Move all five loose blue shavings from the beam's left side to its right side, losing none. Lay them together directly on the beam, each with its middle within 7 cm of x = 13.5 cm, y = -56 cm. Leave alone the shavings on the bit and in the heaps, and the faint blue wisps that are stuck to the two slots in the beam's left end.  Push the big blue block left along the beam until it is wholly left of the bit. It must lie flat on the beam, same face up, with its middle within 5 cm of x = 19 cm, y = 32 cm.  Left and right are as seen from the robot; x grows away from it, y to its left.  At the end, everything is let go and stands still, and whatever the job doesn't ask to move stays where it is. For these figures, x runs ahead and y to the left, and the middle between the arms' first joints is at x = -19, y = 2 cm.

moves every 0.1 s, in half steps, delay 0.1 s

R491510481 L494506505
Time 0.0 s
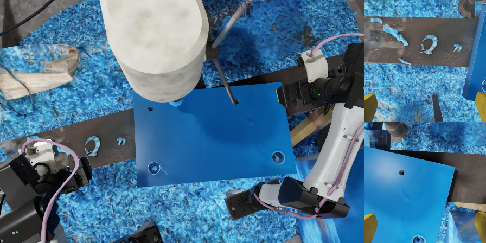C577 R577679317482589541594504534094 L420679262485590542595501532094

R484518464498502499500 L488514507
R468534425495508496500 L477526514500494500500
R458534399497514495500 L468538517498488499500
R439544377496518493500 L457548524498478499500
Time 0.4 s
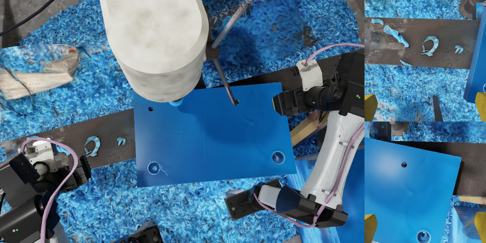C577 R575685310482591537595505532094 L419681263484589542595502532094

R431550370494520492500 L447552530500468500500
R416558380490524491489 L438560533502460501490
R405564393488528492489 L433562536504456501490
R388564422488530492487 L428562538506452502486
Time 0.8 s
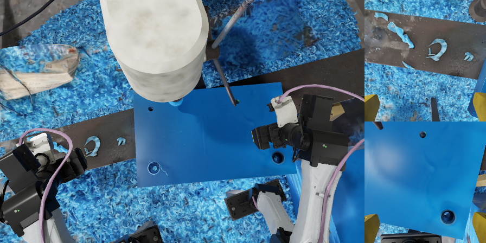C577 R560694288487593533595502530087 L413690267480590538590501544088

R381562445490536493493 L425562540505452504491
R382554468495518494490 L423560539505450504486
R387552486503500497494 L424562537505450504490
R389548495508480502491 L422562535505448504486
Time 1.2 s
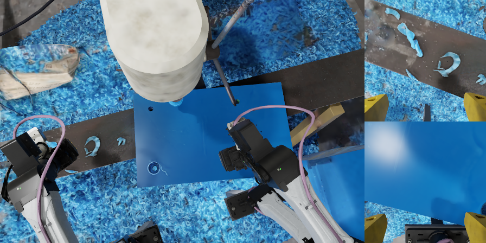C577 R537704275490596525593500536073 L403701274473590533579501562070

R379546498511462505493 L423564533505448504491
R368540501510450507490 L423564533503448503486
R360542507510442509494 L425566532503450503490
R353538516508436509491 L425562532503450503485
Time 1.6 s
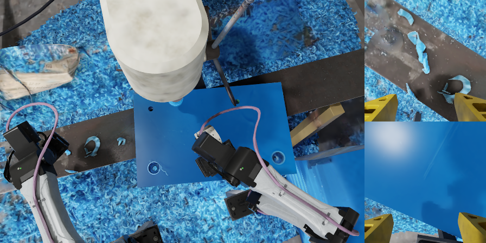C577 R518714273486597522583499555061 L394712280466591526563501578052

R349534521507430511494 L420552534505448506490
R344522532507426512493 L417542537506448508494
R337508542507422517500 L415540537506448508500
R334500550507420517500 L422542530504450507500
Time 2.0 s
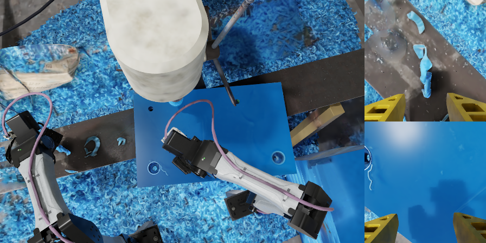C577 R498723277482597516562499579052 L384724286462591517545502589039

R339502549505418516500 L425542525502452507500
R345510547502416513500 L433538519503456505500
R355518543501416511500 L438536517501460504500
R366530541501418509500 L445530510499464504500
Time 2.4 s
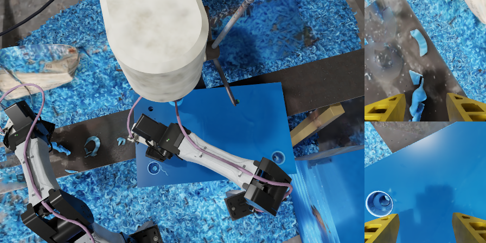C577 R473726285472596508528500596051 L374731292458590511526500597039

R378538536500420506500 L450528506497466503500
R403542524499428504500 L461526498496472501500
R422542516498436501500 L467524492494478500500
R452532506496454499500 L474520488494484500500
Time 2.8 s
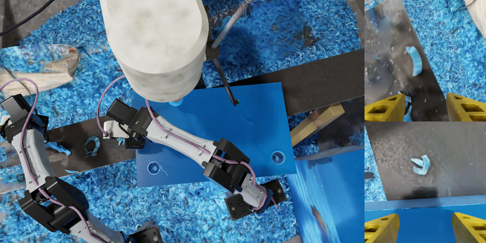C577 R452734293468595499493499600051 L368736297455589507513498599039

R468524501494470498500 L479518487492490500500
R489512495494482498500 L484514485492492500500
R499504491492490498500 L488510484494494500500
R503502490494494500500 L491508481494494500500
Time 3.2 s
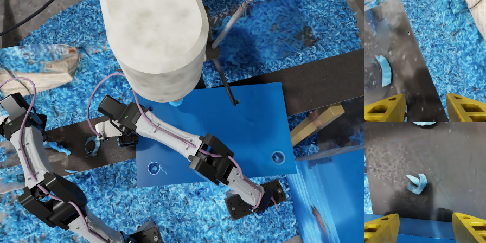C577 R446737295469595495478498598051 L366737298455589506510498600039

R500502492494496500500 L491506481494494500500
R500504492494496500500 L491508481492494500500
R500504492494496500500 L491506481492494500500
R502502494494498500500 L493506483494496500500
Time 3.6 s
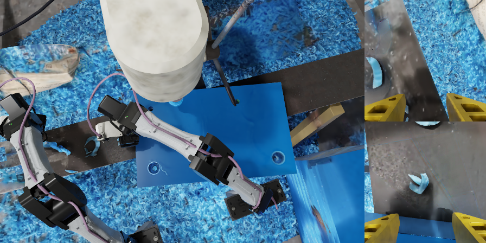C577 R446737295469595494477499597051 L365737297455589505509499600039

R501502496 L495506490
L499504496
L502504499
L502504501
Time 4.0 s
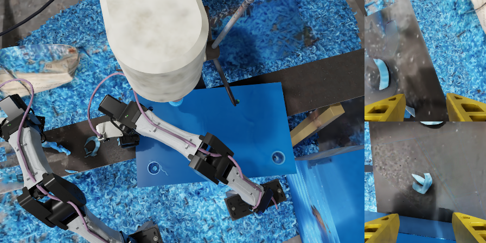C577 R446738294469595491476501597051 L364738295455589502507501600039

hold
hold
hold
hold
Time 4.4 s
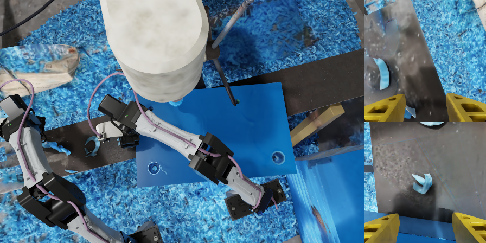C577 R446737294469595491476502597051 L364738295455589502507502600039

hold
L500498481
L500498458
L500498433
L495478421
L486456443510504507500
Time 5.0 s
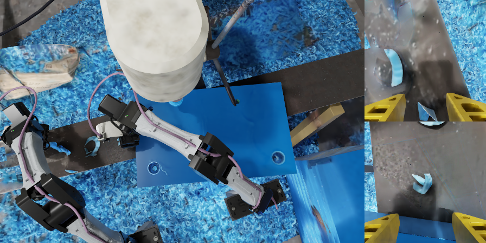C577 R446737294469595491476502597051 L366744287458591496506507600039

L487450467514506509500
L492460493512506508500
L499472502511508505500
L502478507508506502500
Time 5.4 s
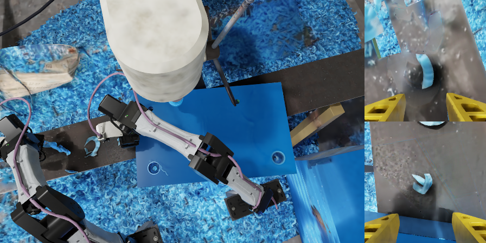C577 R446737294469595491476502597051 L364741280456590498505505600039

L503478505508506502500
L503474505508504502500
L503474505508504502500
L503476505508504502500
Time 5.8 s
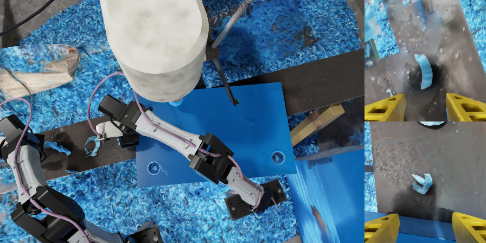C577 R446737294469595491476502597051 L364741280456590499506504600039

L501482502506502502500
L499494502
hold
L501506498
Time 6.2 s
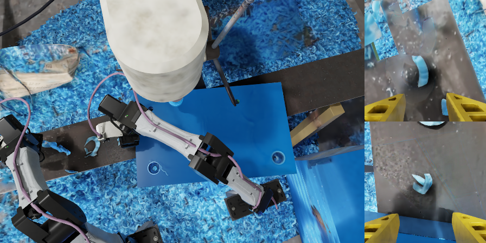C577 R446737294469595491476502597051 L364737281454589503507501600039

L501506496
L499506496
L499504498
hold
hold
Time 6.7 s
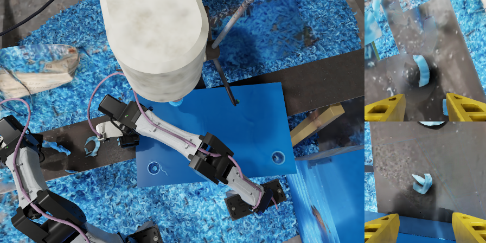C577 R446737294469595491476502597051 L364738280455589502507501600039

hold
R489520495501498498500 L489520501
R479538487501496498500 L479540500498496499500
R472558487 L469560499
R470570482 L467578498
R471564485 L470574501
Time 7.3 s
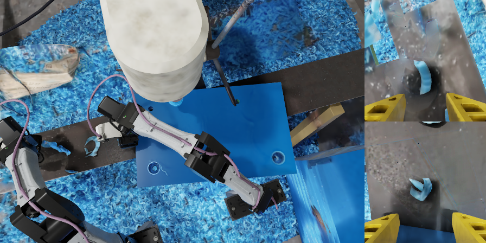C577 R444743294470595490475502597051 L361742280455589502506501600039

R476556489 L473562506
R485546493 L481546509
R491540495 L486540506
R496528493 L492530506
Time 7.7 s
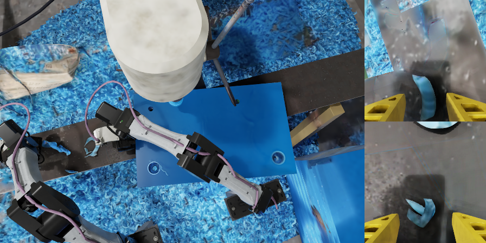C577 R441750293469594490475502597051 L358749280455589501505502600039

R500522492 L494524505
R503516490 L497522503
R505516491 L499522502
R505516491 L500522500
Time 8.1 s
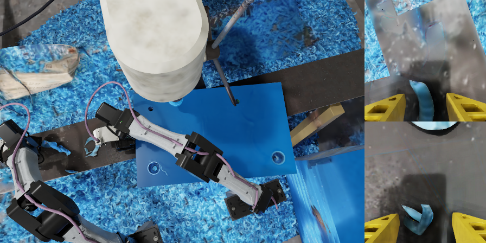C577 R440751293468594491475501597051 L357750280454589502505501600039

R505516491 L500522500
R505512491 L500518500
R502510492 L500510500
R504510493 L500510500
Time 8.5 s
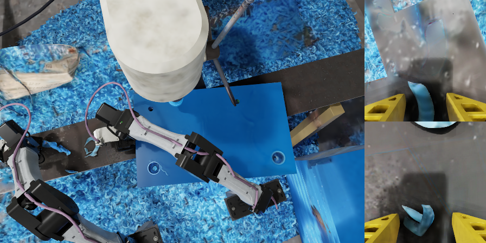C577 R440752293468594491475501597050 L357752280454589501505501600039

R502510492 L501510498
R502510492 L501510498
R504510493501498498460 L502508499499498498461
R504510493501498498460 L502508499499498498461
R505510491499498498468 L504508493497498497484
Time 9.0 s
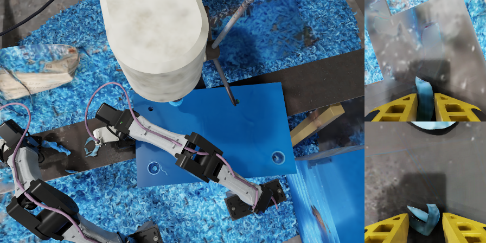C577 R440752293468594492475500597030 L356751281454588503506500600016

R507508490499498498473 L507508492497498497486
R507508490499498498473 L507508492497498497486
R507508490497498497473 L507506492497498497486
R507504490 L506502494
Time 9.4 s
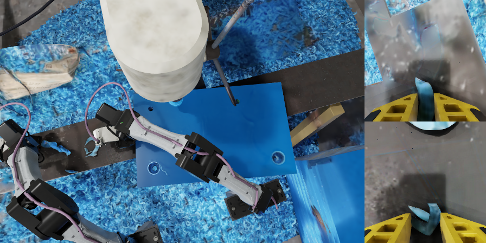C577 R439752293467594492475500597027 L356751281453588503506500600015

R507500490 L504498493
R507488490 L506484494
R507474490 L506472494
R507456490 L504454495
R504438493 L501438498
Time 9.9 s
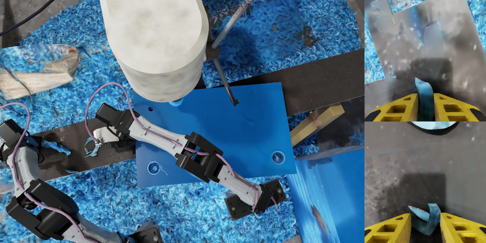C577 R440752292469595491475501597027 L357751280455589501505502600015

R499432498 L497428503
R495430503 L491422510508500507490
R498446501 L488428513510500509490
R498454501 L487434515512500510490
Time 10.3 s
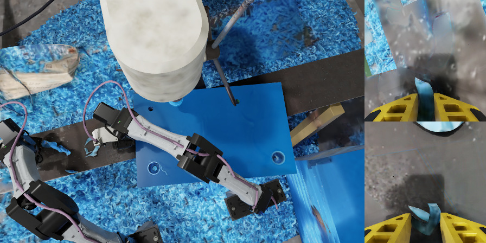C577 R441747292471595490475503597027 L359750278459591496506506600015

R498462501 L485434516513500512490
R495462503503500505490 L484436518513500512490
R493462504504500507490 L483436520513500512490
R491464503504500507490 L483434520515500513490
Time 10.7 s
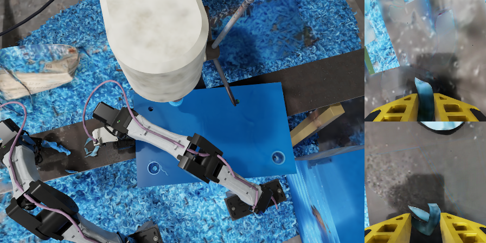C577 R441746291472595489475504597027 L359749278460592495505507600015

R493468504504500507490 L484438518513500512490
R493472504503500505490 L487450515512500510490
R493478502 L490470512508500507490
R496488501 L496494505
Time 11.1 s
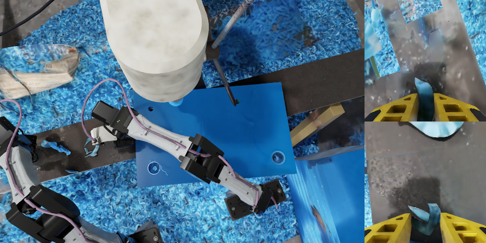C577 R440743292470595491475502597027 L357741280456590500505502600014

L502508501
R505506497 L502510499
R502506499 L502510499
R502506499 L503510497
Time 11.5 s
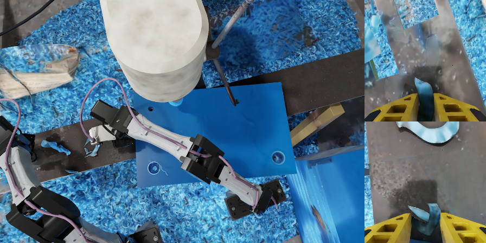C577 R440741292469595491475501597027 L356740281455589502505501600014

R502506499 L503510497
R502506501 L503510497
R502506501 L503510497
R502506501 L504510495
R502506501 L503510497
R502506501 L503508497
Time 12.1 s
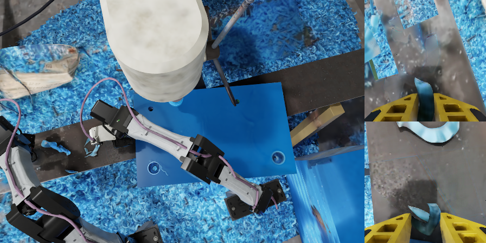C577 R440741292469595491475501597027 L357741281455589502505501600014

R502506501 L501504498
R502504501 L500504500
R502506501
R502506501
R502504501
R507484498 L504492499
R514462496 L506482500
R538428491500514500490 L516462501
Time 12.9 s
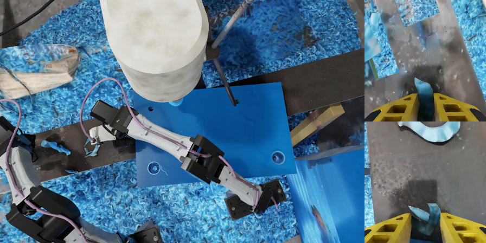C577 R441741292470595490475502597027 L357741280455589501505501600014

R559394487501528502490 L525442501
R597398477503548505490 L548424508501508502490
R621420474505562506490 L564406511505514506490
R636460473505572504490 L591412516506522508490
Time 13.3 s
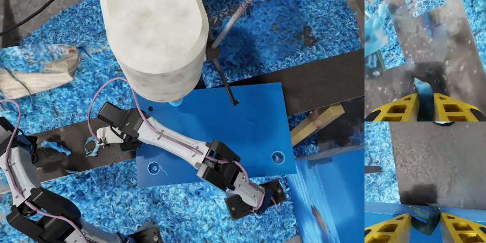C577 R453730286471595493487504599027 L360738279457590499505503600014

R627482480507578504490 L614440512503528505490
R619490486508582507490 L623468508499530502490
R619488488508582507490 L618480511499532502490
R622484489510584509490 L615480512503532503490
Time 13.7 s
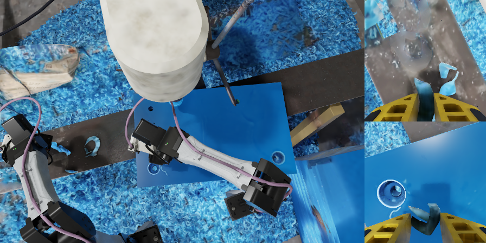C577 R479728278474597503522503597027 L378731280457590505517503598014

R626484491508584507490 L613474514505532506490
R633488497508584507490 L612470516506530506490
R639492503506584502490 L614472518507530504490
R650496515504584499490 L613476514505530504490
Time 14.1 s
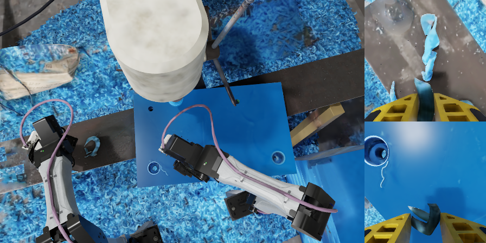C577 R500725272474595515556502583027 L397730280459590512533503594014

R658498525503584497490 L612480509505528504490
R662502531502582494490 L613480507505526504490
R661504533500578492490 L613480506505526504490
R661504533499574491490 L612480503505524504490
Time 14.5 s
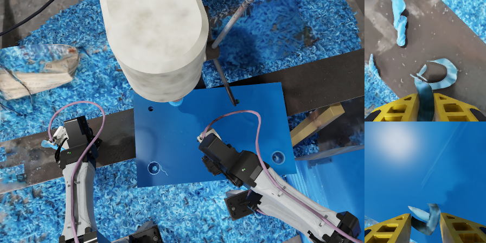C577 R525724275481595526586503551027 L416729282462590520549502587014

R660504532497570491490 L611482499503524505490
R659504542499550491490 L610484496501522504490
R653504553498528493490 L609484494501522504490
R637504580499508496490 L607486493501522504490
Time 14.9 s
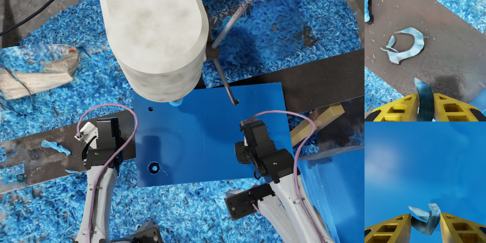C577 R553724282497595531600500508027 L436727284466590527562500578014

R618500607502490499490 L605488491501522504490
R600490646508482500490 L605490492501522504490
R596480670517482499490 L604490494503522505490
R601476675522488496490 L601490498503520505490
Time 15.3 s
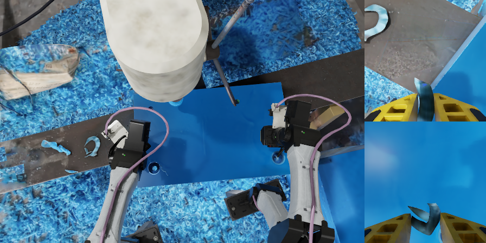C577 R574728295499598521600501499027 L455727284471590532574500568014

R608478671522494496490 L598492501503520505490
R622484655518498497490 L590494507502518507490
R632488641513502498490 L587494508503518505490
R640496623511502497490 L579494508503516505490
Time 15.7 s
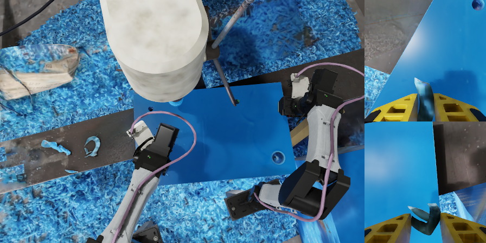C577 R592726319499596527600501499027 L471728284475590536582500557014

R642504609509502499490 L575496508503516505490
R632526589506502500490 L562508509503514505490
R620544579 L554518508503514505490
R594564560501500502490 L536530507505508506490
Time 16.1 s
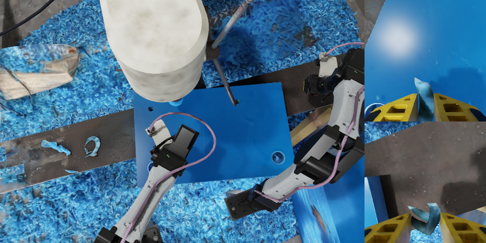C577 R615728337503595531600499494027 L483730284478590537587501549014

R578576553501500502490 L527534508505504504490
R553582537 L513538506505502504490
R540580533 L506540502
R528570525506498500490 L503534503505500506490
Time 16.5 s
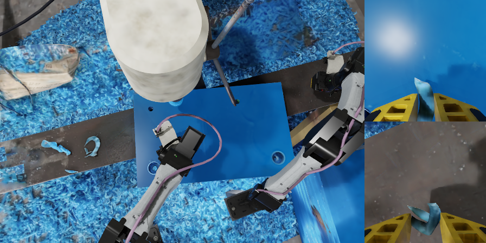C577 R626740343501596529600501493027 L487736285479590538588501547014

R520562523507500498490 L503528503505502504490
R514554515506500500490 L503520503505502504490
R510550509 L504516501
R510538509 L503510503
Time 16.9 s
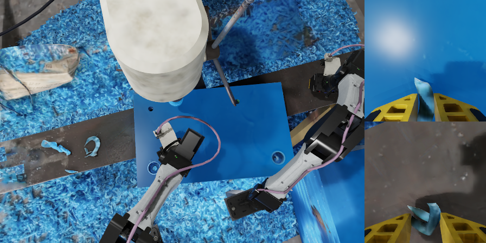C577 R628747344502595531600500493027 L487740285479590539588500547014

R510530507 L502506501
R508524507 L501506498500502506490
R507524504 L499504496500502506490
R506524502 L499504496500502506490
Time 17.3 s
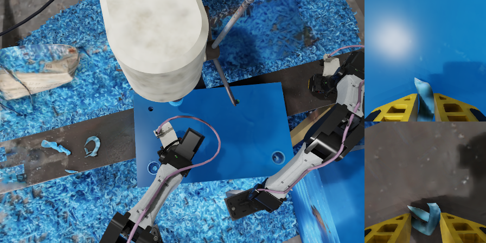C577 R628748345503595532600499493027 L487740286480590540588499547014

R506524502 L499504496500502506490
R504522499 L499504496500502506490
R502514499 L499504498
hold
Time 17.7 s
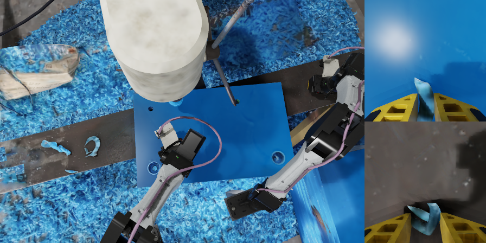C577 R629751345502595532600501493027 L487741285478589540588501547014

hold
hold
hold
hold
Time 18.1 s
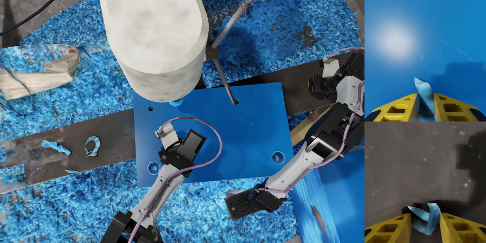C577 R629751345502595532600501493027 L487741285477589540588501547014

R500500500500500500514 L500500500498500499514
R500498500500500500514 L501500498498500499514
R500498500500500500513 L501498498498500499512
hold
R499478498 L502488499
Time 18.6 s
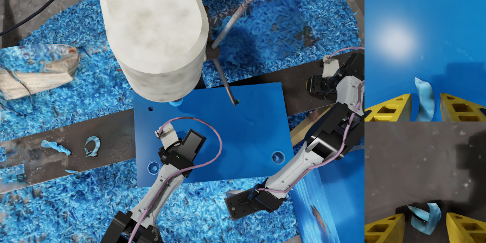C577 R629751345501595532600501493040 L487741285477589540588502547027

R499456498 L504476499
R496412493500498500500 L506456495
R497370489501496498500 L507436496
R466352460503494497500 L488420490504494495500
R432350429504492495500 L467410486504486493500
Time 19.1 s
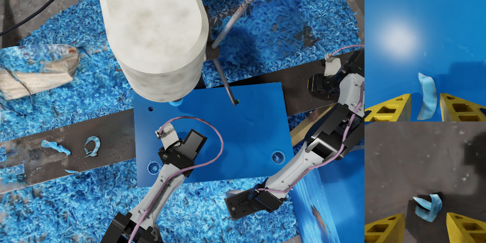C577 R628745344500595530600502494040 L487738284476589538589504546027

R392388394502490499500 L431426479504478493500
R375430382501490498500 L406446478502472492500
R366464386501488498500 L386468476498468493500
R367474396503488497500 L385486467494470492500
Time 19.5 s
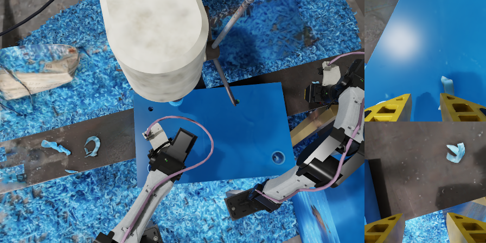C577 R613731326498596529600502497040 L477729282474589538584501555027

R377468404506490494500 L391490467494472492505
R383464403509492492500 L395488468497476491505
R384468402507494492500 L398486471499478491500
R384474395504496493500 L398486471499478491500
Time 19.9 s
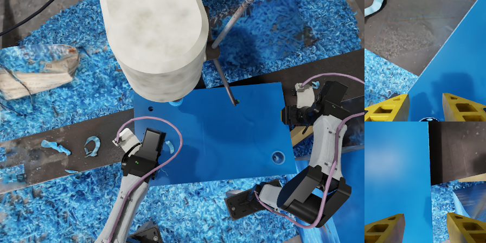C577 R590728308496596529600503506040 L458728278469590530572501570031

R379482390499498496500 L400488471497478491500
R378486385497500497500 L399488473497480491500
R372490392494502498500 L400492471498480493500
R368494397492506498500 L402492472498482493500
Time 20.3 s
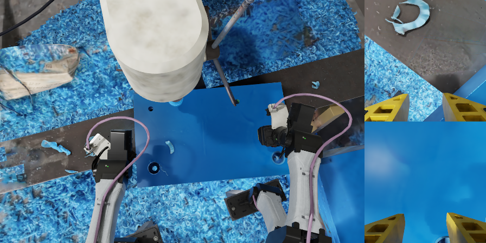C577 R568725292494595532599501516040 L439727274467592523559501580031

R362498418492506498500 L404498473500482492500
R363502435495506496500 L403502474500482492500
R367502463499508496500 L410510481500482492500
R366502488506510495500 L417518485500484492500
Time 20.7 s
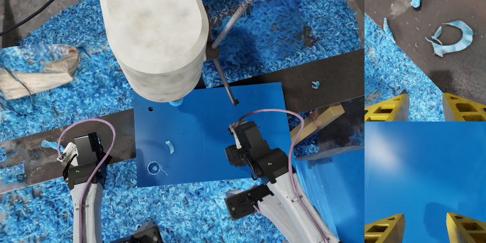C577 R540725278488596526594502533040 L422728268467593515546503589031

R357492517515508500500 L426526494502486494500
R340480537521502506500 L431522500506488495500
R344474544523498513500 L438520504507490496500
R350474544523494513500 L444518504507490496500
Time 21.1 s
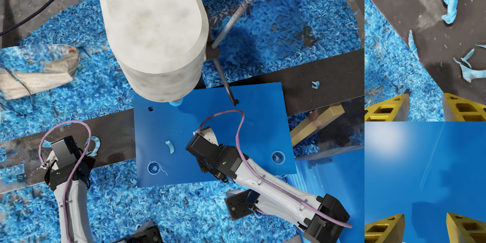C577 R517730275493598521591498541040 L409733264468594508537505593031

R376476537521494513500 L454516507507494498500
R394476530518492510500 L462512509509496499500
R423476527516498509500 L469506511508498500500
R440476524515500507500 L474502511508500500500
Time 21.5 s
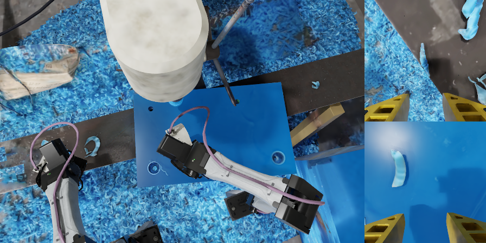C577 R498730278488597523588499547040 L403737262469595506532505595031

R464476520513504504500 L482500511508502500500
R478476516513504504500 L488496511508502500500
R489476515513504504500 L493496510507502498500
R491476514511504504500 L496496507507500498500
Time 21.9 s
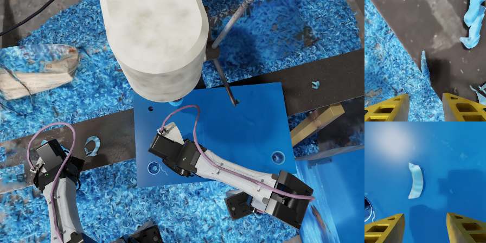C577 R493730279487596524588500547040 L401738263468595507532504595031

R491476514511504504500 L496496507507500498500
R491476514511504504500 L496496507
R495480511510504503500 L496496505
R498486508508502502500 L499496504
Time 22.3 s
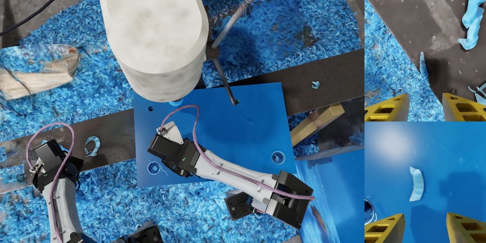C577 R492729280487595527588499547040 L400738263469595508532502595031

R501490504 L499496502
R499492502 L499496502
R498492501
R498492499
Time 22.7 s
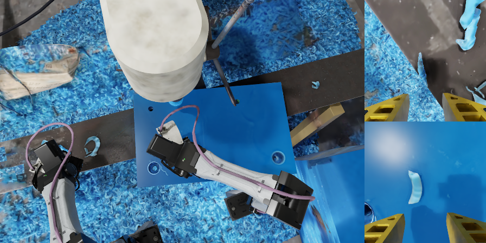C577 R492728281487595529589498546040 L400738264470595509532501595031

R498494499
hold
hold
hold
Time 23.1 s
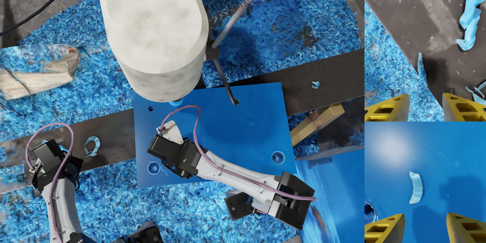C577 R492727281486594530589499546040 L400738264469595510532501595031

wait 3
R491520503498502499500 L490516499495500503500
R481538507498504499500 L481536500493500504500
R475558513 L475556501491500503500
R476576516499506498500 L471574499489500501500
R485576516 L476574497491500501500
R494572513 L480566498493500502500
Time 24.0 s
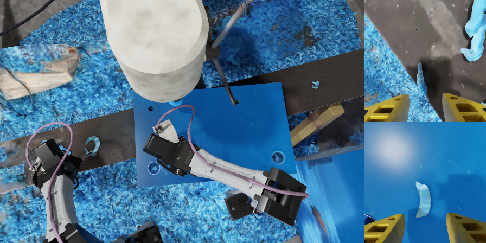C577 R488733283485594530590500545040 L397744264469595508532502595031

R500560513 L485550500
R503550511 L487542500
R508540509 L493532496
R511534504 L496526493
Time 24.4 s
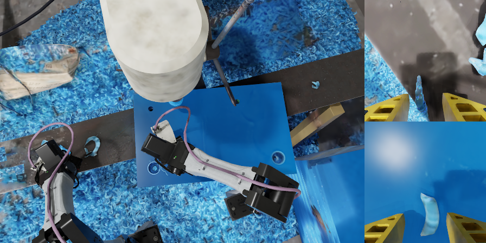C577 R485738284484594531590501544040 L395749265468594508532503595031

R515532500498502493500 L499522491494500500500
R517532499496502493500 L501522490492500498500
R519532500497502491500 L502524488492500498500
R521532500497502491500 L504524489492500498500
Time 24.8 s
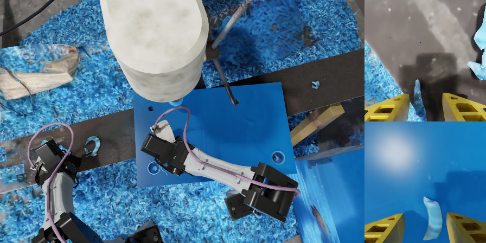C577 R485739284483593531590501544040 L394749266467594509532502595031

R517526499496502493460 L504520489492500498468
R512516502497500495460 L502512492494500498468
R506506502499500498481 L501502496498500501488
R506506500499500498486 L501502498498500501491
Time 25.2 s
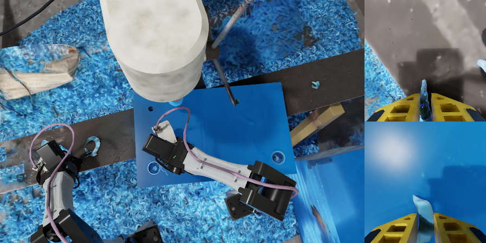C577 R486742285486594531590500544015 L395752264468595507532504595010

R505504497499500498486 L501500498498500499491
R505504497499500498486 L502500499498500499491
R505500497 L502496499
R505496497 L502494499
R505484497 L502480499
R505472497 L502468501
R505454497 L501450502
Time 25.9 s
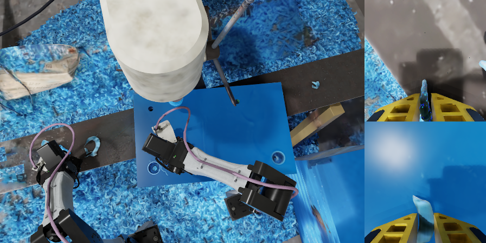C577 R486741285486594530590499544015 L394752264468594505532505595010

R502436499 L498432506
R496428501 L495426511505500504491
R493428502 L495426511507500504491
R496442501503500505490 L498446508505500504491
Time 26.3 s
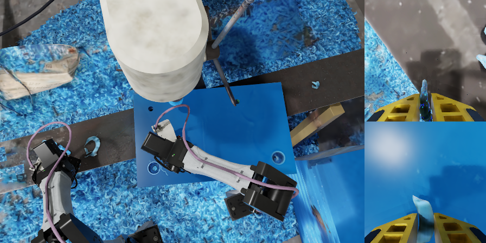C577 R487737284489595529590497543015 L395746263469595504532507595010

R496456501 L500462506
R496464501503500505490 L500470506
R493466502502498507490 L497470510506500502491
R491464503503498509490 L496470513508500502491
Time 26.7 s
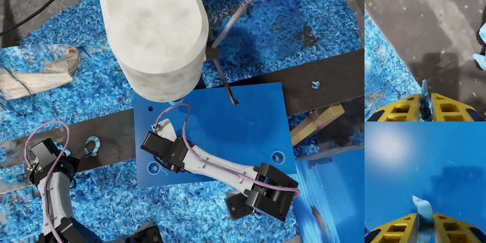C577 R488735284491595528590496543014 L395744263469595503532508595010

R489464503503498509490 L494468513509500505491
R489468503503498509490 L496472513509500505491
R491478501502498507490 L497480510506500502491
R496492499 L500492506
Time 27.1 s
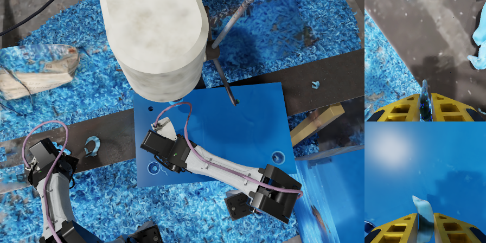C577 R487731285487595530590498543014 L394741264468595505532506595010

hold
R499502498 L504506499
R499502498 L504506499
R499502498 L504506499
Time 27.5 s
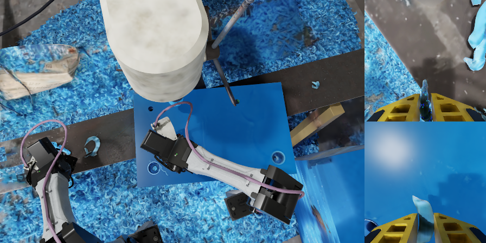C577 R487731285487594530590499544014 L394740264467594505532506595010

L504506501
L502504499
L502504499
L502504499
L501504498
L501504498
L501504498
L501504498
L501504498
L501504498
L501504498
L501504498
R522500496500502500490 L506490502
R542498494500504500490 L510474503
R586492487499510498490 L522450509500506500492
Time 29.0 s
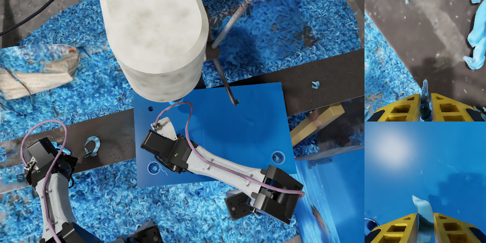C577 R488731284487595530590499544014 L395740264468595505532505595010

R616488483499516498490 L530426518503510503492
R649484477497522497490 L554420527505526504492
R668488472495524496490 L570422530507538504492
R680492472494526494490 L585444530503550503492
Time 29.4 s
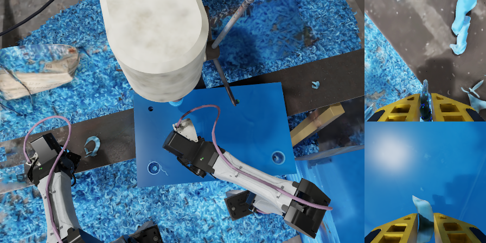C577 R506727283487594532593501536014 L400733267469595507539505592009

R683496470492524491490 L591462530502556501492
R682500479490522491490 L596478527500558500492
R681506484488520490490 L597486524500558500492
R674512505486512490490 L597486524500558500492
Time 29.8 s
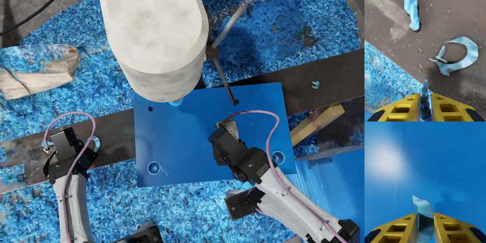C577 R535723282492593535599503515014 L415728272472595516562505578009

R662518518486502490490 L595484525502558501492
R637518550489490495490 L598484528504554501492
R616516579492482498490 L603484527504550501492
R593506621500478500490 L615486527504534501492
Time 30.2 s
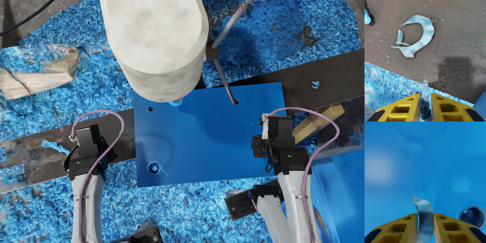C577 R566724286502596529600499495014 L431728277479595522582505557009

R587492652510480501490 L621484527504518501492
R588492663516486501490 L623486521504506501492
R592494662516494501490 L618486519506494502492
R595510653515498500490 L604490509505488504492
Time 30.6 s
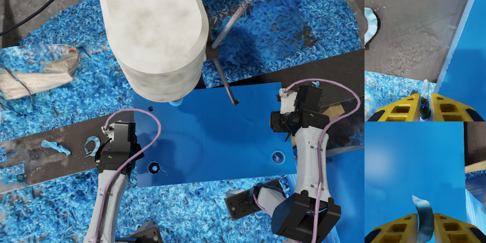C577 R581726307501597526600500499014 L453727281484595525591504542009

R595522646510502501490 L596492500505486504492
R590536630508502500490 L585496497505486504492
R585544618508504502490 L576502496505486504492
R573552598508504502490 L557518499505488504492
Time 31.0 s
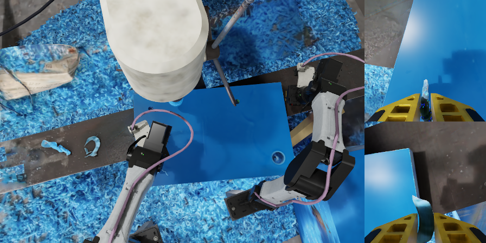C577 R598730329502596529600499496014 L471728280483595526591504542009

R564558585506504502490 L542530500505488504492
R544568562 L520538504506490502492
R528576544 L506546506508492502492
R511574524 L498544506505494504492
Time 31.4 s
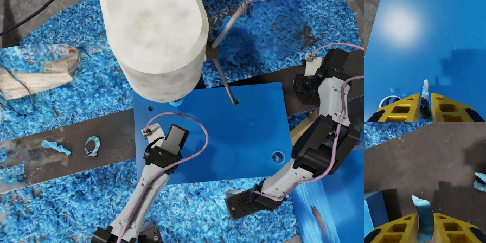C577 R608739341503595530600499493014 L479734279483595525589505545009

R505568516 L498538508505496504492
R500558508 L501526511508498502492
R498552501 L500520508508498502492
R498542501 L498510508505498504492
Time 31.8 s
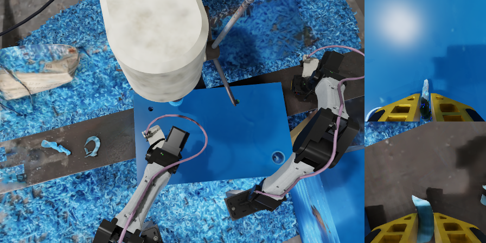C577 R609747343504595532600498493014 L479740279482595525589504546009

R496532499 L498506506505498504492
R496528499 L496502505
R495528496498500506490 L497500503
R494528494498500508490 L496500501
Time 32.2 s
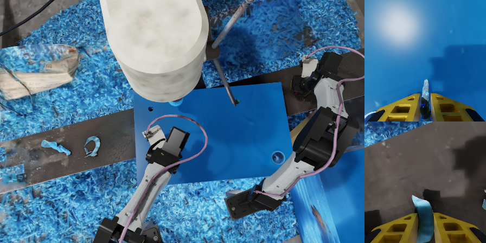C577 R610748344505594533600497493014 L479741280483595526588504547009

R494528492496500507490 L494502500
R494526492496500505490 L494502498
R494516494 L496500499
R494506498
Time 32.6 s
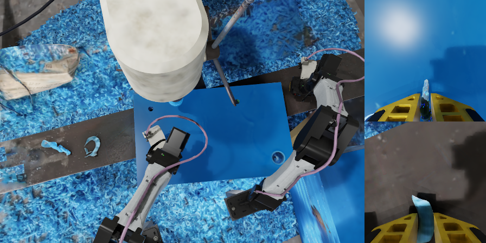C577 R609751343503595532600499493014 L479741280481594527588504547009

hold
hold
hold
R498500499499500502514 L500498500500500500514
R501498498499500502514 L500498500500500500514
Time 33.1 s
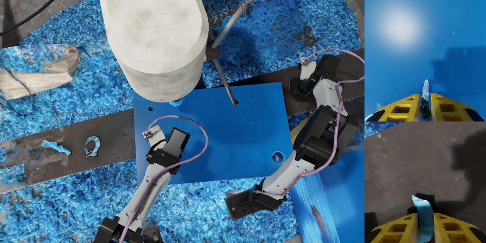C577 R609751344502595532600500493015 L479741280480594527588505547010

R499498498499500502512 L499498502500500500511
L500498500
R499478498 L502486501
R499458496 L502476499
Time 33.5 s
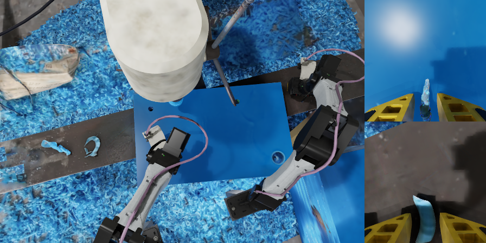C577 R609751343502595532600500493027 L479741280480594527588505547021

R500416494 L503456497
R500374492501498498500 L502434499
R479352466506494495500 L480420502503496497500
R453348433508490494500 L456416501505492497500
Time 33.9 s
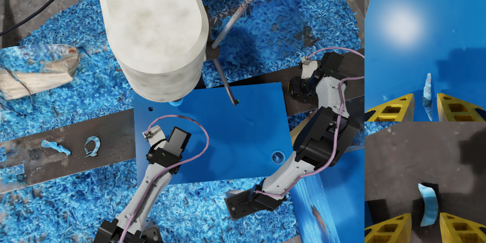C577 R608745342500596529600502494027 L479737279480594526588506547021

R421392390503488497500 L423438499502486499506
R403440368498488499500 L395460501500484500506
R389476363496486501500 L386478505498484499508
R389484370498486499500 L386486503499486498505
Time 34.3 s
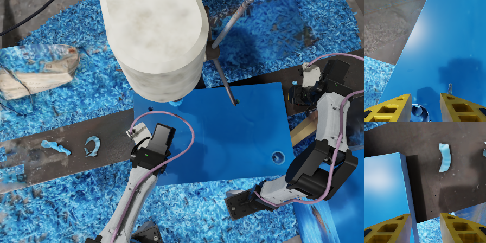C577 R597729325500595531600501497027 L467728280478594527583504556028

R396476376501488498500 L391492500497490497507
R401472380503490497500 L395492501499492496505
R399474379503492497506 L398492506502492494508
R396482374499492496506 L398490506502492494505
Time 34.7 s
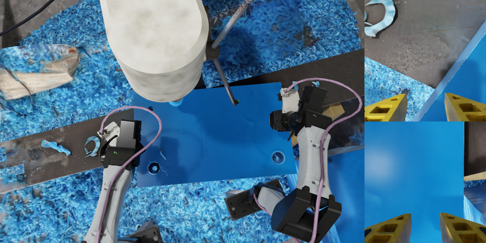C577 R578727304496595530600502507028 L447728280474594521576506565037

R388488380497494497500 L398488511504492495508
R382492386495498496500 L399488517506492495505
R373498409495500496500 L396486525506492495508
R370500427495502496500 L394488530507492496505
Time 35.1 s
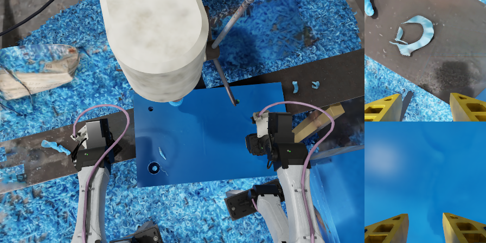C577 R556725286492595531598502521032 L429727279473595518568506573047

R370502452497506495500 L393492528506492495500
R370500473504510495500 L394496526507492496500
R363492498511510497500 L398500525507492496500
R349480516519508506500 L400506526507492496500
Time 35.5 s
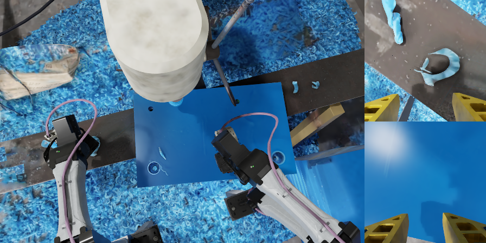C577 R531728273493597521594499535032 L411727281472595516561505579050

R337476527522504511500 L411508525507494496500
R330476527523498515500 L417510525507494496500
R341478527521494513500 L428510522507496498500
R355478522519492512500 L435510522509496499500
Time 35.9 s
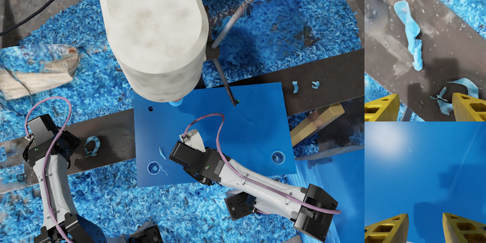C577 R507730273493597522591497541032 L397730282472595514555504583050

R380476522517494512500 L445510521509498499500
R398476519515494511500 L450508520509500499500
R426478517514498509500 L460504521509502499500
R443478516513500506500 L467502519508502500500
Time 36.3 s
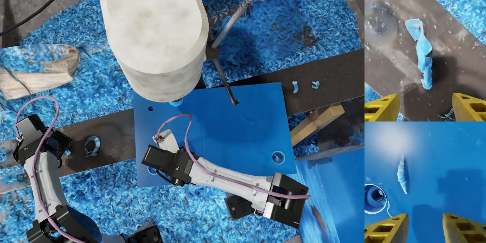C577 R488730273488596524589499546032 L389733282472595513552504585050

R464480516513502504500 L478498518506504500500
R478478516513502504500 L482496518506504500500
R487480515511502504500 L485494516507504498500
R489480515511502504500 L488496513507502498500
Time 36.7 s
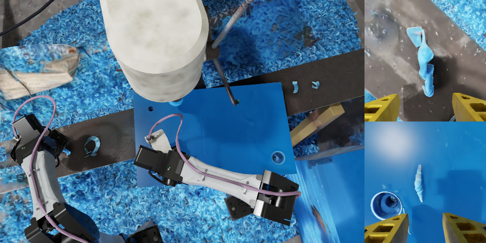C577 R484730274488596525588499547032 L388734283472595513552503585050

R489478515511502504500 L488496513507502498500
R489478515511502504500 L488496513507502498500
R490482512510502503500 L490496512
R496490507506502502500 L493498508
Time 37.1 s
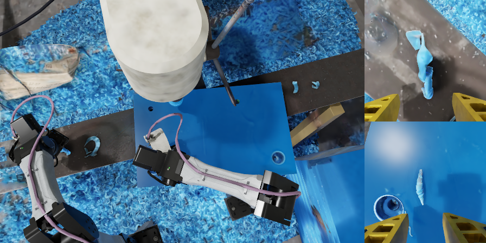C577 R483728275487595527589499546032 L386733284472595515552502585050

R499496504 L499500504
hold
hold
hold
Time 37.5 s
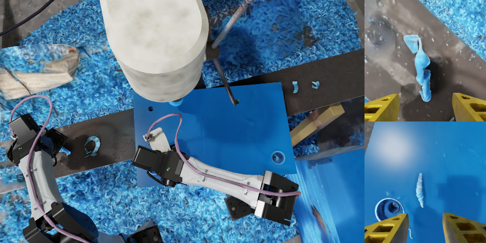C577 R482728276487595529589498546032 L386733285473595517553500585050

hold
R494512500 L491518501498498501500
R489526503 L484534504498496501500
R483546507 L475556505498494501500
R483560509500498500500 L469564507499492502500
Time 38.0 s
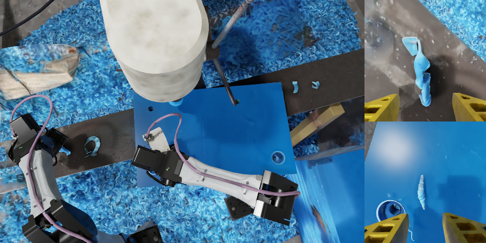C577 R481729276486594530589499546032 L385736286473595516553500585050

R489564509 L471562506499492502500
R495562511 L475560505499494502500
R495550511 L484552504
R496544511 L489546503
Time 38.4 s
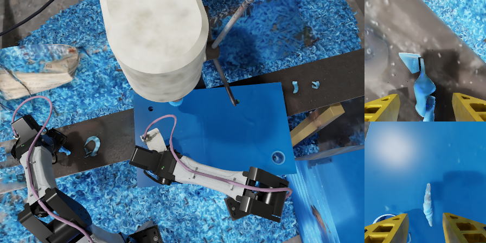C577 R479736277486594530589499546032 L381746287473595516551500586050

R500538508 L492536498
R504534507 L495530494
R508526507 L499524491
R511522504 L503518490
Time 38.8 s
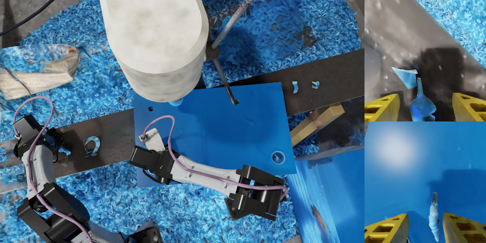C577 R477740278484594530589500546032 L379749289472594517550500586050

R512520502 L505516489
R513520500497498495500 L506514487
R515520500497498495500 L506514487
R515520500497498495500 L507514485
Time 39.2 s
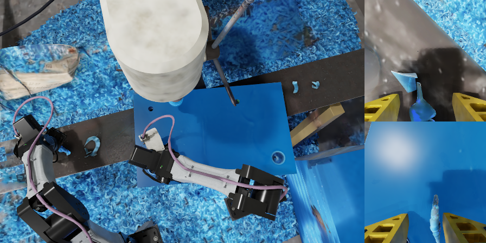C577 R476740278484594531589500546032 L378750289472594517550499586050

R513516500497498495467 L506512487496498499460
R506510500497498497467 L505508491498498499460
R502504499499498498487 L501502496498498501468
R503504497499500498492 L499498498499498502484
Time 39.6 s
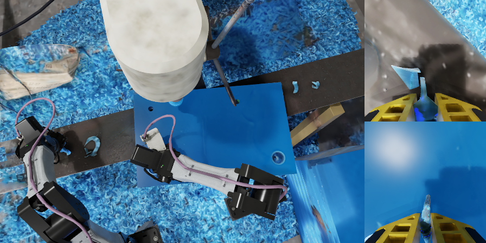C577 R478742279485594530588499547009 L379752288472595516550500586017

R503504497499500498492 L501498498500498500484
R505504497499500498492 L502498499500500500484
R503500497 L502494499
R503496497 L502490499
R503482497 L502476501
R503470497 L502464501
R503452497 L502446501
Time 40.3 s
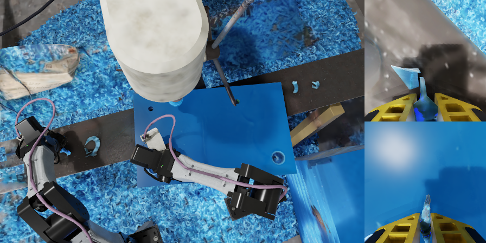C577 R478742278486594530588498547009 L379752287472595515550501587017

R496434499 L499426504
R491430501 L496420507
R491430501502500507492 L495416511507500504490
R494444500501500509492 L495428511509500505490
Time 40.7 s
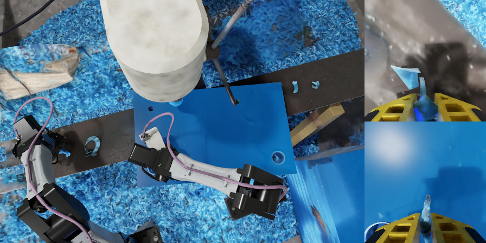C577 R479738278489595529588496547009 L380748286474596512550503587017

R494452500501500509492 L495442509507500504490
R494458500501500509492 L495454509507500504490
R491460501503500511492 L495456511507500504490
R487458502503500511492 L491456514509500505490
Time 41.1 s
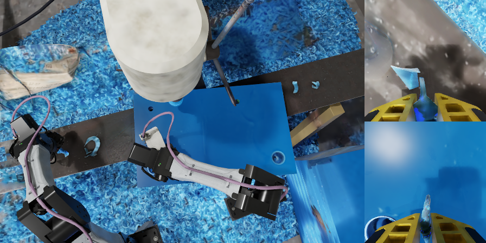C577 R480736278491596528588495547009 L380746286474596511550503587017

R487458502503500511492 L491456514508500507490
R487464502503500511492 L491460514509500505490
R491478501502500507492 L495470509507500504490
R498494499 L498486506
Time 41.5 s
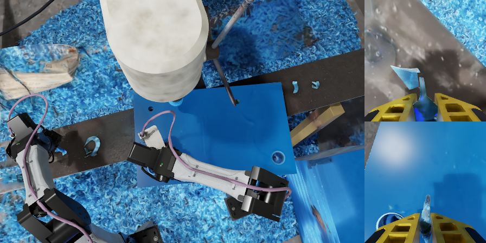C577 R478731278486595529588498547009 L379741287472595514550501587017

hold
L502508499
L502506499
L502508499
L502508499
L502508499
L502506499
L502506499
L502506499
L502506499
L502506499
L502506499
L502506501
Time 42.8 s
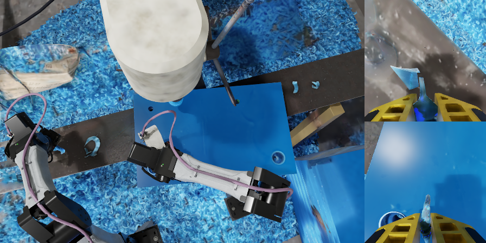C577 R478731278486594529588499547009 L379740287472595515550501587017

hold
hold
hold
hold
hold
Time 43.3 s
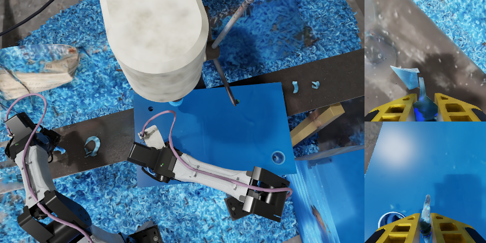C577 R478731278486595529588498547009 L379740288472595516550501587017

hold
R521498500500502500492 L504490499
R542496500 L509478499
R587492497500510500492 L523458499
R622484498499516502492 L534436498500502500490
R649474498499520504492 L560422495501512502490
R664474496499524504492 L585412497505522504490
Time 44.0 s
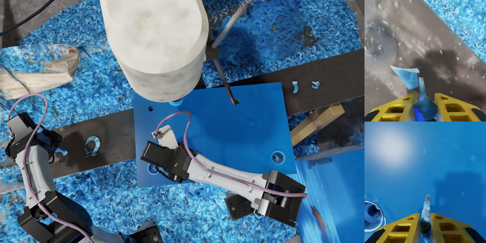C577 R491730278488595530591498542009 L382739286474596513550502587017

R678482492498524499492 L608428489505530504490
R684488487495524496492 L624458479501534502490
R683492489494522494492 L628480477498536499490
R683498491492520493492 L625486480498538499490
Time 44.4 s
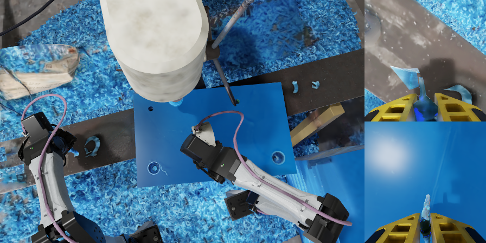C577 R518725280490594532597502526009 L399729285475595519561500579017

R679506496492516491492 L622480485501538502490
R676510500490510491492 L619476486503538503490
R661514520490500493492 L621476487505538504490
R644516542491490495492 L619478486505536504490
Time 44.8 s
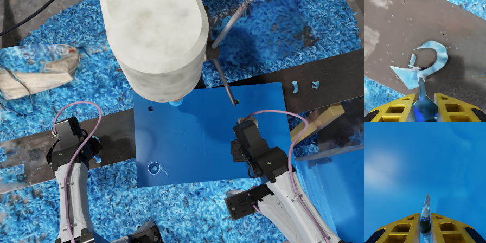C577 R550723284499594533600501503009 L420729282480595522576501565017

R617514576496480499492 L620482484504534501490
R598506610502474501492 L618482484504532501490
R585490645514476502492 L616484483501518502490
R585484658519482500492 L616488483501506502490
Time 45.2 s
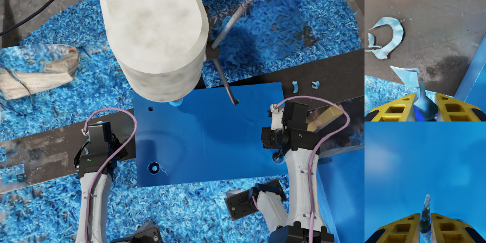C577 R573727293501598522600500497009 L441727281485595528588500548017

R589482659521490500492 L613490487
R595486655517496499492 L607492487499492504490
R600492646513500500492 L596494494501488504490
R604492639511502499492 L589494504501486504490
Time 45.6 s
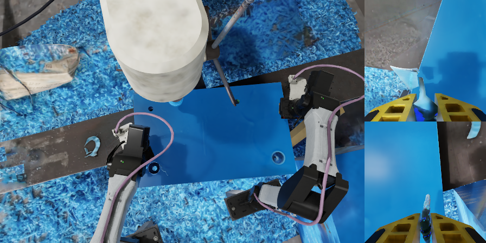C577 R589726318501596527600500498009 L462727279488595528591500541017

R605498628510504501492 L582492513503486505490
R606506618508504502492 L577490515503486505490
R595528600503504503492 L567500512503488505490
R582546586501504504492 L557510511503490505490
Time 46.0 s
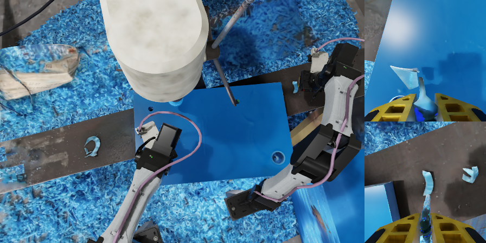C577 R609727341504595532600498493009 L478728281487595529590499543017

R562564565498502506492 L538526505503490505490
R549574553500502508492 L525534508503492505490
R529576534500500506492 L511534512505494504490
R518576524 L501540509505496504490
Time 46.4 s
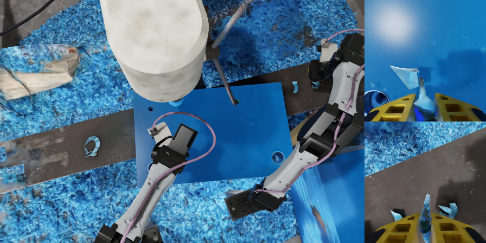C577 R621737353505595531599498490009 L486732281486595527589500545017

R505564516 L495540503503496505490
R502558513506498502492 L495534503502498507490
R498550506 L496524505503498505490
R497546503 L496518505503500505490
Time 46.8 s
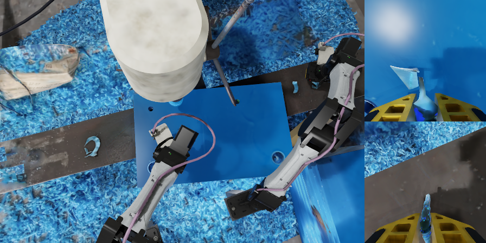C577 R623746355505595531599499489009 L486738281486595527589500547017

R495532503 L495512503503500505490
R495522503 L494508500500500506490
R494518500 L494506498500500506490
R494518498 L492506498500500508490
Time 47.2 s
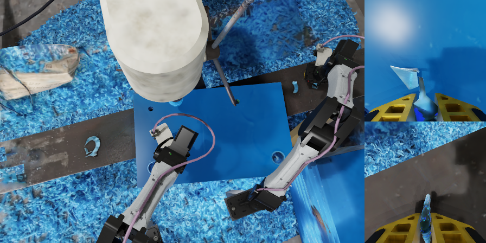C577 R624749355505595532599498489009 L486740282487595529588498547017

R493518496 L492504498500500508490
R493518496 L493504496500500508490
R493516496 L493504496498500506490
R497512497 L495502496
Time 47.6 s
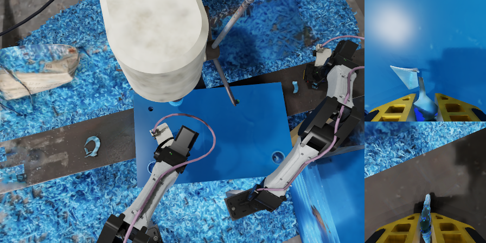C577 R623750355504595532599499490009 L486740282485595529589500546017

R498506499 L497502497
hold
hold
hold
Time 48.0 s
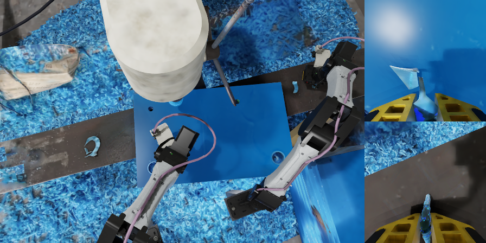C577 R623751355503595532600500490009 L486740282484594529588500547017

R498500499500500500514 L499500498500500500514
R500500500500500500514 L499500498500500500514
R498498499500500500512 L501500498500500500512
L500496500
R499476496 L502482501
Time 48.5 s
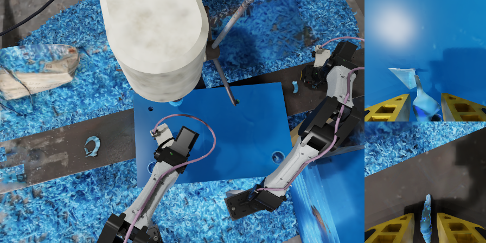C577 R623751355503595532600500490021 L486741282484594529588501547029

R499456496 L502468499
R497410489 L504440499
R496366484500496500500 L508410502
R468350453503494497500 L489384495507498496500
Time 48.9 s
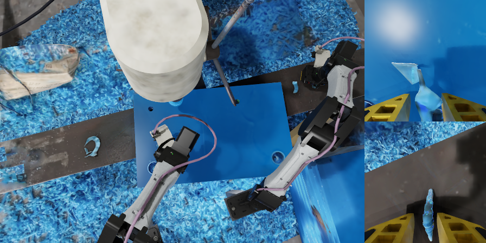C577 R622749354501596529600502490022 L485739280482595526588504546029

R437348418506490495500 L465374479507496498500
R400384377503490497506 L426400456504494499500
R389422370503488497506 L396428445504494501500
R382456374503486497507 L373456438501492502500
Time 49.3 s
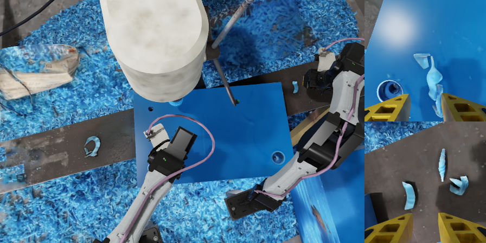C577 R613732339501596529600501493026 L481723277484594530588500548029

R385468385505486497505 L370470433
R390466389508488494507 L379472438499500502500
R392462389510488495505 L384472441502502501500
R392462387510490495507 L388472441502504501500
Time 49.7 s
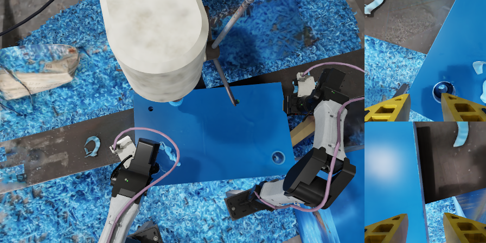C577 R593731316497597526600503501034 L459718267479593529583501556029

R393468384508492494505 L390474441502506501500
R388476376503494497507 L392474442502508501500
R385482371499496498505 L396476443502510499500
R376486378497498497507 L398476444502512499500
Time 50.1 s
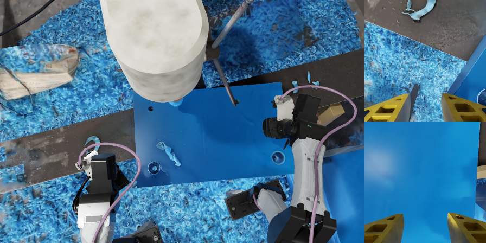C577 R573726298496595531599501511043 L438714256476593528579502562029

R370492385494500498505 L399476446502514499500
R361496407492500498505 L402476451504518499500
R363500427494504498500 L403472456506520500500
R364496454499506496500 L399462463510520501500
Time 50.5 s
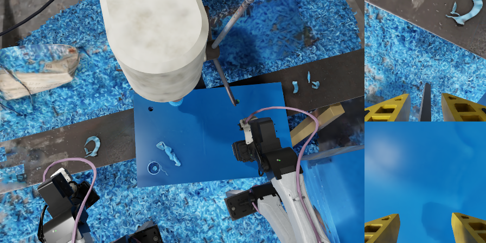C577 R546725282489595529596502528050 L418713244475594523574503567029

R362490479505508497500 L392456469513520504500
R353476503512506502500 L391454473515520507500
R339466520519502508500 L394456472515520507500
R344462525521500513500 L401456476516518509500
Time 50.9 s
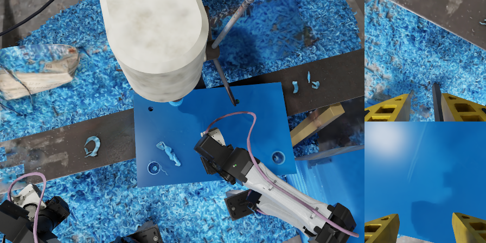C577 R522728273493598521592498539051 L400710234477595523573501568029

R353462524519496512500 L406458479516516509500
R378466521517496512500 L419460486514516510500
R396468518516494509500 L426462488514514510500
R426470517514498509500 L442464493514512510500
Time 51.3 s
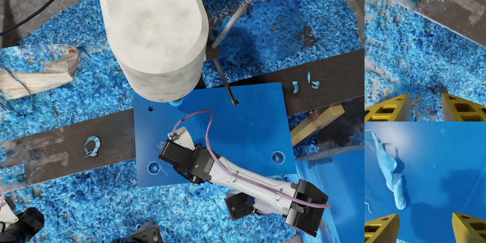C577 R499727275489597524589499546051 L386707228477594525574500568029

R443472514513500506500 L450468493512510508500
R469474513513504506500 L468470503512510508500
R481474513511504504500 L479474508512508508500
R492474512511504504500 L490476512510508507500
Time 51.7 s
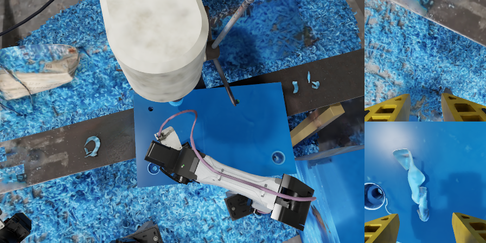C577 R491726275487596524588500548051 L379706225477594526575500566029

R494474513511504504500 L490476512510506507500
R496476511511504504500 L490476512510506507500
R495476511510504503500 L488474511510506507500
R495478509510504503500 L489478509510504507500
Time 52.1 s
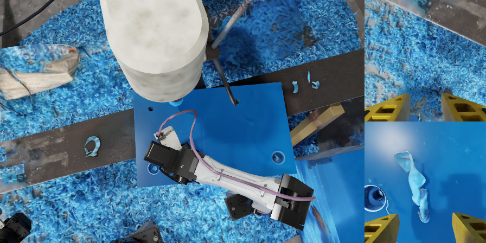C577 R491726276487596526588499547051 L379705225477593528576500565029

R498482506506502502500 L494486506507502504500
R503492503 L496494505
R504496501 L497496503
R502496501 L498496501
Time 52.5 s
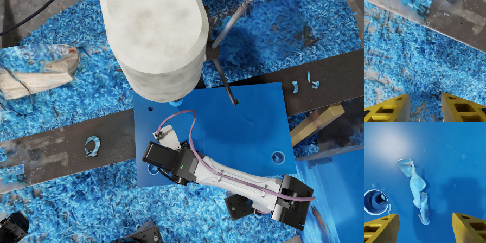C577 R490724277487595529589498546051 L378703226476592531577499564029

R500496500
R500496500
R500496500
hold
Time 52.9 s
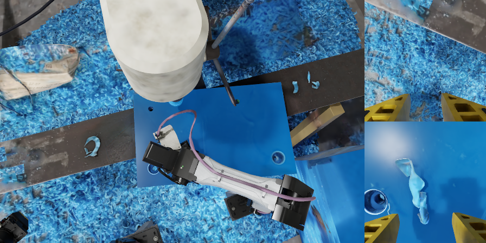C577 R490723277487595529589498546051 L378703226476592532577498564029

hold
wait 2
R491516501499502502500
R482534505499504502500
R474556509500506500500
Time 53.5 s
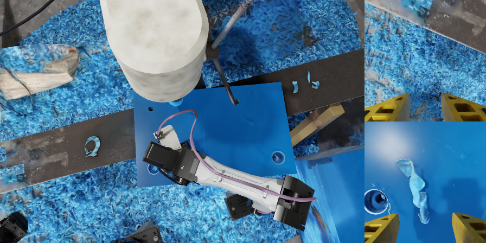C577 R490723277486594530589499546051 L378703226475592532577499564029

R471580512499508498500
R479590513499506496500
R487586515
R491570516
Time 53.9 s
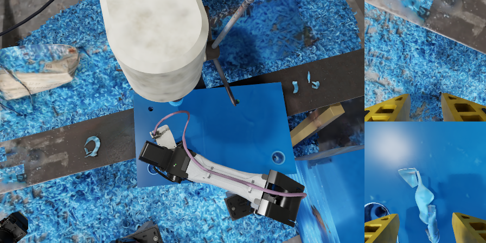C577 R486731278487595529590499544051 L378703226475592532577499564029

R491560516
R494552513
R498546512
R501538509
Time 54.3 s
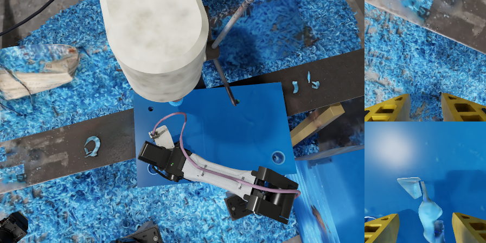C577 R484737279485594530590500543051 L378703226475592532577499564029

R505532506
R508530502
R512530502498500493500
R512530502498500493500
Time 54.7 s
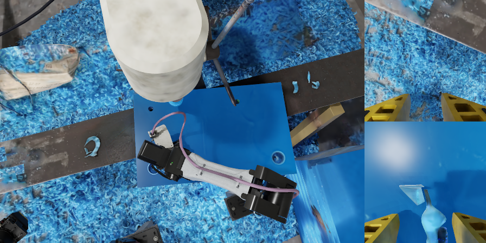C577 R483738280484594531590501543051 L378703226475592532577499564029

R513530500498500493500
R511526499498500493460
R506514500499500496460
R502504501501500498467
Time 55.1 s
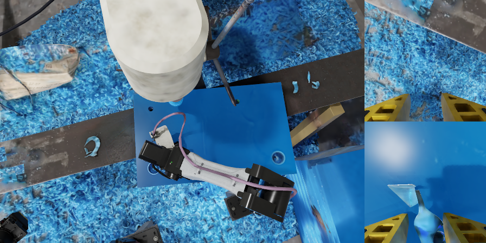C577 R485741280487595530590499543025 L378703226475592531577499564029

R502500501500500500484
R502500501500500500484
R502500501500500500484
R502494501
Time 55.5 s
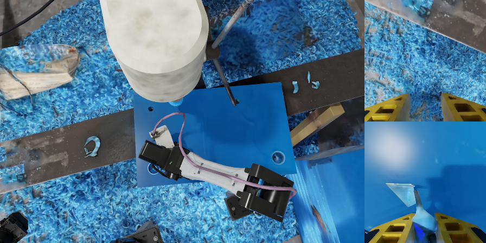C577 R485741280487595530590499543016 L378703226475592531577499564029

R502490501
R501478498
R501466498
R500448500
R498430501
R496428501
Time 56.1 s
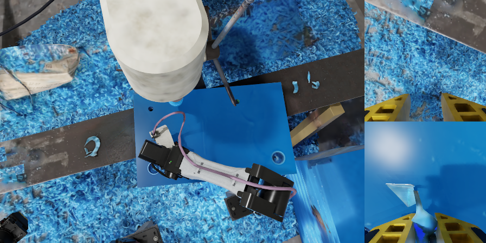C577 R485740280489595529590498543016 L378703226475592531577499564029

R498430499
R501450498
R502464499
R501470498
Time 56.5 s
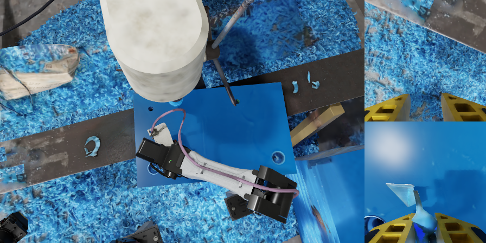C577 R485734280488595529590498543016 L378703226475592531577499564029

R498472499
R496470501
R493470502503500505490
R493472502503500505490
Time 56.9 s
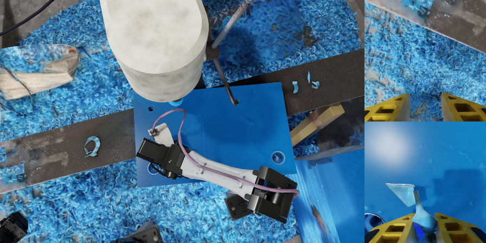C577 R485733280489595529590497543016 L378703226475592531577499564029

R496482501
R501494498
hold
hold
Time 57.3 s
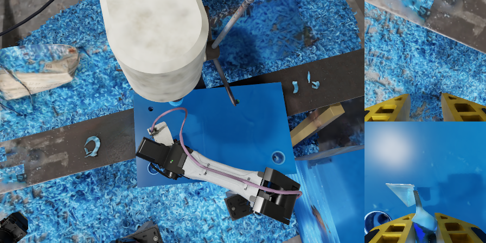C577 R485730280487595530590499543016 L378703226475592531577499564029

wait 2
R521500500500502500490
R542498498
R588496493498510499490
R620494491498514499490
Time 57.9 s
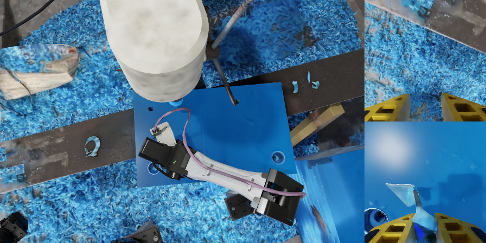C577 R488729280487594530591499542016 L378703226475592531577499564029

R650492488496520499490
R666492484495522496490
R675496483493522496490
R677502481490520493490
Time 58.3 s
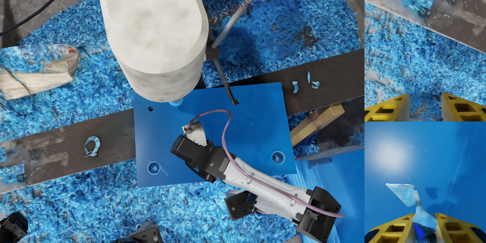C577 R512725280489593534596501529016 L378703226475592531577499564029

R676508485488518492490
R675512489486514491490
R666518503483502493490
R656520517485490495490
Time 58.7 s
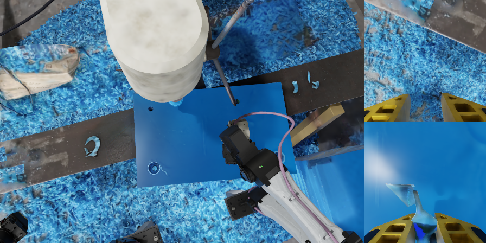C577 R543722282497593536600500508016 L378703226475592531577499564029

R631520549486472498490
R608520577489458503490
R583510619498450506490
R576496655512452508490
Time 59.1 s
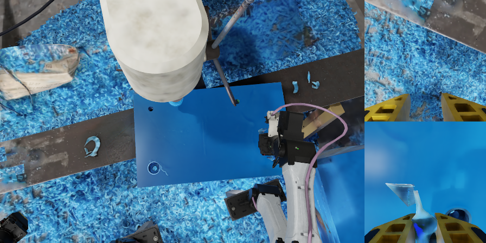C577 R571725288503597524600497501017 L378703226475592531577499564029

R574490669519456508490
R577488672519464508490
R580494669517470507490
R578502662512474508490
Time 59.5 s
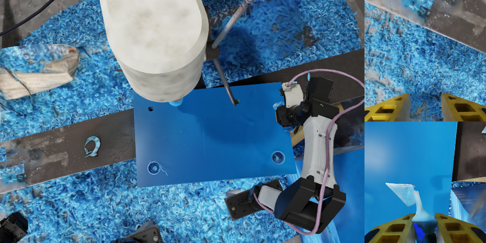C577 R586725312498597525599498516017 L378703226475592531577499564029

R573508656510476507490
R570514653508478509490
R560534633505480512490
R550552616500482513490
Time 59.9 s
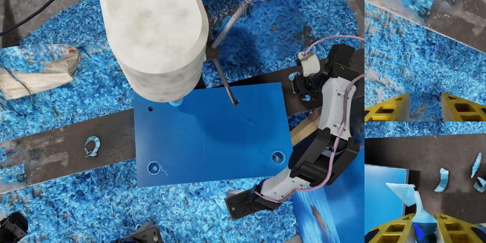C577 R602725339497595531597495524017 L378703226475592531577499564029

R536576588498482514490
R525590575497484516490
R509598547497486516490
R501598532498490514490
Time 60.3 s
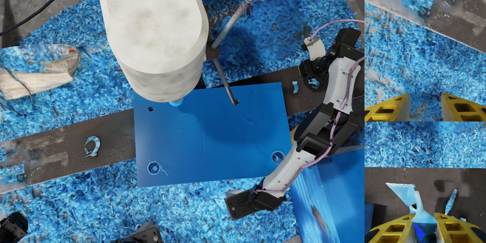C577 R612734355495595531595495530017 L378703226475592531577499564029

R491588516500492513490
R489578515503494511490
R486568510503494511490
R485564508503494511490
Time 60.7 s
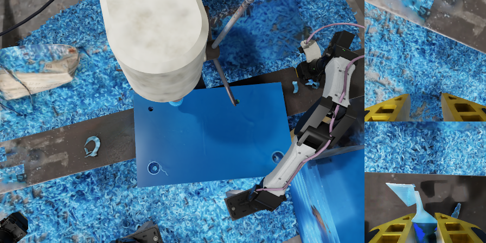C577 R613743357494595529595496531017 L378703226475592531577499564029

R484554505500496513490
R484544504500496513490
R484538504500496513490
R482536503500496513490
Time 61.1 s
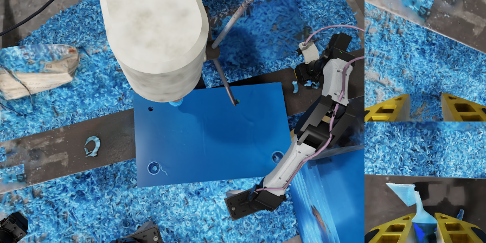C577 R613746358494595530595496532017 L378703226475592531577499564029

R483536501500496513490
R483536501500496513490
R484534497498496512490
R489522496500498508490
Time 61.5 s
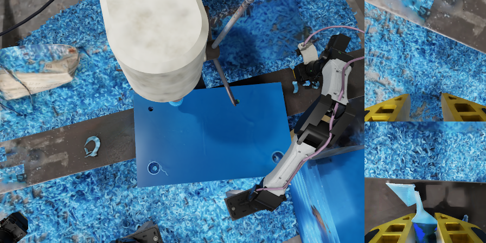C577 R612749358491595530595498533017 L378703226475592531577499564029

R494508498
hold
R499494502
R499494502
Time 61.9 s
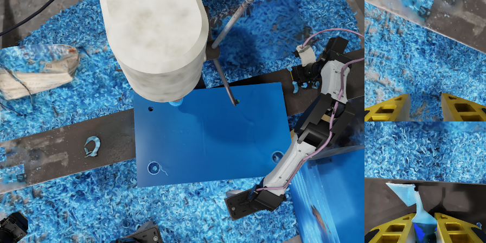C577 R611751358488595530594501533017 L378703226475592531577499564029

R500496500
R500496500
R500496500
R500496500
R500496500
R500496500
R500496500
R500496500
R500496500
R500496500
R500496500
R500496500
R500496500
R500496500498500499514
R502496499498500499514
R502496499498500499512
R502494501
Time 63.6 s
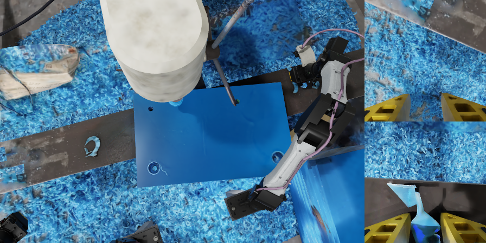C577 R611751358488595530594502533029 L378703226475592531577499564029

R502474499
R504454499
R506414495
R504380489
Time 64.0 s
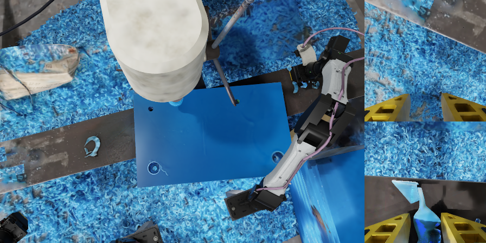C577 R611748358487595529594503533029 L378703226475592531577499564029

R475378446501504498500
R449386407501508498500
R422426367498510499500
R416462363499512498500
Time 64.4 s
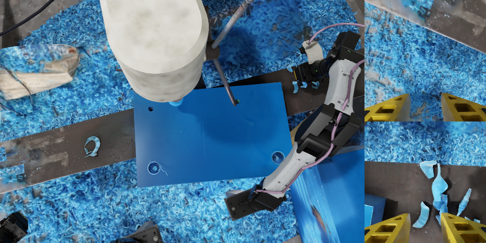C577 R606731348488595530595502532029 L378703226475592531577499564029

R414490371499514496500
R414500379502514494500
R416496384504514495500
R421490384506516494500
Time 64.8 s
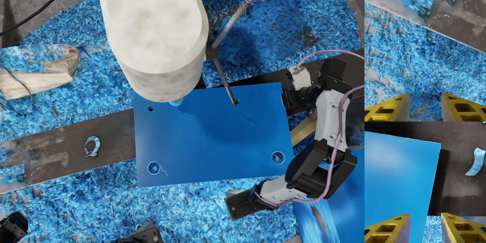C577 R590728322489596526596504527029 L378703226475592531577499564029

R421490384506516494500
R416494378504516495500
R410498378499516498500
R405502374496518499500
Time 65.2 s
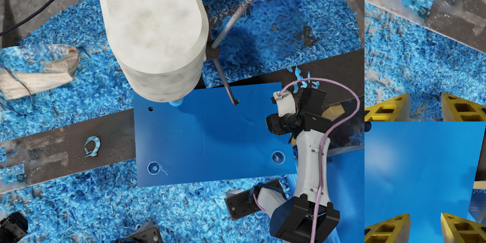C577 R575725302492595531597500523029 L378703226475592531577499564029

R392506383492520500505
R381510390489524501505
R369512416491518501500
R367516436496516501500
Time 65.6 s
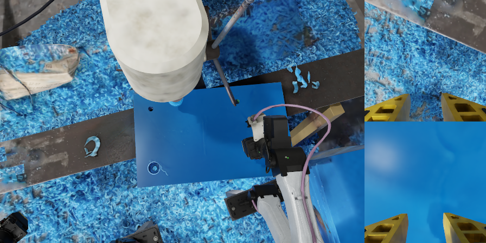C577 R552723284490594533596500528033 L378703226475592531577499564029

R367514457502514501500
R363512475508514502500
R355504495515514505500
R340490511521510513500
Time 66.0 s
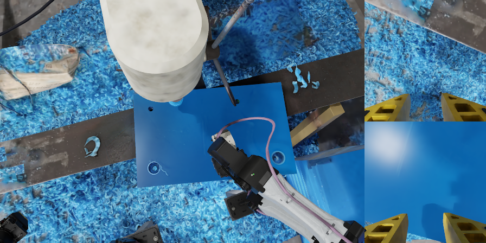C577 R529726272489596527592500538033 L378703226475592531577499564029

R325482526526504518500
R316480534527496521500
R313482543525492520500
R312486547524486518500
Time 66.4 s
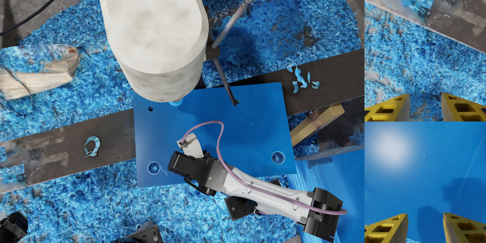C577 R503727271486594531590500543033 L378703226475592531577499564029

R311486551524482518500
R311488551524478516500
R313490549523474513500
R316494548524474511500
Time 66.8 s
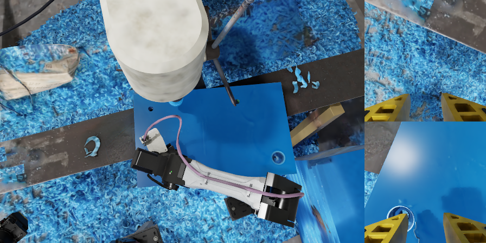C577 R474726277476591535585502552033 L378703226475592531577499564029

R319508545522472511500
R324522542522472509500
R343538535520472508500
R358548532519474508500
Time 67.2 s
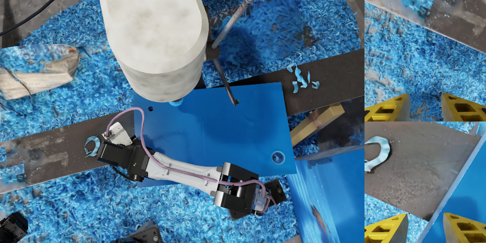C577 R447728284467587537578502563033 L378703226475592531577499564029

R384550523517478507500
R398548519515480507500
R423538512511486505500
R437530508508490507500
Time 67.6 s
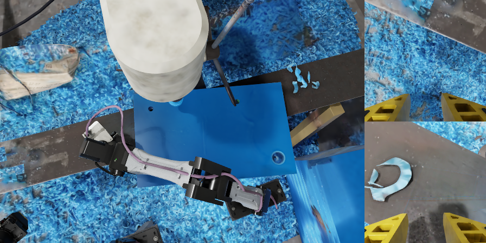C577 R431736288462584538571499571033 L378703226475592531577499564029

R457520504505494506500
R468512501505496506500
R475510499503498505500
R477512499
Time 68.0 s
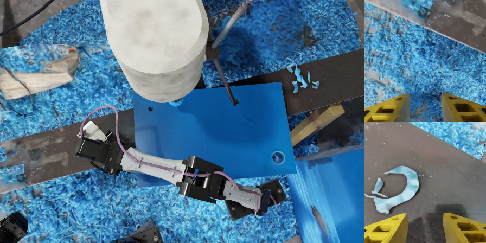C577 R427738289461584538569499572033 L378703226475592531577499564029

R477512499
R479514500
R484514497
R490510499
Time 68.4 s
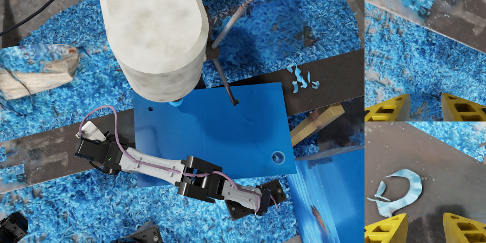C577 R426739289460583538569500573033 L378703226475592531577499564029

R493500502
R494494505
R499494504
hold
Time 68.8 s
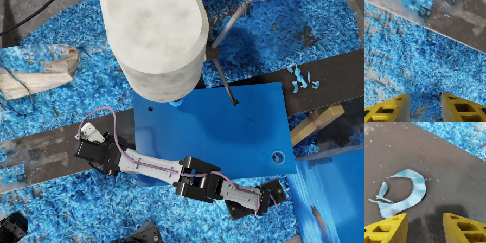C577 R424739288459582539568500573033 L378703226475592531577499564029

R503502503
R504502501
R504502501
R504502501
R504502501
R504502501
R504502501
R504502501
R504502501
hold
R504502501
R504502501
R504502501
R490518499
R476534497
R465550504
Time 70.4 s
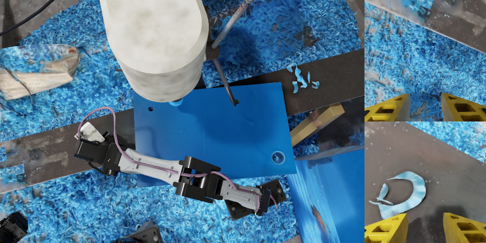C577 R424740289459582539568500573034 L378703226475592531577499564029

R462558509
R465548510
R468532515
R473518515502498507500
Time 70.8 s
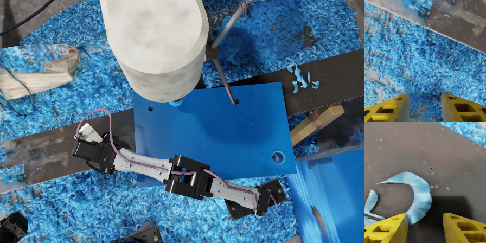C577 R420749290461583539569498573034 L378703226475592531577499564029

R481524513
R489524507
R493524504
R498524501
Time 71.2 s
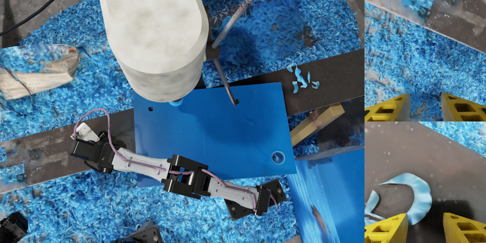C577 R416749291457581540568500573034 L378703226475592531577499564029

R500524500
R502524501
R502524501
R502522499497500495466
R505522497497500495466
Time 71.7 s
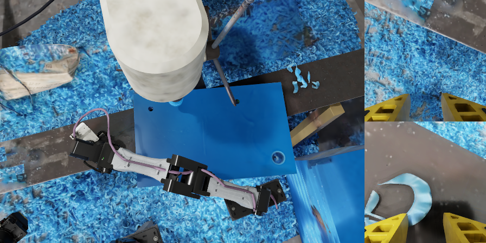C577 R415749291456580540568500574024 L378703226475592531577499564029

R511522497496500493486
R509506499
R509506499
R507504498
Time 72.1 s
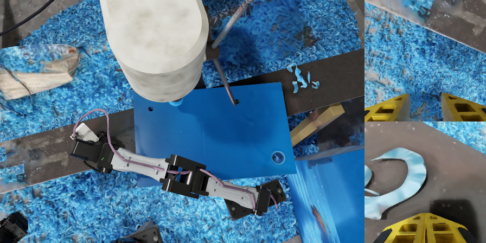C577 R415751291457581540568500574000 L378703226475592531577499564029

R507500498
R507496498
R507484498
R505472497
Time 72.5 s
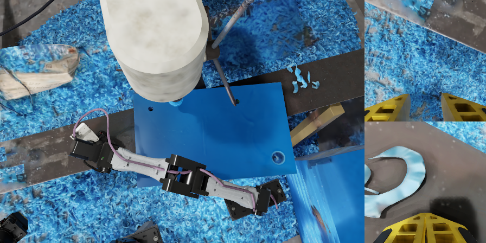C577 R416751291458582539568499574000 L378703226475592531577499564029

R502454499
R498436499
R491426501502500507500
R484422504503500511500
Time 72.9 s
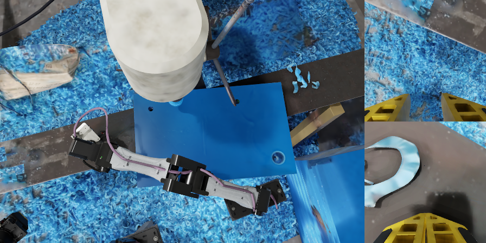C577 R418750291463585538567497574000 L378703226475592531577499564029

R482430503505500512500
R480436504504500514500
R480440504504500514500
R478444504504500516500
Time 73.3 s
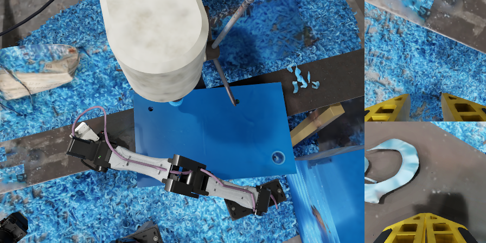C577 R419748290464586537567496574000 L378703226475592531577499564029

R477444506505500516500
R475444505505500516500
R475446505505500516500
R477448506505500516500
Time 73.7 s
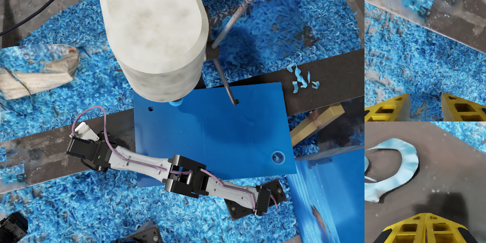C577 R419747290464586537567496574000 L378703226475592531577499564029

R482456503504500514500
R489464501503500509500
R496472501502500507500
R499486502
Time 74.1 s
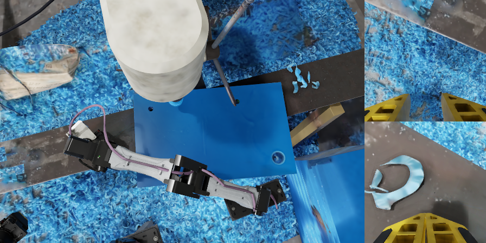C577 R416742291459583539568499574000 L378703226475592531577499564029

hold
R505514497
R507518498
R507518498
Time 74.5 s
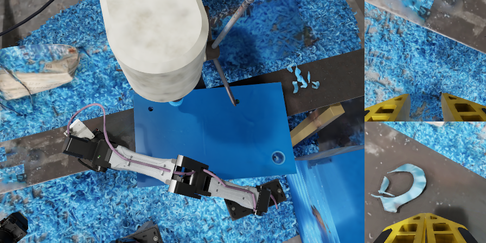C577 R415739291457581539568500574000 L378703226475592531577499564029

R506514500
R504512499
R502508499
R502508499
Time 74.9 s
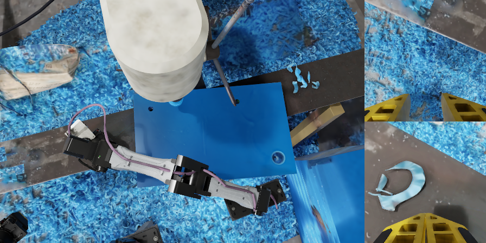C577 R416740291458582539568500574000 L378703226475592531577499564029

R502508499
R502508501
R502506501
R500506500
R501506498
R511504491499500498538
R520502483499500498538
R531496474501502498524
R527468473502502507500
R510444476504502514500
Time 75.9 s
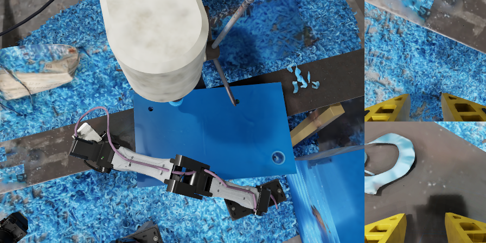C577 R423747289465586537567496574037 L378703226475592531577499564029

R496436480505502518500
R486446490505502516500
R489464495505502512500
R490472497503502509500
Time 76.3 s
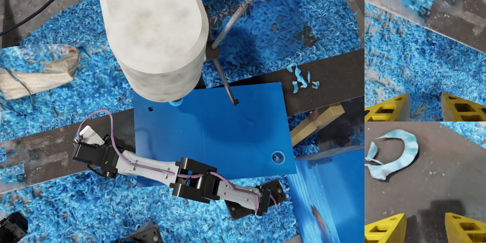C577 R424743286462585537567498574037 L378703226475592531577499564029

R492474498504502507500
R492472498504502507500
R490472497504502507500
R492472498504502507500
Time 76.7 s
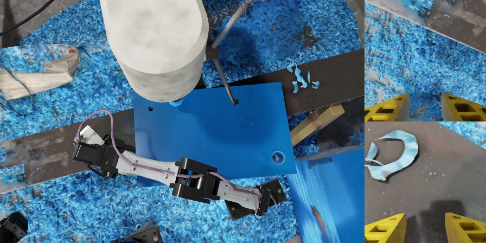C577 R424743286461584538567498574037 L378703226475592531577499564029

R492476498502502507500
R496486501
hold
R501506502
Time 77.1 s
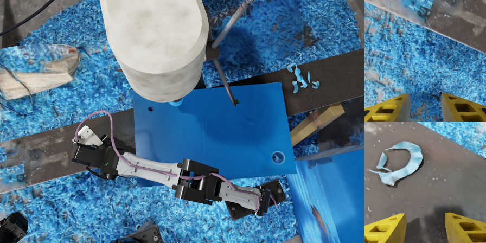C577 R423739286459582539568499573037 L378703226475592531577499564029

R502506501
R502506501
R502506501
R502506501
R502506501
R502506501
R502506501
R502506501
R502506501
R502506501
R502506501
R502506501
R502506501
R502506501
R511486499 L502504507
R518468497 L506508514
R550444492498504499500 L511516524500504500500
R579418487498508499500 L517522534498506499500
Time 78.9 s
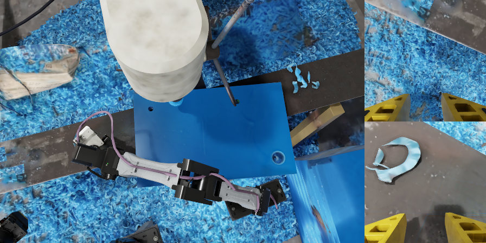C577 R425740285460583539568498573037 L378703227475591532577499564029

R619416482496516501500 L522528544498510499500
R640428480493524504500 L522530551498512501500
R657456479491528501500 L524536558496516501500
R659474480490530499500 L526538565495518503500
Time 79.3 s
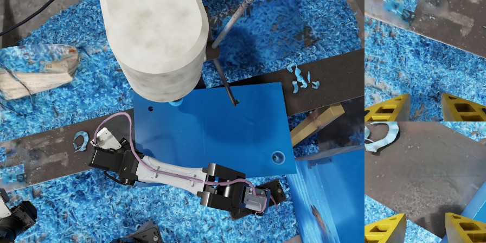C577 R444731281465586538573499569037 L383707235479592533582498557029

R656480483492532500500 L527540569495520503500
R656478483492534500500 L528546571496520501500
R660478482490534499500 L526548573496518501500
R665480482490534497500 L525552575496518501500
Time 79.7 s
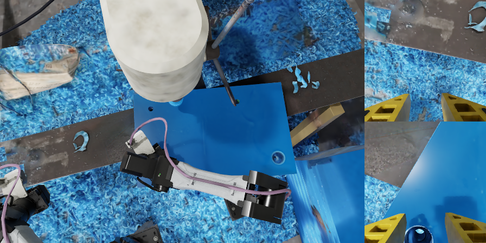C577 R471728277472588538582501558037 L389711247483592535589499545029

R668486483489534495500 L525558575494520498505
R672490484488532492500 L526558573494520498505
R674494491488532490500 L524560572494520500500
R677498496486530490500 L526560573494520500500
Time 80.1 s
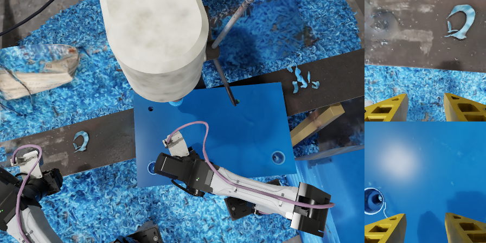C577 R497725275479590539590503543037 L394718260489593535595499533034

R676504500483528488500 L524560570494520500500
R675508503481524488500 L523558568494518500500
R672510507479520487500 L521554561496516501500
R668510505479514487500 L518550558496516501500
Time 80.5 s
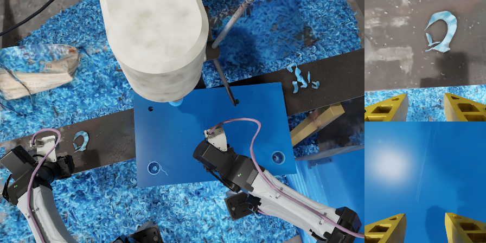C577 R526723279489591539598503521037 L400726271494594534598499520034

R661510508479506487500 L513544554498514501500
R653510507480496490500 L511540552498514501500
R636510514485482495500 L506532548499512504500
R616508523492472500500 L505528545501512504500
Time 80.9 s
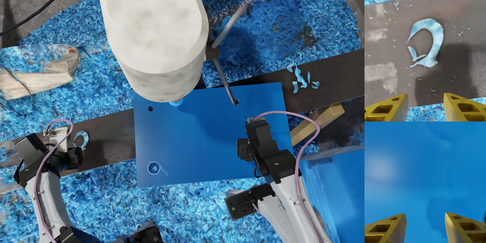C577 R556724284502594534600499499037 L404732279499595532599497512034

R588504533499462504500 L502524540501510504500
R569496546505460506500 L502524534499506504500
R548484555513464506500 L500520527
R539476556516470503500 L499516523
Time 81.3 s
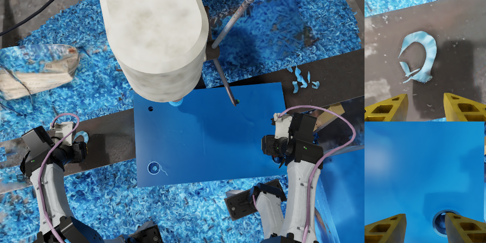C577 R576728286501597526600499501037 L406735284500595532600498507034

R517476541516476503500 L495512515
R501482530511480504500 L492510512
R490484518509486505500 L493510508
R490486514506490506500 L493510508
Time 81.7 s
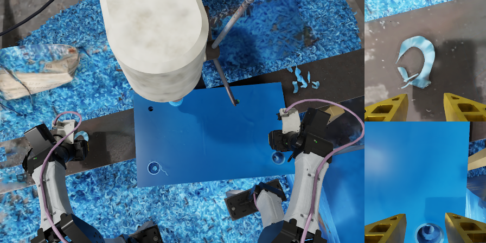C577 R580727290499596529600498509037 L406736285499595533600498506034

R490486514506492506500 L494512506
R491486514506494506500 L494512506
R493488510505496506500 L496510505
R494492505 L496504505
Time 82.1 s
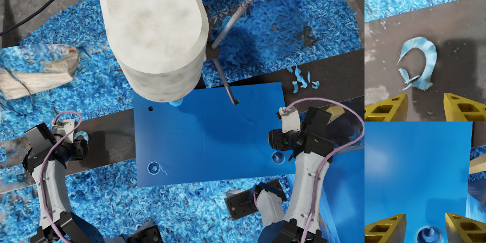C577 R579725291497595531599499512037 L406737286499595532600499507034

R496498501 L499500504
hold
R499502496
R499502496
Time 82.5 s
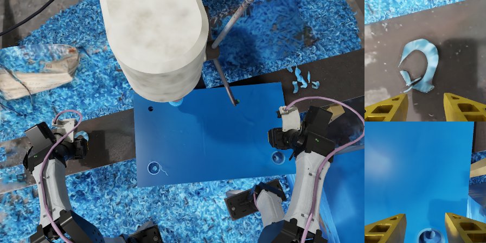C577 R579725292495594533599501513037 L405737286498595532600500507034

hold
hold
hold
hold
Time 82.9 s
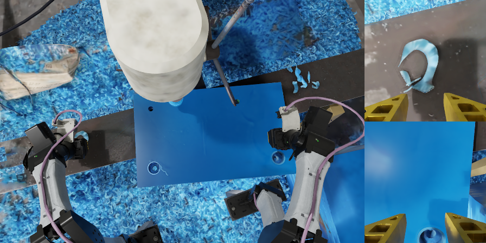C577 R578725292495595532599501513037 L406737286498595532600500507034

L507516512500502500500
L513532527500504500500
L513554533
L508564534
L498558527
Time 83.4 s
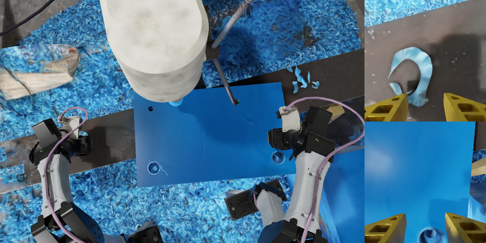C577 R578725292495595532599501513037 L408743290500595531600499504034

L496552520
L497542510
L499534504
L501524498
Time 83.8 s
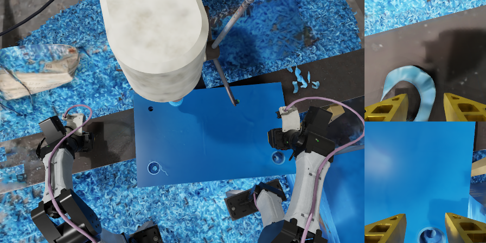C577 R578725292495595532599501513037 L407750294499595532600500505034

L502516494
L504514493
L505514489
L505514489
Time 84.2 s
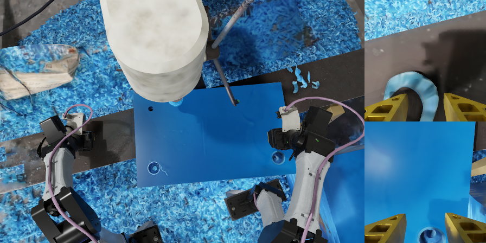C577 R578725292495595532599501513037 L407750295498594534600500505034

L506514487
L505512489497502497466
L504506493496502499466
L501502496498502499482
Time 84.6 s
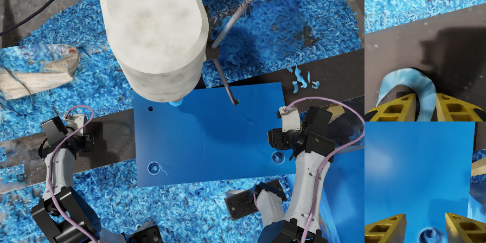C577 R579725292495595532599501513037 L407752294499595533600500505019

L501502496498500499482
L501502496498500499482
hold
L501498496
L501494496
L501480496
L501468498
L500448500
L499432502
L496426507
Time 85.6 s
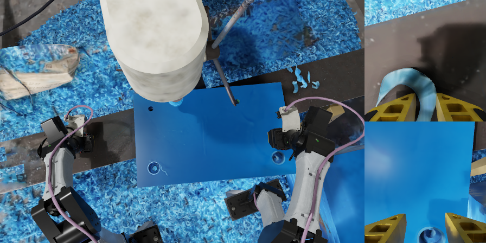C577 R579725292495595532599501513037 L408751292501596529600498505019

L492420512509500505490
L491430514511500505490
L492442512509500505490
L493452510509500505490
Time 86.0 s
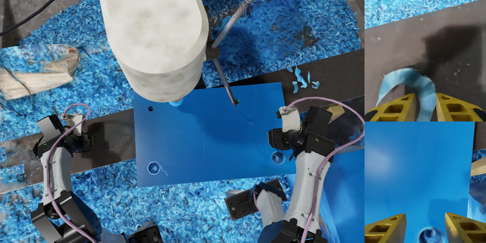C577 R579725292495595532599501513037 L408747292501596528600497505019

L492456512511500505490
L491456514511500505490
L491456516511500505490
L491460514511500505490
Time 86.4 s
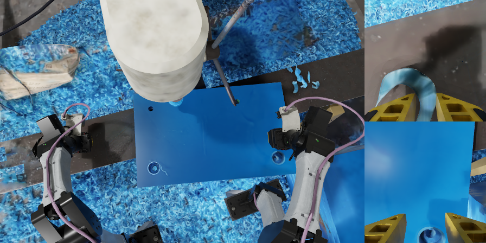C577 R579725292495595532599501513037 L408745292501596528600497505019

L494472513509500505490
L498488506
hold
L499504502
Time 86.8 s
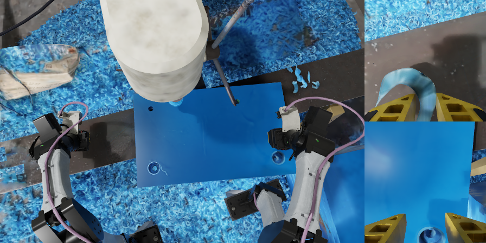C577 R579725292495595532599501513037 L408740293499595532600500505019

L499504502
L499504502
L499504502
L500504500
L500504500
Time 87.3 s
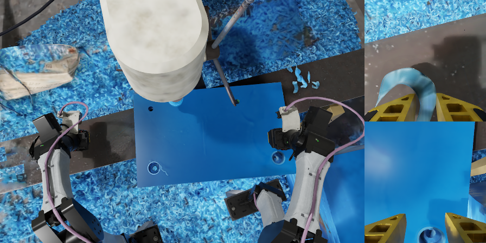C577 R579725292495595532599501513037 L407740294499595533600500505019

L501504498
L501504498
L501504498
L501504498
L501504498
L501504498
L502504499
L501504498
L501504498
L507486498
L513468498
L540440491
L564412490
L606410482
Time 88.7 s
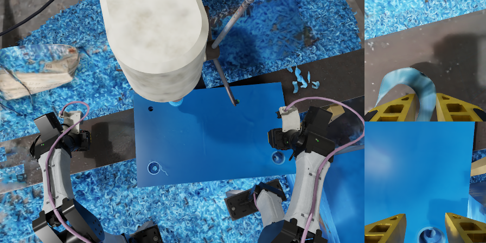C577 R579725292495595532599501513037 L410738293500595531600499504019

L631424475
L652458463
L655486451492492498490
L649500452492488498490
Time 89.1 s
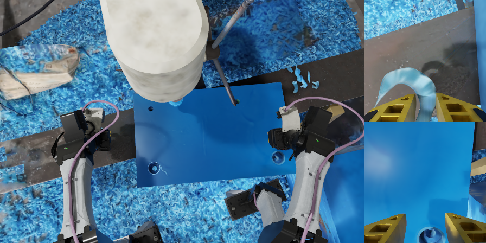C577 R579725292495595532599501513037 L433726292500594535600500499019

L643498458496486501490
L637498463498484501490
L632498465499482502490
L616502469499480502490
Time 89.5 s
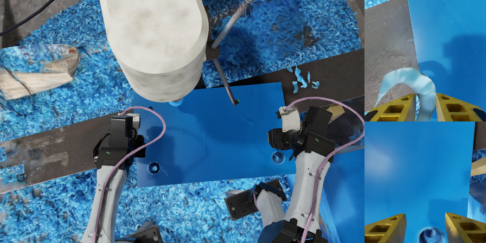C577 R579725292495595532599501513037 L461726287503595532600499496018

L604504469499480502490
L585516474499480504490
L573528481499482504490
L543550488498482506490
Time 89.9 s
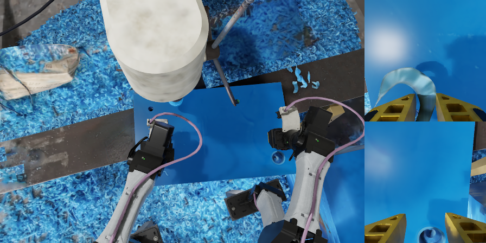C577 R579725292495595532599501513037 L481727282503595532600498497018

L522562496501484504490
L500562500503486505490
L493558504503490505490
L491542508505492504490
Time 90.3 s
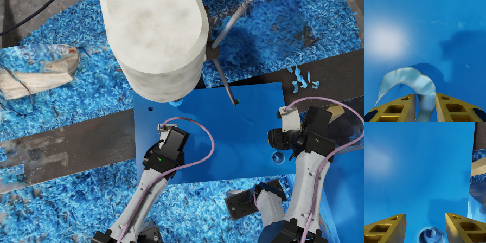C577 R579725292495595532599501513037 L487736280500595530600499501018

L493532508505494504490
L492520506505496504490
L493514504503496505490
L489510501501496504490
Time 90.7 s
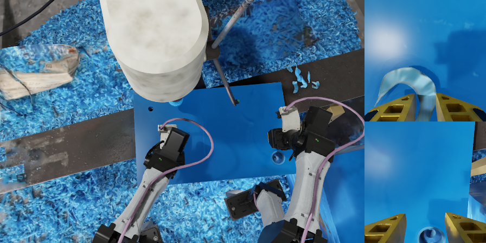C577 R579725292495595532599501513037 L487740281501595532600498503018

L490510499500496506490
L489510496498496506490
L489510496498496506490
L489510496
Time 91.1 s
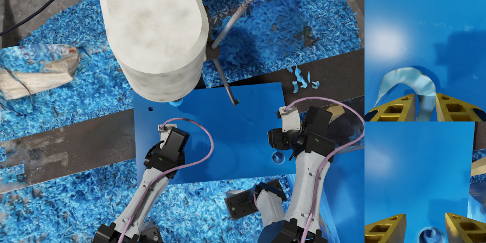C577 R579725292495595532599501513037 L487740282500595533600499503018

L493508496
L495504496
hold
hold
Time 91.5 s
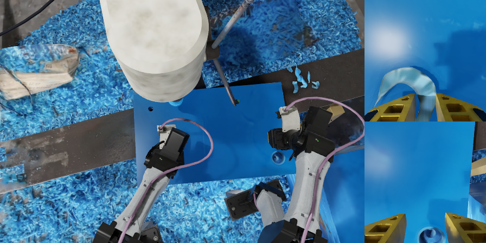C577 R579725292495595532599501513037 L486741281498595532600501504018

hold
L501500498500500500514
L501500498500500500514
L501498498500500500512
hold
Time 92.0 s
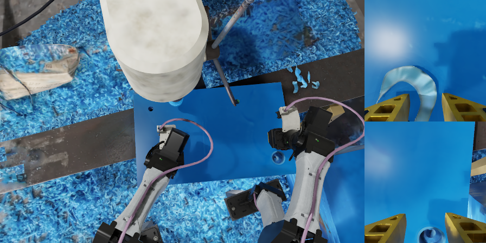C577 R579725292495595532599501513037 L486741281498595532600501505030

R482500490 L501480498
R462500480 L501460496
R426500463 L489426488
R398500450494502500500 L481390488507496498500
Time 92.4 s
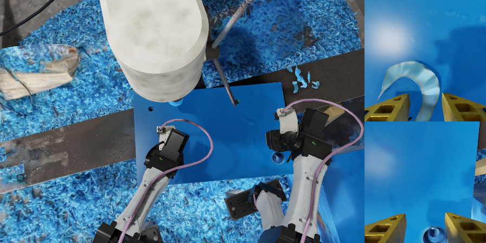C577 R575725290495594533599500514037 L485741280497596529600502505031

R370502439489506501500 L442374478511490497500
R359506434485514500500 L407380463509486499500
R355510441487524500500 L371400450504482501500
R362510451492538498500 L363414441501484504500
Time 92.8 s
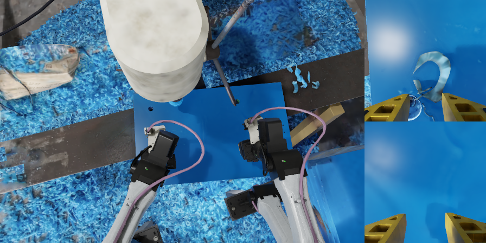C577 R550724282490594532596501528037 L476724277496593535599499512031

R366508473499548498500 L369424437499490504500
R359500495505550497500 L374428434499492502500
R351490515514548502500 L378426435500494500500
R340488524517544507500 L380420440502496501500
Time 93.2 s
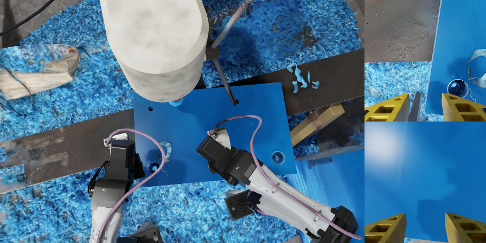C577 R525728274498597524597496523037 L452712268489593536596501526031

R346486524518536510500 L392416448504500499500
R357490523516530509500 L401420453504502499500
R383492519513524506500 L421432459505506497500
R403492516511520504500 L435440465505508497500
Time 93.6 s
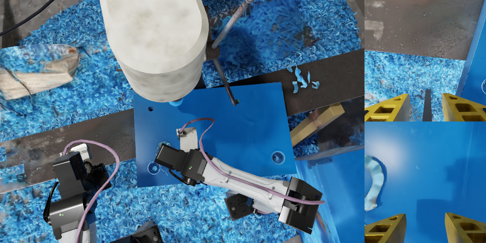C577 R500728275499596529599498511037 L430701260484592535593502538031

R433494513510514501500 L455450476505512497500
R453496511509510499500 L465458483505514497500
R479496508507506496500 L485470493505516497500
R491496508507504496500 L500478500505514497500
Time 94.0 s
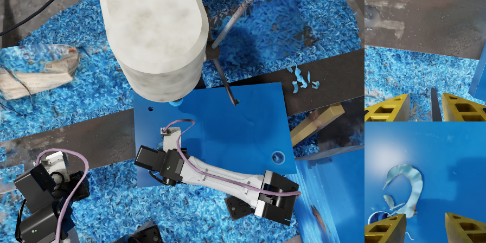C577 R489728276498595531600501505037 L420695255483592535592502539031

R500496508506504494500 L509484505505512497500
R500496506506502494500 L508482507507510498500
R500496506506502494500 L506482508508508500500
R500496506506502494500 L505480510508506500500
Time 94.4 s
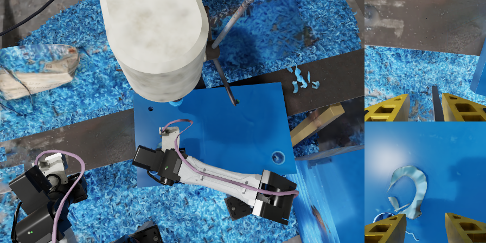C577 R487728276498595531600501504037 L420695254486593534593501536031

R500498506506502495500 L501482509508504500500
R503500503 L502488507506502500500
L501494502
hold
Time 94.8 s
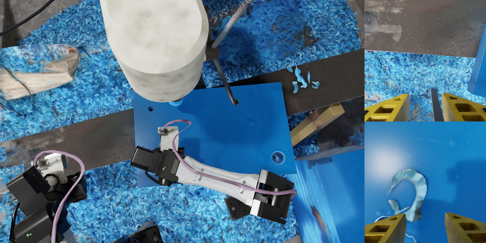C577 R487727277500594534600499503037 L421693255487592538594500534031

hold
hold
hold
R495520503498502499500
R489540507498506499500
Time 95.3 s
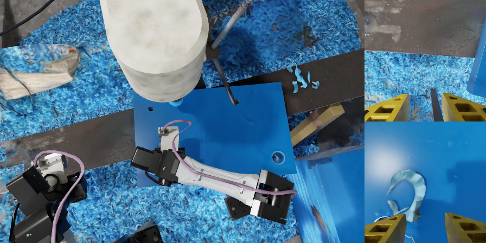C577 R488727277500594534600499503037 L421693255487592538594499534031

R488558511498508499500
R489568515499508502500
R497562518501506502500
R499554518
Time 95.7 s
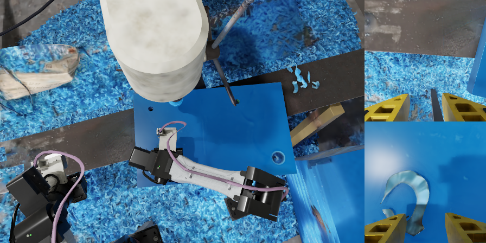C577 R486735278503594533600496501037 L421693255487592538594500534031

R497540518
R499530518
R500520515
R503514511
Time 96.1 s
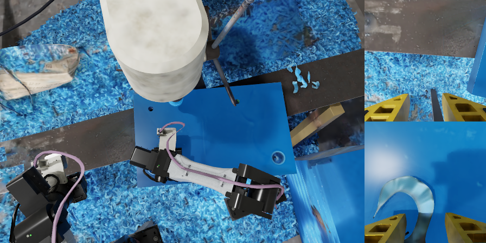C577 R485741279502594533600498500037 L421693255487592538594500534031

R506512508
R508512507
R511512505
R509510505
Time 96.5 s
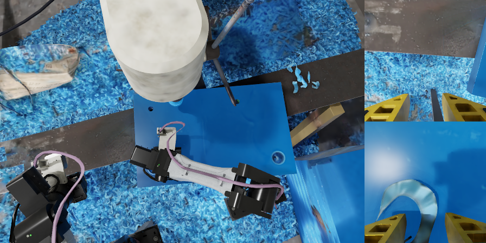C577 R485741280501594534600499499037 L421693255487592538594500534031

R503504503498498499463
R504504501498500499463
R506504500499500498484
R506502495497500497483
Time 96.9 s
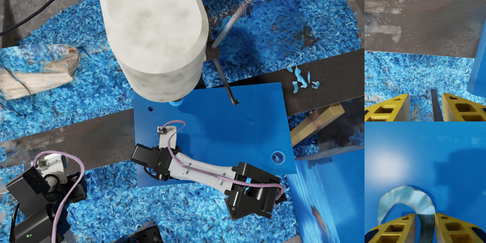C577 R485742281500594535600500499017 L421693255487591538594500534031

R506502494497500497483
R506502495
R506498495
R506494495
R506482495
R506468495
R504450495
R494434498
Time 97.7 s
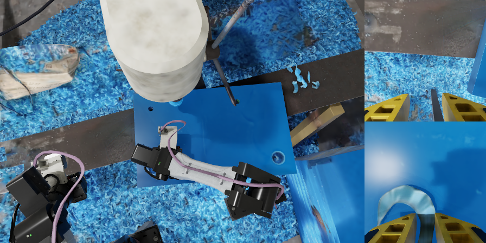C577 R487741280503594534600497499017 L421693255487591538594500534031

R487430500500500506490
R487432500501500509490
R492446500501500509490
R492456500501500509490
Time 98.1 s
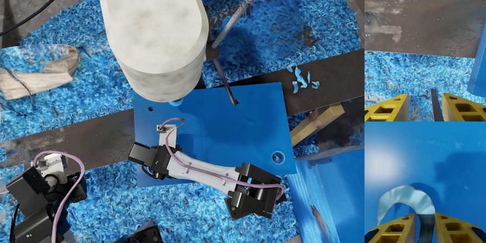C577 R487736280506594533600494499017 L421693255487591538594500534031

R487462500503500511490
R485464502502500513490
R482464503502500513490
R482464503502500513490
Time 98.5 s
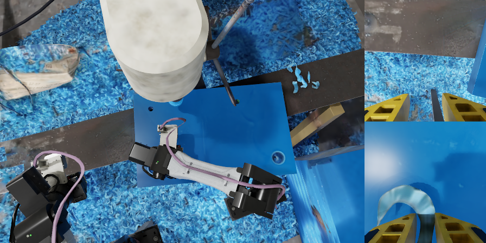C577 R488735280507594532600493499017 L421693255487591538594500534031

R483468501503500511490
R489480501501500509490
R496494499
hold
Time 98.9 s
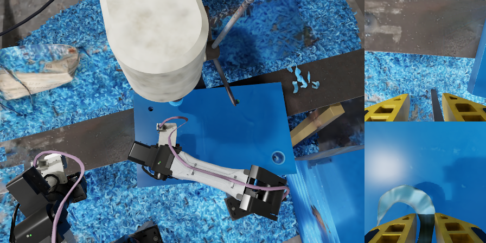C577 R486730281502594534600499499017 L421693255487591538594500534031

R499504498
R499504498
hold
R521500498
R543498496
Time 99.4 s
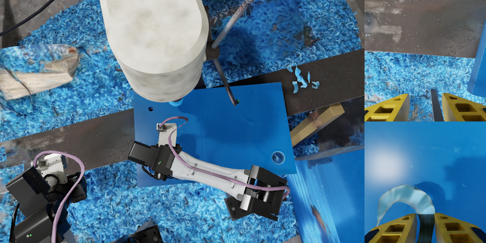C577 R486730281501594534600499499017 L421693255487591538594500534031

R584494492498496499490
R611490494498492499490
R638486492498488499490
R652486490499486498490
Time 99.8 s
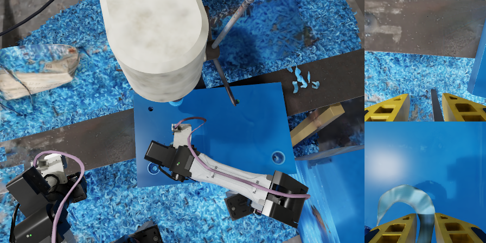C577 R500729279501594533600499499017 L421693255487591538594500534031

R660488489497482497490
R664492490495480494490
R667498495494478492490
R664502496493474489490
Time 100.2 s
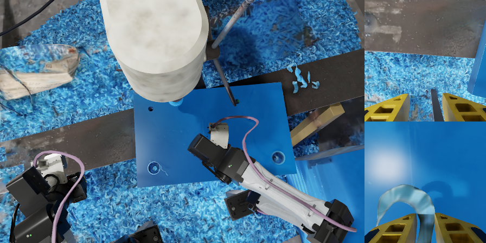C577 R527724280497594534600503500016 L421693255487591538594500534031

R660510509491474489490
R653514520488472490490
R634518547490472493490
R616518573491472495490
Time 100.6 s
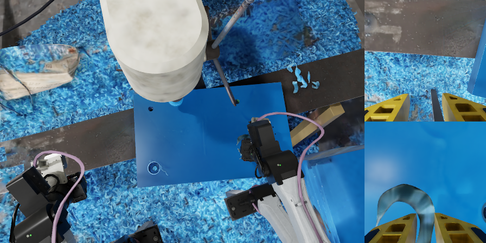C577 R557722283502594533600501492016 L421693255487591538594500534031

R594510610498474499490
R586494643510480501490
R588488663518488501490
R592486664519496500490
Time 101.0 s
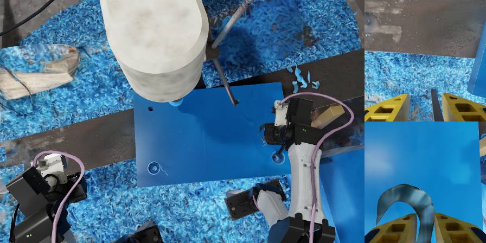C577 R576726296502597523600499494016 L421693255487591538594500534031

R606490654517502499490
R616496640513506500490
R629504611513508500490
R636514590510508501490
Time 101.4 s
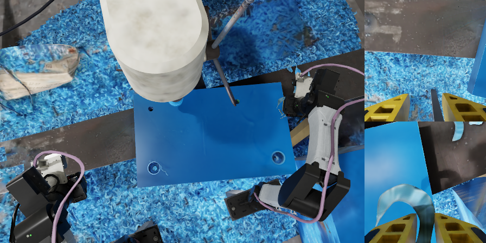C577 R594725319504596528599499489016 L421693255487591538594500534031

R628536567508508500490
R616554559506506502490
R590572548506504502490
R574580546506504502490
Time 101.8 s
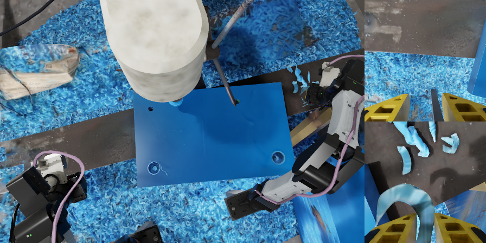C577 R616730328507596529598499480016 L421693255487591538594500534031

R550582536508502502490
R536580534508500500490
R520570529508498500490
R508568521508496500490
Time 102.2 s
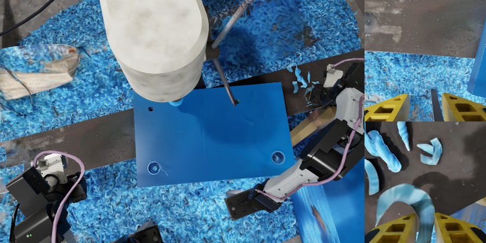C577 R624742331508596529597499477016 L421693255487591538594500534031

R500562513506496502490
R497556510
R499540510
R498532508
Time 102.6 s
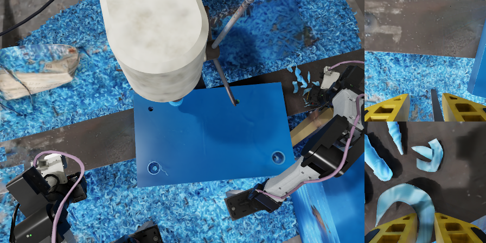C577 R625747332508595530597499478016 L421693255487591538594500534031

R496528505
R495528503
R493528502500498506490
R493528502500498506490
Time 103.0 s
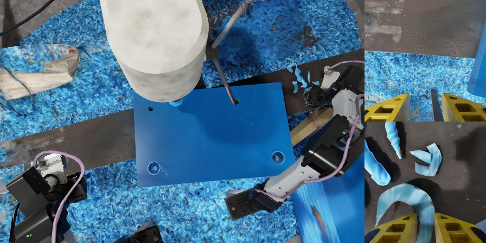C577 R625748333509594532597498478016 L421693255487591538594500534031

R494526500
R496516499
R498504499
R499500502
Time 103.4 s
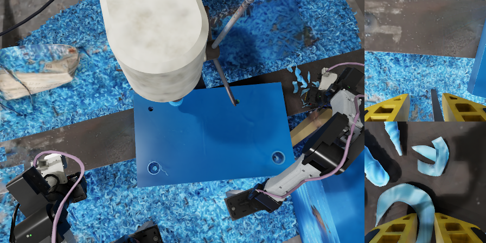C577 R624751333506595531598500478016 L421693255487591538594500534031

hold
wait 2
R500500500498500499514
R500498500498500499514
R500498500498500499512
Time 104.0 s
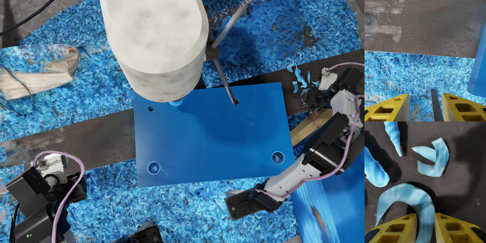C577 R624751333506595532598501478022 L421693255487591538594500534031

hold
R501478498
R501456496
R500414494501500502510
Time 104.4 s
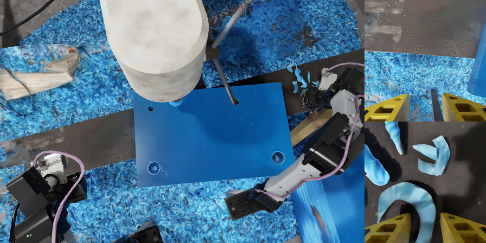C577 R624751332506595531598501478028 L421693255487591538594500534031

R500374494507502504510
R470358474518506518524
R441356453525512533519
R408398430526514544527
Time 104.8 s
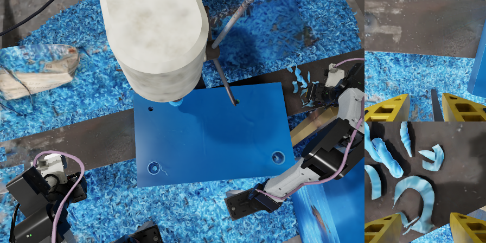C577 R623738331502594534597506478051 L421693255487591538594500534031

R386442421526514552518
R379476425523514555524
R388480436524514551515
R404472452528514544511
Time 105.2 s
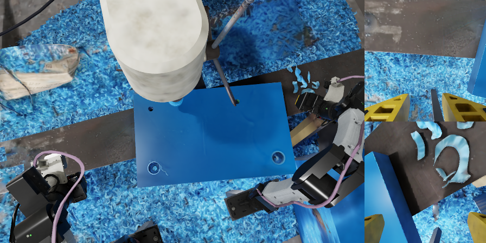C577 R608731317484589543591530472084 L421693255487591538594500534031

R416468460530512539500
R431482473527510529500
R443502480523508522500
R461520492517504514500
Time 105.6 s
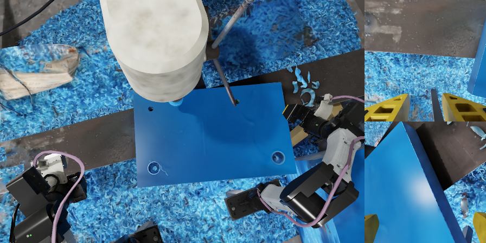C577 R595731309471581552581549469091 L421693255487591538594500534031

R477526499515504507500
R493522508515502500500
R498520512513502498500
R500516513511502497500
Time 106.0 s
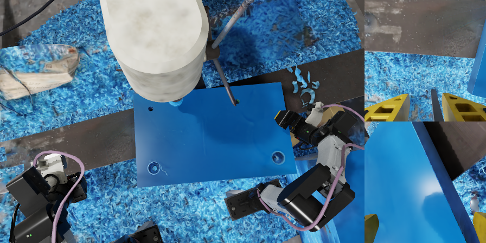C577 R590737306468578554578554469091 L421693255487591538594500534031

R500516513509502499500
R499508510508500500500
R500500508506500502500
R500494506506500502500
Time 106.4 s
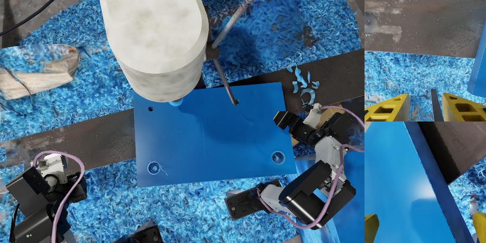C577 R591740307469577556579554470091 L421693255486591538594500534031

R496492505
R496492505
R496492505
R497492503
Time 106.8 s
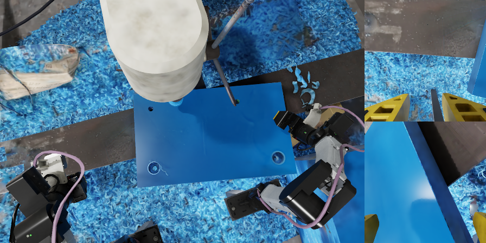C577 R591740307469576556579554470091 L421693255486591538594500534031

R498494501
R498496501
hold
hold
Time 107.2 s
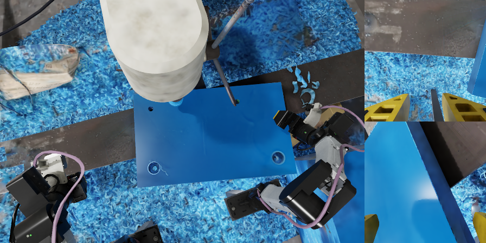C577 R590740308468575557578555471091 L421693255486591538594500534031

hold
hold
hold
hold
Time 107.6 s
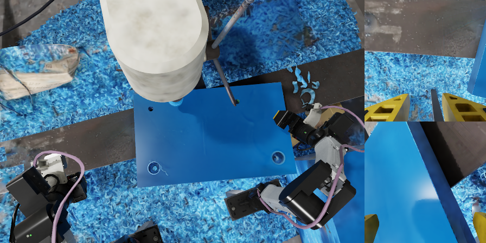C577 R590740308468575558578555471091 L421693255486591538594500534031

hold
hold
R496500499500504500500
R490500499
R485500500
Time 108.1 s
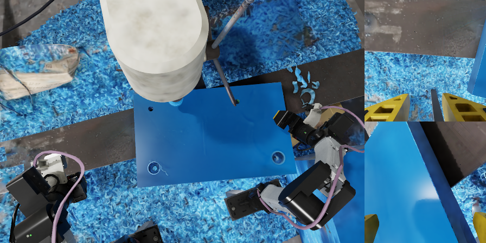C577 R590740308469575558578555470091 L421693255486591538594500534031

R484500504
R482500503
R483502501
R482502499498502501500
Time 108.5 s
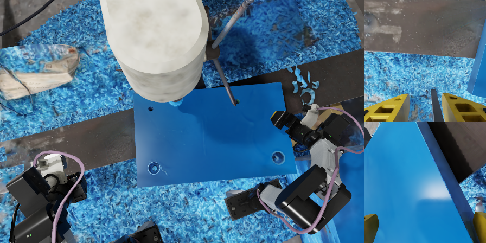C577 R587739307469575559577556470091 L421693255486591538594500534031

R478504497496500505500
R469504493495498511500
R460504488493494517500
R443506482490492526500
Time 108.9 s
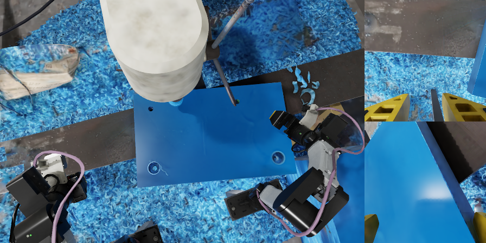C577 R587739308471575560578555469091 L421693255486591538594500534031

R428506476488490534500
R411504469487490544500
R395502461484488554500
R379502457479486561500
R364500452477486568500
R353498453478486566500
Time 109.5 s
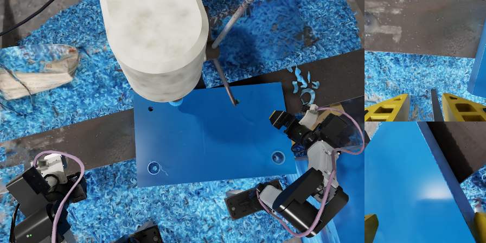C577 R587739308471575560578555469092 L421693255486591538594500534031

R345496454478484566500
R330492454479480567500
R320488453481478569500
R313488449483476570500
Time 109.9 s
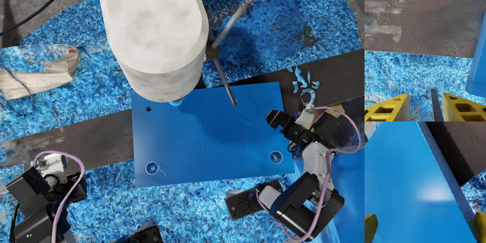C577 R584739308474576560581551470093 L421693255486591538594500534031

R313486447485476571500
R318488446485474569500
R325488444486474567500
R333490445487472563500
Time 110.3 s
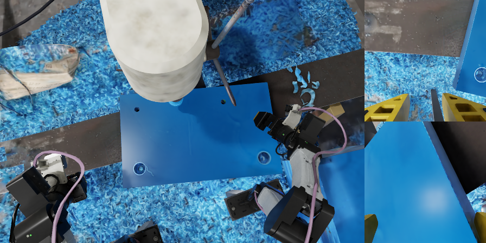C577 R572739307470574560581553474093 L421693255486591538594500534031

R337490444486472560500
R340490442486470559500
R340492442485468556500
R344490442484468554500
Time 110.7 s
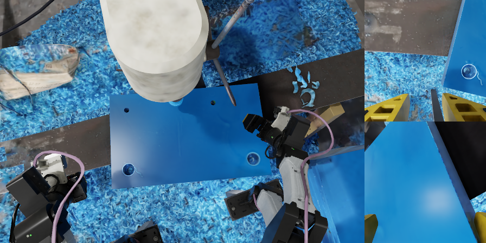C577 R563739306469572562581554478093 L421693255486591538594500534031

R349490441482466551500
R353488440484462552500
R359488440484460552500
R377488445482462551500
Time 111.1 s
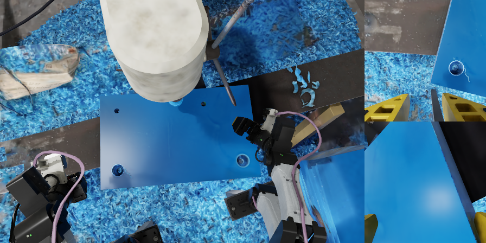C577 R554739304467571562581555481093 L421693255486591538594500534031

R394488451483464549500
R403488454483466547500
R407488455484468545500
R407488455484468545500
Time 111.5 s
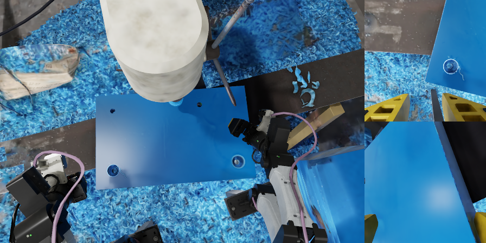C577 R551739303464571561581556482093 L421693255486591538594500534031

R408488453484468545500
R408488453484466545500
R408488453484466545500
R409488455484470545500
R409488455482474545500
R396486456484472545500
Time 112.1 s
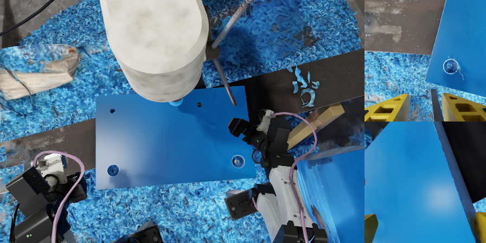C577 R551739303465571561581556481093 L421693255486591538594500534031

R384482454487470544500
R365476455490468545500
R348468456492466546500
R334458455495462551500
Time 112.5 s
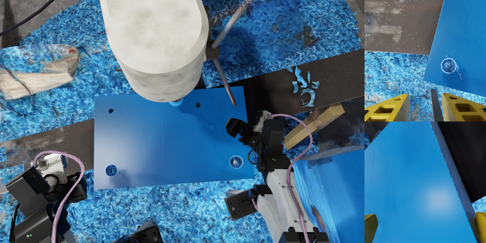C577 R548739303470572563582553478093 L421693255486591538594500534031

R322446458498460556500
R321434462501460559500
R323424469505462560500
R325414476508464561500
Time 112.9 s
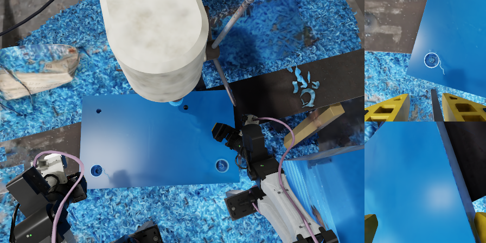C577 R535739298466572560582555481093 L421693255486591538594500534031

R325402484512468562500
R321394491510472564500
R316384494509474567500
R307378495504474570500
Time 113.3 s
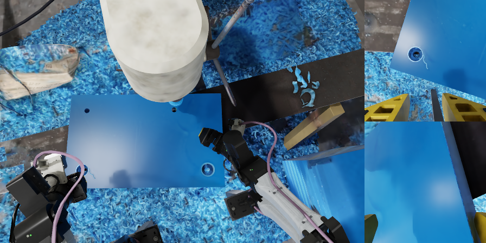C577 R524740295463572558581556482093 L421693255486591538594500534031

R500500500500500500500
R500500500500500500500
R501494496499494510500
R492494498501494504500
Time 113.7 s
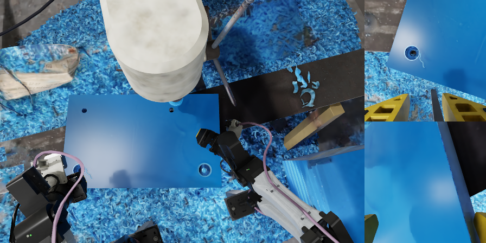C577 R523740294463573557580556479092 L421693255486591538594500534031

R496498501
R498498501
R507496504507506496500
R517496505514516494500
R517496505512516493500
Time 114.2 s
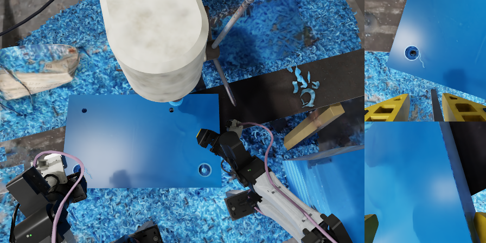C577 R523740293462573557579557480092 L421693255486591538594500534031

R516496509511514493500
R516494517508514494500
R514496515508510494500
R510496514508510494500
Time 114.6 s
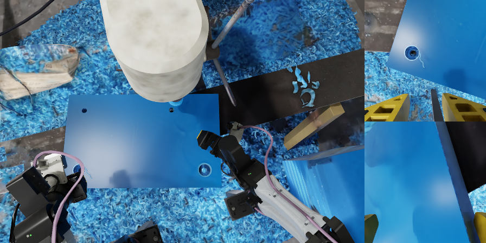C577 R524740292463572559579557480092 L421693255486591538594500534031

R510496514507508496500
R509496511506508495500
R506498508505506497500
R505498506
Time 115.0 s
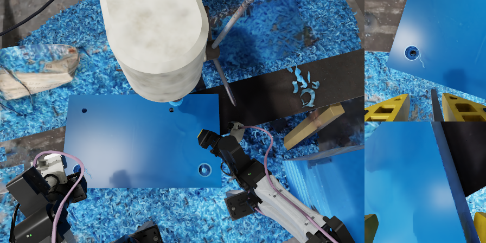C577 R525739294467571562580556479092 L421693255486591538594500534031

hold
hold
hold
hold
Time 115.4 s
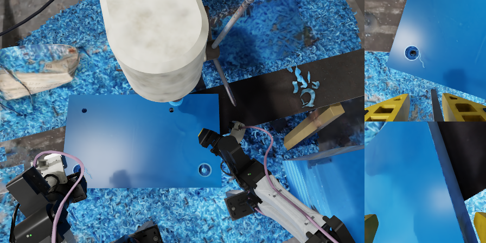C577 R525739294468570564580556478092 L421693255486591538594500534031

R492504498498498501500
R487504496496500501500
R480504496
R477498499
R474484504502500507500
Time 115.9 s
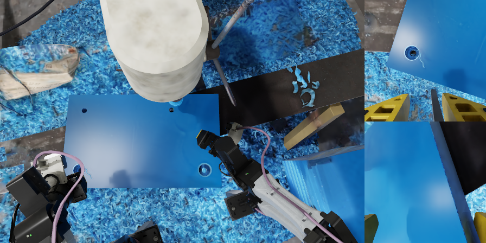C577 R524741293468572561581555477092 L421692255486591538594500534031

R470474510505498512500
R463462512505494518500
R451456510505490525500
R433442507506484533500
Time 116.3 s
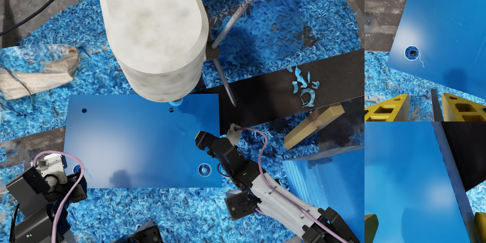C577 R523742292469573561581554477092 L421692255486591538594500534031

R415430505508478542500
R395414501509470551500
R373396497508464561500
R356382493507462571500
R338368490505460579500
R324364488502462582500
R308360485499464585500
R288352483495464591500
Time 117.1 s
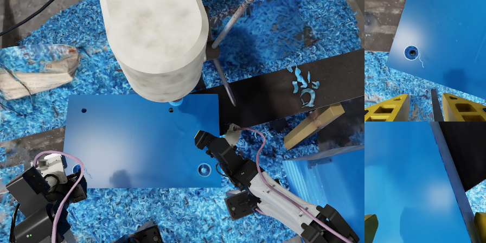C577 R522742292472574561581552474093 L421692255486591538594500534031

R272344480493466596500
R260340479490466600500
R253332481492468602500
R252326484494466603500
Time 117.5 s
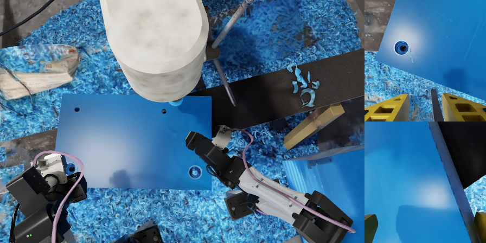C577 R514743290473578556580551469093 L421692255486591538594500534031

R250320488496466601500
R252314489500466602500
R252306491506466602500
R250302488509466605500
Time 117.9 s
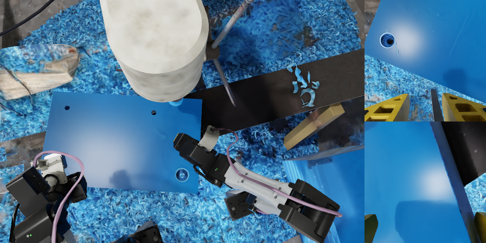C577 R504743287471582549580549466093 L421692255486591538594500534031

R247296487511466606500
R241294483512466610500
R240290481512468612500
R237286478511468614500
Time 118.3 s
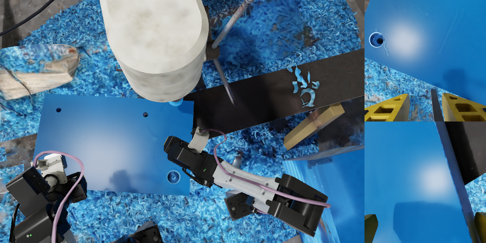C577 R496743285470583547583547469093 L421692255486591538594500534031

R236284475510468616500
R234284473510470616500
R235282471508470617500
R235280469508470617500
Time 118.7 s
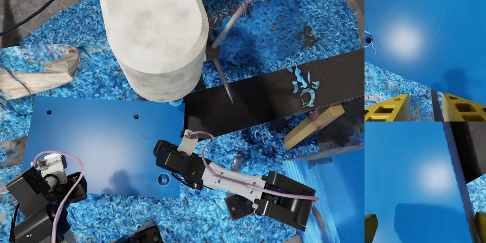C577 R487743282468583545584547473093 L421692255486591538594500534031

R234280467508470617500
R235280465506472617500
R235278463505472619500
R240278462503474618500
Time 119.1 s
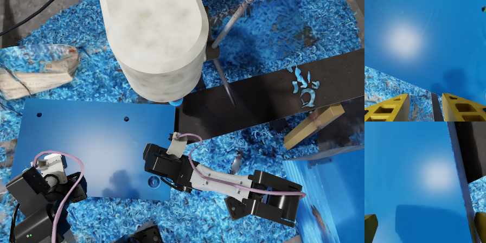C577 R478743279466583544585547477093 L421692255486591538594500534031

R245276464503476618500
R254278464502478618500
R259278466500480617500
R282290473501482611500
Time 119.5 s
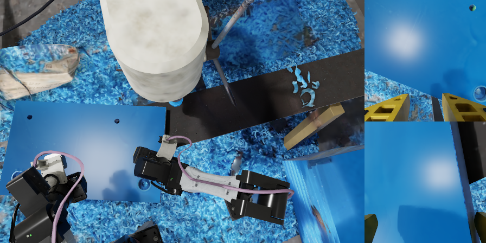C577 R470742277463582544585549479093 L421692255486591538594500534031

R303302479502484603500
R339336492503488587500
R370368502506494569500
R409400512508498549500
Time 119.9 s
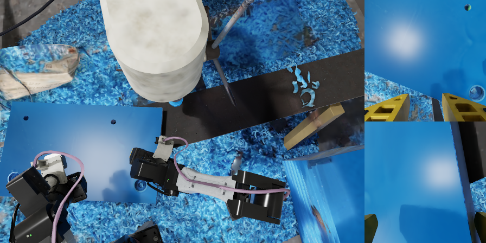C577 R467742276462582543584550479093 L421692255486591538594500534031

R447432522510502528500
R490446520510504516500
R530458518512506502500
R539434497512506502500
R543418476508506500500
R536412452505504497500
R531412439502502492500
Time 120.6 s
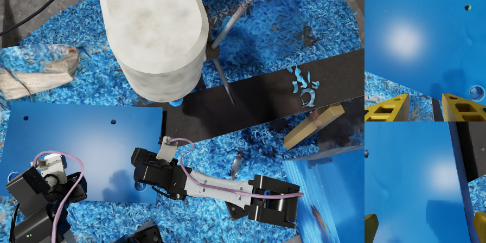C577 R470732275459578548581555480092 L421692255486591538594500534031

R525436460500504492500
R522462484500506492500
R526488504501508490500
R523496507501506490500
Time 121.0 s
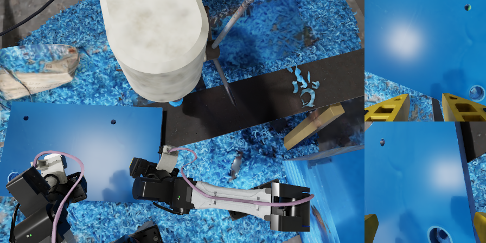C577 R471723267459578547582555481092 L421692255486591538594500534031

R517492507502504494500
R511490505
R506488506
R503488505
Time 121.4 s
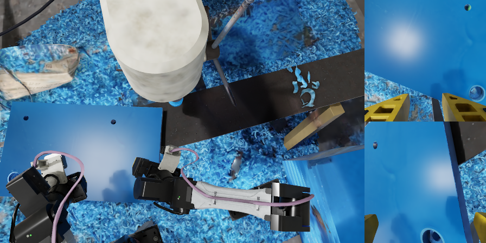C577 R473724268462579548583552480092 L421692255486591538594500534031

R501490504
R501494502
R500496500
hold
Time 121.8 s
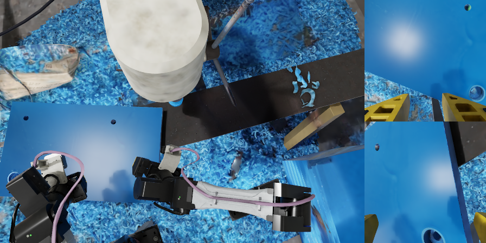C577 R473723268462579549583552480092 L421692255486591538594500534031

hold
hold
hold
hold
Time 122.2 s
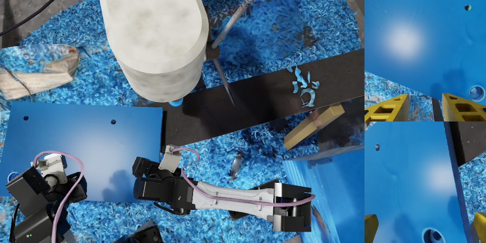C577 R473723268462579549583552480092 L421692255486591538594500534031

hold
hold
hold
hold
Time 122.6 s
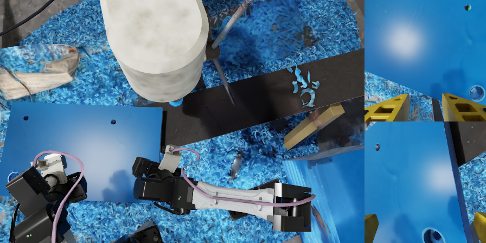C577 R473723268462579549583552480092 L421692255486591538594500534031

hold
hold
hold
hold
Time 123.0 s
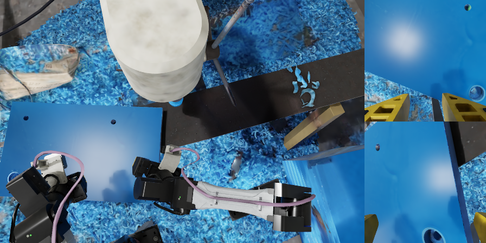C577 R473723268462579549583552480092 L421692255486591538594500534031

done
